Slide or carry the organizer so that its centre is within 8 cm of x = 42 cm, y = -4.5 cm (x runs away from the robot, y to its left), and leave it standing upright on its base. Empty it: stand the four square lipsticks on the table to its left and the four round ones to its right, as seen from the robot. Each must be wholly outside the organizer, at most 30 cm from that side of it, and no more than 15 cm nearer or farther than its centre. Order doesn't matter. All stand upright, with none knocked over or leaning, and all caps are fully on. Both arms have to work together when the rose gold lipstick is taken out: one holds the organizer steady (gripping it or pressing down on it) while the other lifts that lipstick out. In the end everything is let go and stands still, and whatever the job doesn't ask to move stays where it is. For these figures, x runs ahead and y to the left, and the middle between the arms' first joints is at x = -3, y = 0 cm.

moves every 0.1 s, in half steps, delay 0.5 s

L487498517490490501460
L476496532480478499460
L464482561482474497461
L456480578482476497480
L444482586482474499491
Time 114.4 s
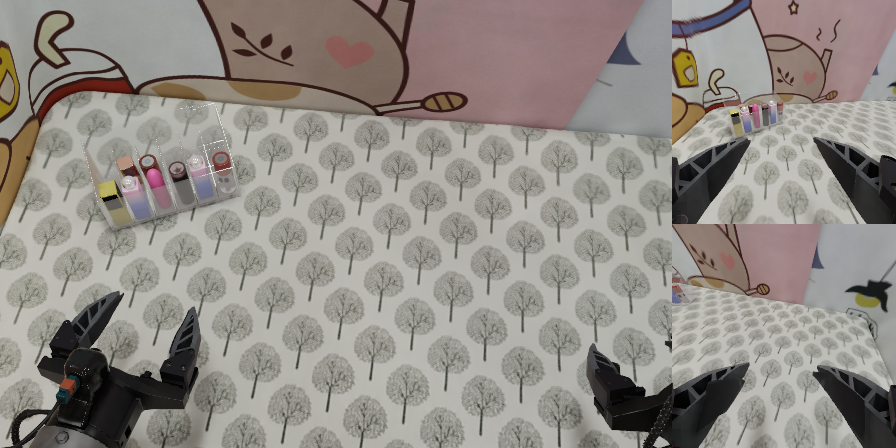C560 R578668310488559580599498516079e557655190 L453670323524526594597498476079e425644184

L442486589482472501500
L444492588482474499500
L446494588482474497500
L453498574480474499500
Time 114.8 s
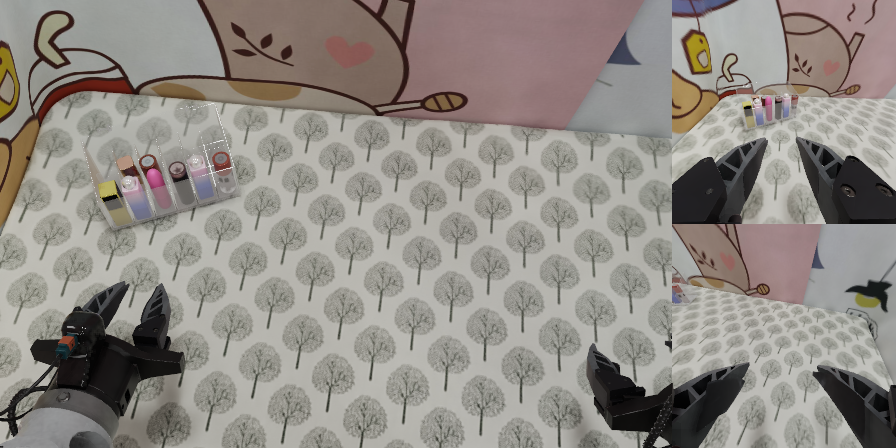C560 R578668310488559580599498516079e557655190 L448671330511540591599495490032e430651193

L460498561480476503500e403488624
L471504542476474504500e438484613
L476500532474472504500e484486607
L494494521486486503500
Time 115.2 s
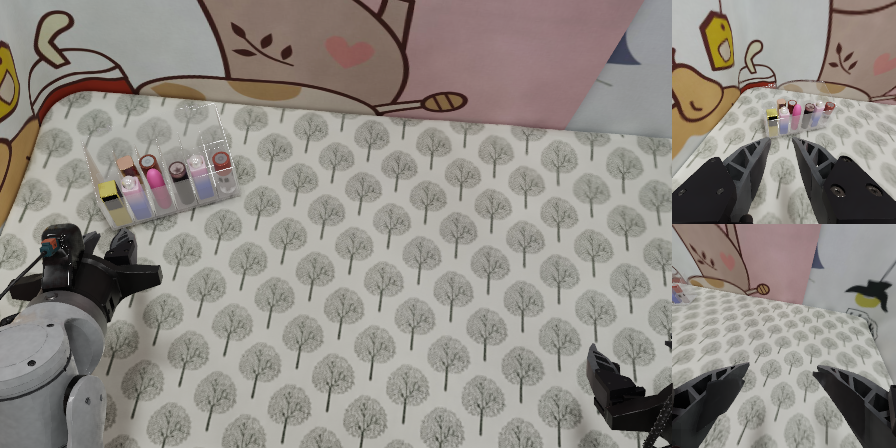C560 R578668310488559580599498516079e557655190 L435671348492556583599494513027e435663220

L501492512
hold
hold
hold
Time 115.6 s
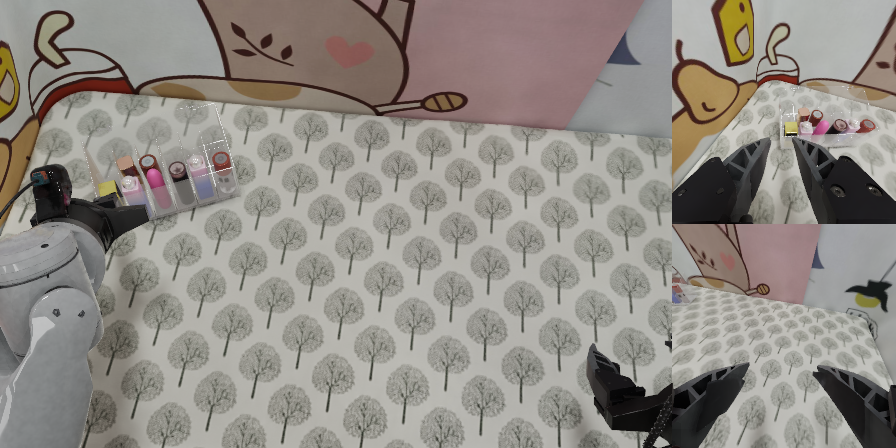C560 R578668310488559580599498516079e557655190 L429672355479567572596498530027e427662238

L493504519498498498500
L489508537
L482516557496500498500e462476551
L477528566e446468556
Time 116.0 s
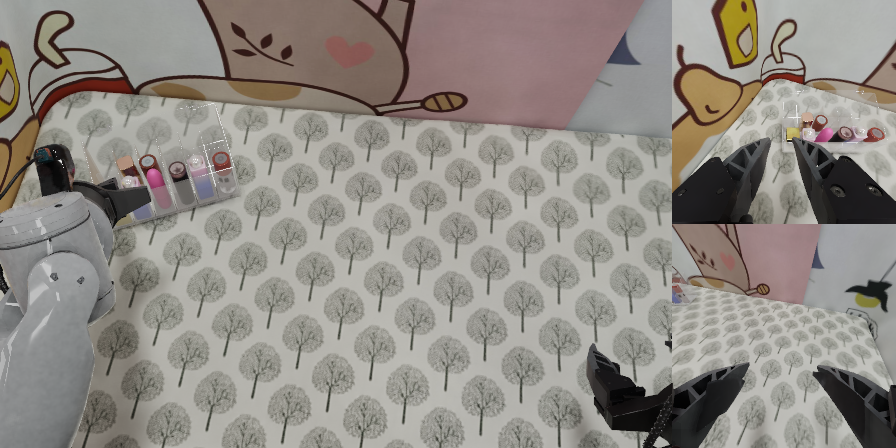C560 R578668310488559580599498516079e557655190 L429671357476569569594500533027e427661246

L476528552496498502500
L488530531496498500500
L497524516496500498500e469480518
L497518508e461478515
L492504505498500502473
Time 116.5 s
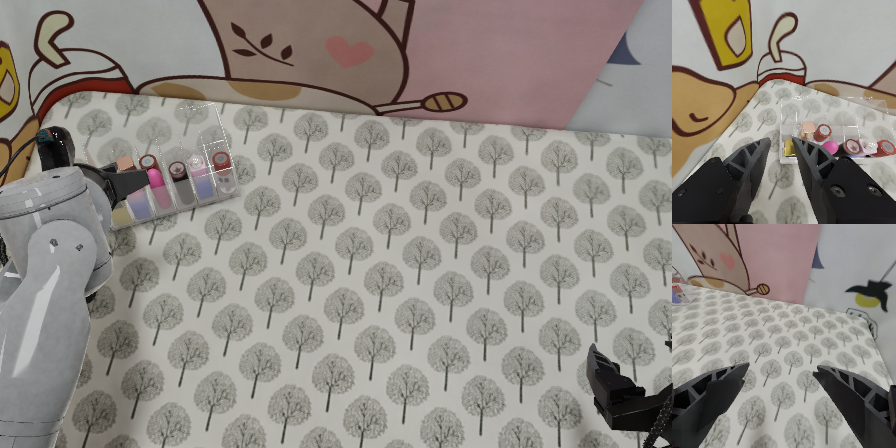C560 R578668310488559580599498516079e557655190 L425675367477570567594499533027e423658252

L502502502498500500473
L500498502500500500487
hold
hold
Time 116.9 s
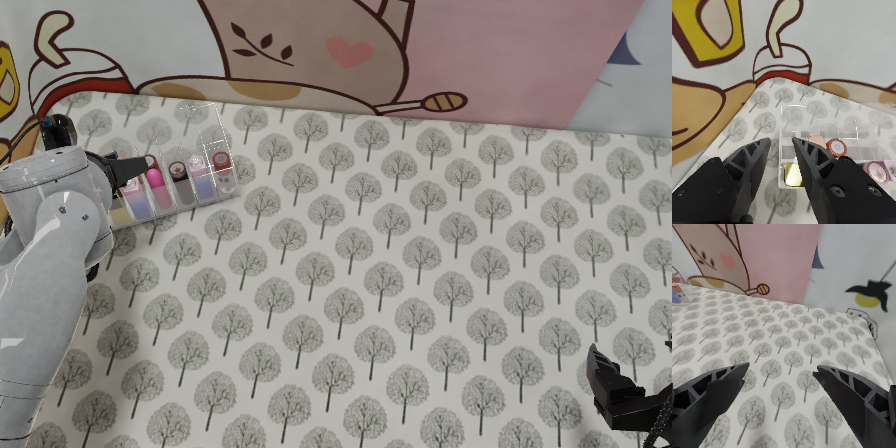C560 R578668310488559580599498516079e557655190 L424680371477572565594499534027e418655257

hold
hold
hold
hold
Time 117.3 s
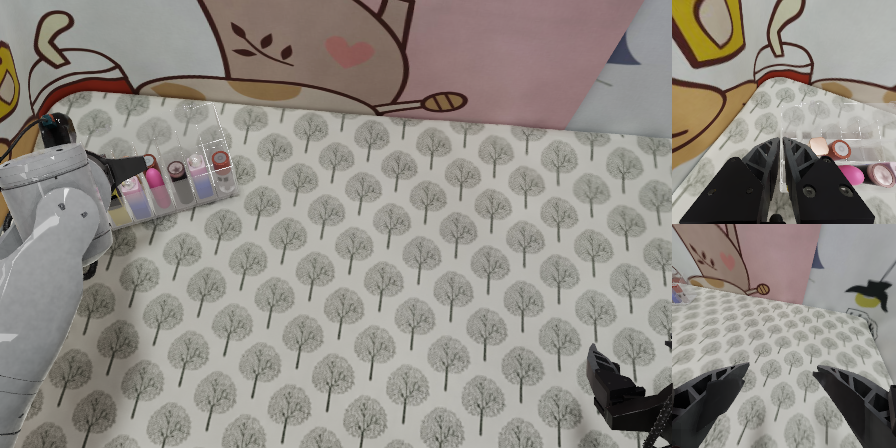C560 R578668310488559580599498516079e557655190 L424680371477573565594499534003e415654258

hold
L512500497500510500498
L524500494500522500498
L549500486500528500498e453480491
L565500481500528500498e454476495
L586500475500528500498
L600500472500528500498
L608500470500528498498e490490507
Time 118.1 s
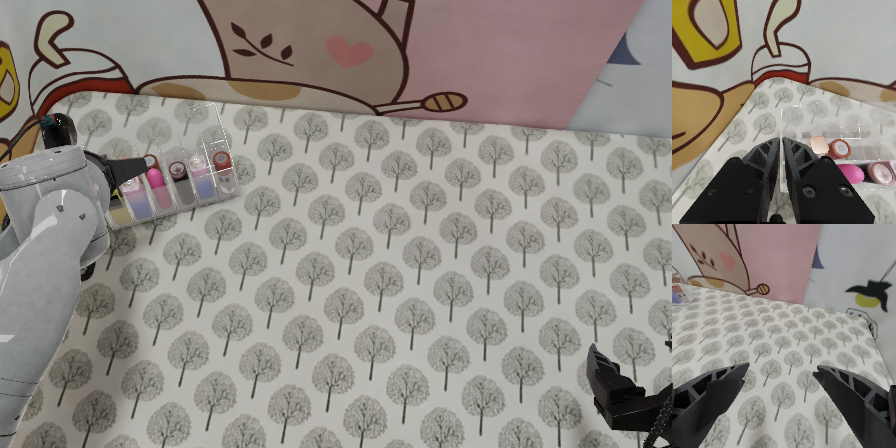C560 R578668310488559580599498516079e557655190 L425680371480573566596500529003e414653257

L606500470500528498498e485484513
L602502470500530500498
L606502470498530500498
L606502470498528500498
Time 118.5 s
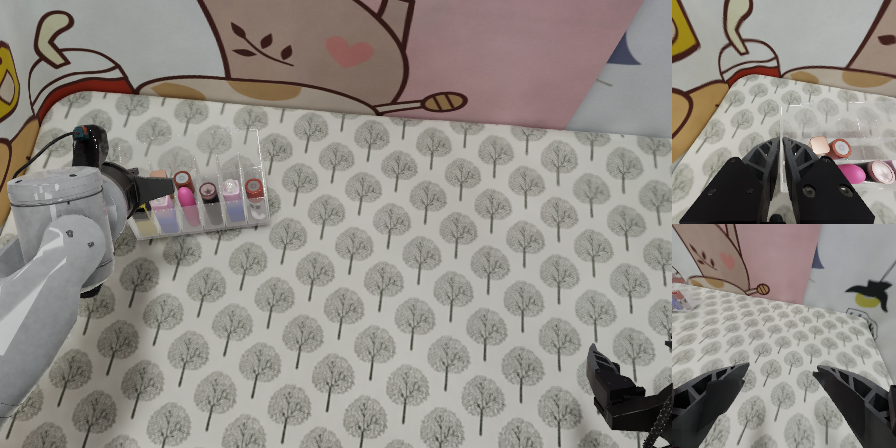C560 R578668310488559580599498516079e557655190 L438680367492573568599500511003e407650256

L608502468500528498498e502488528
L606502468500528498498e498482532
L604502468498530500498
L600502468498530498498
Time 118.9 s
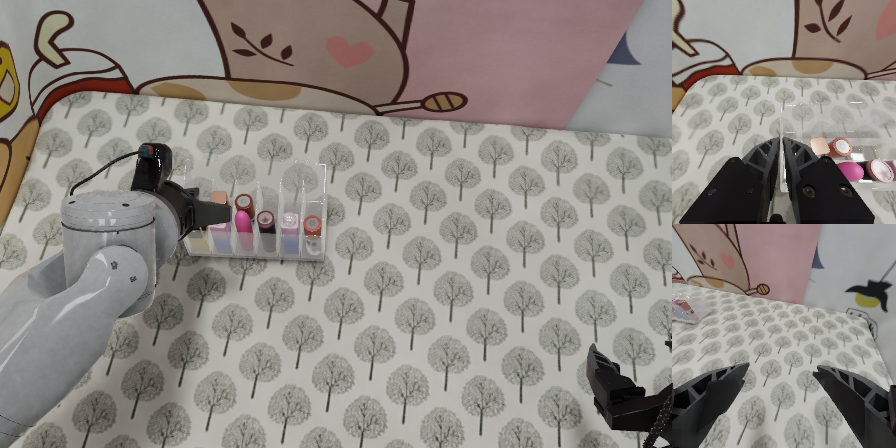C560 R578668310488559580599498516079e557655190 L459680361507573569599501490003e406648258

L590502471498528498498
L567502479500516500498e508484531
L555502482500506500498e510486531
L535502489
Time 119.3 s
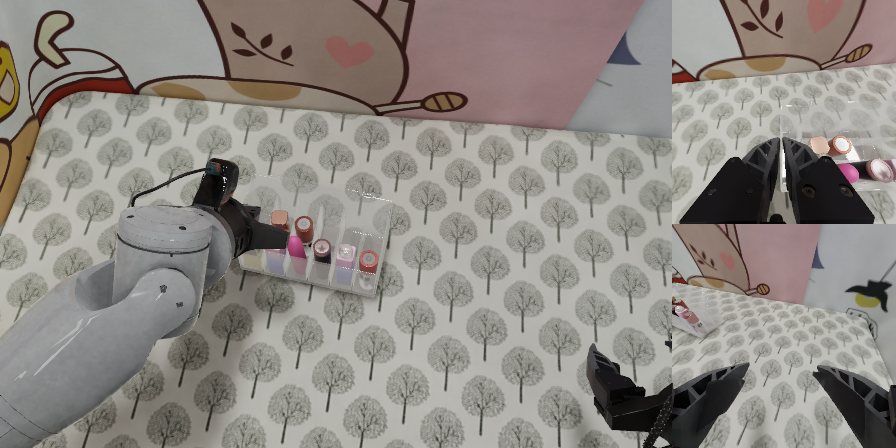C560 R578668310488559580599498516079e557655190 L477680357518572567597500474003e408647262

L527500492
L514502495
L508502495e497492508
L504500498e495490508
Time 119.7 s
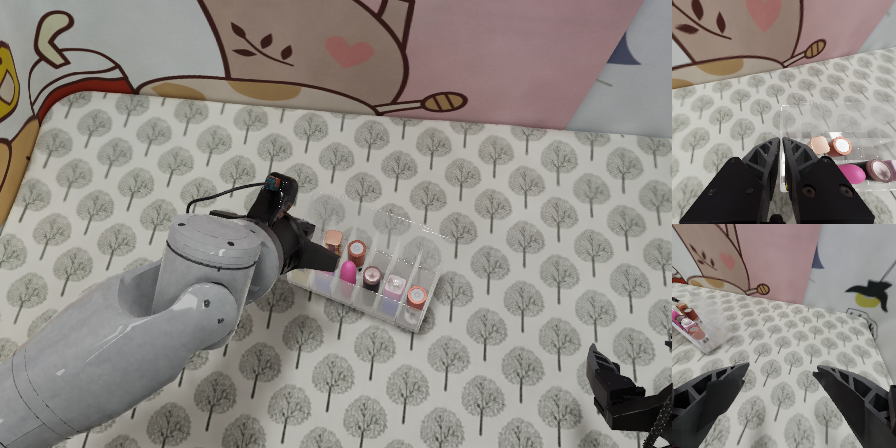C560 R578668310488559580599498516079e557655190 L493680352527572563592500460003e411646267

hold
hold
hold
hold
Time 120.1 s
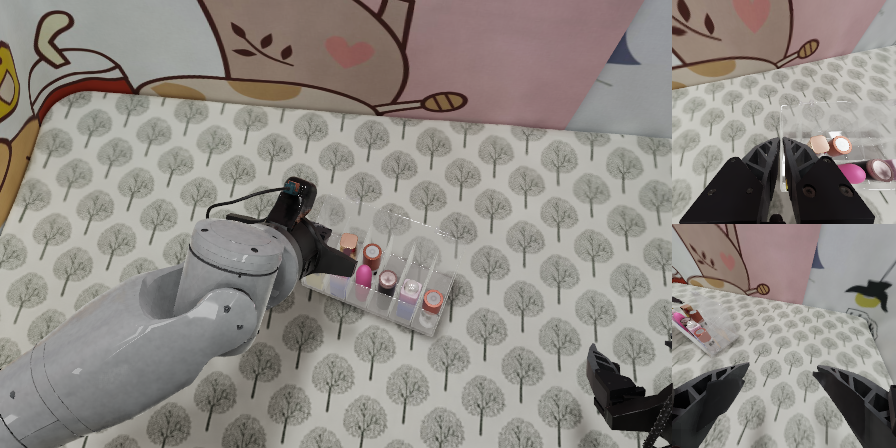C560 R578668310488559580599498516079e557655190 L496680351528573563592500460003e412645269

R496498506496488498460 L502502498500502500520
R491496513494476494460 L502502498500502500520
R486488527491470493464 L500490500500500500514
R479486538491468493483 L500478500e491480517
R466482555493468492494 L506466500500500498510e492476523
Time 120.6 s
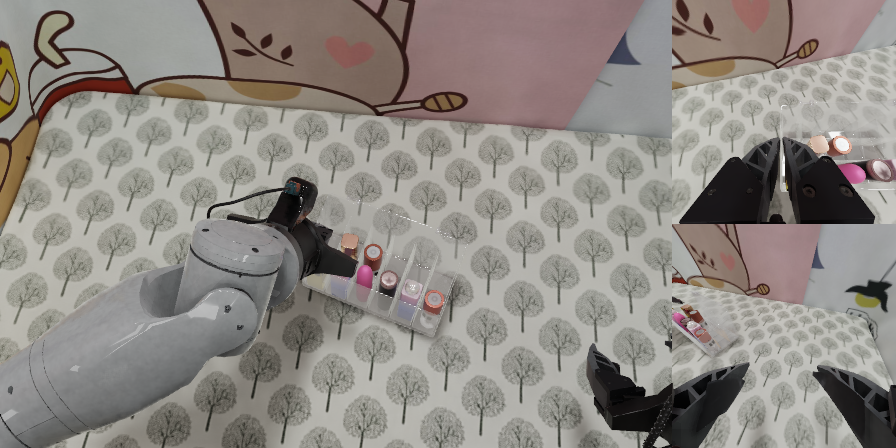C560 R578668310488559580599498516079e559655190 L496680351528573563592500460003e412645270

R451480566491470493500 L506460500502500500510
R439482569491470493500 L527464484494500502506
R435484565493468492500 L546470470488500505500
R430492559493468492500 L544480475486502505500e539480543
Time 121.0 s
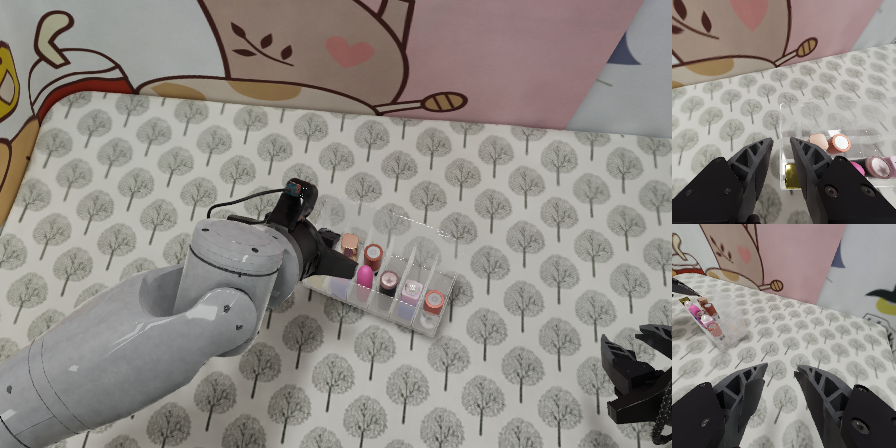C560 R576667313477563574595497532034e570653195 L497680350528573562591500459021e412644271

R428494558493468492500 L529498484484500507500e521466545
R426502554491470493500 L510504499487500509500
R426506552491470493500 L508508499486500507500
R431510543491468493500 L500504502492500505500
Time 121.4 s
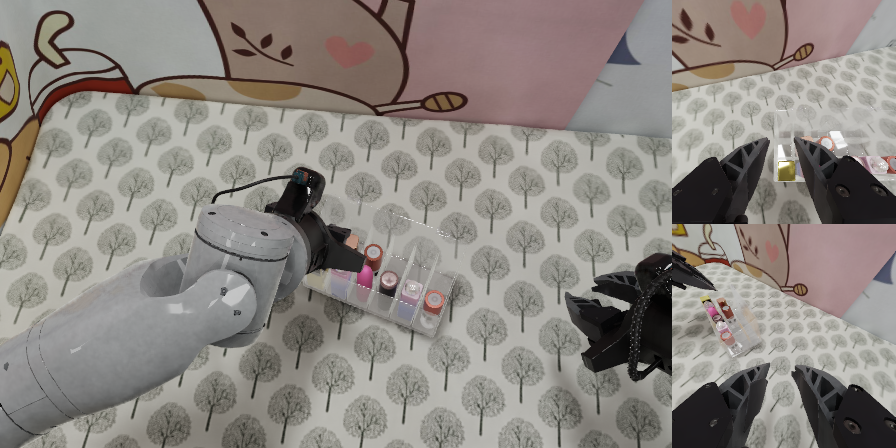C560 R565664325465569563585496552031e585649212 L499674348526576559592500460031e414641275

R439512537493468492500 Le488462525
R454514528493470492500 Le480456526
R461514521492470495500 L492498507
R477510516491472493500
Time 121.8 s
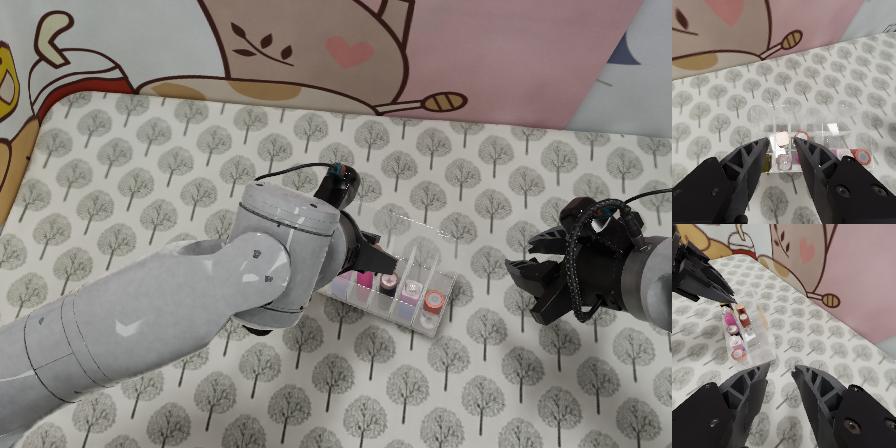C560 R548665336455575548570497571031e591644232 L505674344523584549591499459031e419637283

R485504511493472492500 Le493476513
R493500509496482496500 Le493476513
R498498506e507482514 L498498504
Re510488501
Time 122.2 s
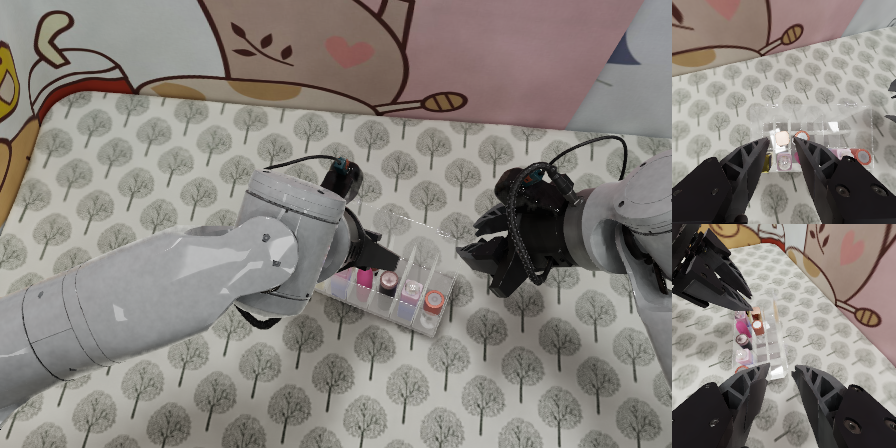C560 R539669340449579534554498584031e591639246 L505674344522585548591499459031e418632286

R504500502
hold
hold
hold
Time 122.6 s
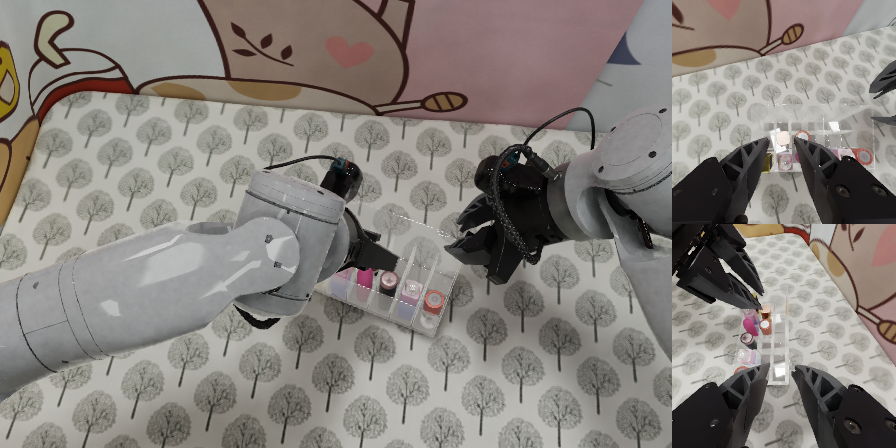C560 R535670342447582523540501592031e590635254 L505674344522585548591500459031e417629288

hold
R506508506 L504508506500478500500
R513516511502502500500 L509518511500458500500
R509520507 L510526501498474500500
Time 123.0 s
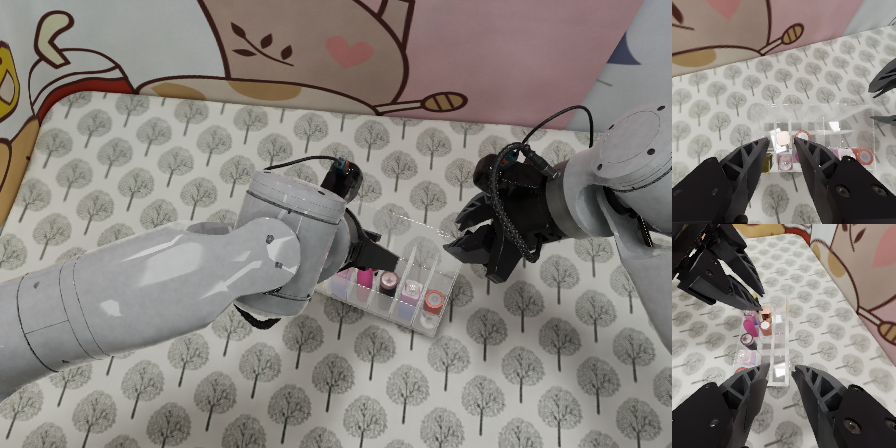C560 R536670342448582523540500592031e591634254 L505674344522585548591499459031e419630288

R500522500e508494497 L502528498498494500500e503490508
R498520498e510490499 L496522500e491478511
R504518498 L494514502
R502510500 L496508500
R500506498 L496506500
R500504498498500500469 L498504500500500502477e497484508
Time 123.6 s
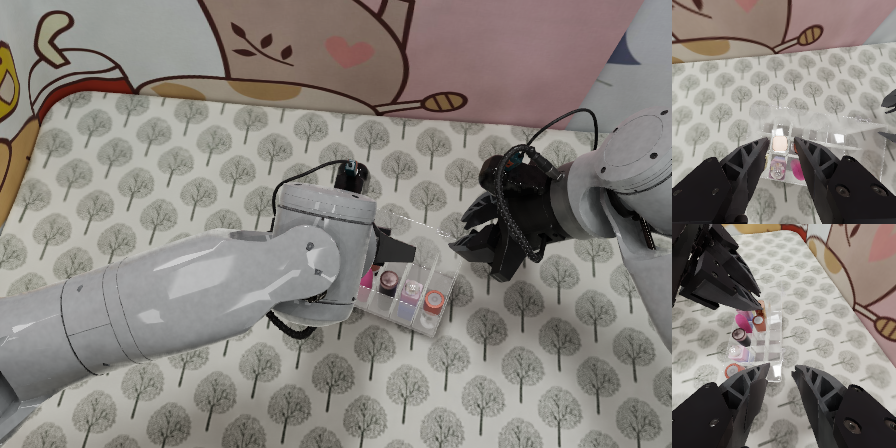C560 R537672344448582524541499591031e591634254 L507677345514585552597499476031e424631289

R500502498498500500469 L498504500500500502477e497484508
R498502498500500500483 L498500502500500500485
R498500500 L496500502500500500485
L496500500500500500485
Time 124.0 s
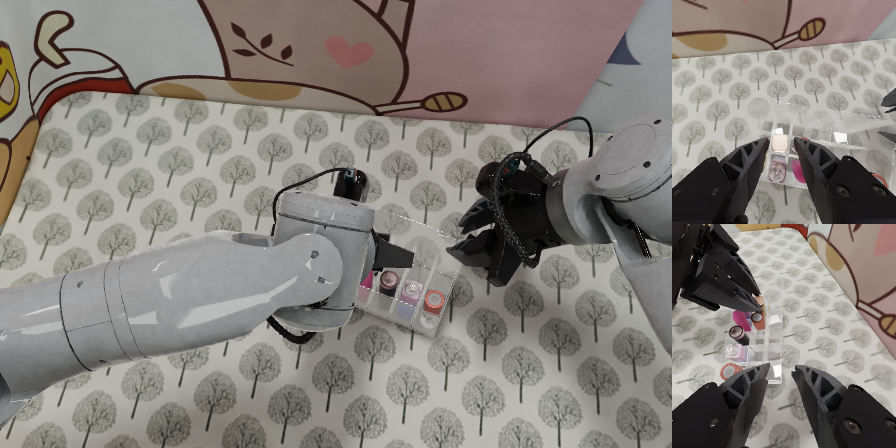C560 R537675344448582524541499591031e592633254 L506679345514585552597499476031e423629290

hold
hold
hold
hold
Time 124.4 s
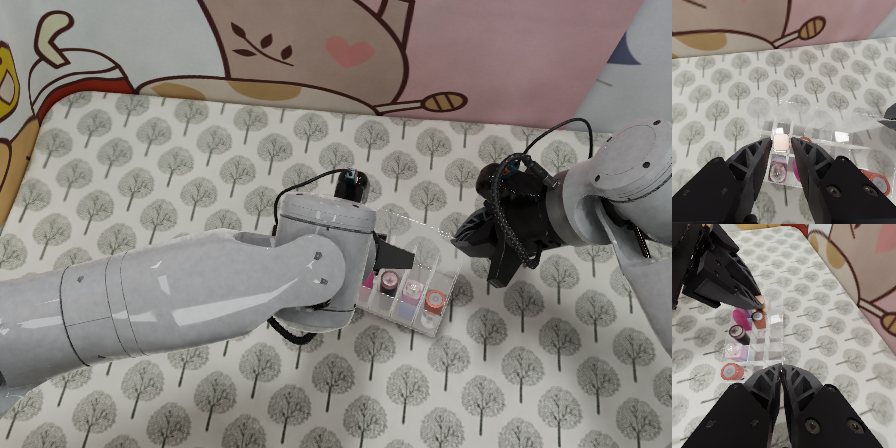C560 R537675344448582524541500591002e592633254 L506680345513585552597500476023e423627291

hold
L500486500
L500474500
L500448504
L500434504e498454522
L502422504e496440526
Re508488501 L498420506
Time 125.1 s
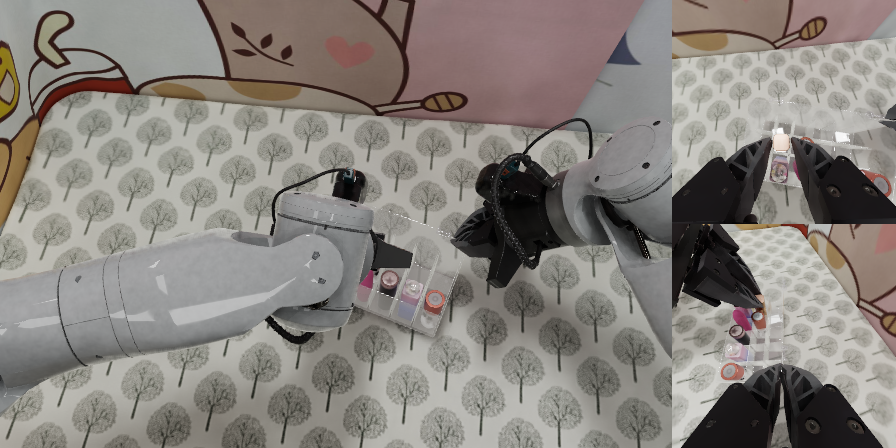C560 R537675344448582524541500591002e592633254 L506680345513585551597500476023e422626291

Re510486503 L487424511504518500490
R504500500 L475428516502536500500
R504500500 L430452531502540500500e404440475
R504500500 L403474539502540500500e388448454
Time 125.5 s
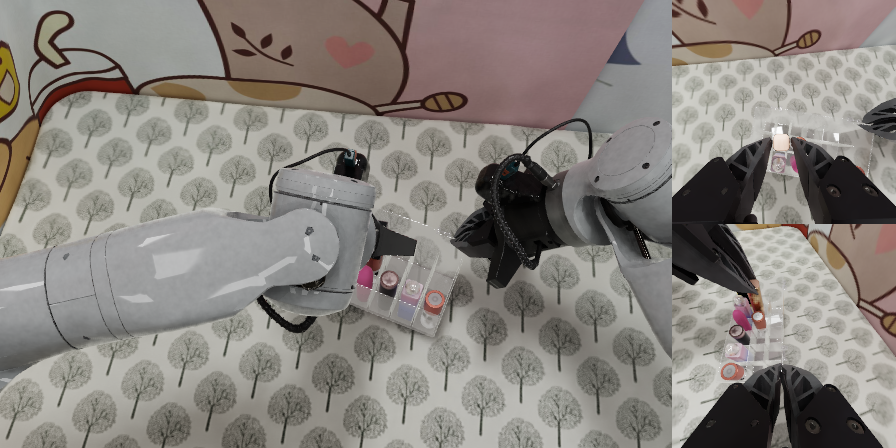C560 R537675344448582524541500591002e592633254 L506668345513585551597499476023e421620293

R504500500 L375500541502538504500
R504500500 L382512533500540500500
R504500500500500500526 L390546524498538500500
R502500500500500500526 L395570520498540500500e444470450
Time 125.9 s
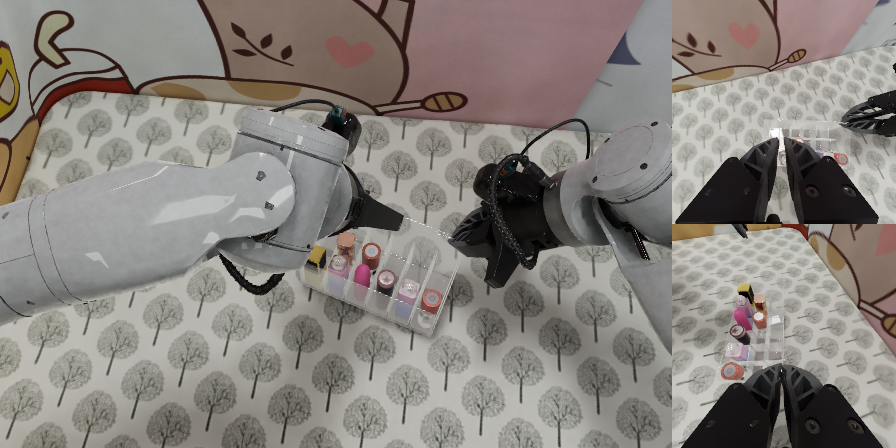C560 R537675344448582524541500591002e593632254 L503657347523585548591499459005e414613293

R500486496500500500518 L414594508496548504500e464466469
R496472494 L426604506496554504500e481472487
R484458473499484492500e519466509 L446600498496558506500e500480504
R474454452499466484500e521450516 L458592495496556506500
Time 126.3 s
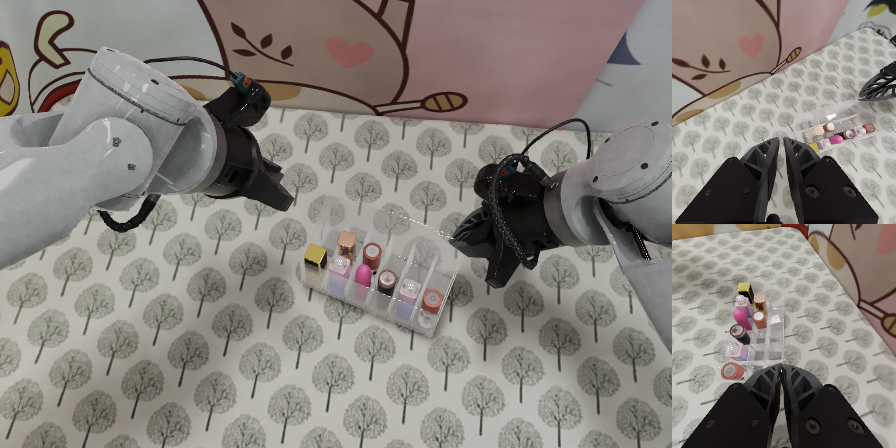C560 R537675344448582524541500591005e593631254 L483656354536584541575500434005e396607283

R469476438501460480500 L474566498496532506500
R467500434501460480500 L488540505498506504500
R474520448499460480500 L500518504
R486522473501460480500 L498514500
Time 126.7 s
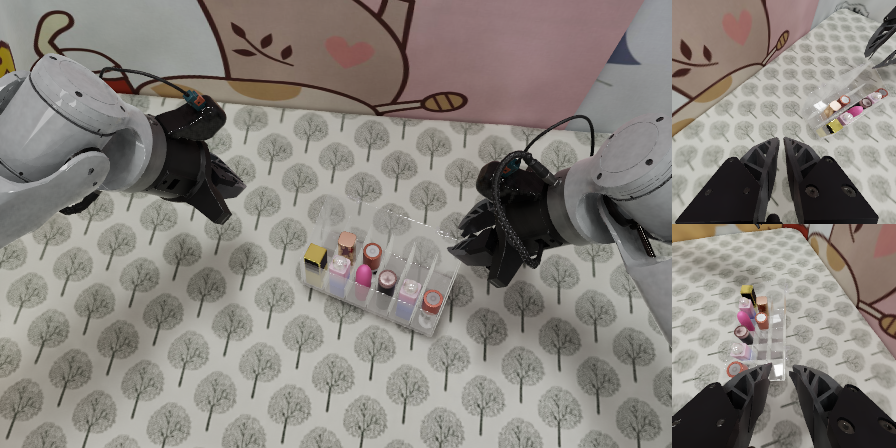C560 R536671341449583521538500593026e594629254 L472670356548583528550500414005e391603279

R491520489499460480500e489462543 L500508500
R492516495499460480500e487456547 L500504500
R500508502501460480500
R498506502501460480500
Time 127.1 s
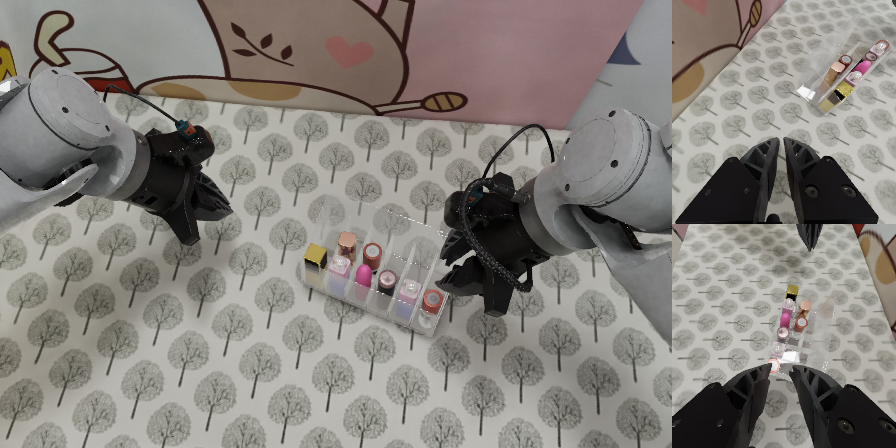C560 R531670329457590507510497599026e596622258 L469680356549585520538500407005e392603281

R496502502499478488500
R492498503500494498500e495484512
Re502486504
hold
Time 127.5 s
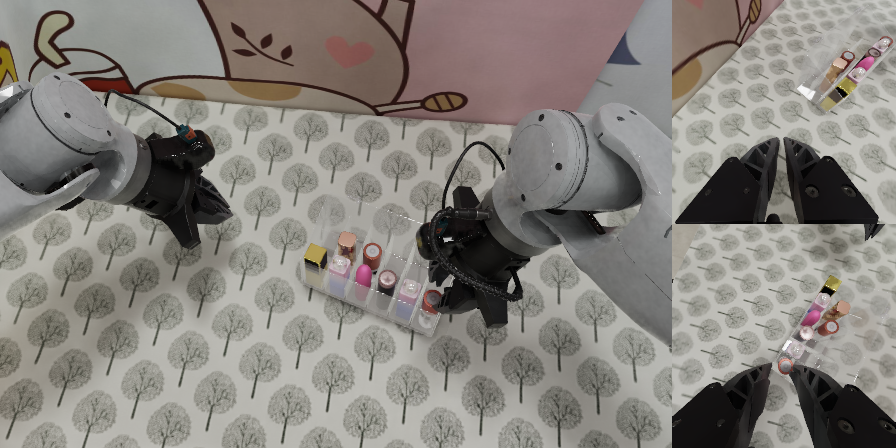C560 R530674326469595497484498599026e595617264 L469680356549585520538500408005e392603281

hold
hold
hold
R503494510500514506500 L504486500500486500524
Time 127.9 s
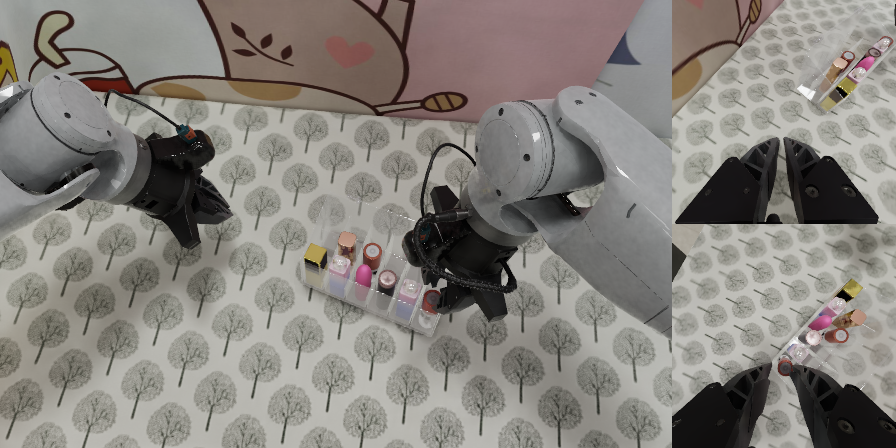C560 R530674326475597493471500596026e592614268 L469680356549585520538500408005e392603281

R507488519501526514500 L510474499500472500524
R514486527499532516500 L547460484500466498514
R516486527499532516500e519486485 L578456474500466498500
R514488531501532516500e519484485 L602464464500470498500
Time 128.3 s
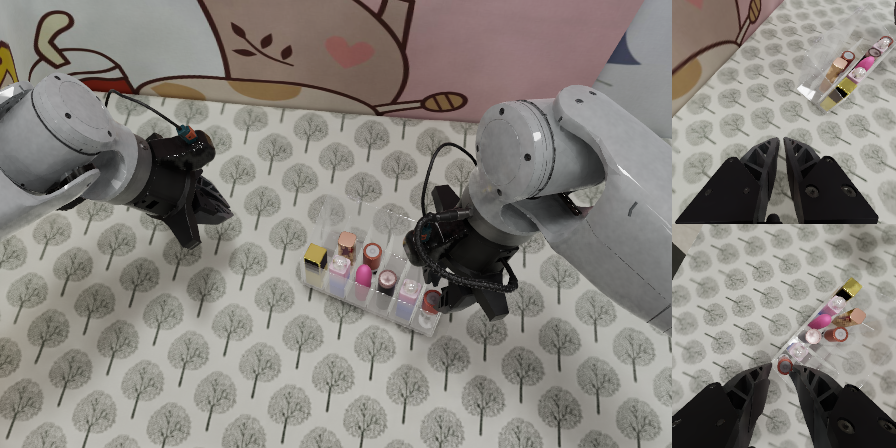C560 R530674327475597493471500596026e593614268 L469680356549585520538500408005e392604281

R522488532501534514500 L606476464502470498500
R516492533501534516500 L607490462500468498500
R516496531501532516500 L609496462500468500500e574522549
R516500531499532516500 L594502467500466500500e576510548
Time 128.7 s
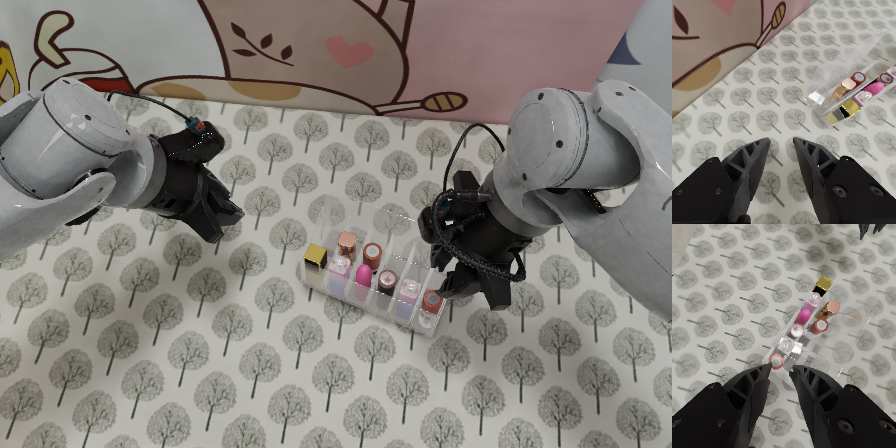C560 R531672331466594498488498599026e594614266 L473676356543585530558500418028e392606280

R516502531499532516500 L570506475500468502500
R512504523499532516500 L539512487500468500500
R509504513499532516500 L525514490500468498500
R504504504499518510500 L508512495498480500500
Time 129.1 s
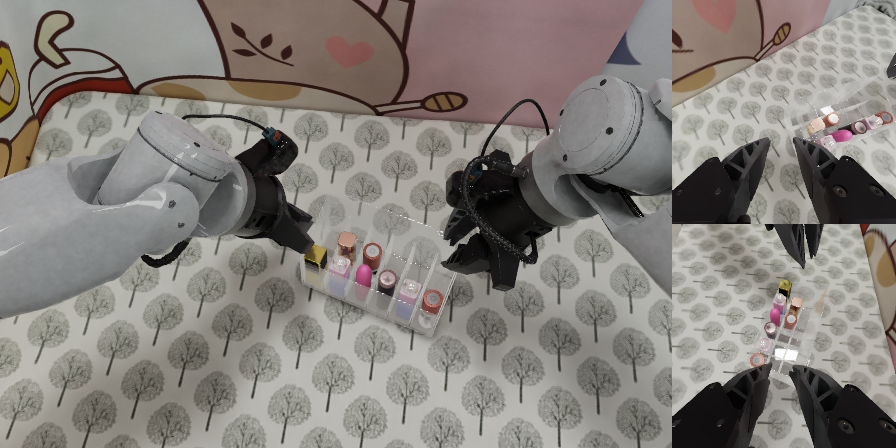C560 R534669339455589510515496599026e598613262 L496672349534584541578499438028e403615286

R502504498500504504500 L506504496
R498502498
hold
hold
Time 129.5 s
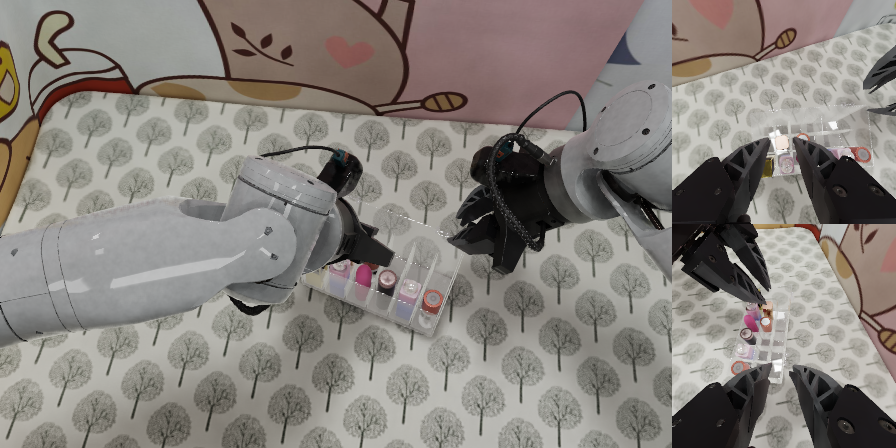C560 R537669344449583522538499592026e599616258 L505674346523584549591500458028e414618292

hold
hold
R498508500 L496508506502490500500
R500518502 L495518508502480500500
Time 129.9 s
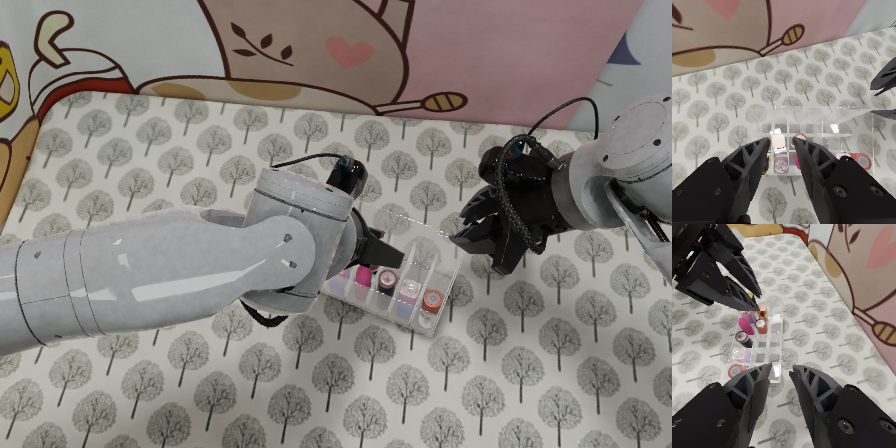C560 R537669344448582523540500592026e599618257 L506674345522585549592500460028e417619293

R500524500 L498528502498486500500
R498526498 L500530498
R496522498 L500522498
R498518498 L500518496e498492504
R498512500 L502510498e498488506
R498510500 L498504502
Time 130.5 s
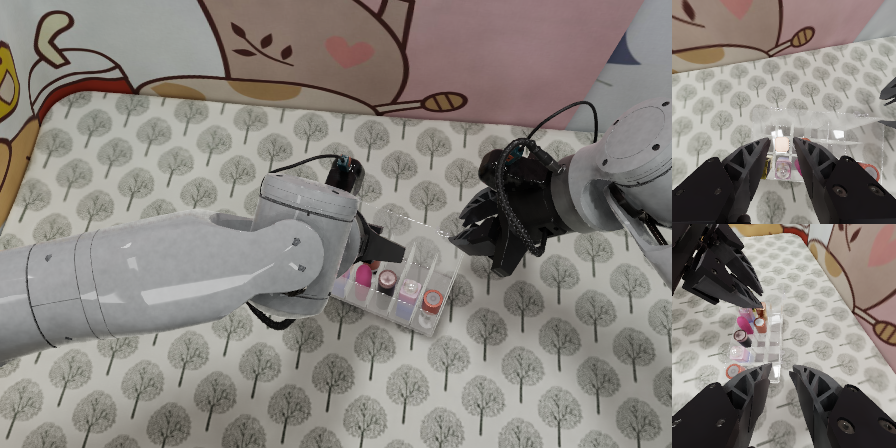C560 R537671345448582523540499592026e599619256 L505677346517584551595500468028e418620293

R496506500498500500474 L498502502502500500479
R498504498498500500474 L500502500500500500479
R498502498500500500486 L500502498500500500485
L500502498500500500485
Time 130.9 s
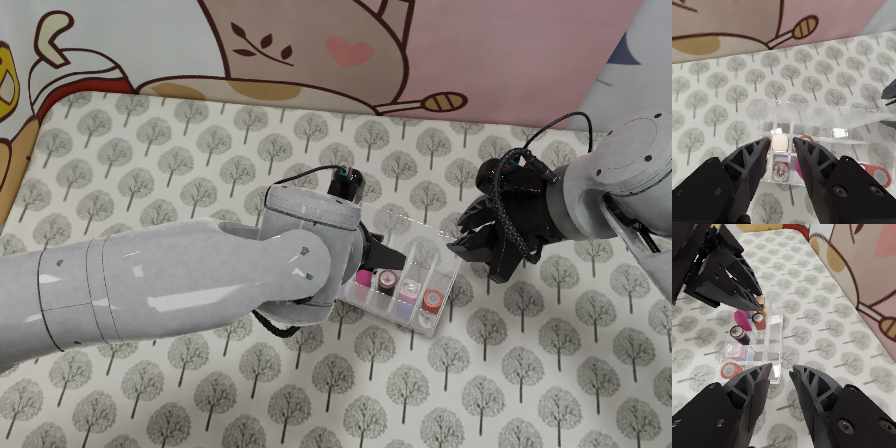C560 R537674344448582523540500592026e599620256 L505680346517585550595500469028e419621293

L500502498500500500485
hold
hold
hold
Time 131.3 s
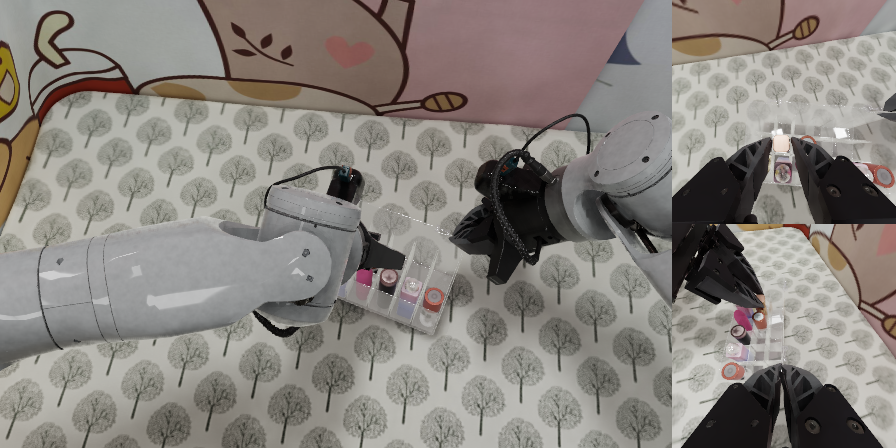C560 R537675344447582523540500592002e599620256 L505680346517584551595500469023e419620293

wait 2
L500488500
L500474500
L500448502
L500430504
L502420506
L502418506
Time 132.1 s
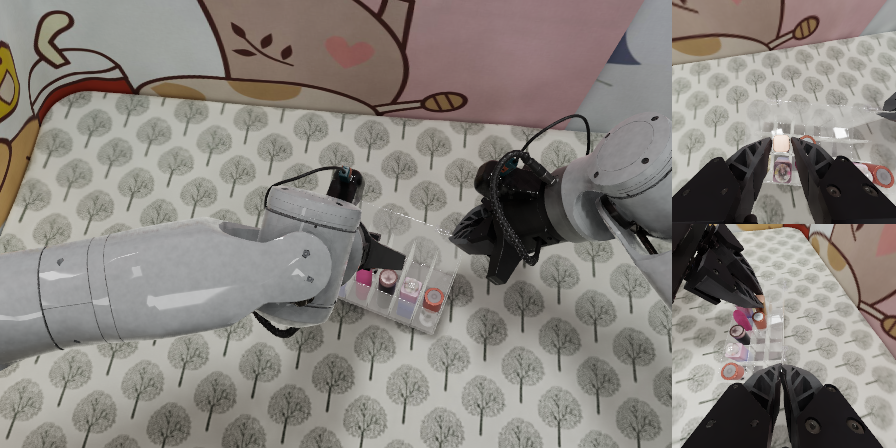C560 R537675344448582523540500592002e599620256 L505680346517584551595500469023e419620293

L491420511502518498490e470438506
L477422518502534498490e445432494
L428446535504536502490
L403472539504538500490
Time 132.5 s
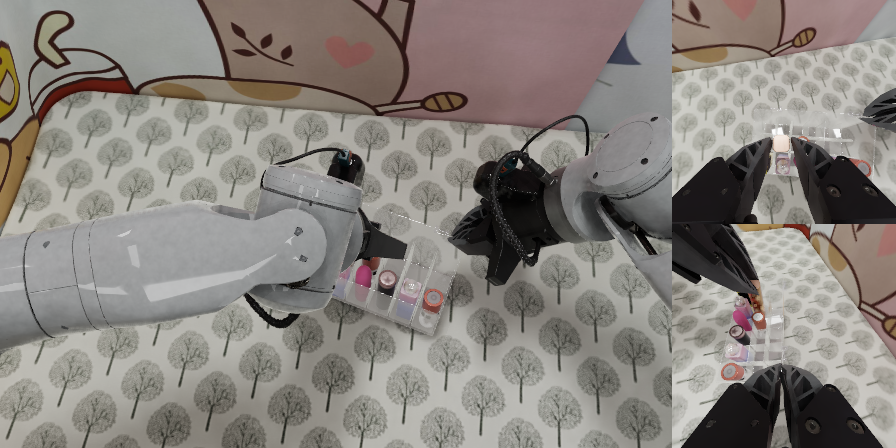C560 R537675344447582523540500592002e599620256 L505669345516585550595500469023e417614294

L383498539502536500490
L384512533500536500490
R500500502500500500526 L395542524498534500490
R500500502500500500526 L401566519498536500490e453470457
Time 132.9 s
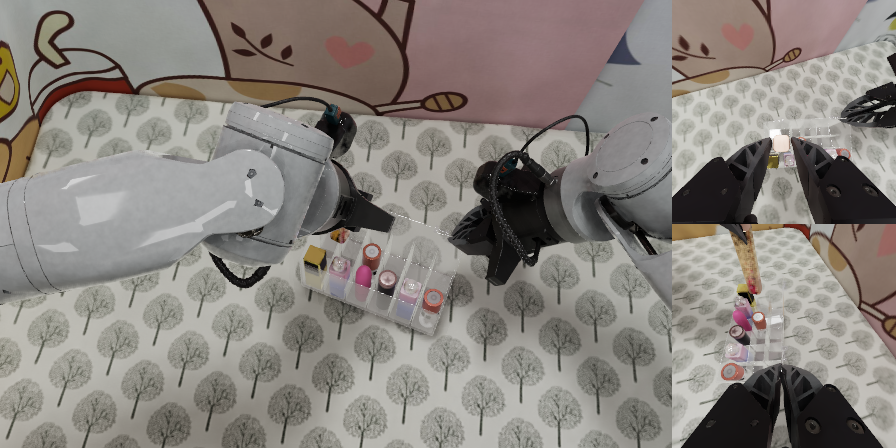C560 R537675344447582523540500592002e599620256 L502657347525585546588499453023e411607294

R498486496498500500518 L421586510496542502490e470466476
R493470492 L432596507498546504490e487474493
R482456471501482492500 L456588501496548504490
R474450450501466484500 L470572500496540504490
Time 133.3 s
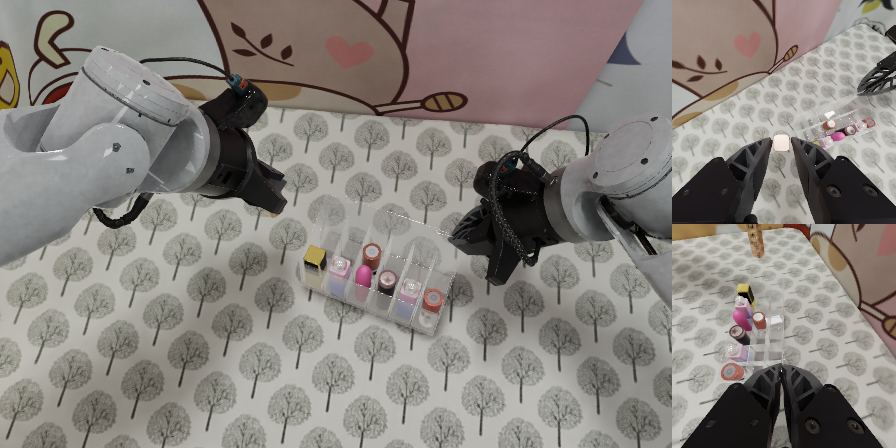C560 R537675344448582523540500592008e599620256 L480657355539583539571500429023e394604282

R465470436501460482500 L490540507500520502490
R465494434501460482500 L494528506
R476516448499458480500 L500516504
R486520471499458482500 L500512502
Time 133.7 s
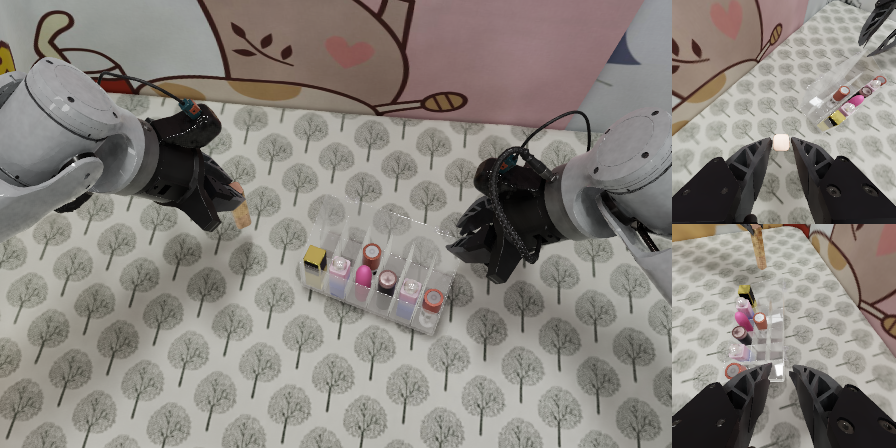C560 R536672342449584520537500593026e599618257 L470674355548584524546499411023e390602279

R489516487499460482500 L500504504
R494514494501462480500
R494508498501460482500
R496504498499460482500
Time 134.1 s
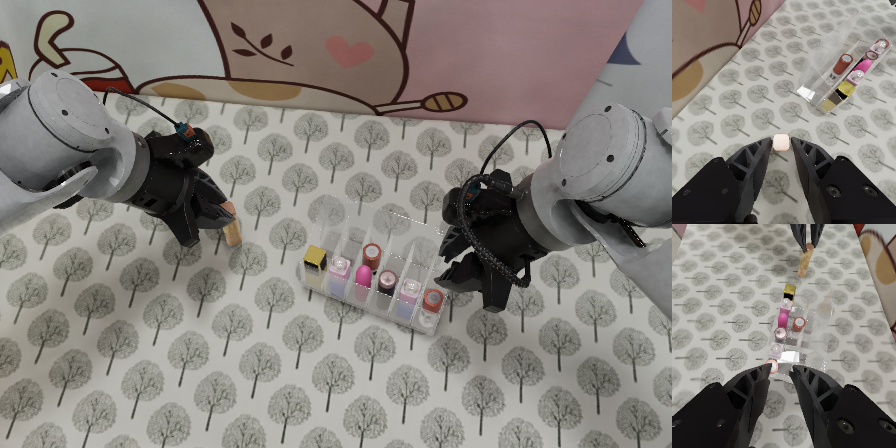C560 R531671330458590506509497600026e599614260 L469680356550584520538499407023e392602281

R498498500499478488500e484470527
R496496500500492496500e497476512
R502496502
hold
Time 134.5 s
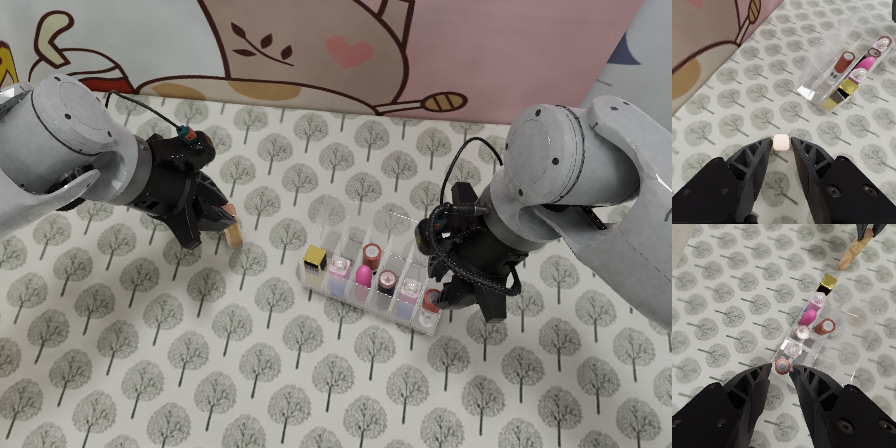C560 R530674328470595496480498598026e595611266 L469681356550584520538499407023e392602281

R498496498
R498496498
R498496498
R498498498
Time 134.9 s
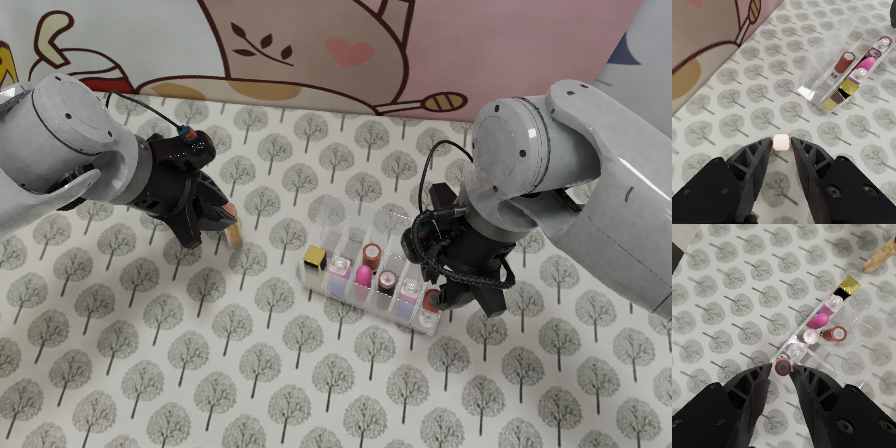C560 R530675328476597493470500595026e592608270 L469681356550584520538500407023e392602282

R498498498
R498498498
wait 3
R500504500
R500508500
R500510500
R502512500e502482502
R502514500e502478504
R508510503
R506510504
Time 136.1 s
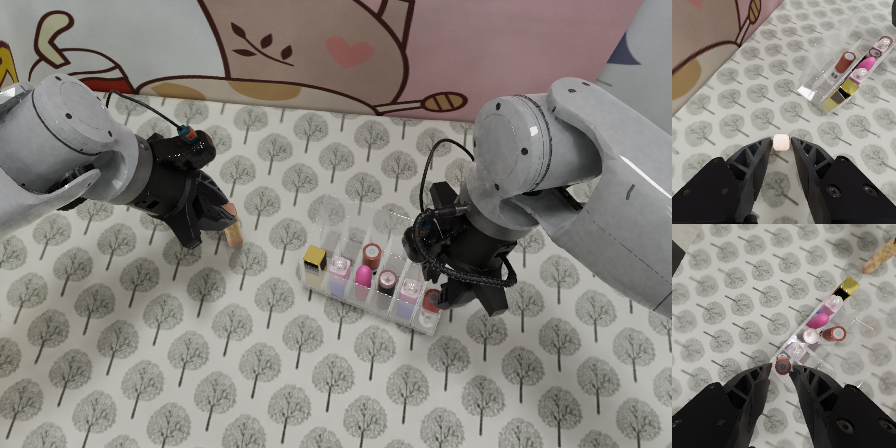C560 R530675328476597492470500595026e592608270 L469681356550584520538500407023e393602282

R504510502
R502512500
R502514500e502486502
R502512500e502482502
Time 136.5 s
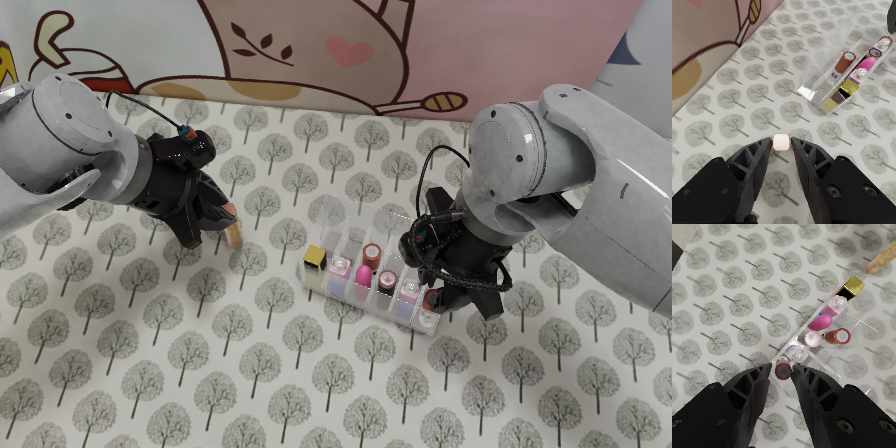C560 R529677327476597492469500595026e592606271 L469681356550584520538500407023e393602282

R506508502
R502506502
R502508502
R502510502
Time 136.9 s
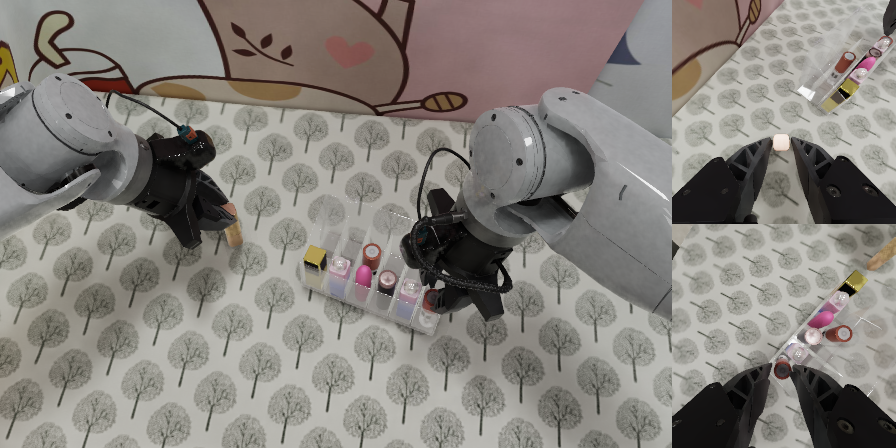C560 R529679327475597492470500595026e592605271 L469681356550584520538500407023e393602282

R502508500
R502506498e500492502
R502504500e502490502
R500500500
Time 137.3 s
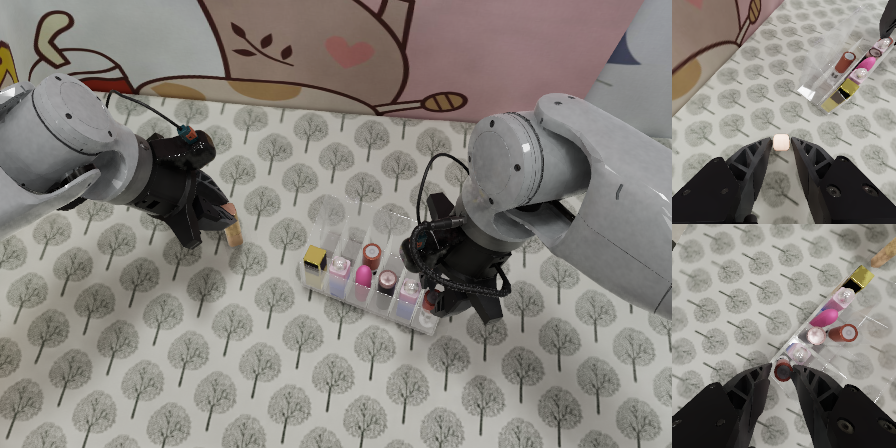C560 R530680328476597492470500595026e592604271 L469681356550584520538500407023e393602282

R500500500
hold
hold
hold
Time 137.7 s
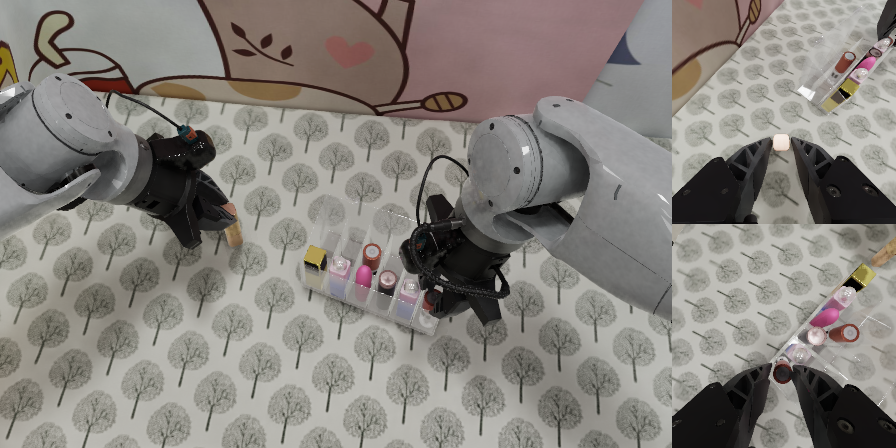C560 R530681328476597492470500595026e592603272 L469681356550584520538500407023e393602282

R502500504
R503502508
R500502506500502502481
R500502502500502502481
R502502500500500500487
R502502500500500500487
R502502500500500500487
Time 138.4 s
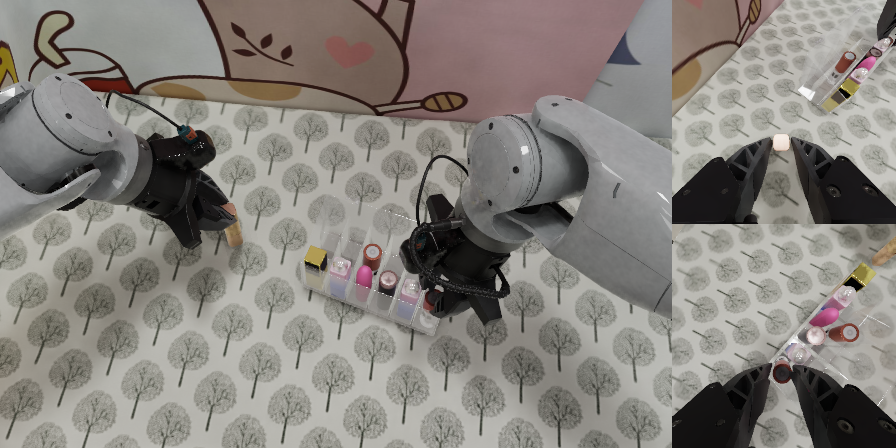C560 R530681328476597492470500595026e592603272 L469681356550584520538500407023e393602282

hold
hold
hold
hold
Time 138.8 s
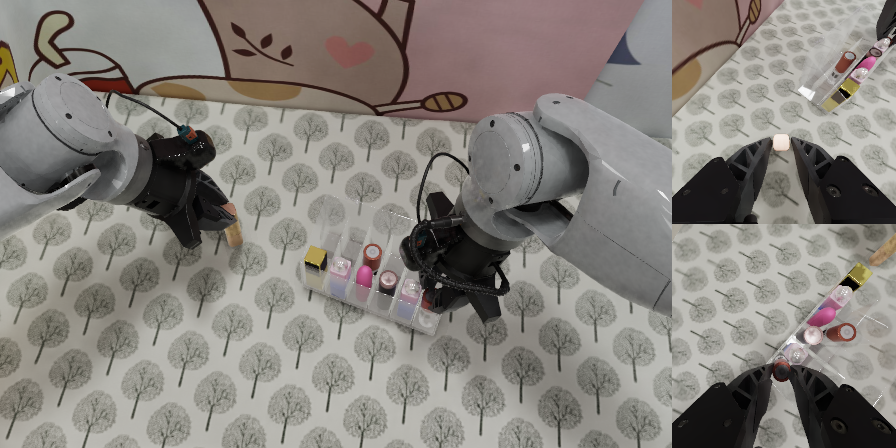C560 R529681328475597492470500595021e592603272 L469681356550584520538500407023e393602282

hold
R502486500
R502470500
R500442502
R498424504
R498414506 L500500500500500500514
R498410506 L500500500500502500508
R518422499504508502490e519450485 L500494500500502500505
R536436493504514502490e530452468 L504486500
R573468489504516498490 L506464502
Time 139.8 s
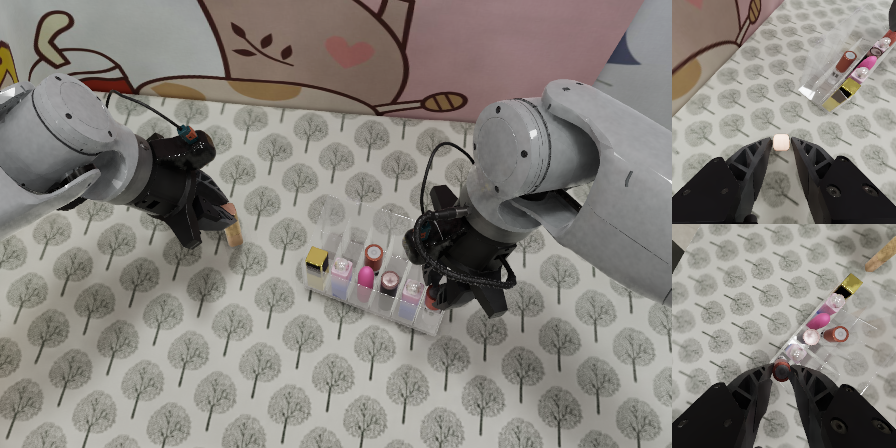C560 R530672328476597491470501595021e593599271 L469681356550584520538500407023e393602282

R589488485502516500490 L508446499
R597508485502518500490 L527436492502518498500
R595518489502518500490 L545440483502536500500
R586540492502516500490 L560458477502544500500
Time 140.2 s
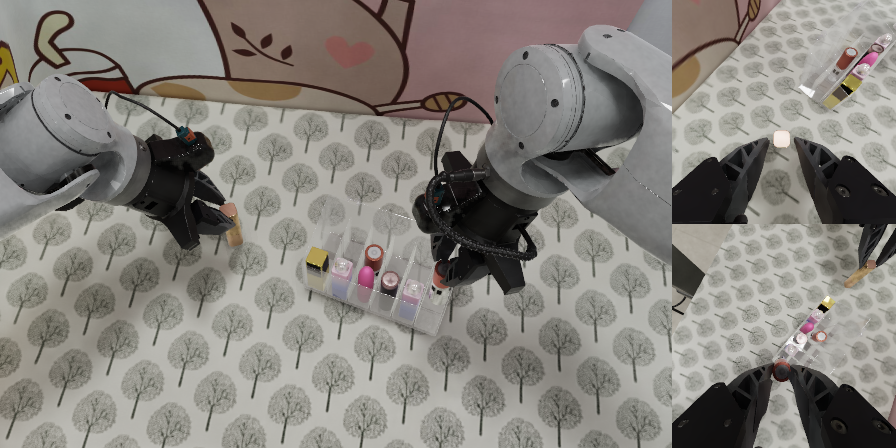C560 R532659327474596493473500596021e595593269 L468681356549585520538500407031e392602282

R578556494500516500490 L564474475502544500500
R556570494500516500490 L566490469500544502500
R538576497500518500490 L568496469500544502500
R518570495498516500490 L566504471500544502500e553508536
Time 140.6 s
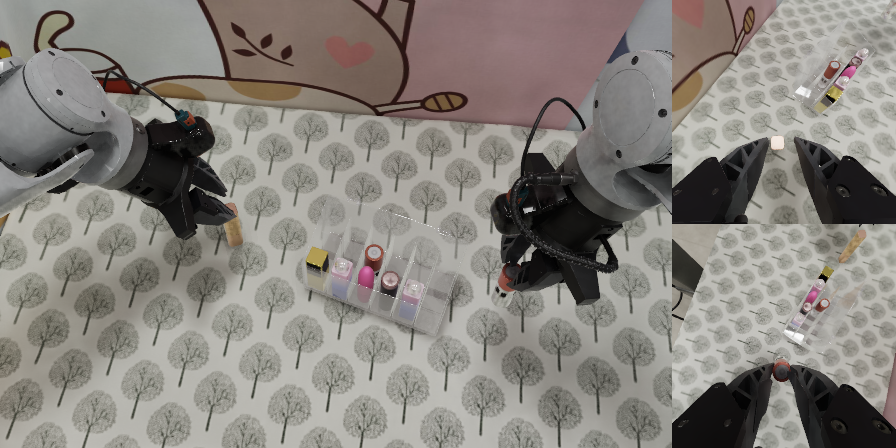C560 R551658325474597499486498599021e604591257 L473671354551585513526499403031e394598283

R508560493498516500490 L562510473500544502500e557514534
R500542496500510500490 L553514478500544500500
R500532496 L539516483500544500500
R498518498 L518516493500524500500
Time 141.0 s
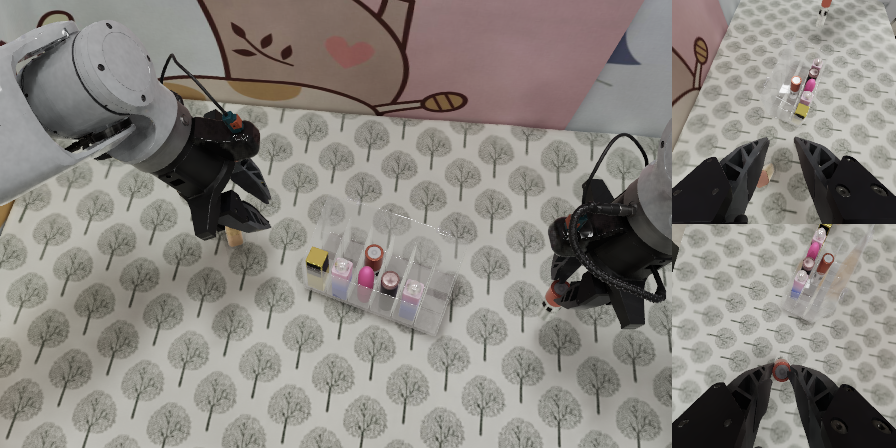C560 R562669325474597503496496600021e608594251 L484669348552586499498500400031e401596289

R498512498 L508514497
R496504500 L502508500
hold
L504496500
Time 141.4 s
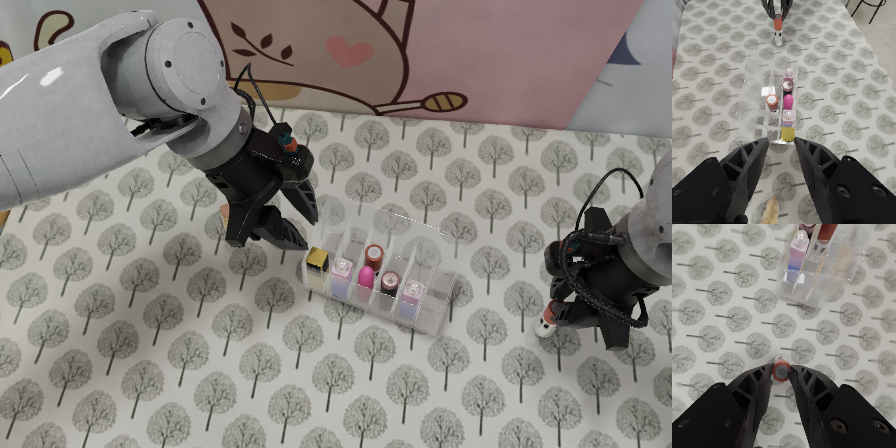C560 R564680324475597505504496600021e608597250 L496672343547586481463500407031e412598296

L504496498
L504496498
L504496500
L502496500
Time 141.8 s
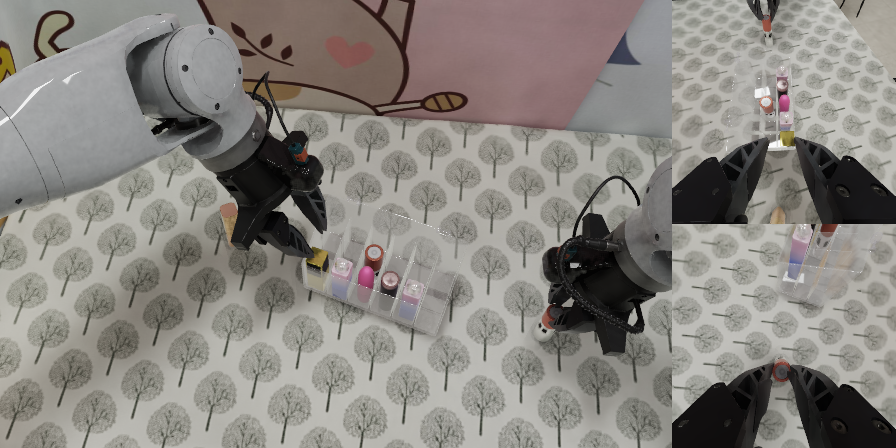C560 R564681324475597505505496600021e608598250 L496674343546586480461499408031e415599297

L502496500
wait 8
L501510490500494500500
L503518482500490500500
L501526482498494500500
L499526490
L498522498
L498518500
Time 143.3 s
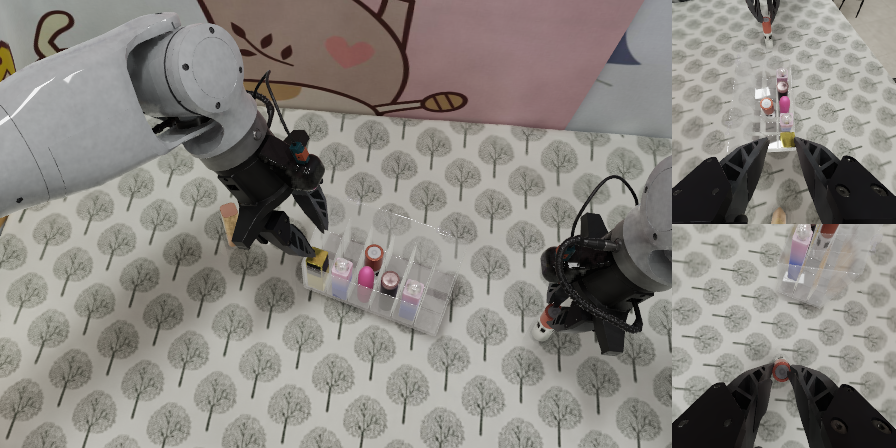C560 R564681324475597505504496600021e608598250 L497674342547586481462500408031e415599297

L500512500
L500510500
L500506500500500500477
L498504500500500500477
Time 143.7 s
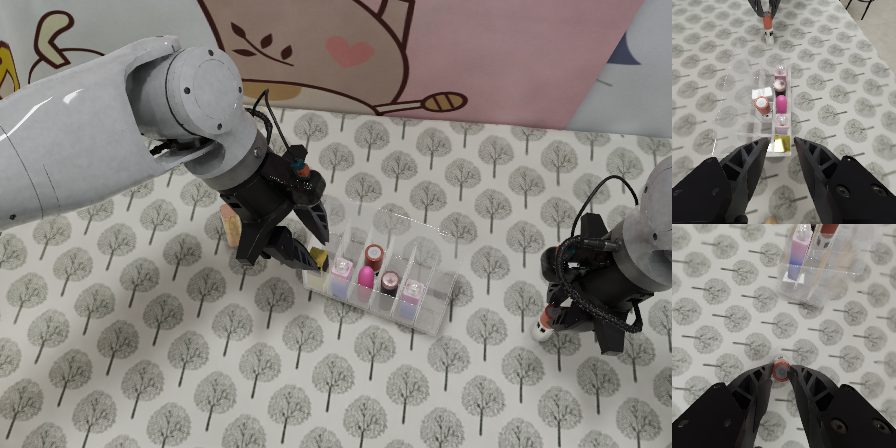C560 R564681324475597505504496600021e608598250 L497678340547586481464500407031e413600296

L498504500500500502488
L498504500500500502488
L498504500500498502488
L498504500
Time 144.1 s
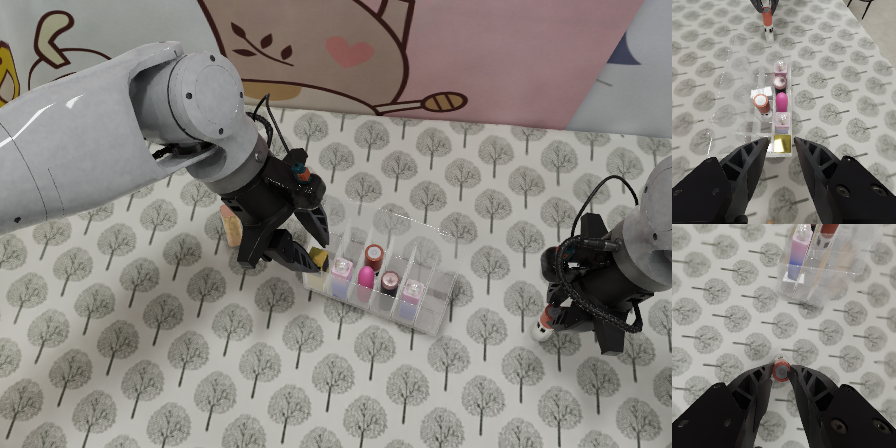C560 R564681324475597505504496600021e608598250 L497679340548586481464500407026e414601296

L498504498
L498504500
L498504500
L498504500
L498504500
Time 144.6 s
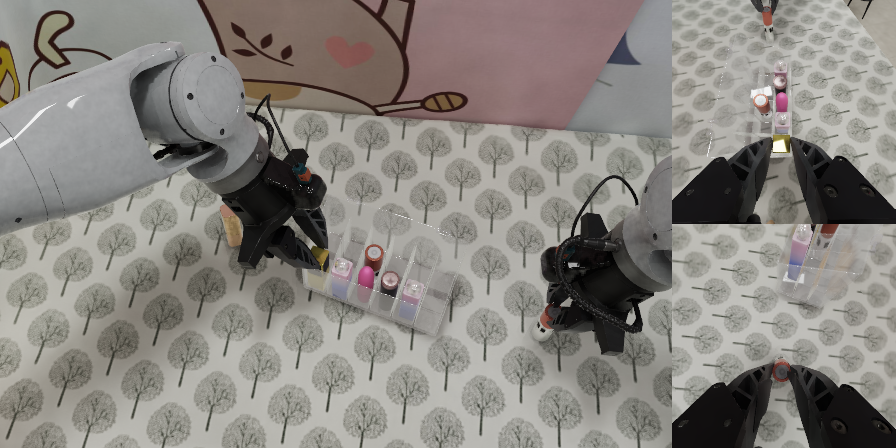C560 R564681324475597505504496600021e608598250 L497679340547586482464500407021e414601296

L498504500
L498504500
L498504500
L498504498
L496488500
L496472500
R502500500500500500514 L498444500
R502500500500500500510 L502424500
R500496500500500500507 L502412502
R500490502 L504412504
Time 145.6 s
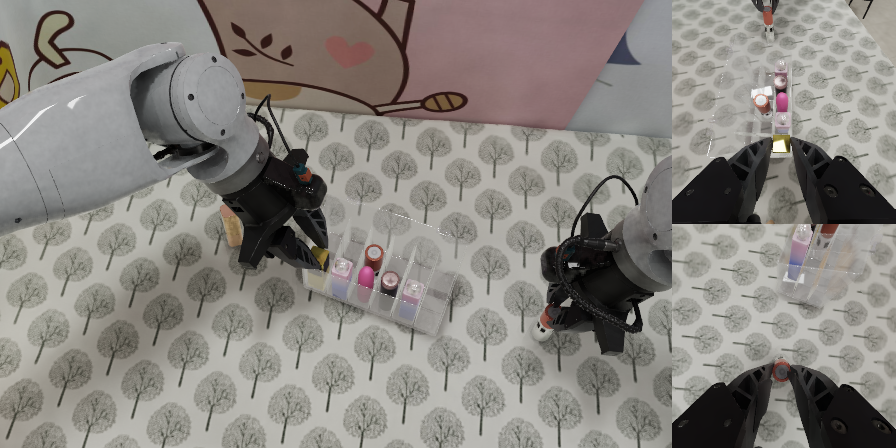C560 R564681324475597505504496600021e608598250 L497679340547586482465499406021e414600296

R498468502 L485422509502498498490
R496450502 L467434514502494498490
R469436512503508508500 L441464516502492498490
R443434516503518514500 L429486513502494498490
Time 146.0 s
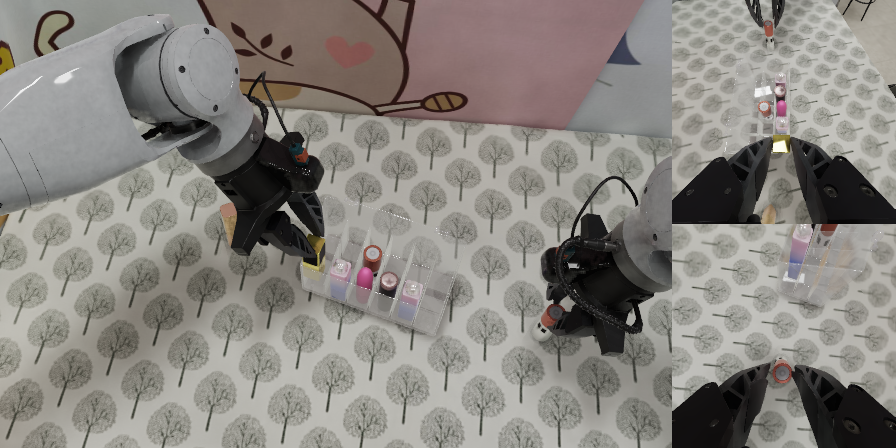C560 R564682324475597504504497600030e608597250 L496667340546587481465498406021e411595296

R421454520505518514500 L420508508500492500490
R409472521505518514500 L422518504500492500490
R401488517503518516500 L434536499500492500490
R401496515501516516500e484536525 L442554496500492500490
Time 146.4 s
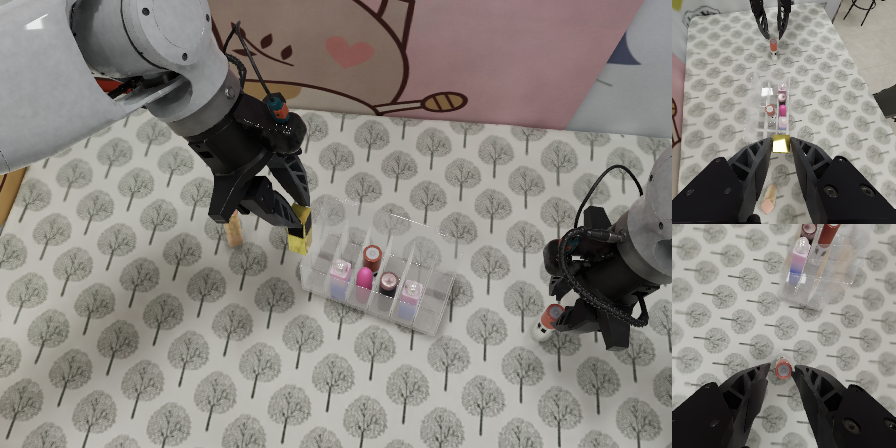C560 R562674324473596504507498600030e608596251 L490655342548586484468500405021e407591293

R403504513501516514500e480544528 L461568493500494498490
R399508514501518516500 L473574494498494498490
R411512511501518516500 L487568493498494500490
R423514510501518516500 L494558496500492500490
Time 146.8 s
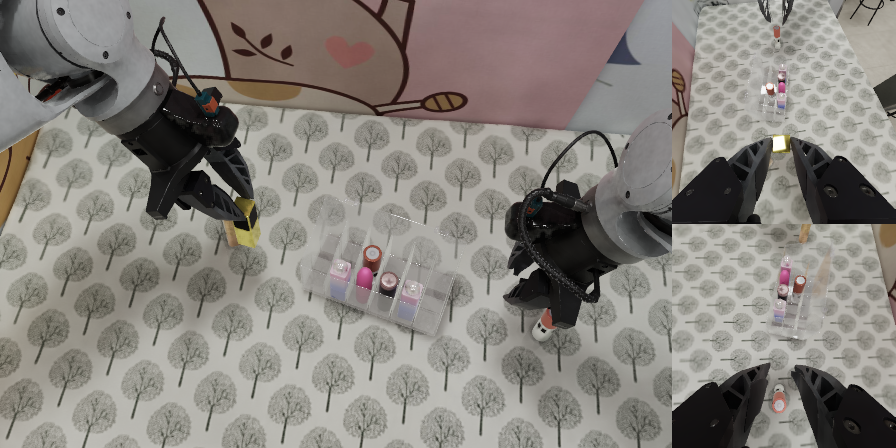C560 R547668328466593511521497598030e607597253 L476658344548587487473500404021e400591288

R444518506501510510500 L498540496e498528496
R458518501 L500530494e500524498
R476514502 L504514500
R486512503 L502508502
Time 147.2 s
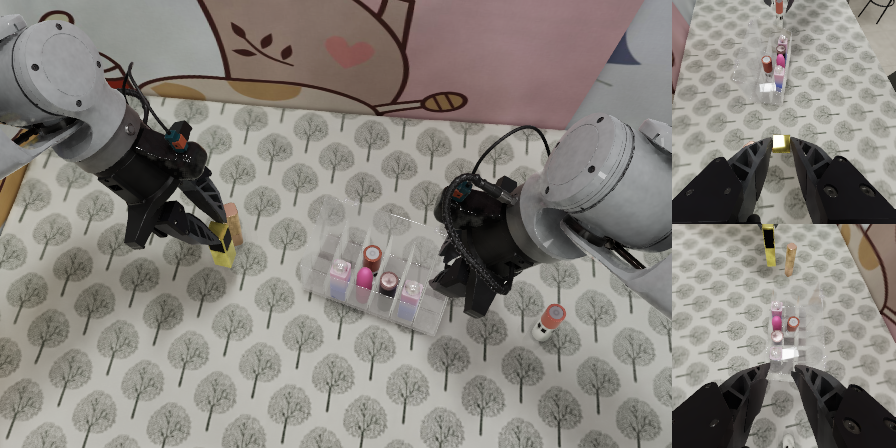C560 R526668332457589518536498593030e602605258 L468673343549586489479500402021e395597285

R496508504e498492506 L504504502
Re500488504 L502502500
R504498504
R504496504
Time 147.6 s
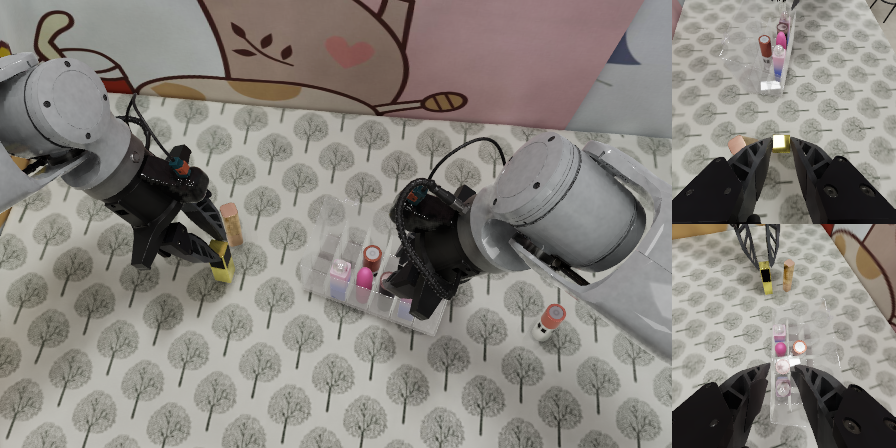C560 R517672332455587520540500592030e599609261 L467680343549586490481500402021e395600284

R502496504
R502496504
R502496502
R502496502
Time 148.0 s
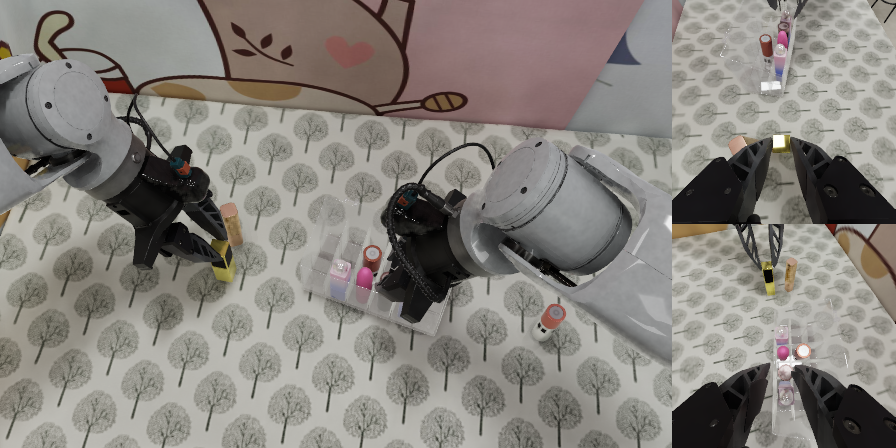C560 R516673332454587520540500592030e599609262 L468680343550586490481500402021e395601285

R502498502
R504498504
R502498502
R502498502
R504498502
R502496502
R502498502
R502498502
R502496502
R502496502
R502498502
R502498502
R502496502
R502496502
R502498502
R502498502
R502496502
R506506504
R508516505
R510522505
R506524502
R502518500
R500516500
R500508502e498488506
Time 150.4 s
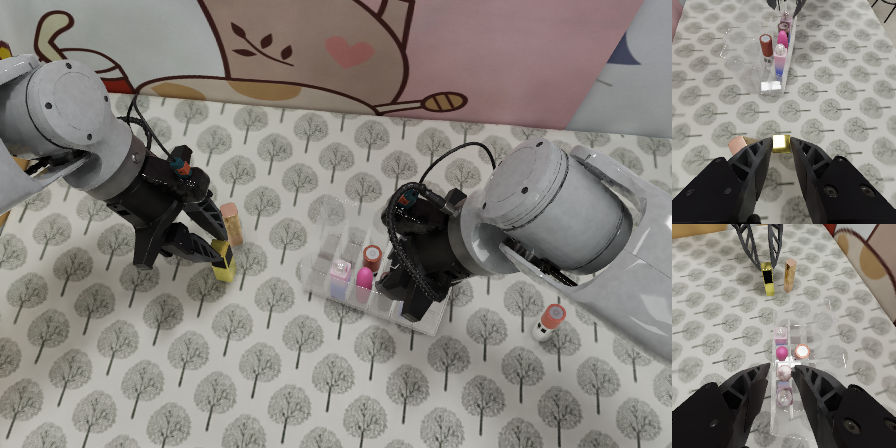C560 R517674333454587520540500592030e599609262 L468680343550586490481500402021e395601285

R500504502e500486506
R504498504500500498477
R502498504500500500477
R500498502500500500488
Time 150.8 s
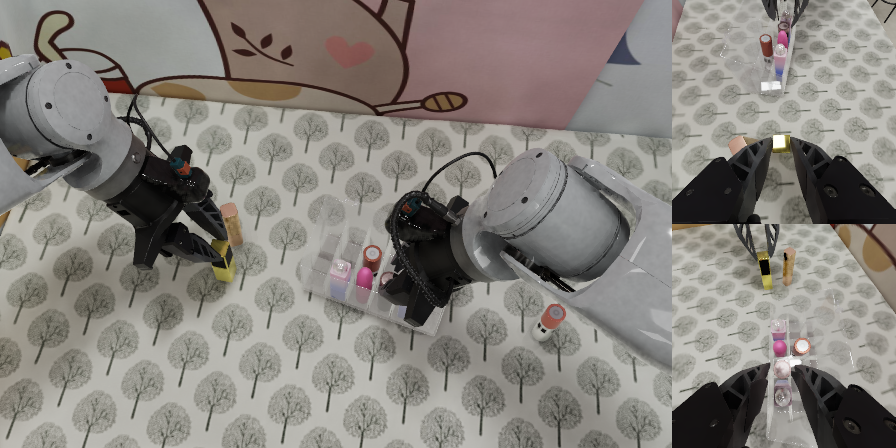C560 R518678333454587520540500592030e599610262 L468680343550586490481500402021e395601285

R500498502502500500489
R500498502502500500489
R500498502500500500489
hold
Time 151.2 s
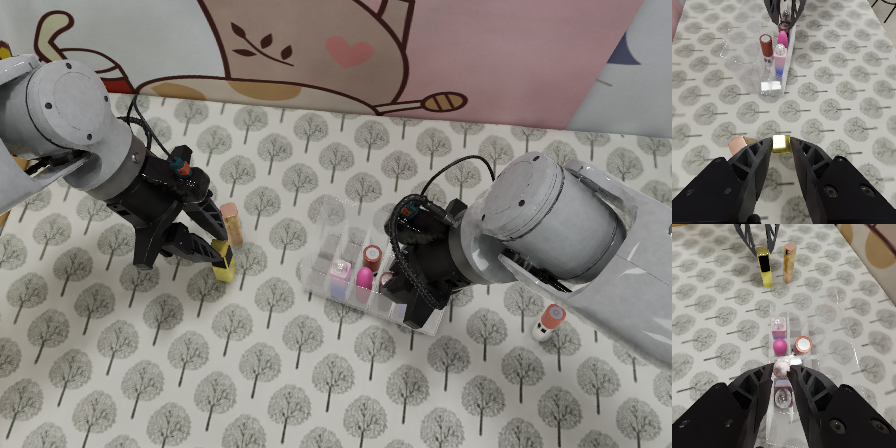C560 R518679333455587520540500592020e598609263 L468680343550586490481500402021e395601285

hold
hold
hold
hold
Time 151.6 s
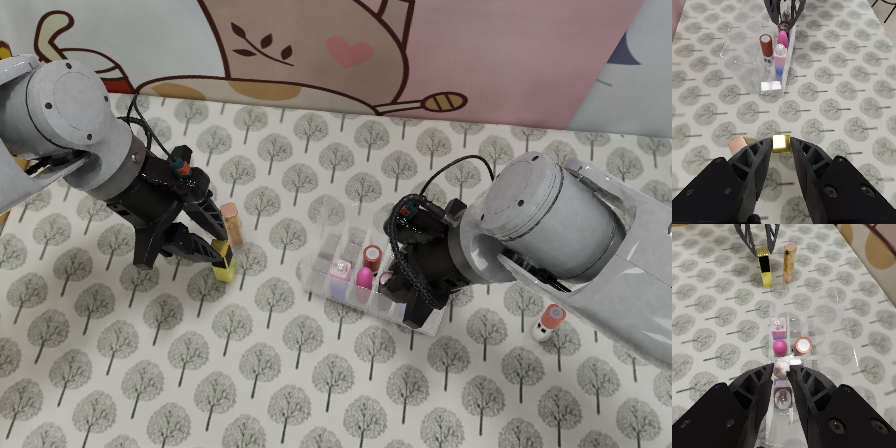C560 R518679333455587520540500592020e598609263 L468680343550586491481500402021e395601285

R500482502
R498468502
R498444502
R500428502
R500416506
R500412506
R516420499 L500502498498500500514
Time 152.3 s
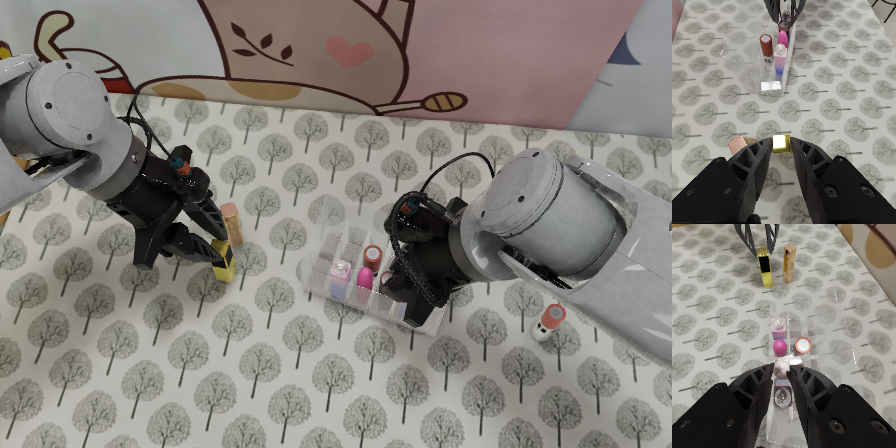C560 R517676333455587519540500592020e599607263 L468680343550586491481500402021e395601285

R531430492 L500502498498500500511
R571460487e536460449 L502496498500500500507
R603482486e543466431 L502486500
R626498489 L504466502
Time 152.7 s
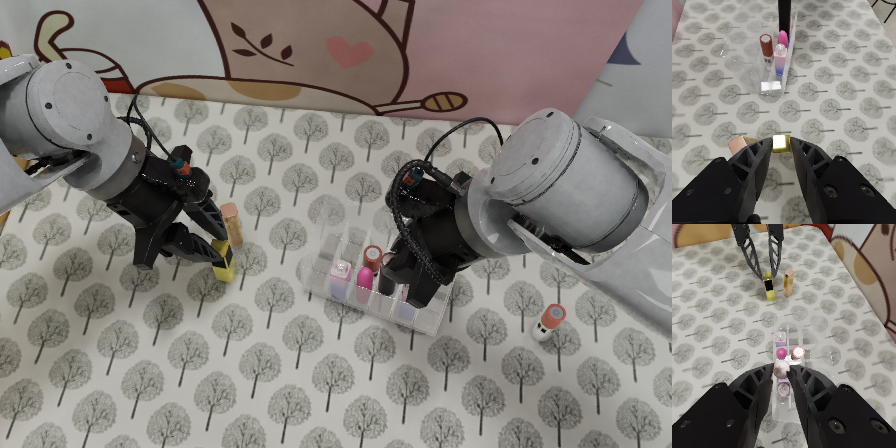C560 R517662333455587519540501592020e600602262 L468680343550586491481500402021e395601285

R622500493 L506448504
R619510511 L534440499502506498500
R616520525 L560442496502512498500
R603546532 L583460490500518498500
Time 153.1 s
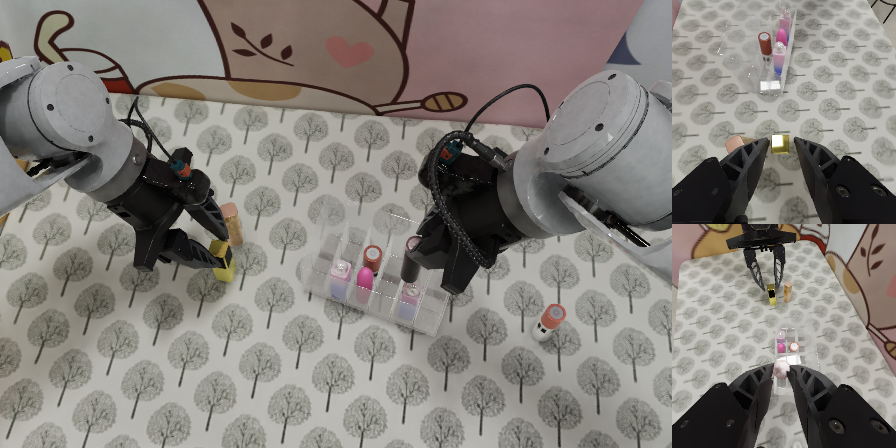C560 R526653330454587519539500592020e604597257 L468681343549586490481499402031e395601285

R591566535 L588476491500518500500
R560582524 L588490491500516500500
R533584514e493536513 L588494491502514500500e555514532
R514574503e493536509 L580502492502514500500e554518528
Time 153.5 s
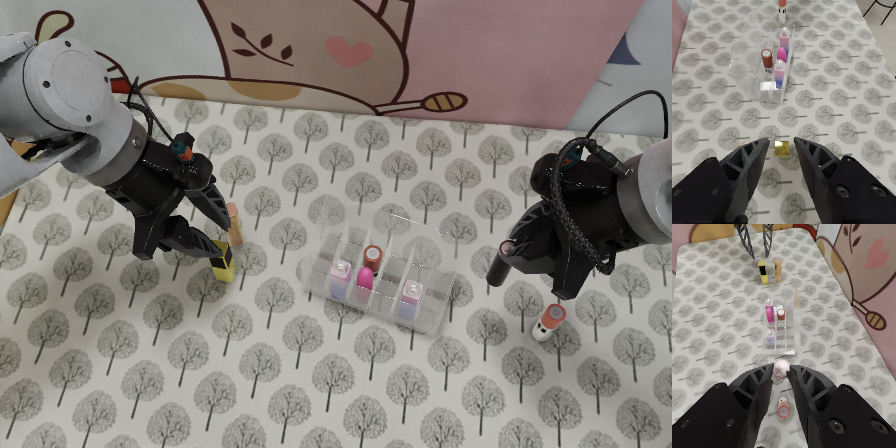C560 R552655331454587519539500592020e609594247 L473671342549586488478499403031e398598287

R504562498 L573508489500516498500
R500544498 L556512494500510498500
R500534498 L542514497
R500522498 L522514498
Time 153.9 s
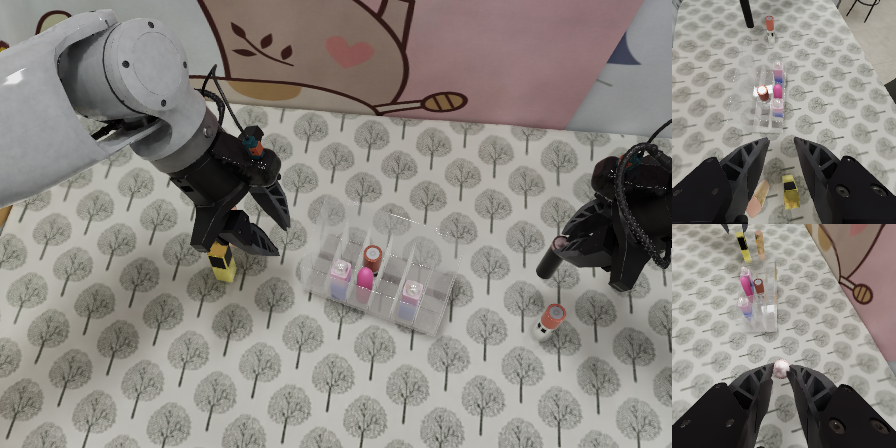C560 R565668337455587520540499592020e609597248 L490669340547587483466500406031e407598293

R500516496 L512512499
R498508498 L504506502
R498506498
hold
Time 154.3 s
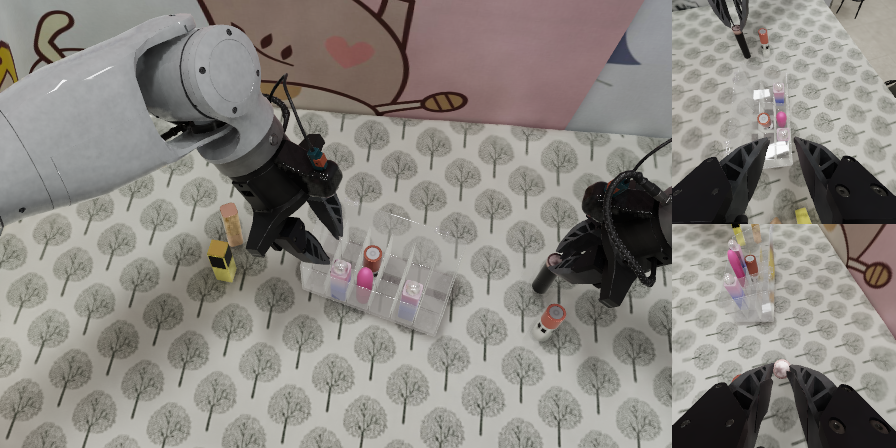C560 R566677338455587520540500592020e608601250 L502672339546586480460500408031e416601297

hold
hold
hold
hold
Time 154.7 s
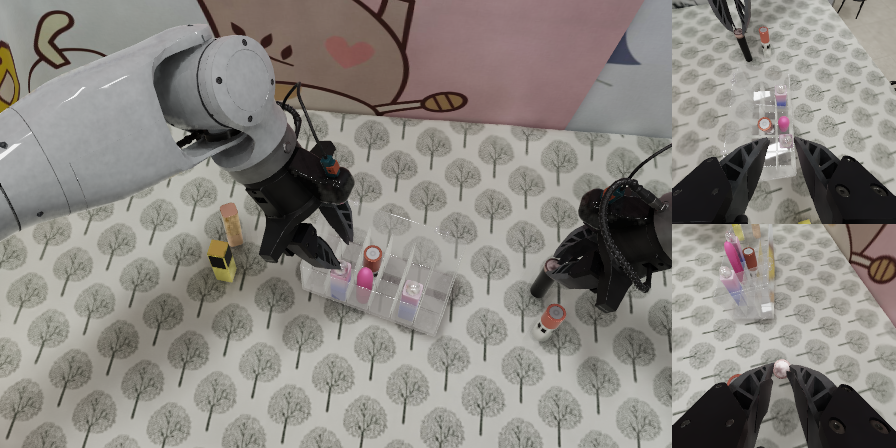C560 R566679337455587520540500592020e607602250 L504674338546586480460500408031e417602298

hold
L498510494500494500500
L497520488500488500500
L495530486498492500500
L497532490
L498526496
L498520498
L500512498
L500508498
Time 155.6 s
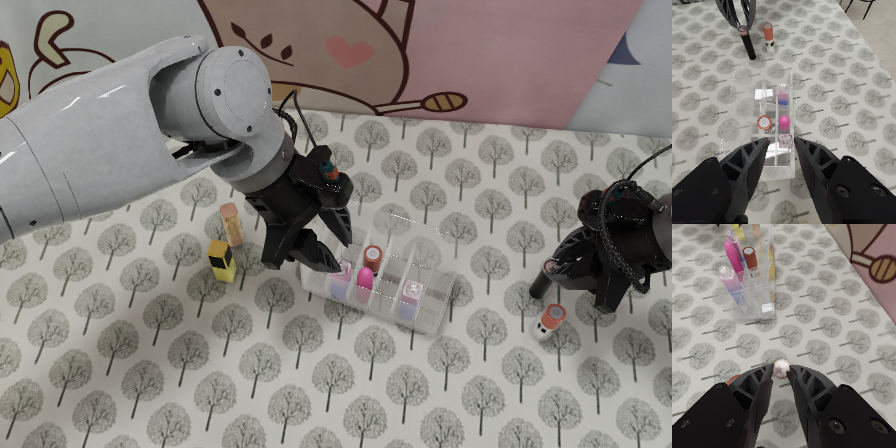C560 R566680337455587520540500592020e607602250 L504676338547586482464500407031e416603297

L500504498500500500477
L498504500500500500477
L498504498500500500488
L498504498500500502488
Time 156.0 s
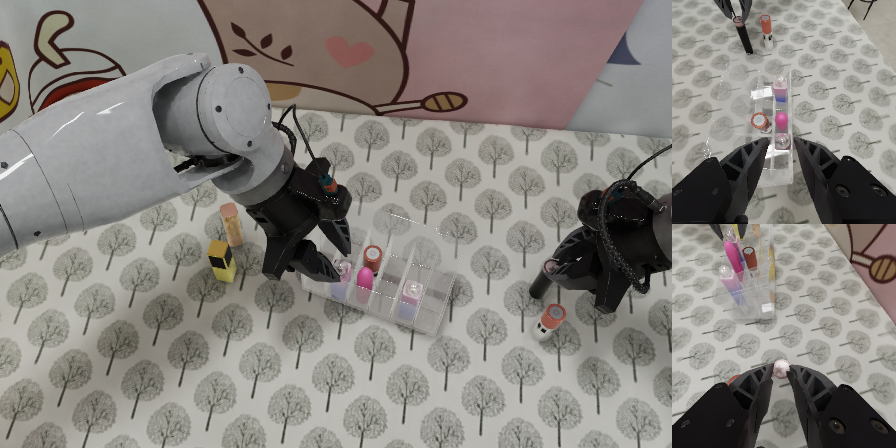C560 R566680337455587520540500592020e607602250 L503680337548586482465500406031e415605297

L498504498500500502488
L498504498
L498504498
L498504498
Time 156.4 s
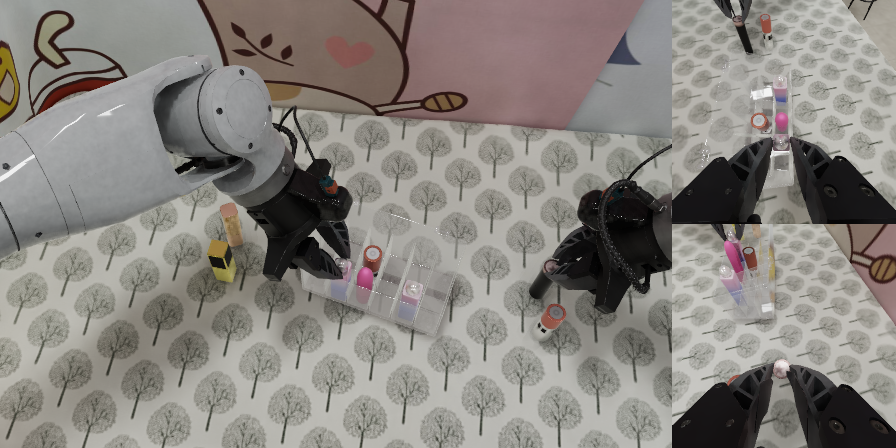C560 R566680337455587520540500592020e607602250 L504680337548586482465500406020e416605297

L498504498
L498502500
L498502500
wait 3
L496490500
L496476500
R500500500500500500514 L498450500
R500500500500500500512 L504428502
R500494500500500500508 L506418504
R500490500 L504418504
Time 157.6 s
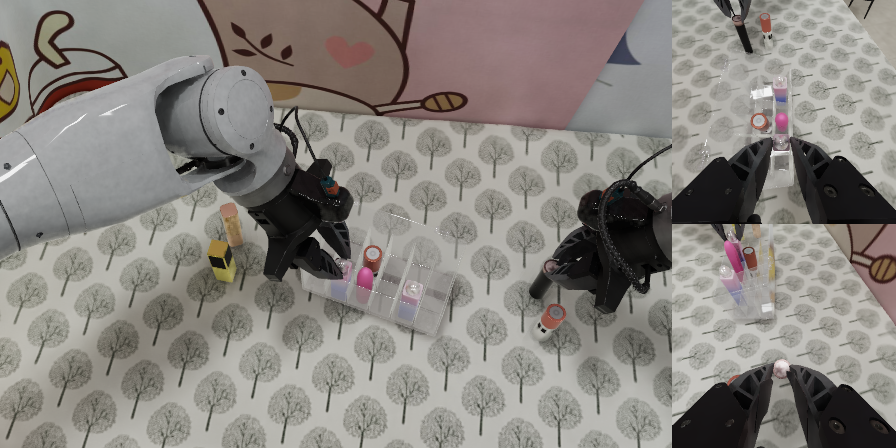C560 R566680337455587520540500592020e607602250 L504680337547586482465500407020e416604297

R498468500 L487424511502496496490
R496450502 L471428518502494496490
R460440503502492500500 L448454532500492498490
R424442502502484500500 L439476543502492498490
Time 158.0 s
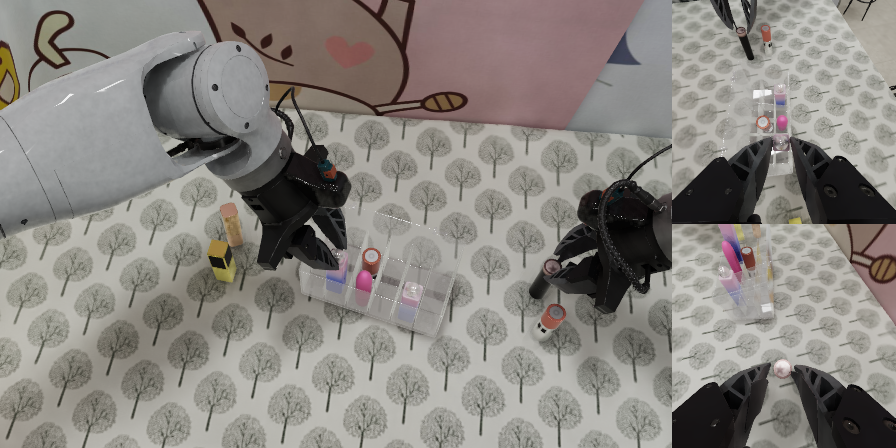C560 R566680337455587520540500592030e608602250 L503669337546587482465499406020e414600296

R394460500504478502500 L432496553502490500490
R388476500504478502500 L436504557500490500490
R387490496500480500500 L452528554500492498490
R386492499500480500500e468526549 L464550549500492498490
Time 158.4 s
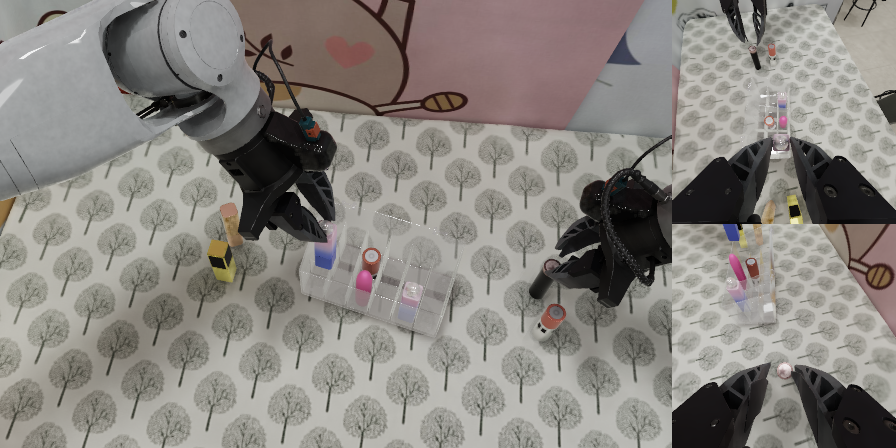C560 R563673337455587518539501592030e607601251 L497657340547586483467499405020e410595295

R385498497502478500500e462530549 L480572530500492500490
R383506493500480502500 L490576521500490500490
R403510493500480500500 L496568506500492498490
R419510496500478500500 L498556502500492498490
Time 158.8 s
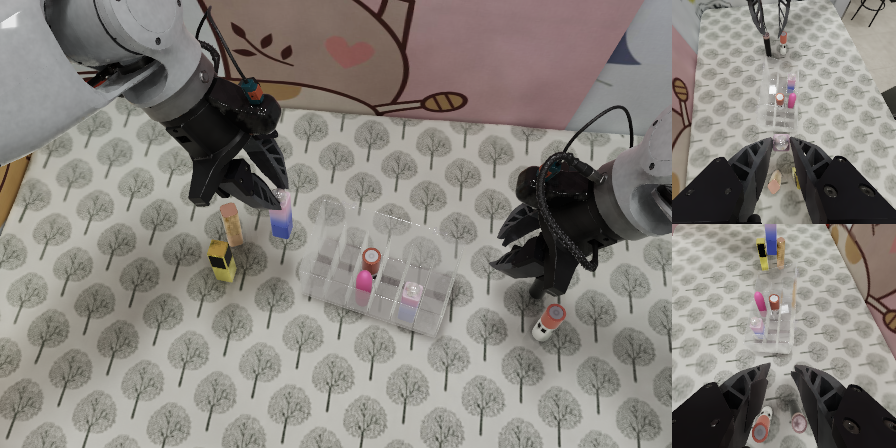C560 R545668336452587513527500596030e604601256 L486658349548587486473499404020e408595294

R446514500500488500500 L500538500
R458512501 L502526500
R478514500 L504514502
R486514497 L504508502
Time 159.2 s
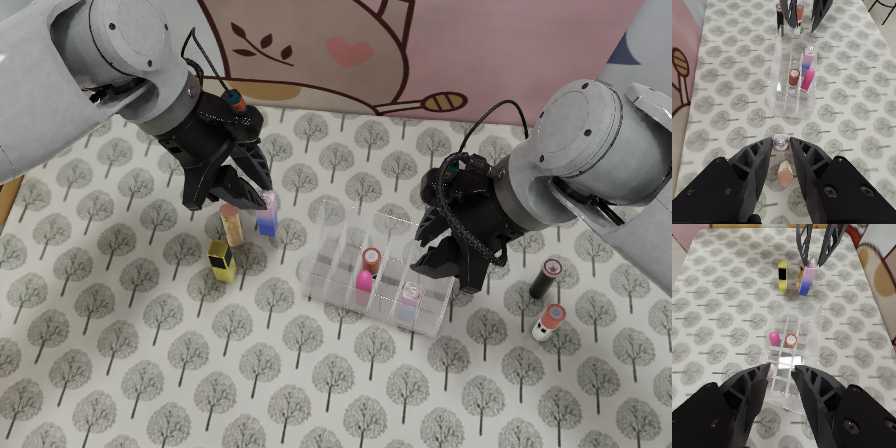C560 R522668336451587507513500599030e597605266 L481672355549587489479500402020e410600295

R496508500 L502502502
hold
Re500510498
Re500510498
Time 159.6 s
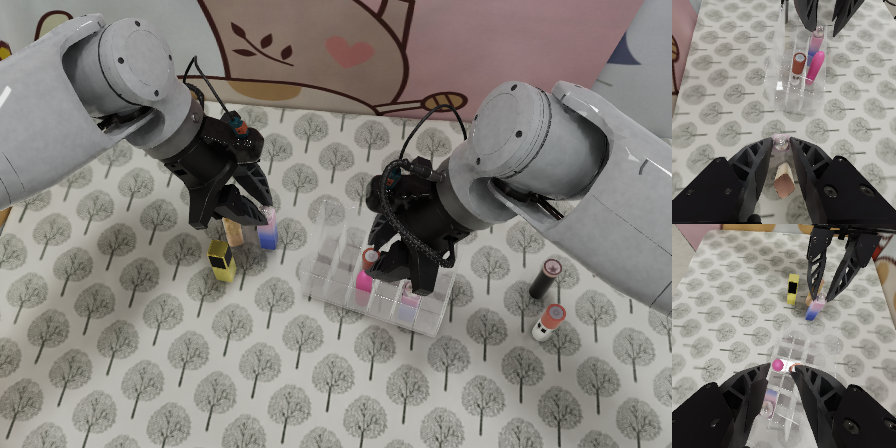C560 R512670335450587504506500600030e592606271 L481680355549587490482499402020e410604294

hold
hold
hold
R502510494
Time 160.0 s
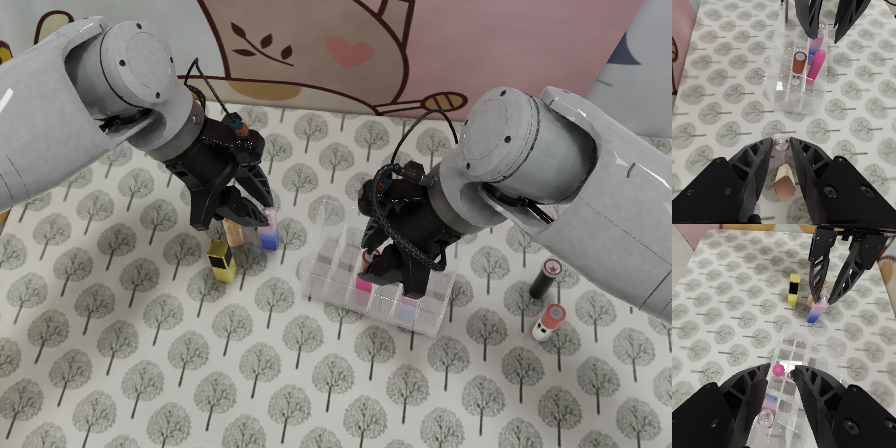C560 R511672335451587503506500600030e591607272 L481680355549587490481500402020e411604294

R501522490
R501530490
R504532496
R504524498
R502516500
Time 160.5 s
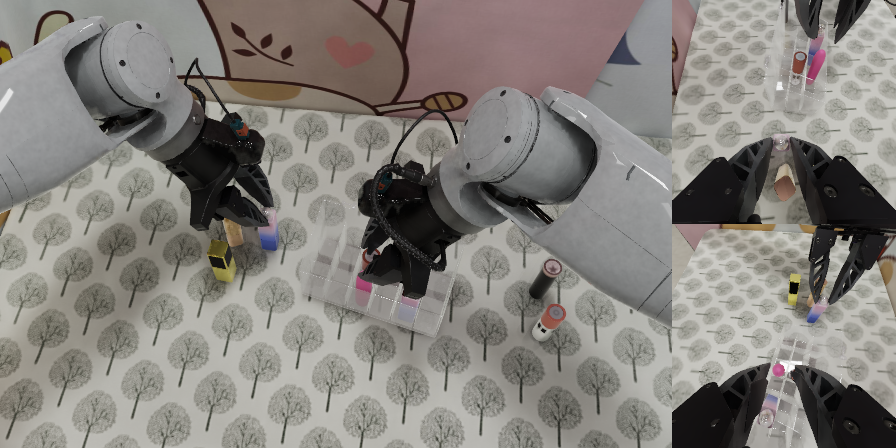C560 R510672335450587503506500600030e591609271 L481681355549587490481500402020e411604294

R500510500
R500506500
R500504498500500500478
R500502500500500500478
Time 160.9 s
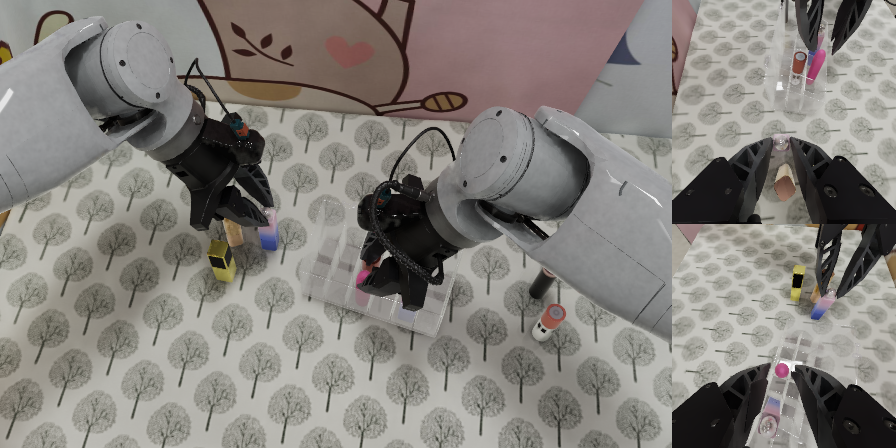C560 R511677334450587503506500600030e591611271 L481681355549586490481500402020e411604294

R500502500500500500487
R500500498500500500491
R500500498500500500491
R500502500500500500491
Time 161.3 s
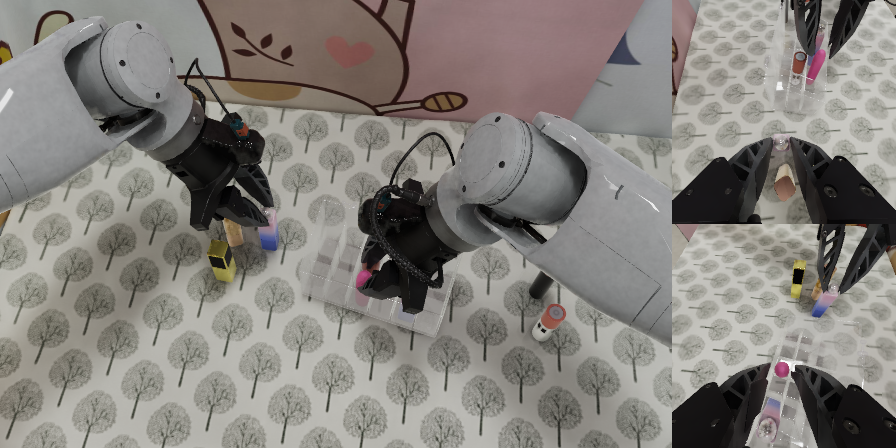C560 R511679334450587503506500600025e590611271 L481681355549586490481500402020e411604294

hold
hold
hold
hold
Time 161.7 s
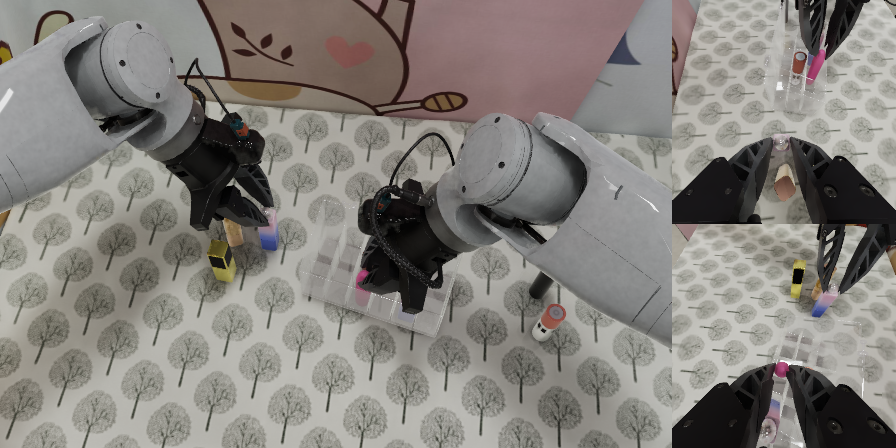C560 R511679334450587503506500600018e590611271 L481681355549586490481500402020e411604294

R500488500
R498474500
R498448500
R500430504
R502420506 L502502500500500498514
R502418504 L502502500500500498511
R516422497 L502496500500500500508
R531428492502504500490 L502486502
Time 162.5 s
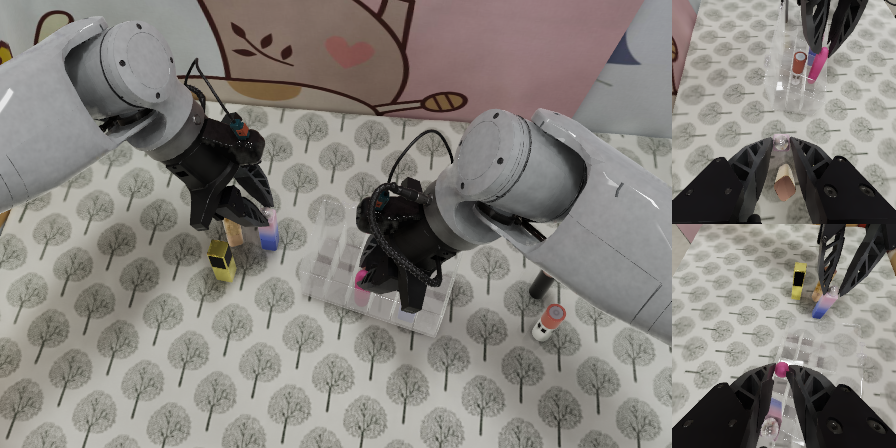C560 R510676333450587503506501600018e591610271 L481681355549586490481500402020e411604294

R565452481502506500490 L506464502
R588472471502506500490e553496436 L510448499
R604488468502508500490e555500426 L537440485502506496500
R600496470500506502490 L562442467502512496500
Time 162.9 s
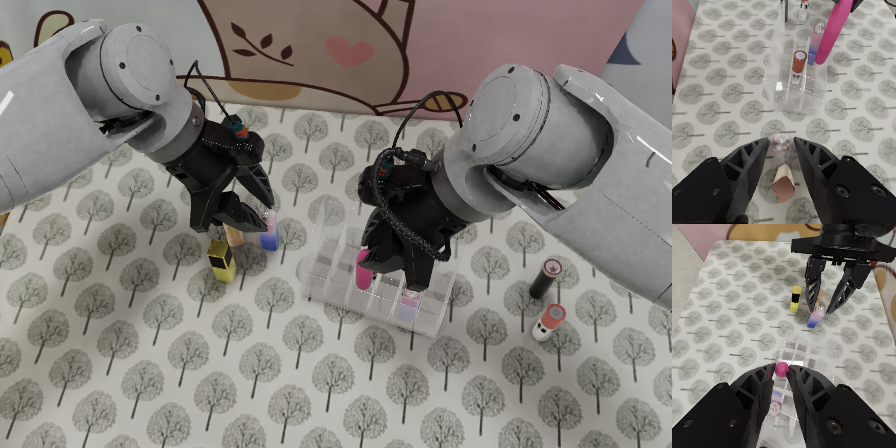C560 R511662333450587502506501600018e593605270 L481681355549586490481499402030e410604294

R602504474500506500490 L581458454502514498500
R605506480500506500490 L589472451502514498500
R590534491500506500490 L590484447500514498500
R576562502500508498490 L588490447500514498500
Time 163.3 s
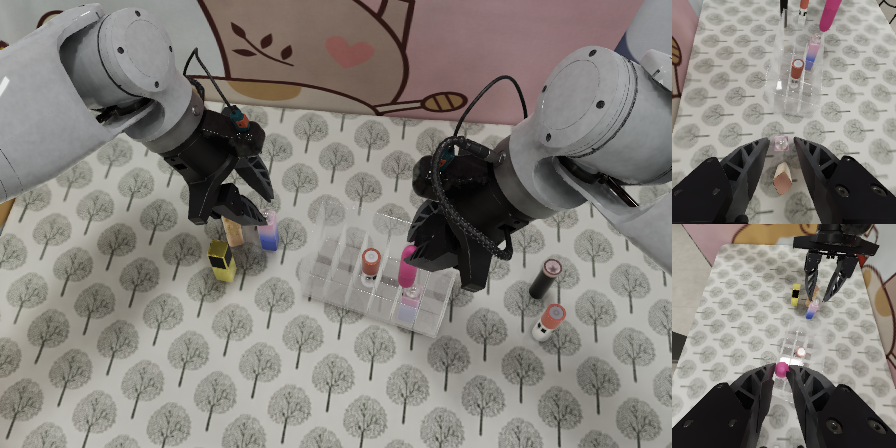C560 R526654328451587505510500599018e601601260 L483674354549587490481499402030e410602295

R548582500498508498490 L588496447500514498500
R528584500498508500490 L588500447500514498500e541522513
R512572497 L579504452500514498500e541524511
R506560496498504500490 L571504457500514496500
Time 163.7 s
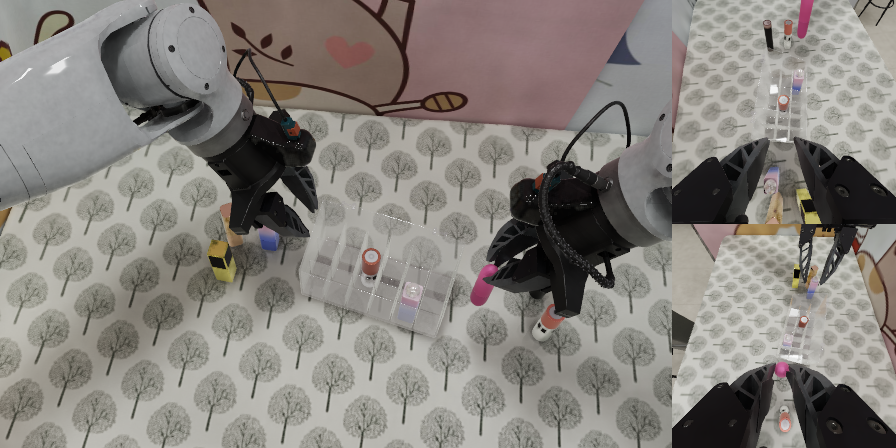C560 R543656325450586507513499599018e608601250 L496669345548587486473499404030e413600296

R500542496 L552508470500508496500
R500532496e496520498 L538512477
R498518498e496516500 L521512488
R496510498 L515508491
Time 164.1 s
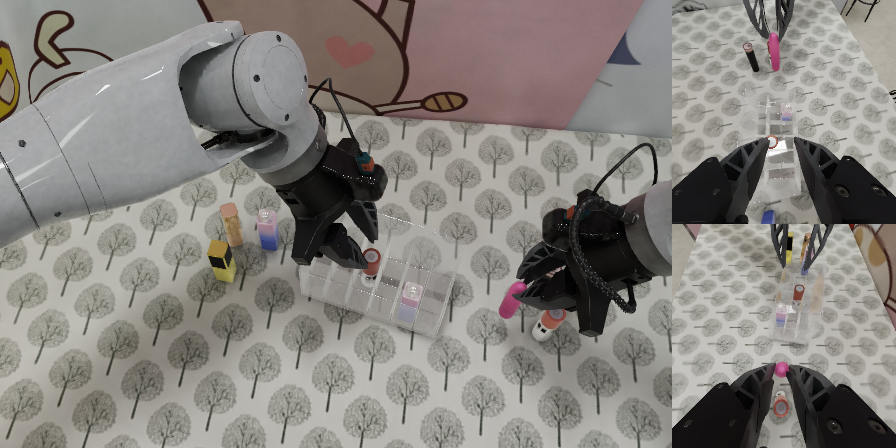C560 R553672326451587510518499598018e609604246 L515670334546587481463499407030e422602299

L508502497
L504498500
L502496502
L504496500
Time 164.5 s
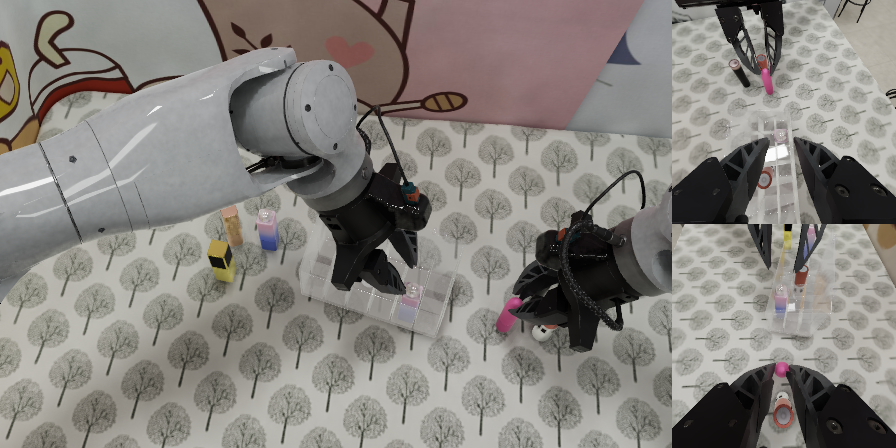C560 R553679325451587510519500598018e608606246 L522673329546586479460499408030e426605300

L504496500
L502496500
L502496500
L502496500
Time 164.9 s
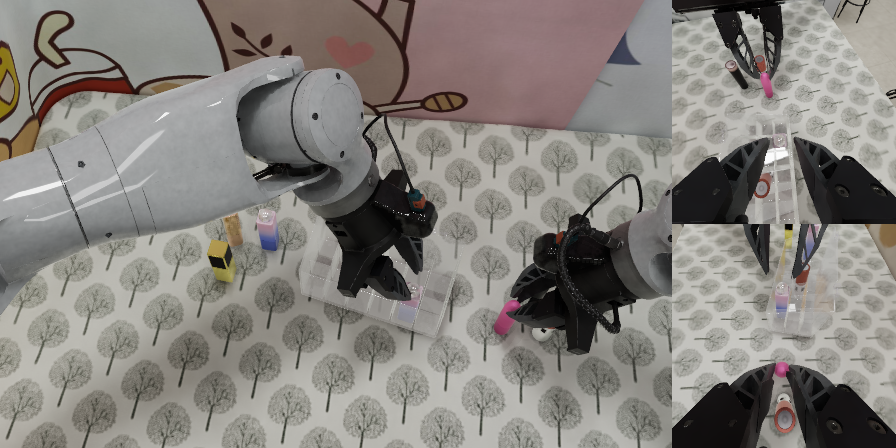C560 R553679325451587510519500598018e608607246 L523673329546586479460499408030e427606300

L502496500
L502496500
L502498500
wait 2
L504510504500490500500
L506522506500480500500
L502530500500486500500
L500530496
L500524498
L498518500
L500510500
L500506500
L502502500500500500477
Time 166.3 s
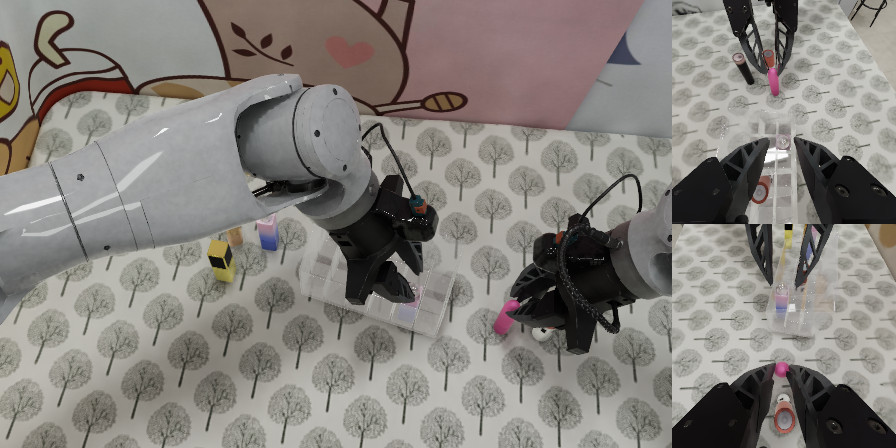C560 R552679325451587510519500598018e608607246 L524677330548586484468500405030e426608299

L500502500500500502477
L500502500500500502488
L500502500500500500489
L500502500500500500489
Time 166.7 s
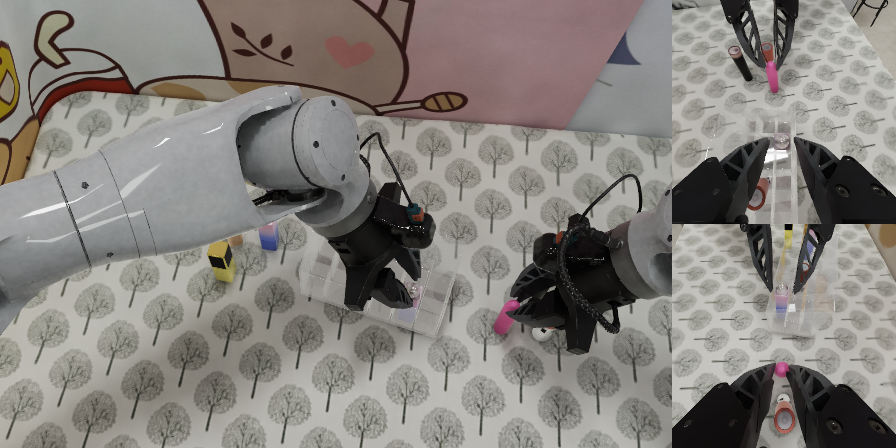C560 R552679325451587510519500598018e608607246 L524680330548586484469500405030e426610299

hold
hold
hold
hold
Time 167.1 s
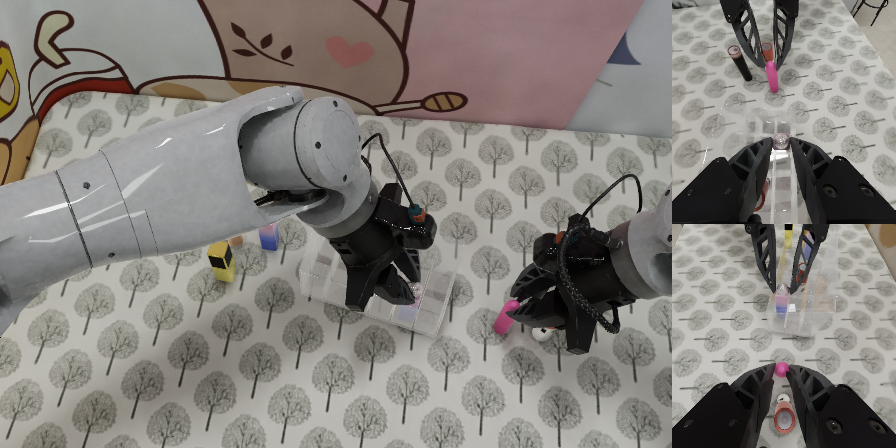C560 R552679325451587510519500598018e608607246 L524680330548586484469500405020e426610299

hold
L498488500
L498474500
L498450502
L500432504
L502422504
L502420502
R500500500500500500514 L479432512
R500500500500500500514 L455444521502496500490
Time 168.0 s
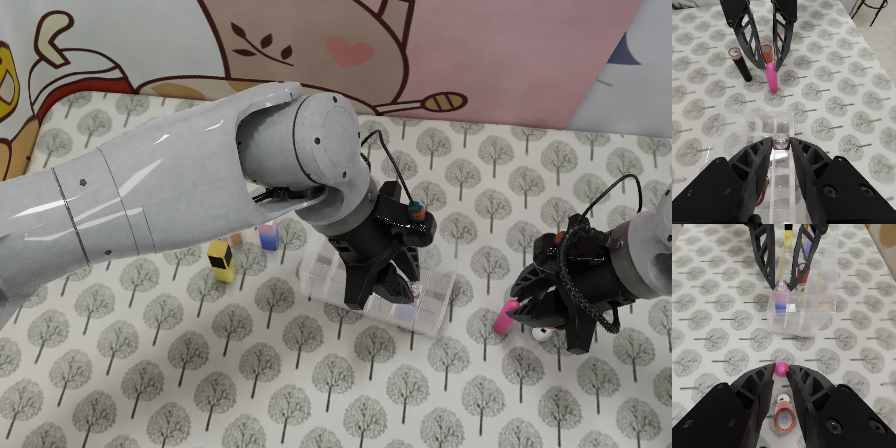C560 R552679325451587510519500598018e608607246 L523678329548586484469499405020e426608299

R500496500500500500510 L426462534500494500490
R500490500 L412472537500494498490
R498470502 L401484541502494500490e440498476
R496450504 L399490540502494500490e446500474
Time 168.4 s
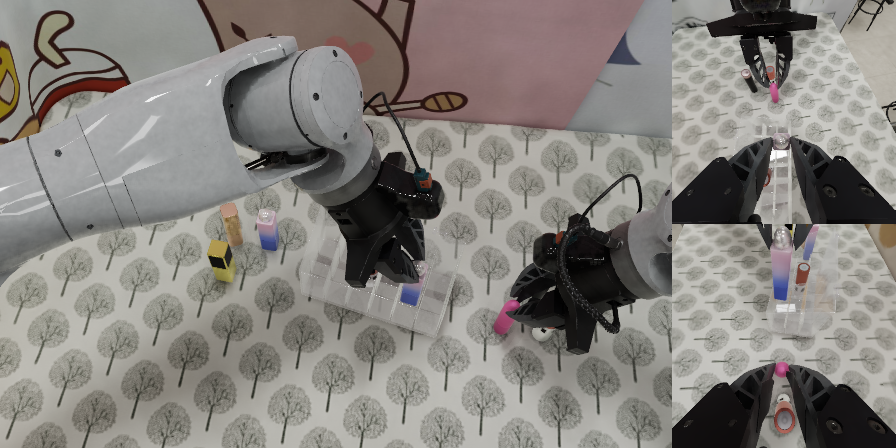C560 R552679325451587510519500598019e608607246 L523664330548586483468499405020e424603300

R467440520502508500500 L404494531
R436442533502514500500 L398498530500494500490
R407460541502512502500 L411528517500492500490
R399478544502512500500 L426558504500492500490
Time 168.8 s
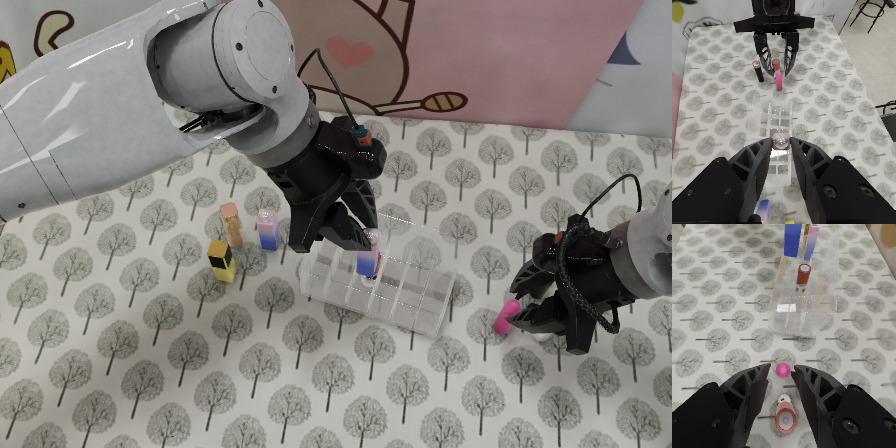C560 R552678325451587509519500598030e608607246 L508658336548586485472499404020e414599297

R397494542500512500500 L455580491
R395500542502512502500e450542560 L479582492498496500490
R414508536500514502500e453542548 L494568494498494500490
R426516526498514502500 L494558494498494502490
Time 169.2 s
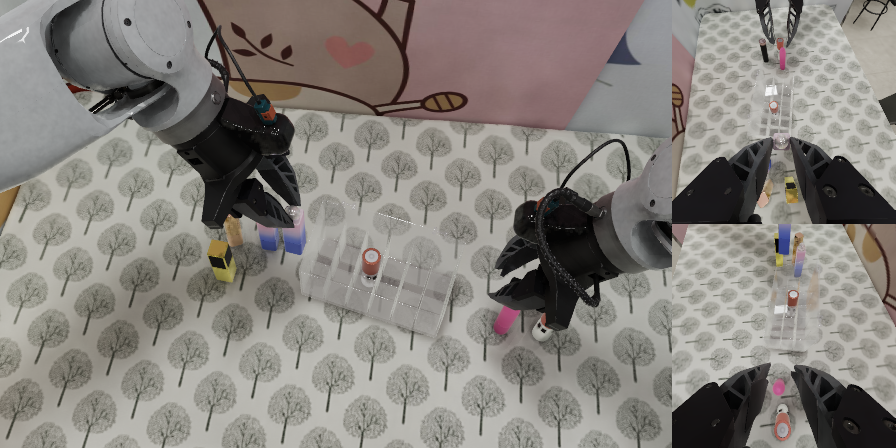C560 R542668330452587513527500596030e605607251 L486658343550586489476501403020e404600291

R449518520500508500500 L498540498
R459518513 L500530498
R481518509 L500518500
R490516503 L500512500
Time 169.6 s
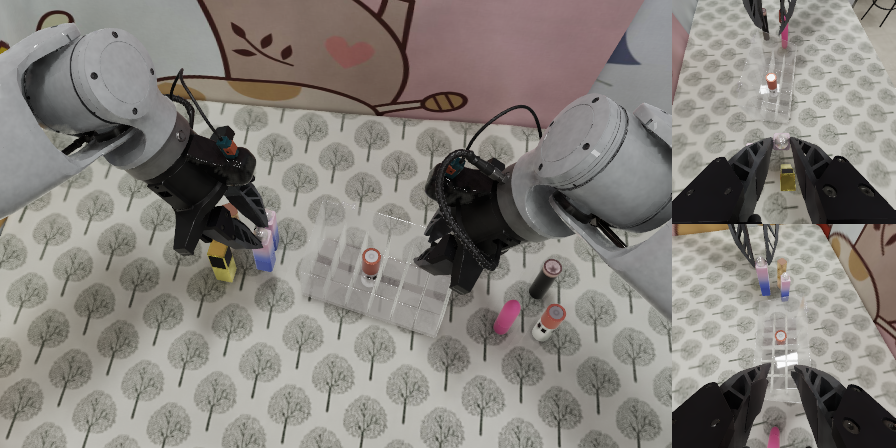C560 R522668339454587518537500593030e598612262 L480674342550586489480500402020e400604287

R500510500 L500504500
R502504500
hold
hold
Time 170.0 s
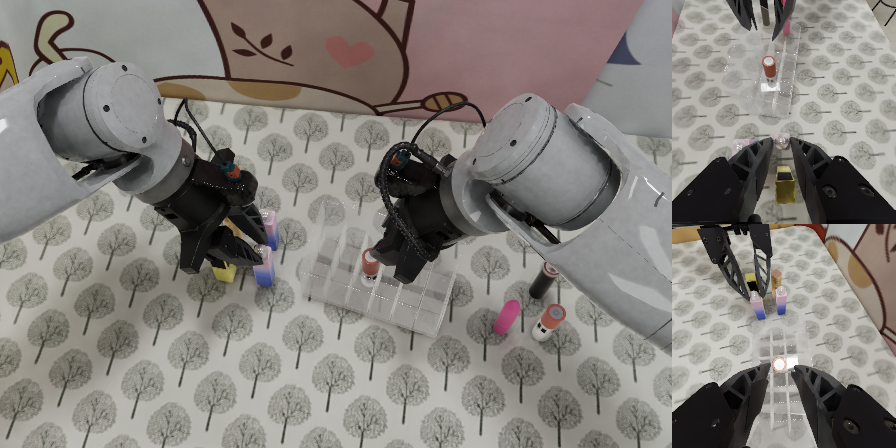C560 R514671342454587520540500592030e592617267 L480681342549586490481499402020e400607287

hold
hold
hold
hold
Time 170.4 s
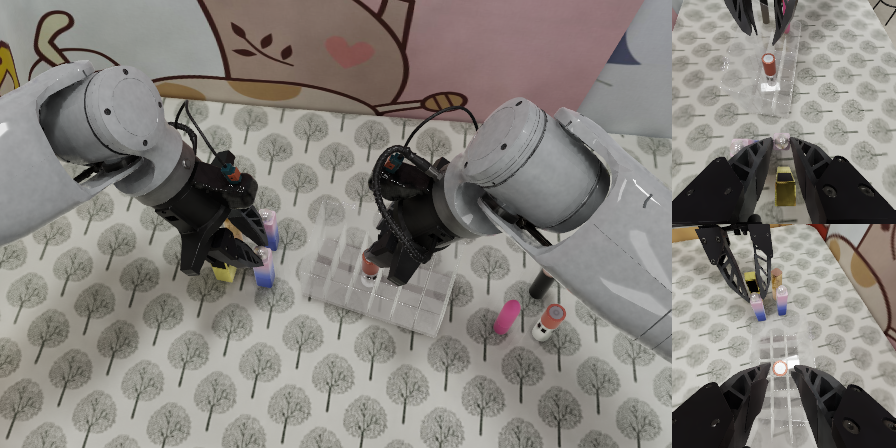C560 R514673342454587520540500592030e591618267 L480681342549586490481499402020e400607287

R496514498 L500502500500500500514
R492526497 L500502500500500500514
R492536495 L500496500500500500511
R496538496 L500488500
R498530498 L500468500
R498520496 L500452498
R498508498 L502436496
R498504498e502488504 L501432490
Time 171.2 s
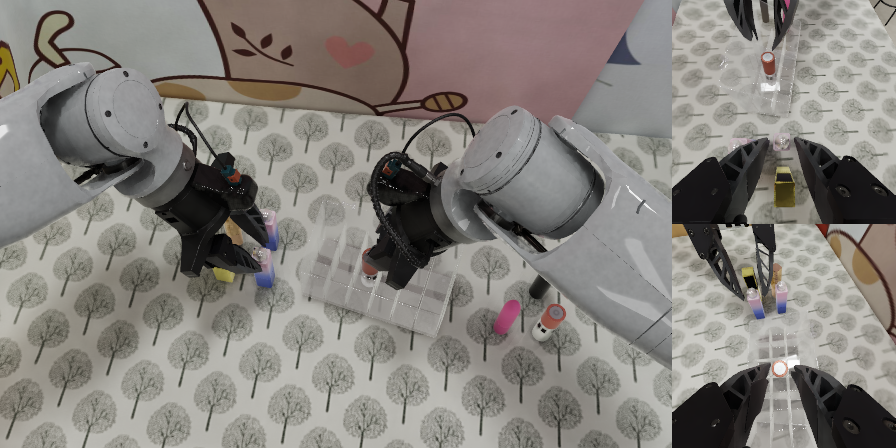C560 R513676342455587521540499592030e591619267 L480681342549586490481499402033e400607287

R498502500500500500478e504486506 L501436488
R504500502500500500478 L501444486
R502498502500500500487 L501458488
R502498502500500500487 L501468492
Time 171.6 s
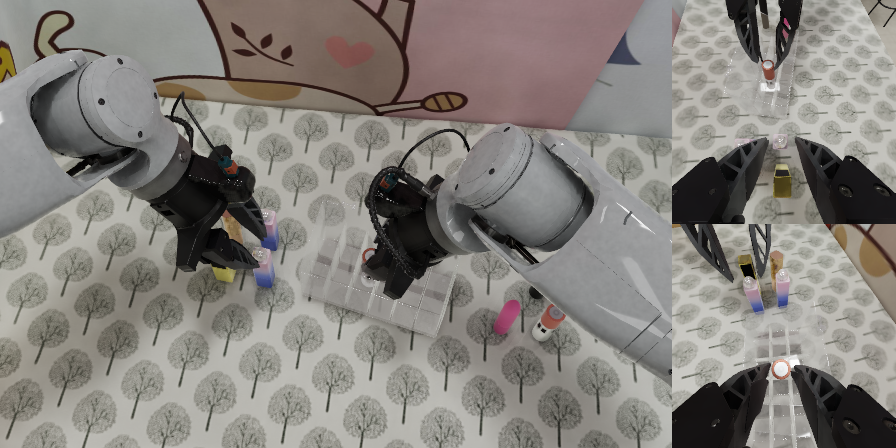C560 R513680341455587520540500592030e590620267 L479676341549587490481499402033e399605287

R502498502500500500488 L500482496
L500490500
L500494500
L500494500
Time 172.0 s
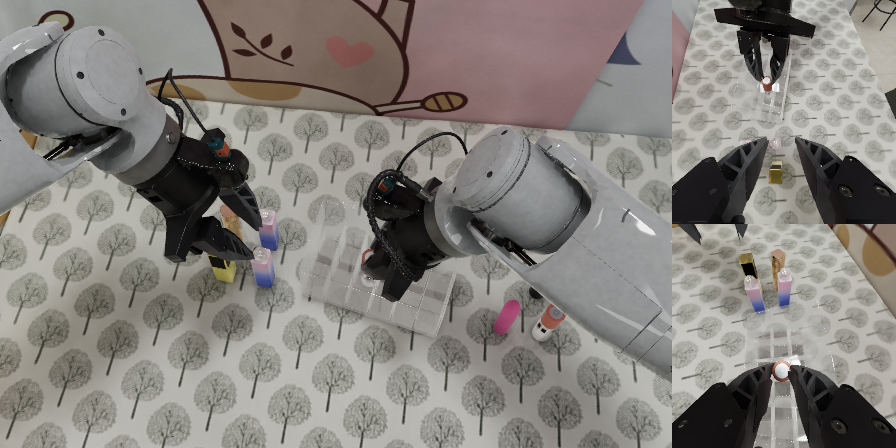C560 R513681341454587520540500592021e590619267 L479664338549586490481499402033e396601285

L500494500
L500494500
L500494500
L502496500
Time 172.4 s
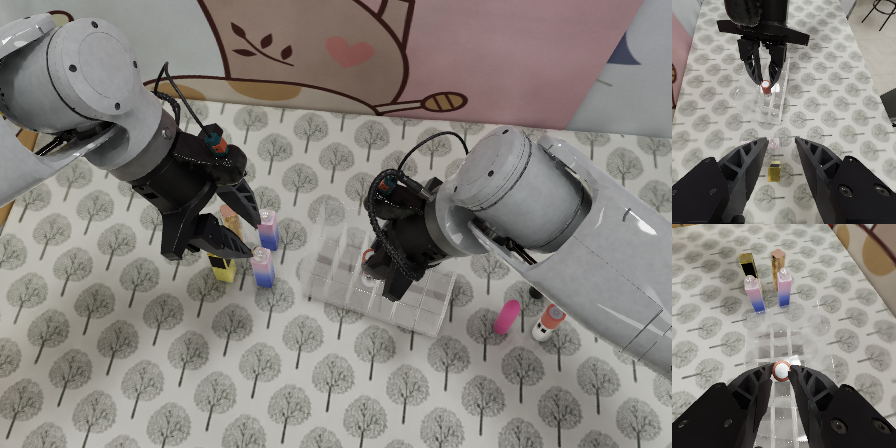C560 R513681341454587520540500592021e591619267 L479663337549586490481499402033e395600284

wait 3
R498486500
R498472500
R496450500
R496434500
R496424502
R498422502
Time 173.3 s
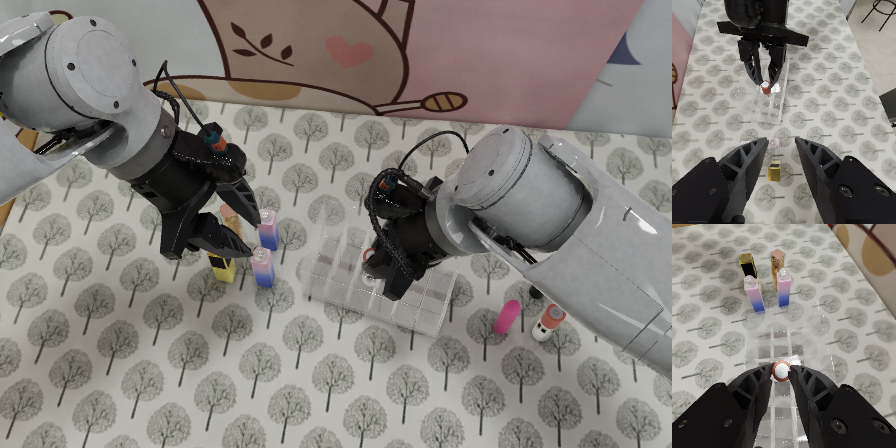C560 R513681341455587520540500592021e591618267 L479662337549586490481499402033e395600284

R518430495
R535438487
R566458477e547456458
R586472470e556456442
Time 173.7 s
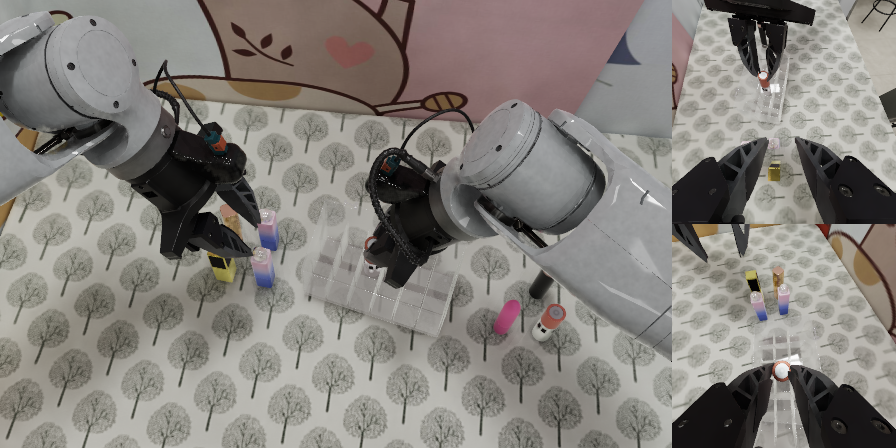C560 R513669341455587519540501592021e592614267 L479662337549586490481499402033e395600284

R602488472
R601494476
R601504488
R602510500
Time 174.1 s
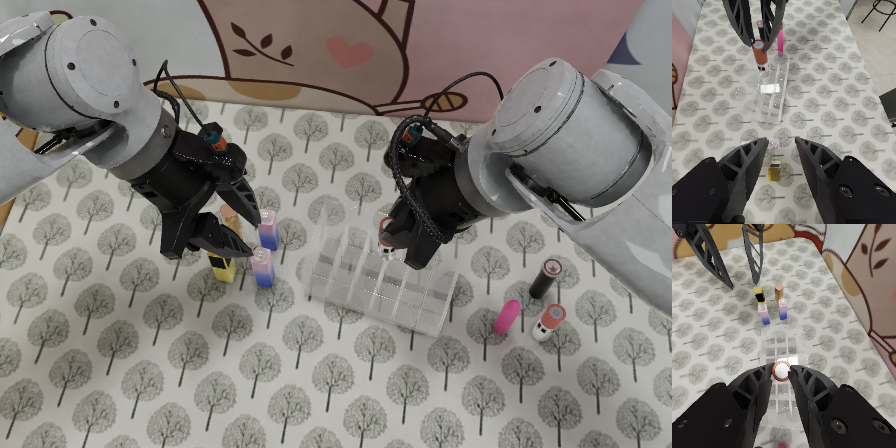C560 R518659339454587519540501592021e596609265 L479662337549586490481499402033e395600284

R583540516
R564568525
R535588515
R515590507
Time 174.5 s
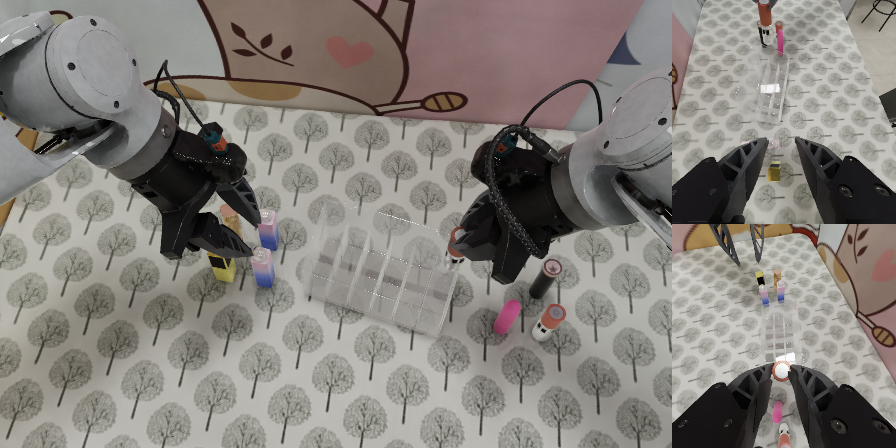C560 R537656334454586520539500592021e605602254 L479662337549586490481499402033e395600284

R500576498
R498566494e492534503
R496548496e492528501
R492536495
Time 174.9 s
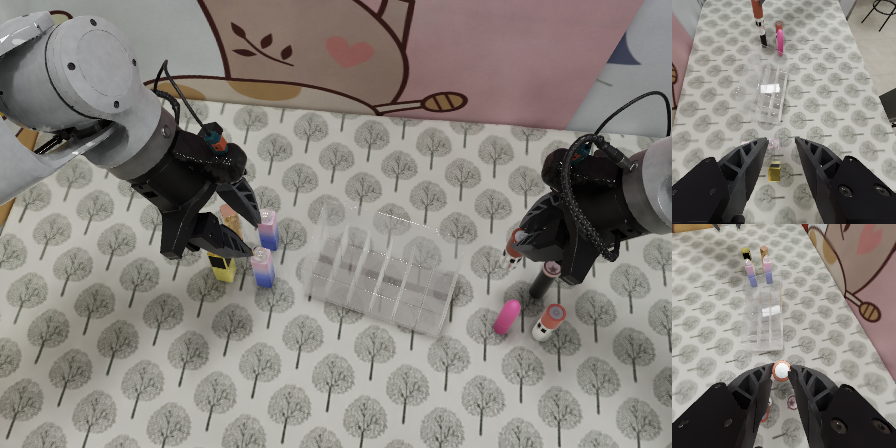C560 R554666338454586521540499592021e607603250 L479662337549586490481499402033e395600284

R494520498
R496514498
R496510498
R494506498
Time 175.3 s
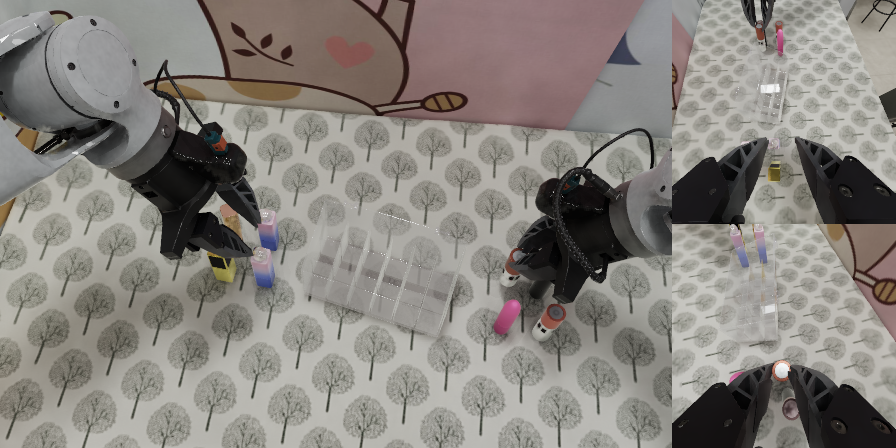C560 R555678339455587520540499592021e606607251 L479662337549586490481499402033e395600284

R494504498
R494504498
R496504498
R496504496
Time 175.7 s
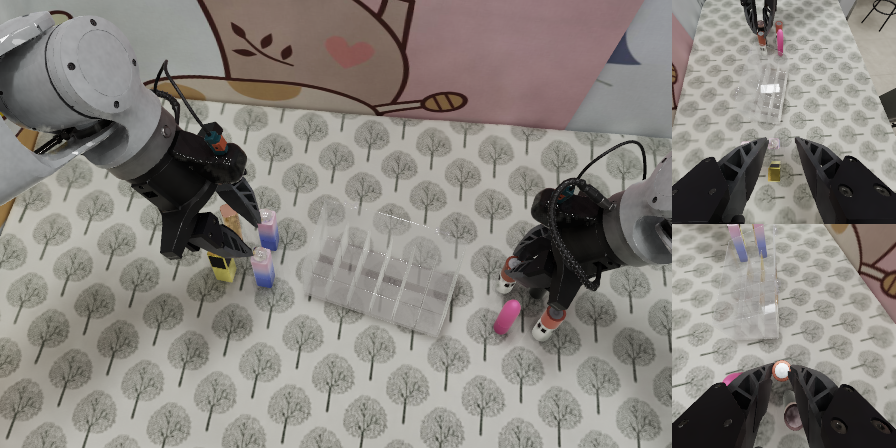C560 R555681339454587520540500592021e605609252 L479662337549586490481499402033e395600284

R496504496
R494504498
R496504498
R496504498
R496504496
R494504496
R494504496
R496502496
R496502496
R496504498
R496504498
R496504498
R496502496
R494502496
R496502496
R496502498
R496502498
R496502498
R496502498
R498502498500500500514
R498502498500500500513
R498502498500500500510
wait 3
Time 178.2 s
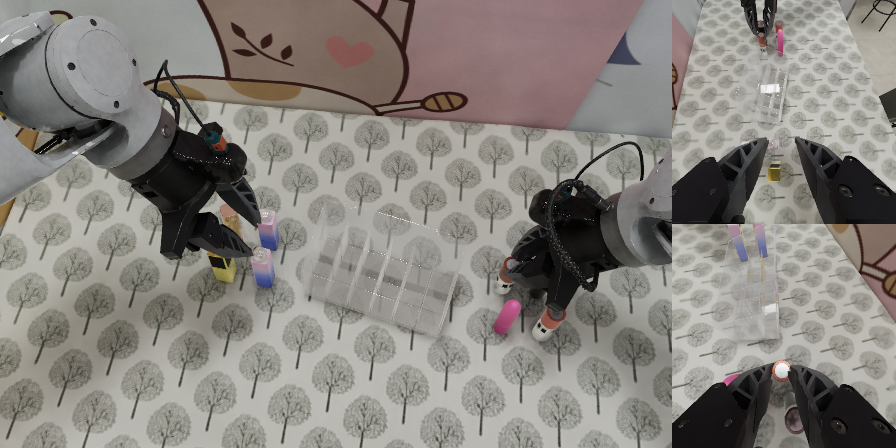C560 R554681339454587520540500592023e605610252 L479662337549586490481499402033e395600284

hold
R500496500
R500490500
R502472498
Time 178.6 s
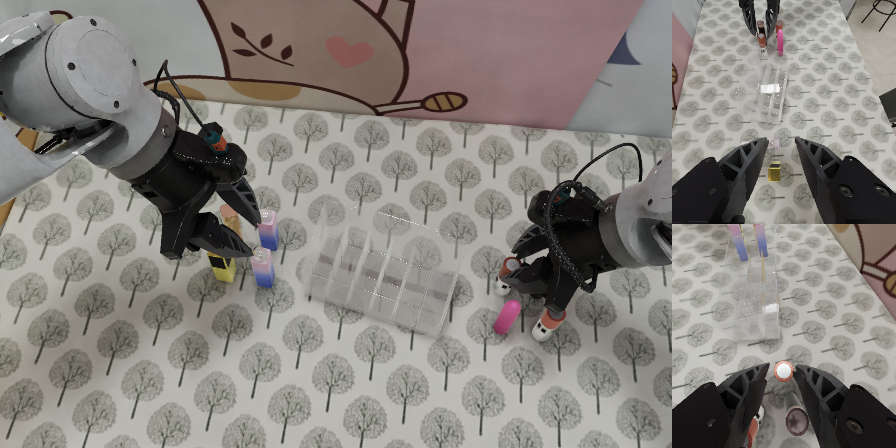C560 R554682338454587520540500592033e605609252 L479662337549586490481499402033e395600284

R502454498
R502438496
R499432492
R499436492
R499444490
R501458490
R501470492
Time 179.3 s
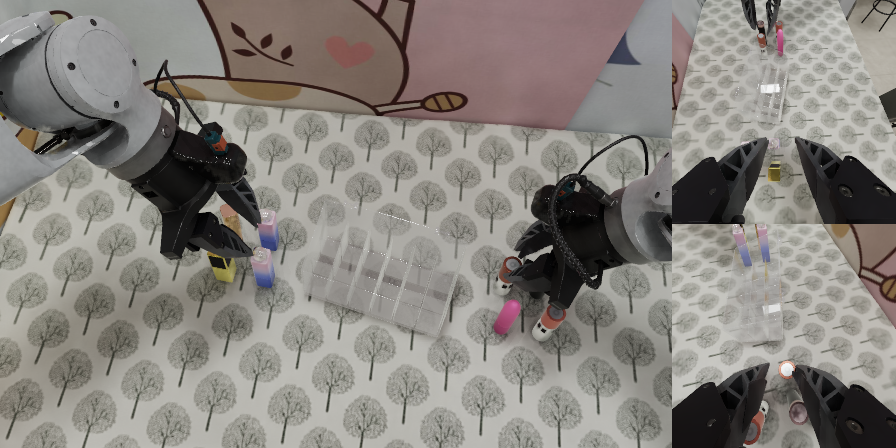C560 R554675337454587519540501592033e606607250 L479662337549586490481499402033e395600284

R502484498
R500492500
R500494502
R500496502
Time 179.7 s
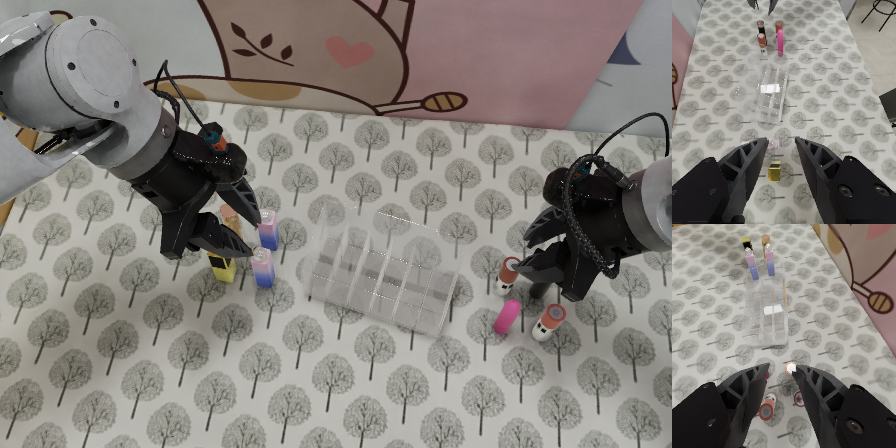C560 R553665334454587520540500592033e608604248 L479662337549586490481499402033e395600284

R502496502
R502496502
R502496502
R500496502
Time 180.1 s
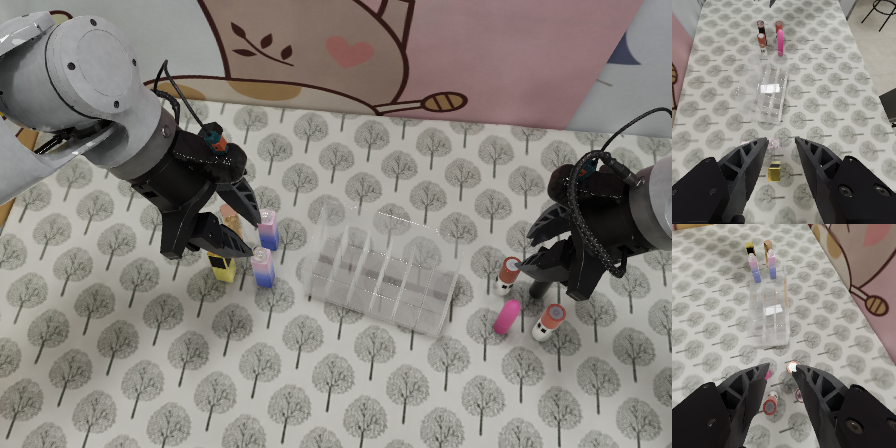C560 R553663334454587520540500592033e608603247 L479662337549586490481499402033e395600284

R500496502
hold
hold
hold
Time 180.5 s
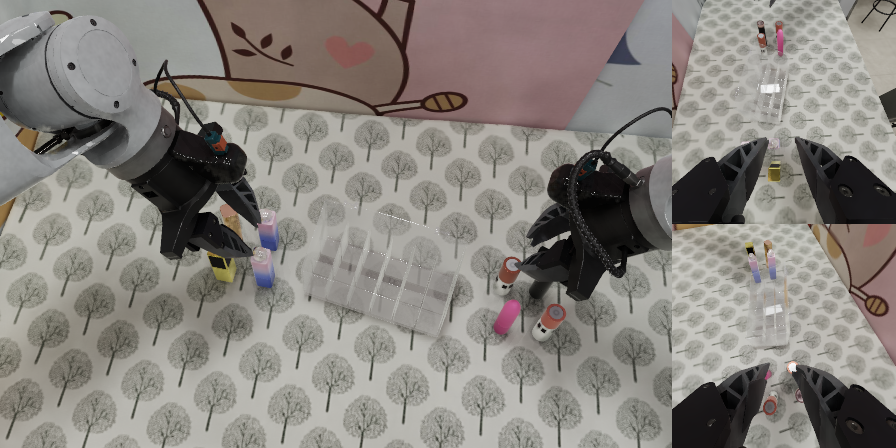C560 R553663334454587520540500592033e608603247 L479662337549586490481499402033e395600284

hold
hold
hold
hold
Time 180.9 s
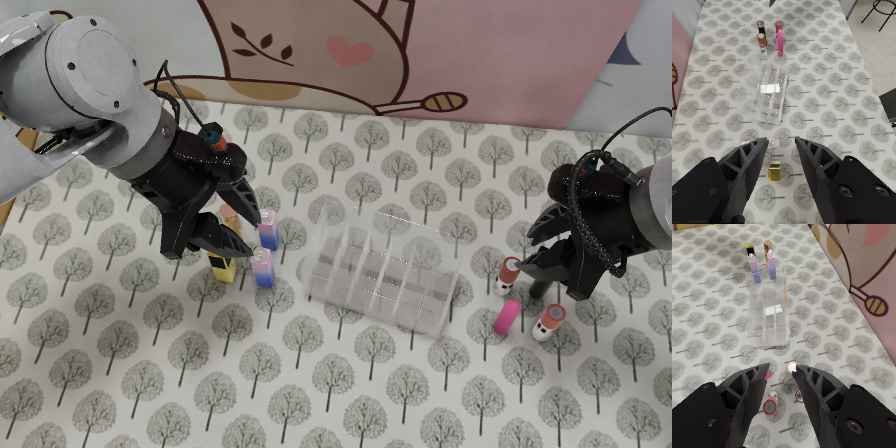C560 R553663334454587520540500592033e608603247 L479662337549586490481499402033e395600284

hold
hold
hold
hold
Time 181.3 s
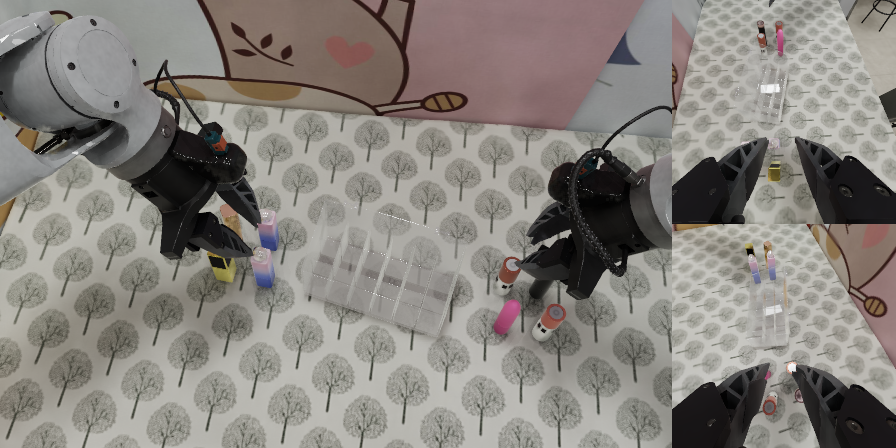C560 R553663334454587520540500592033e608603247 L479662337549586490481499402033e395600284

done
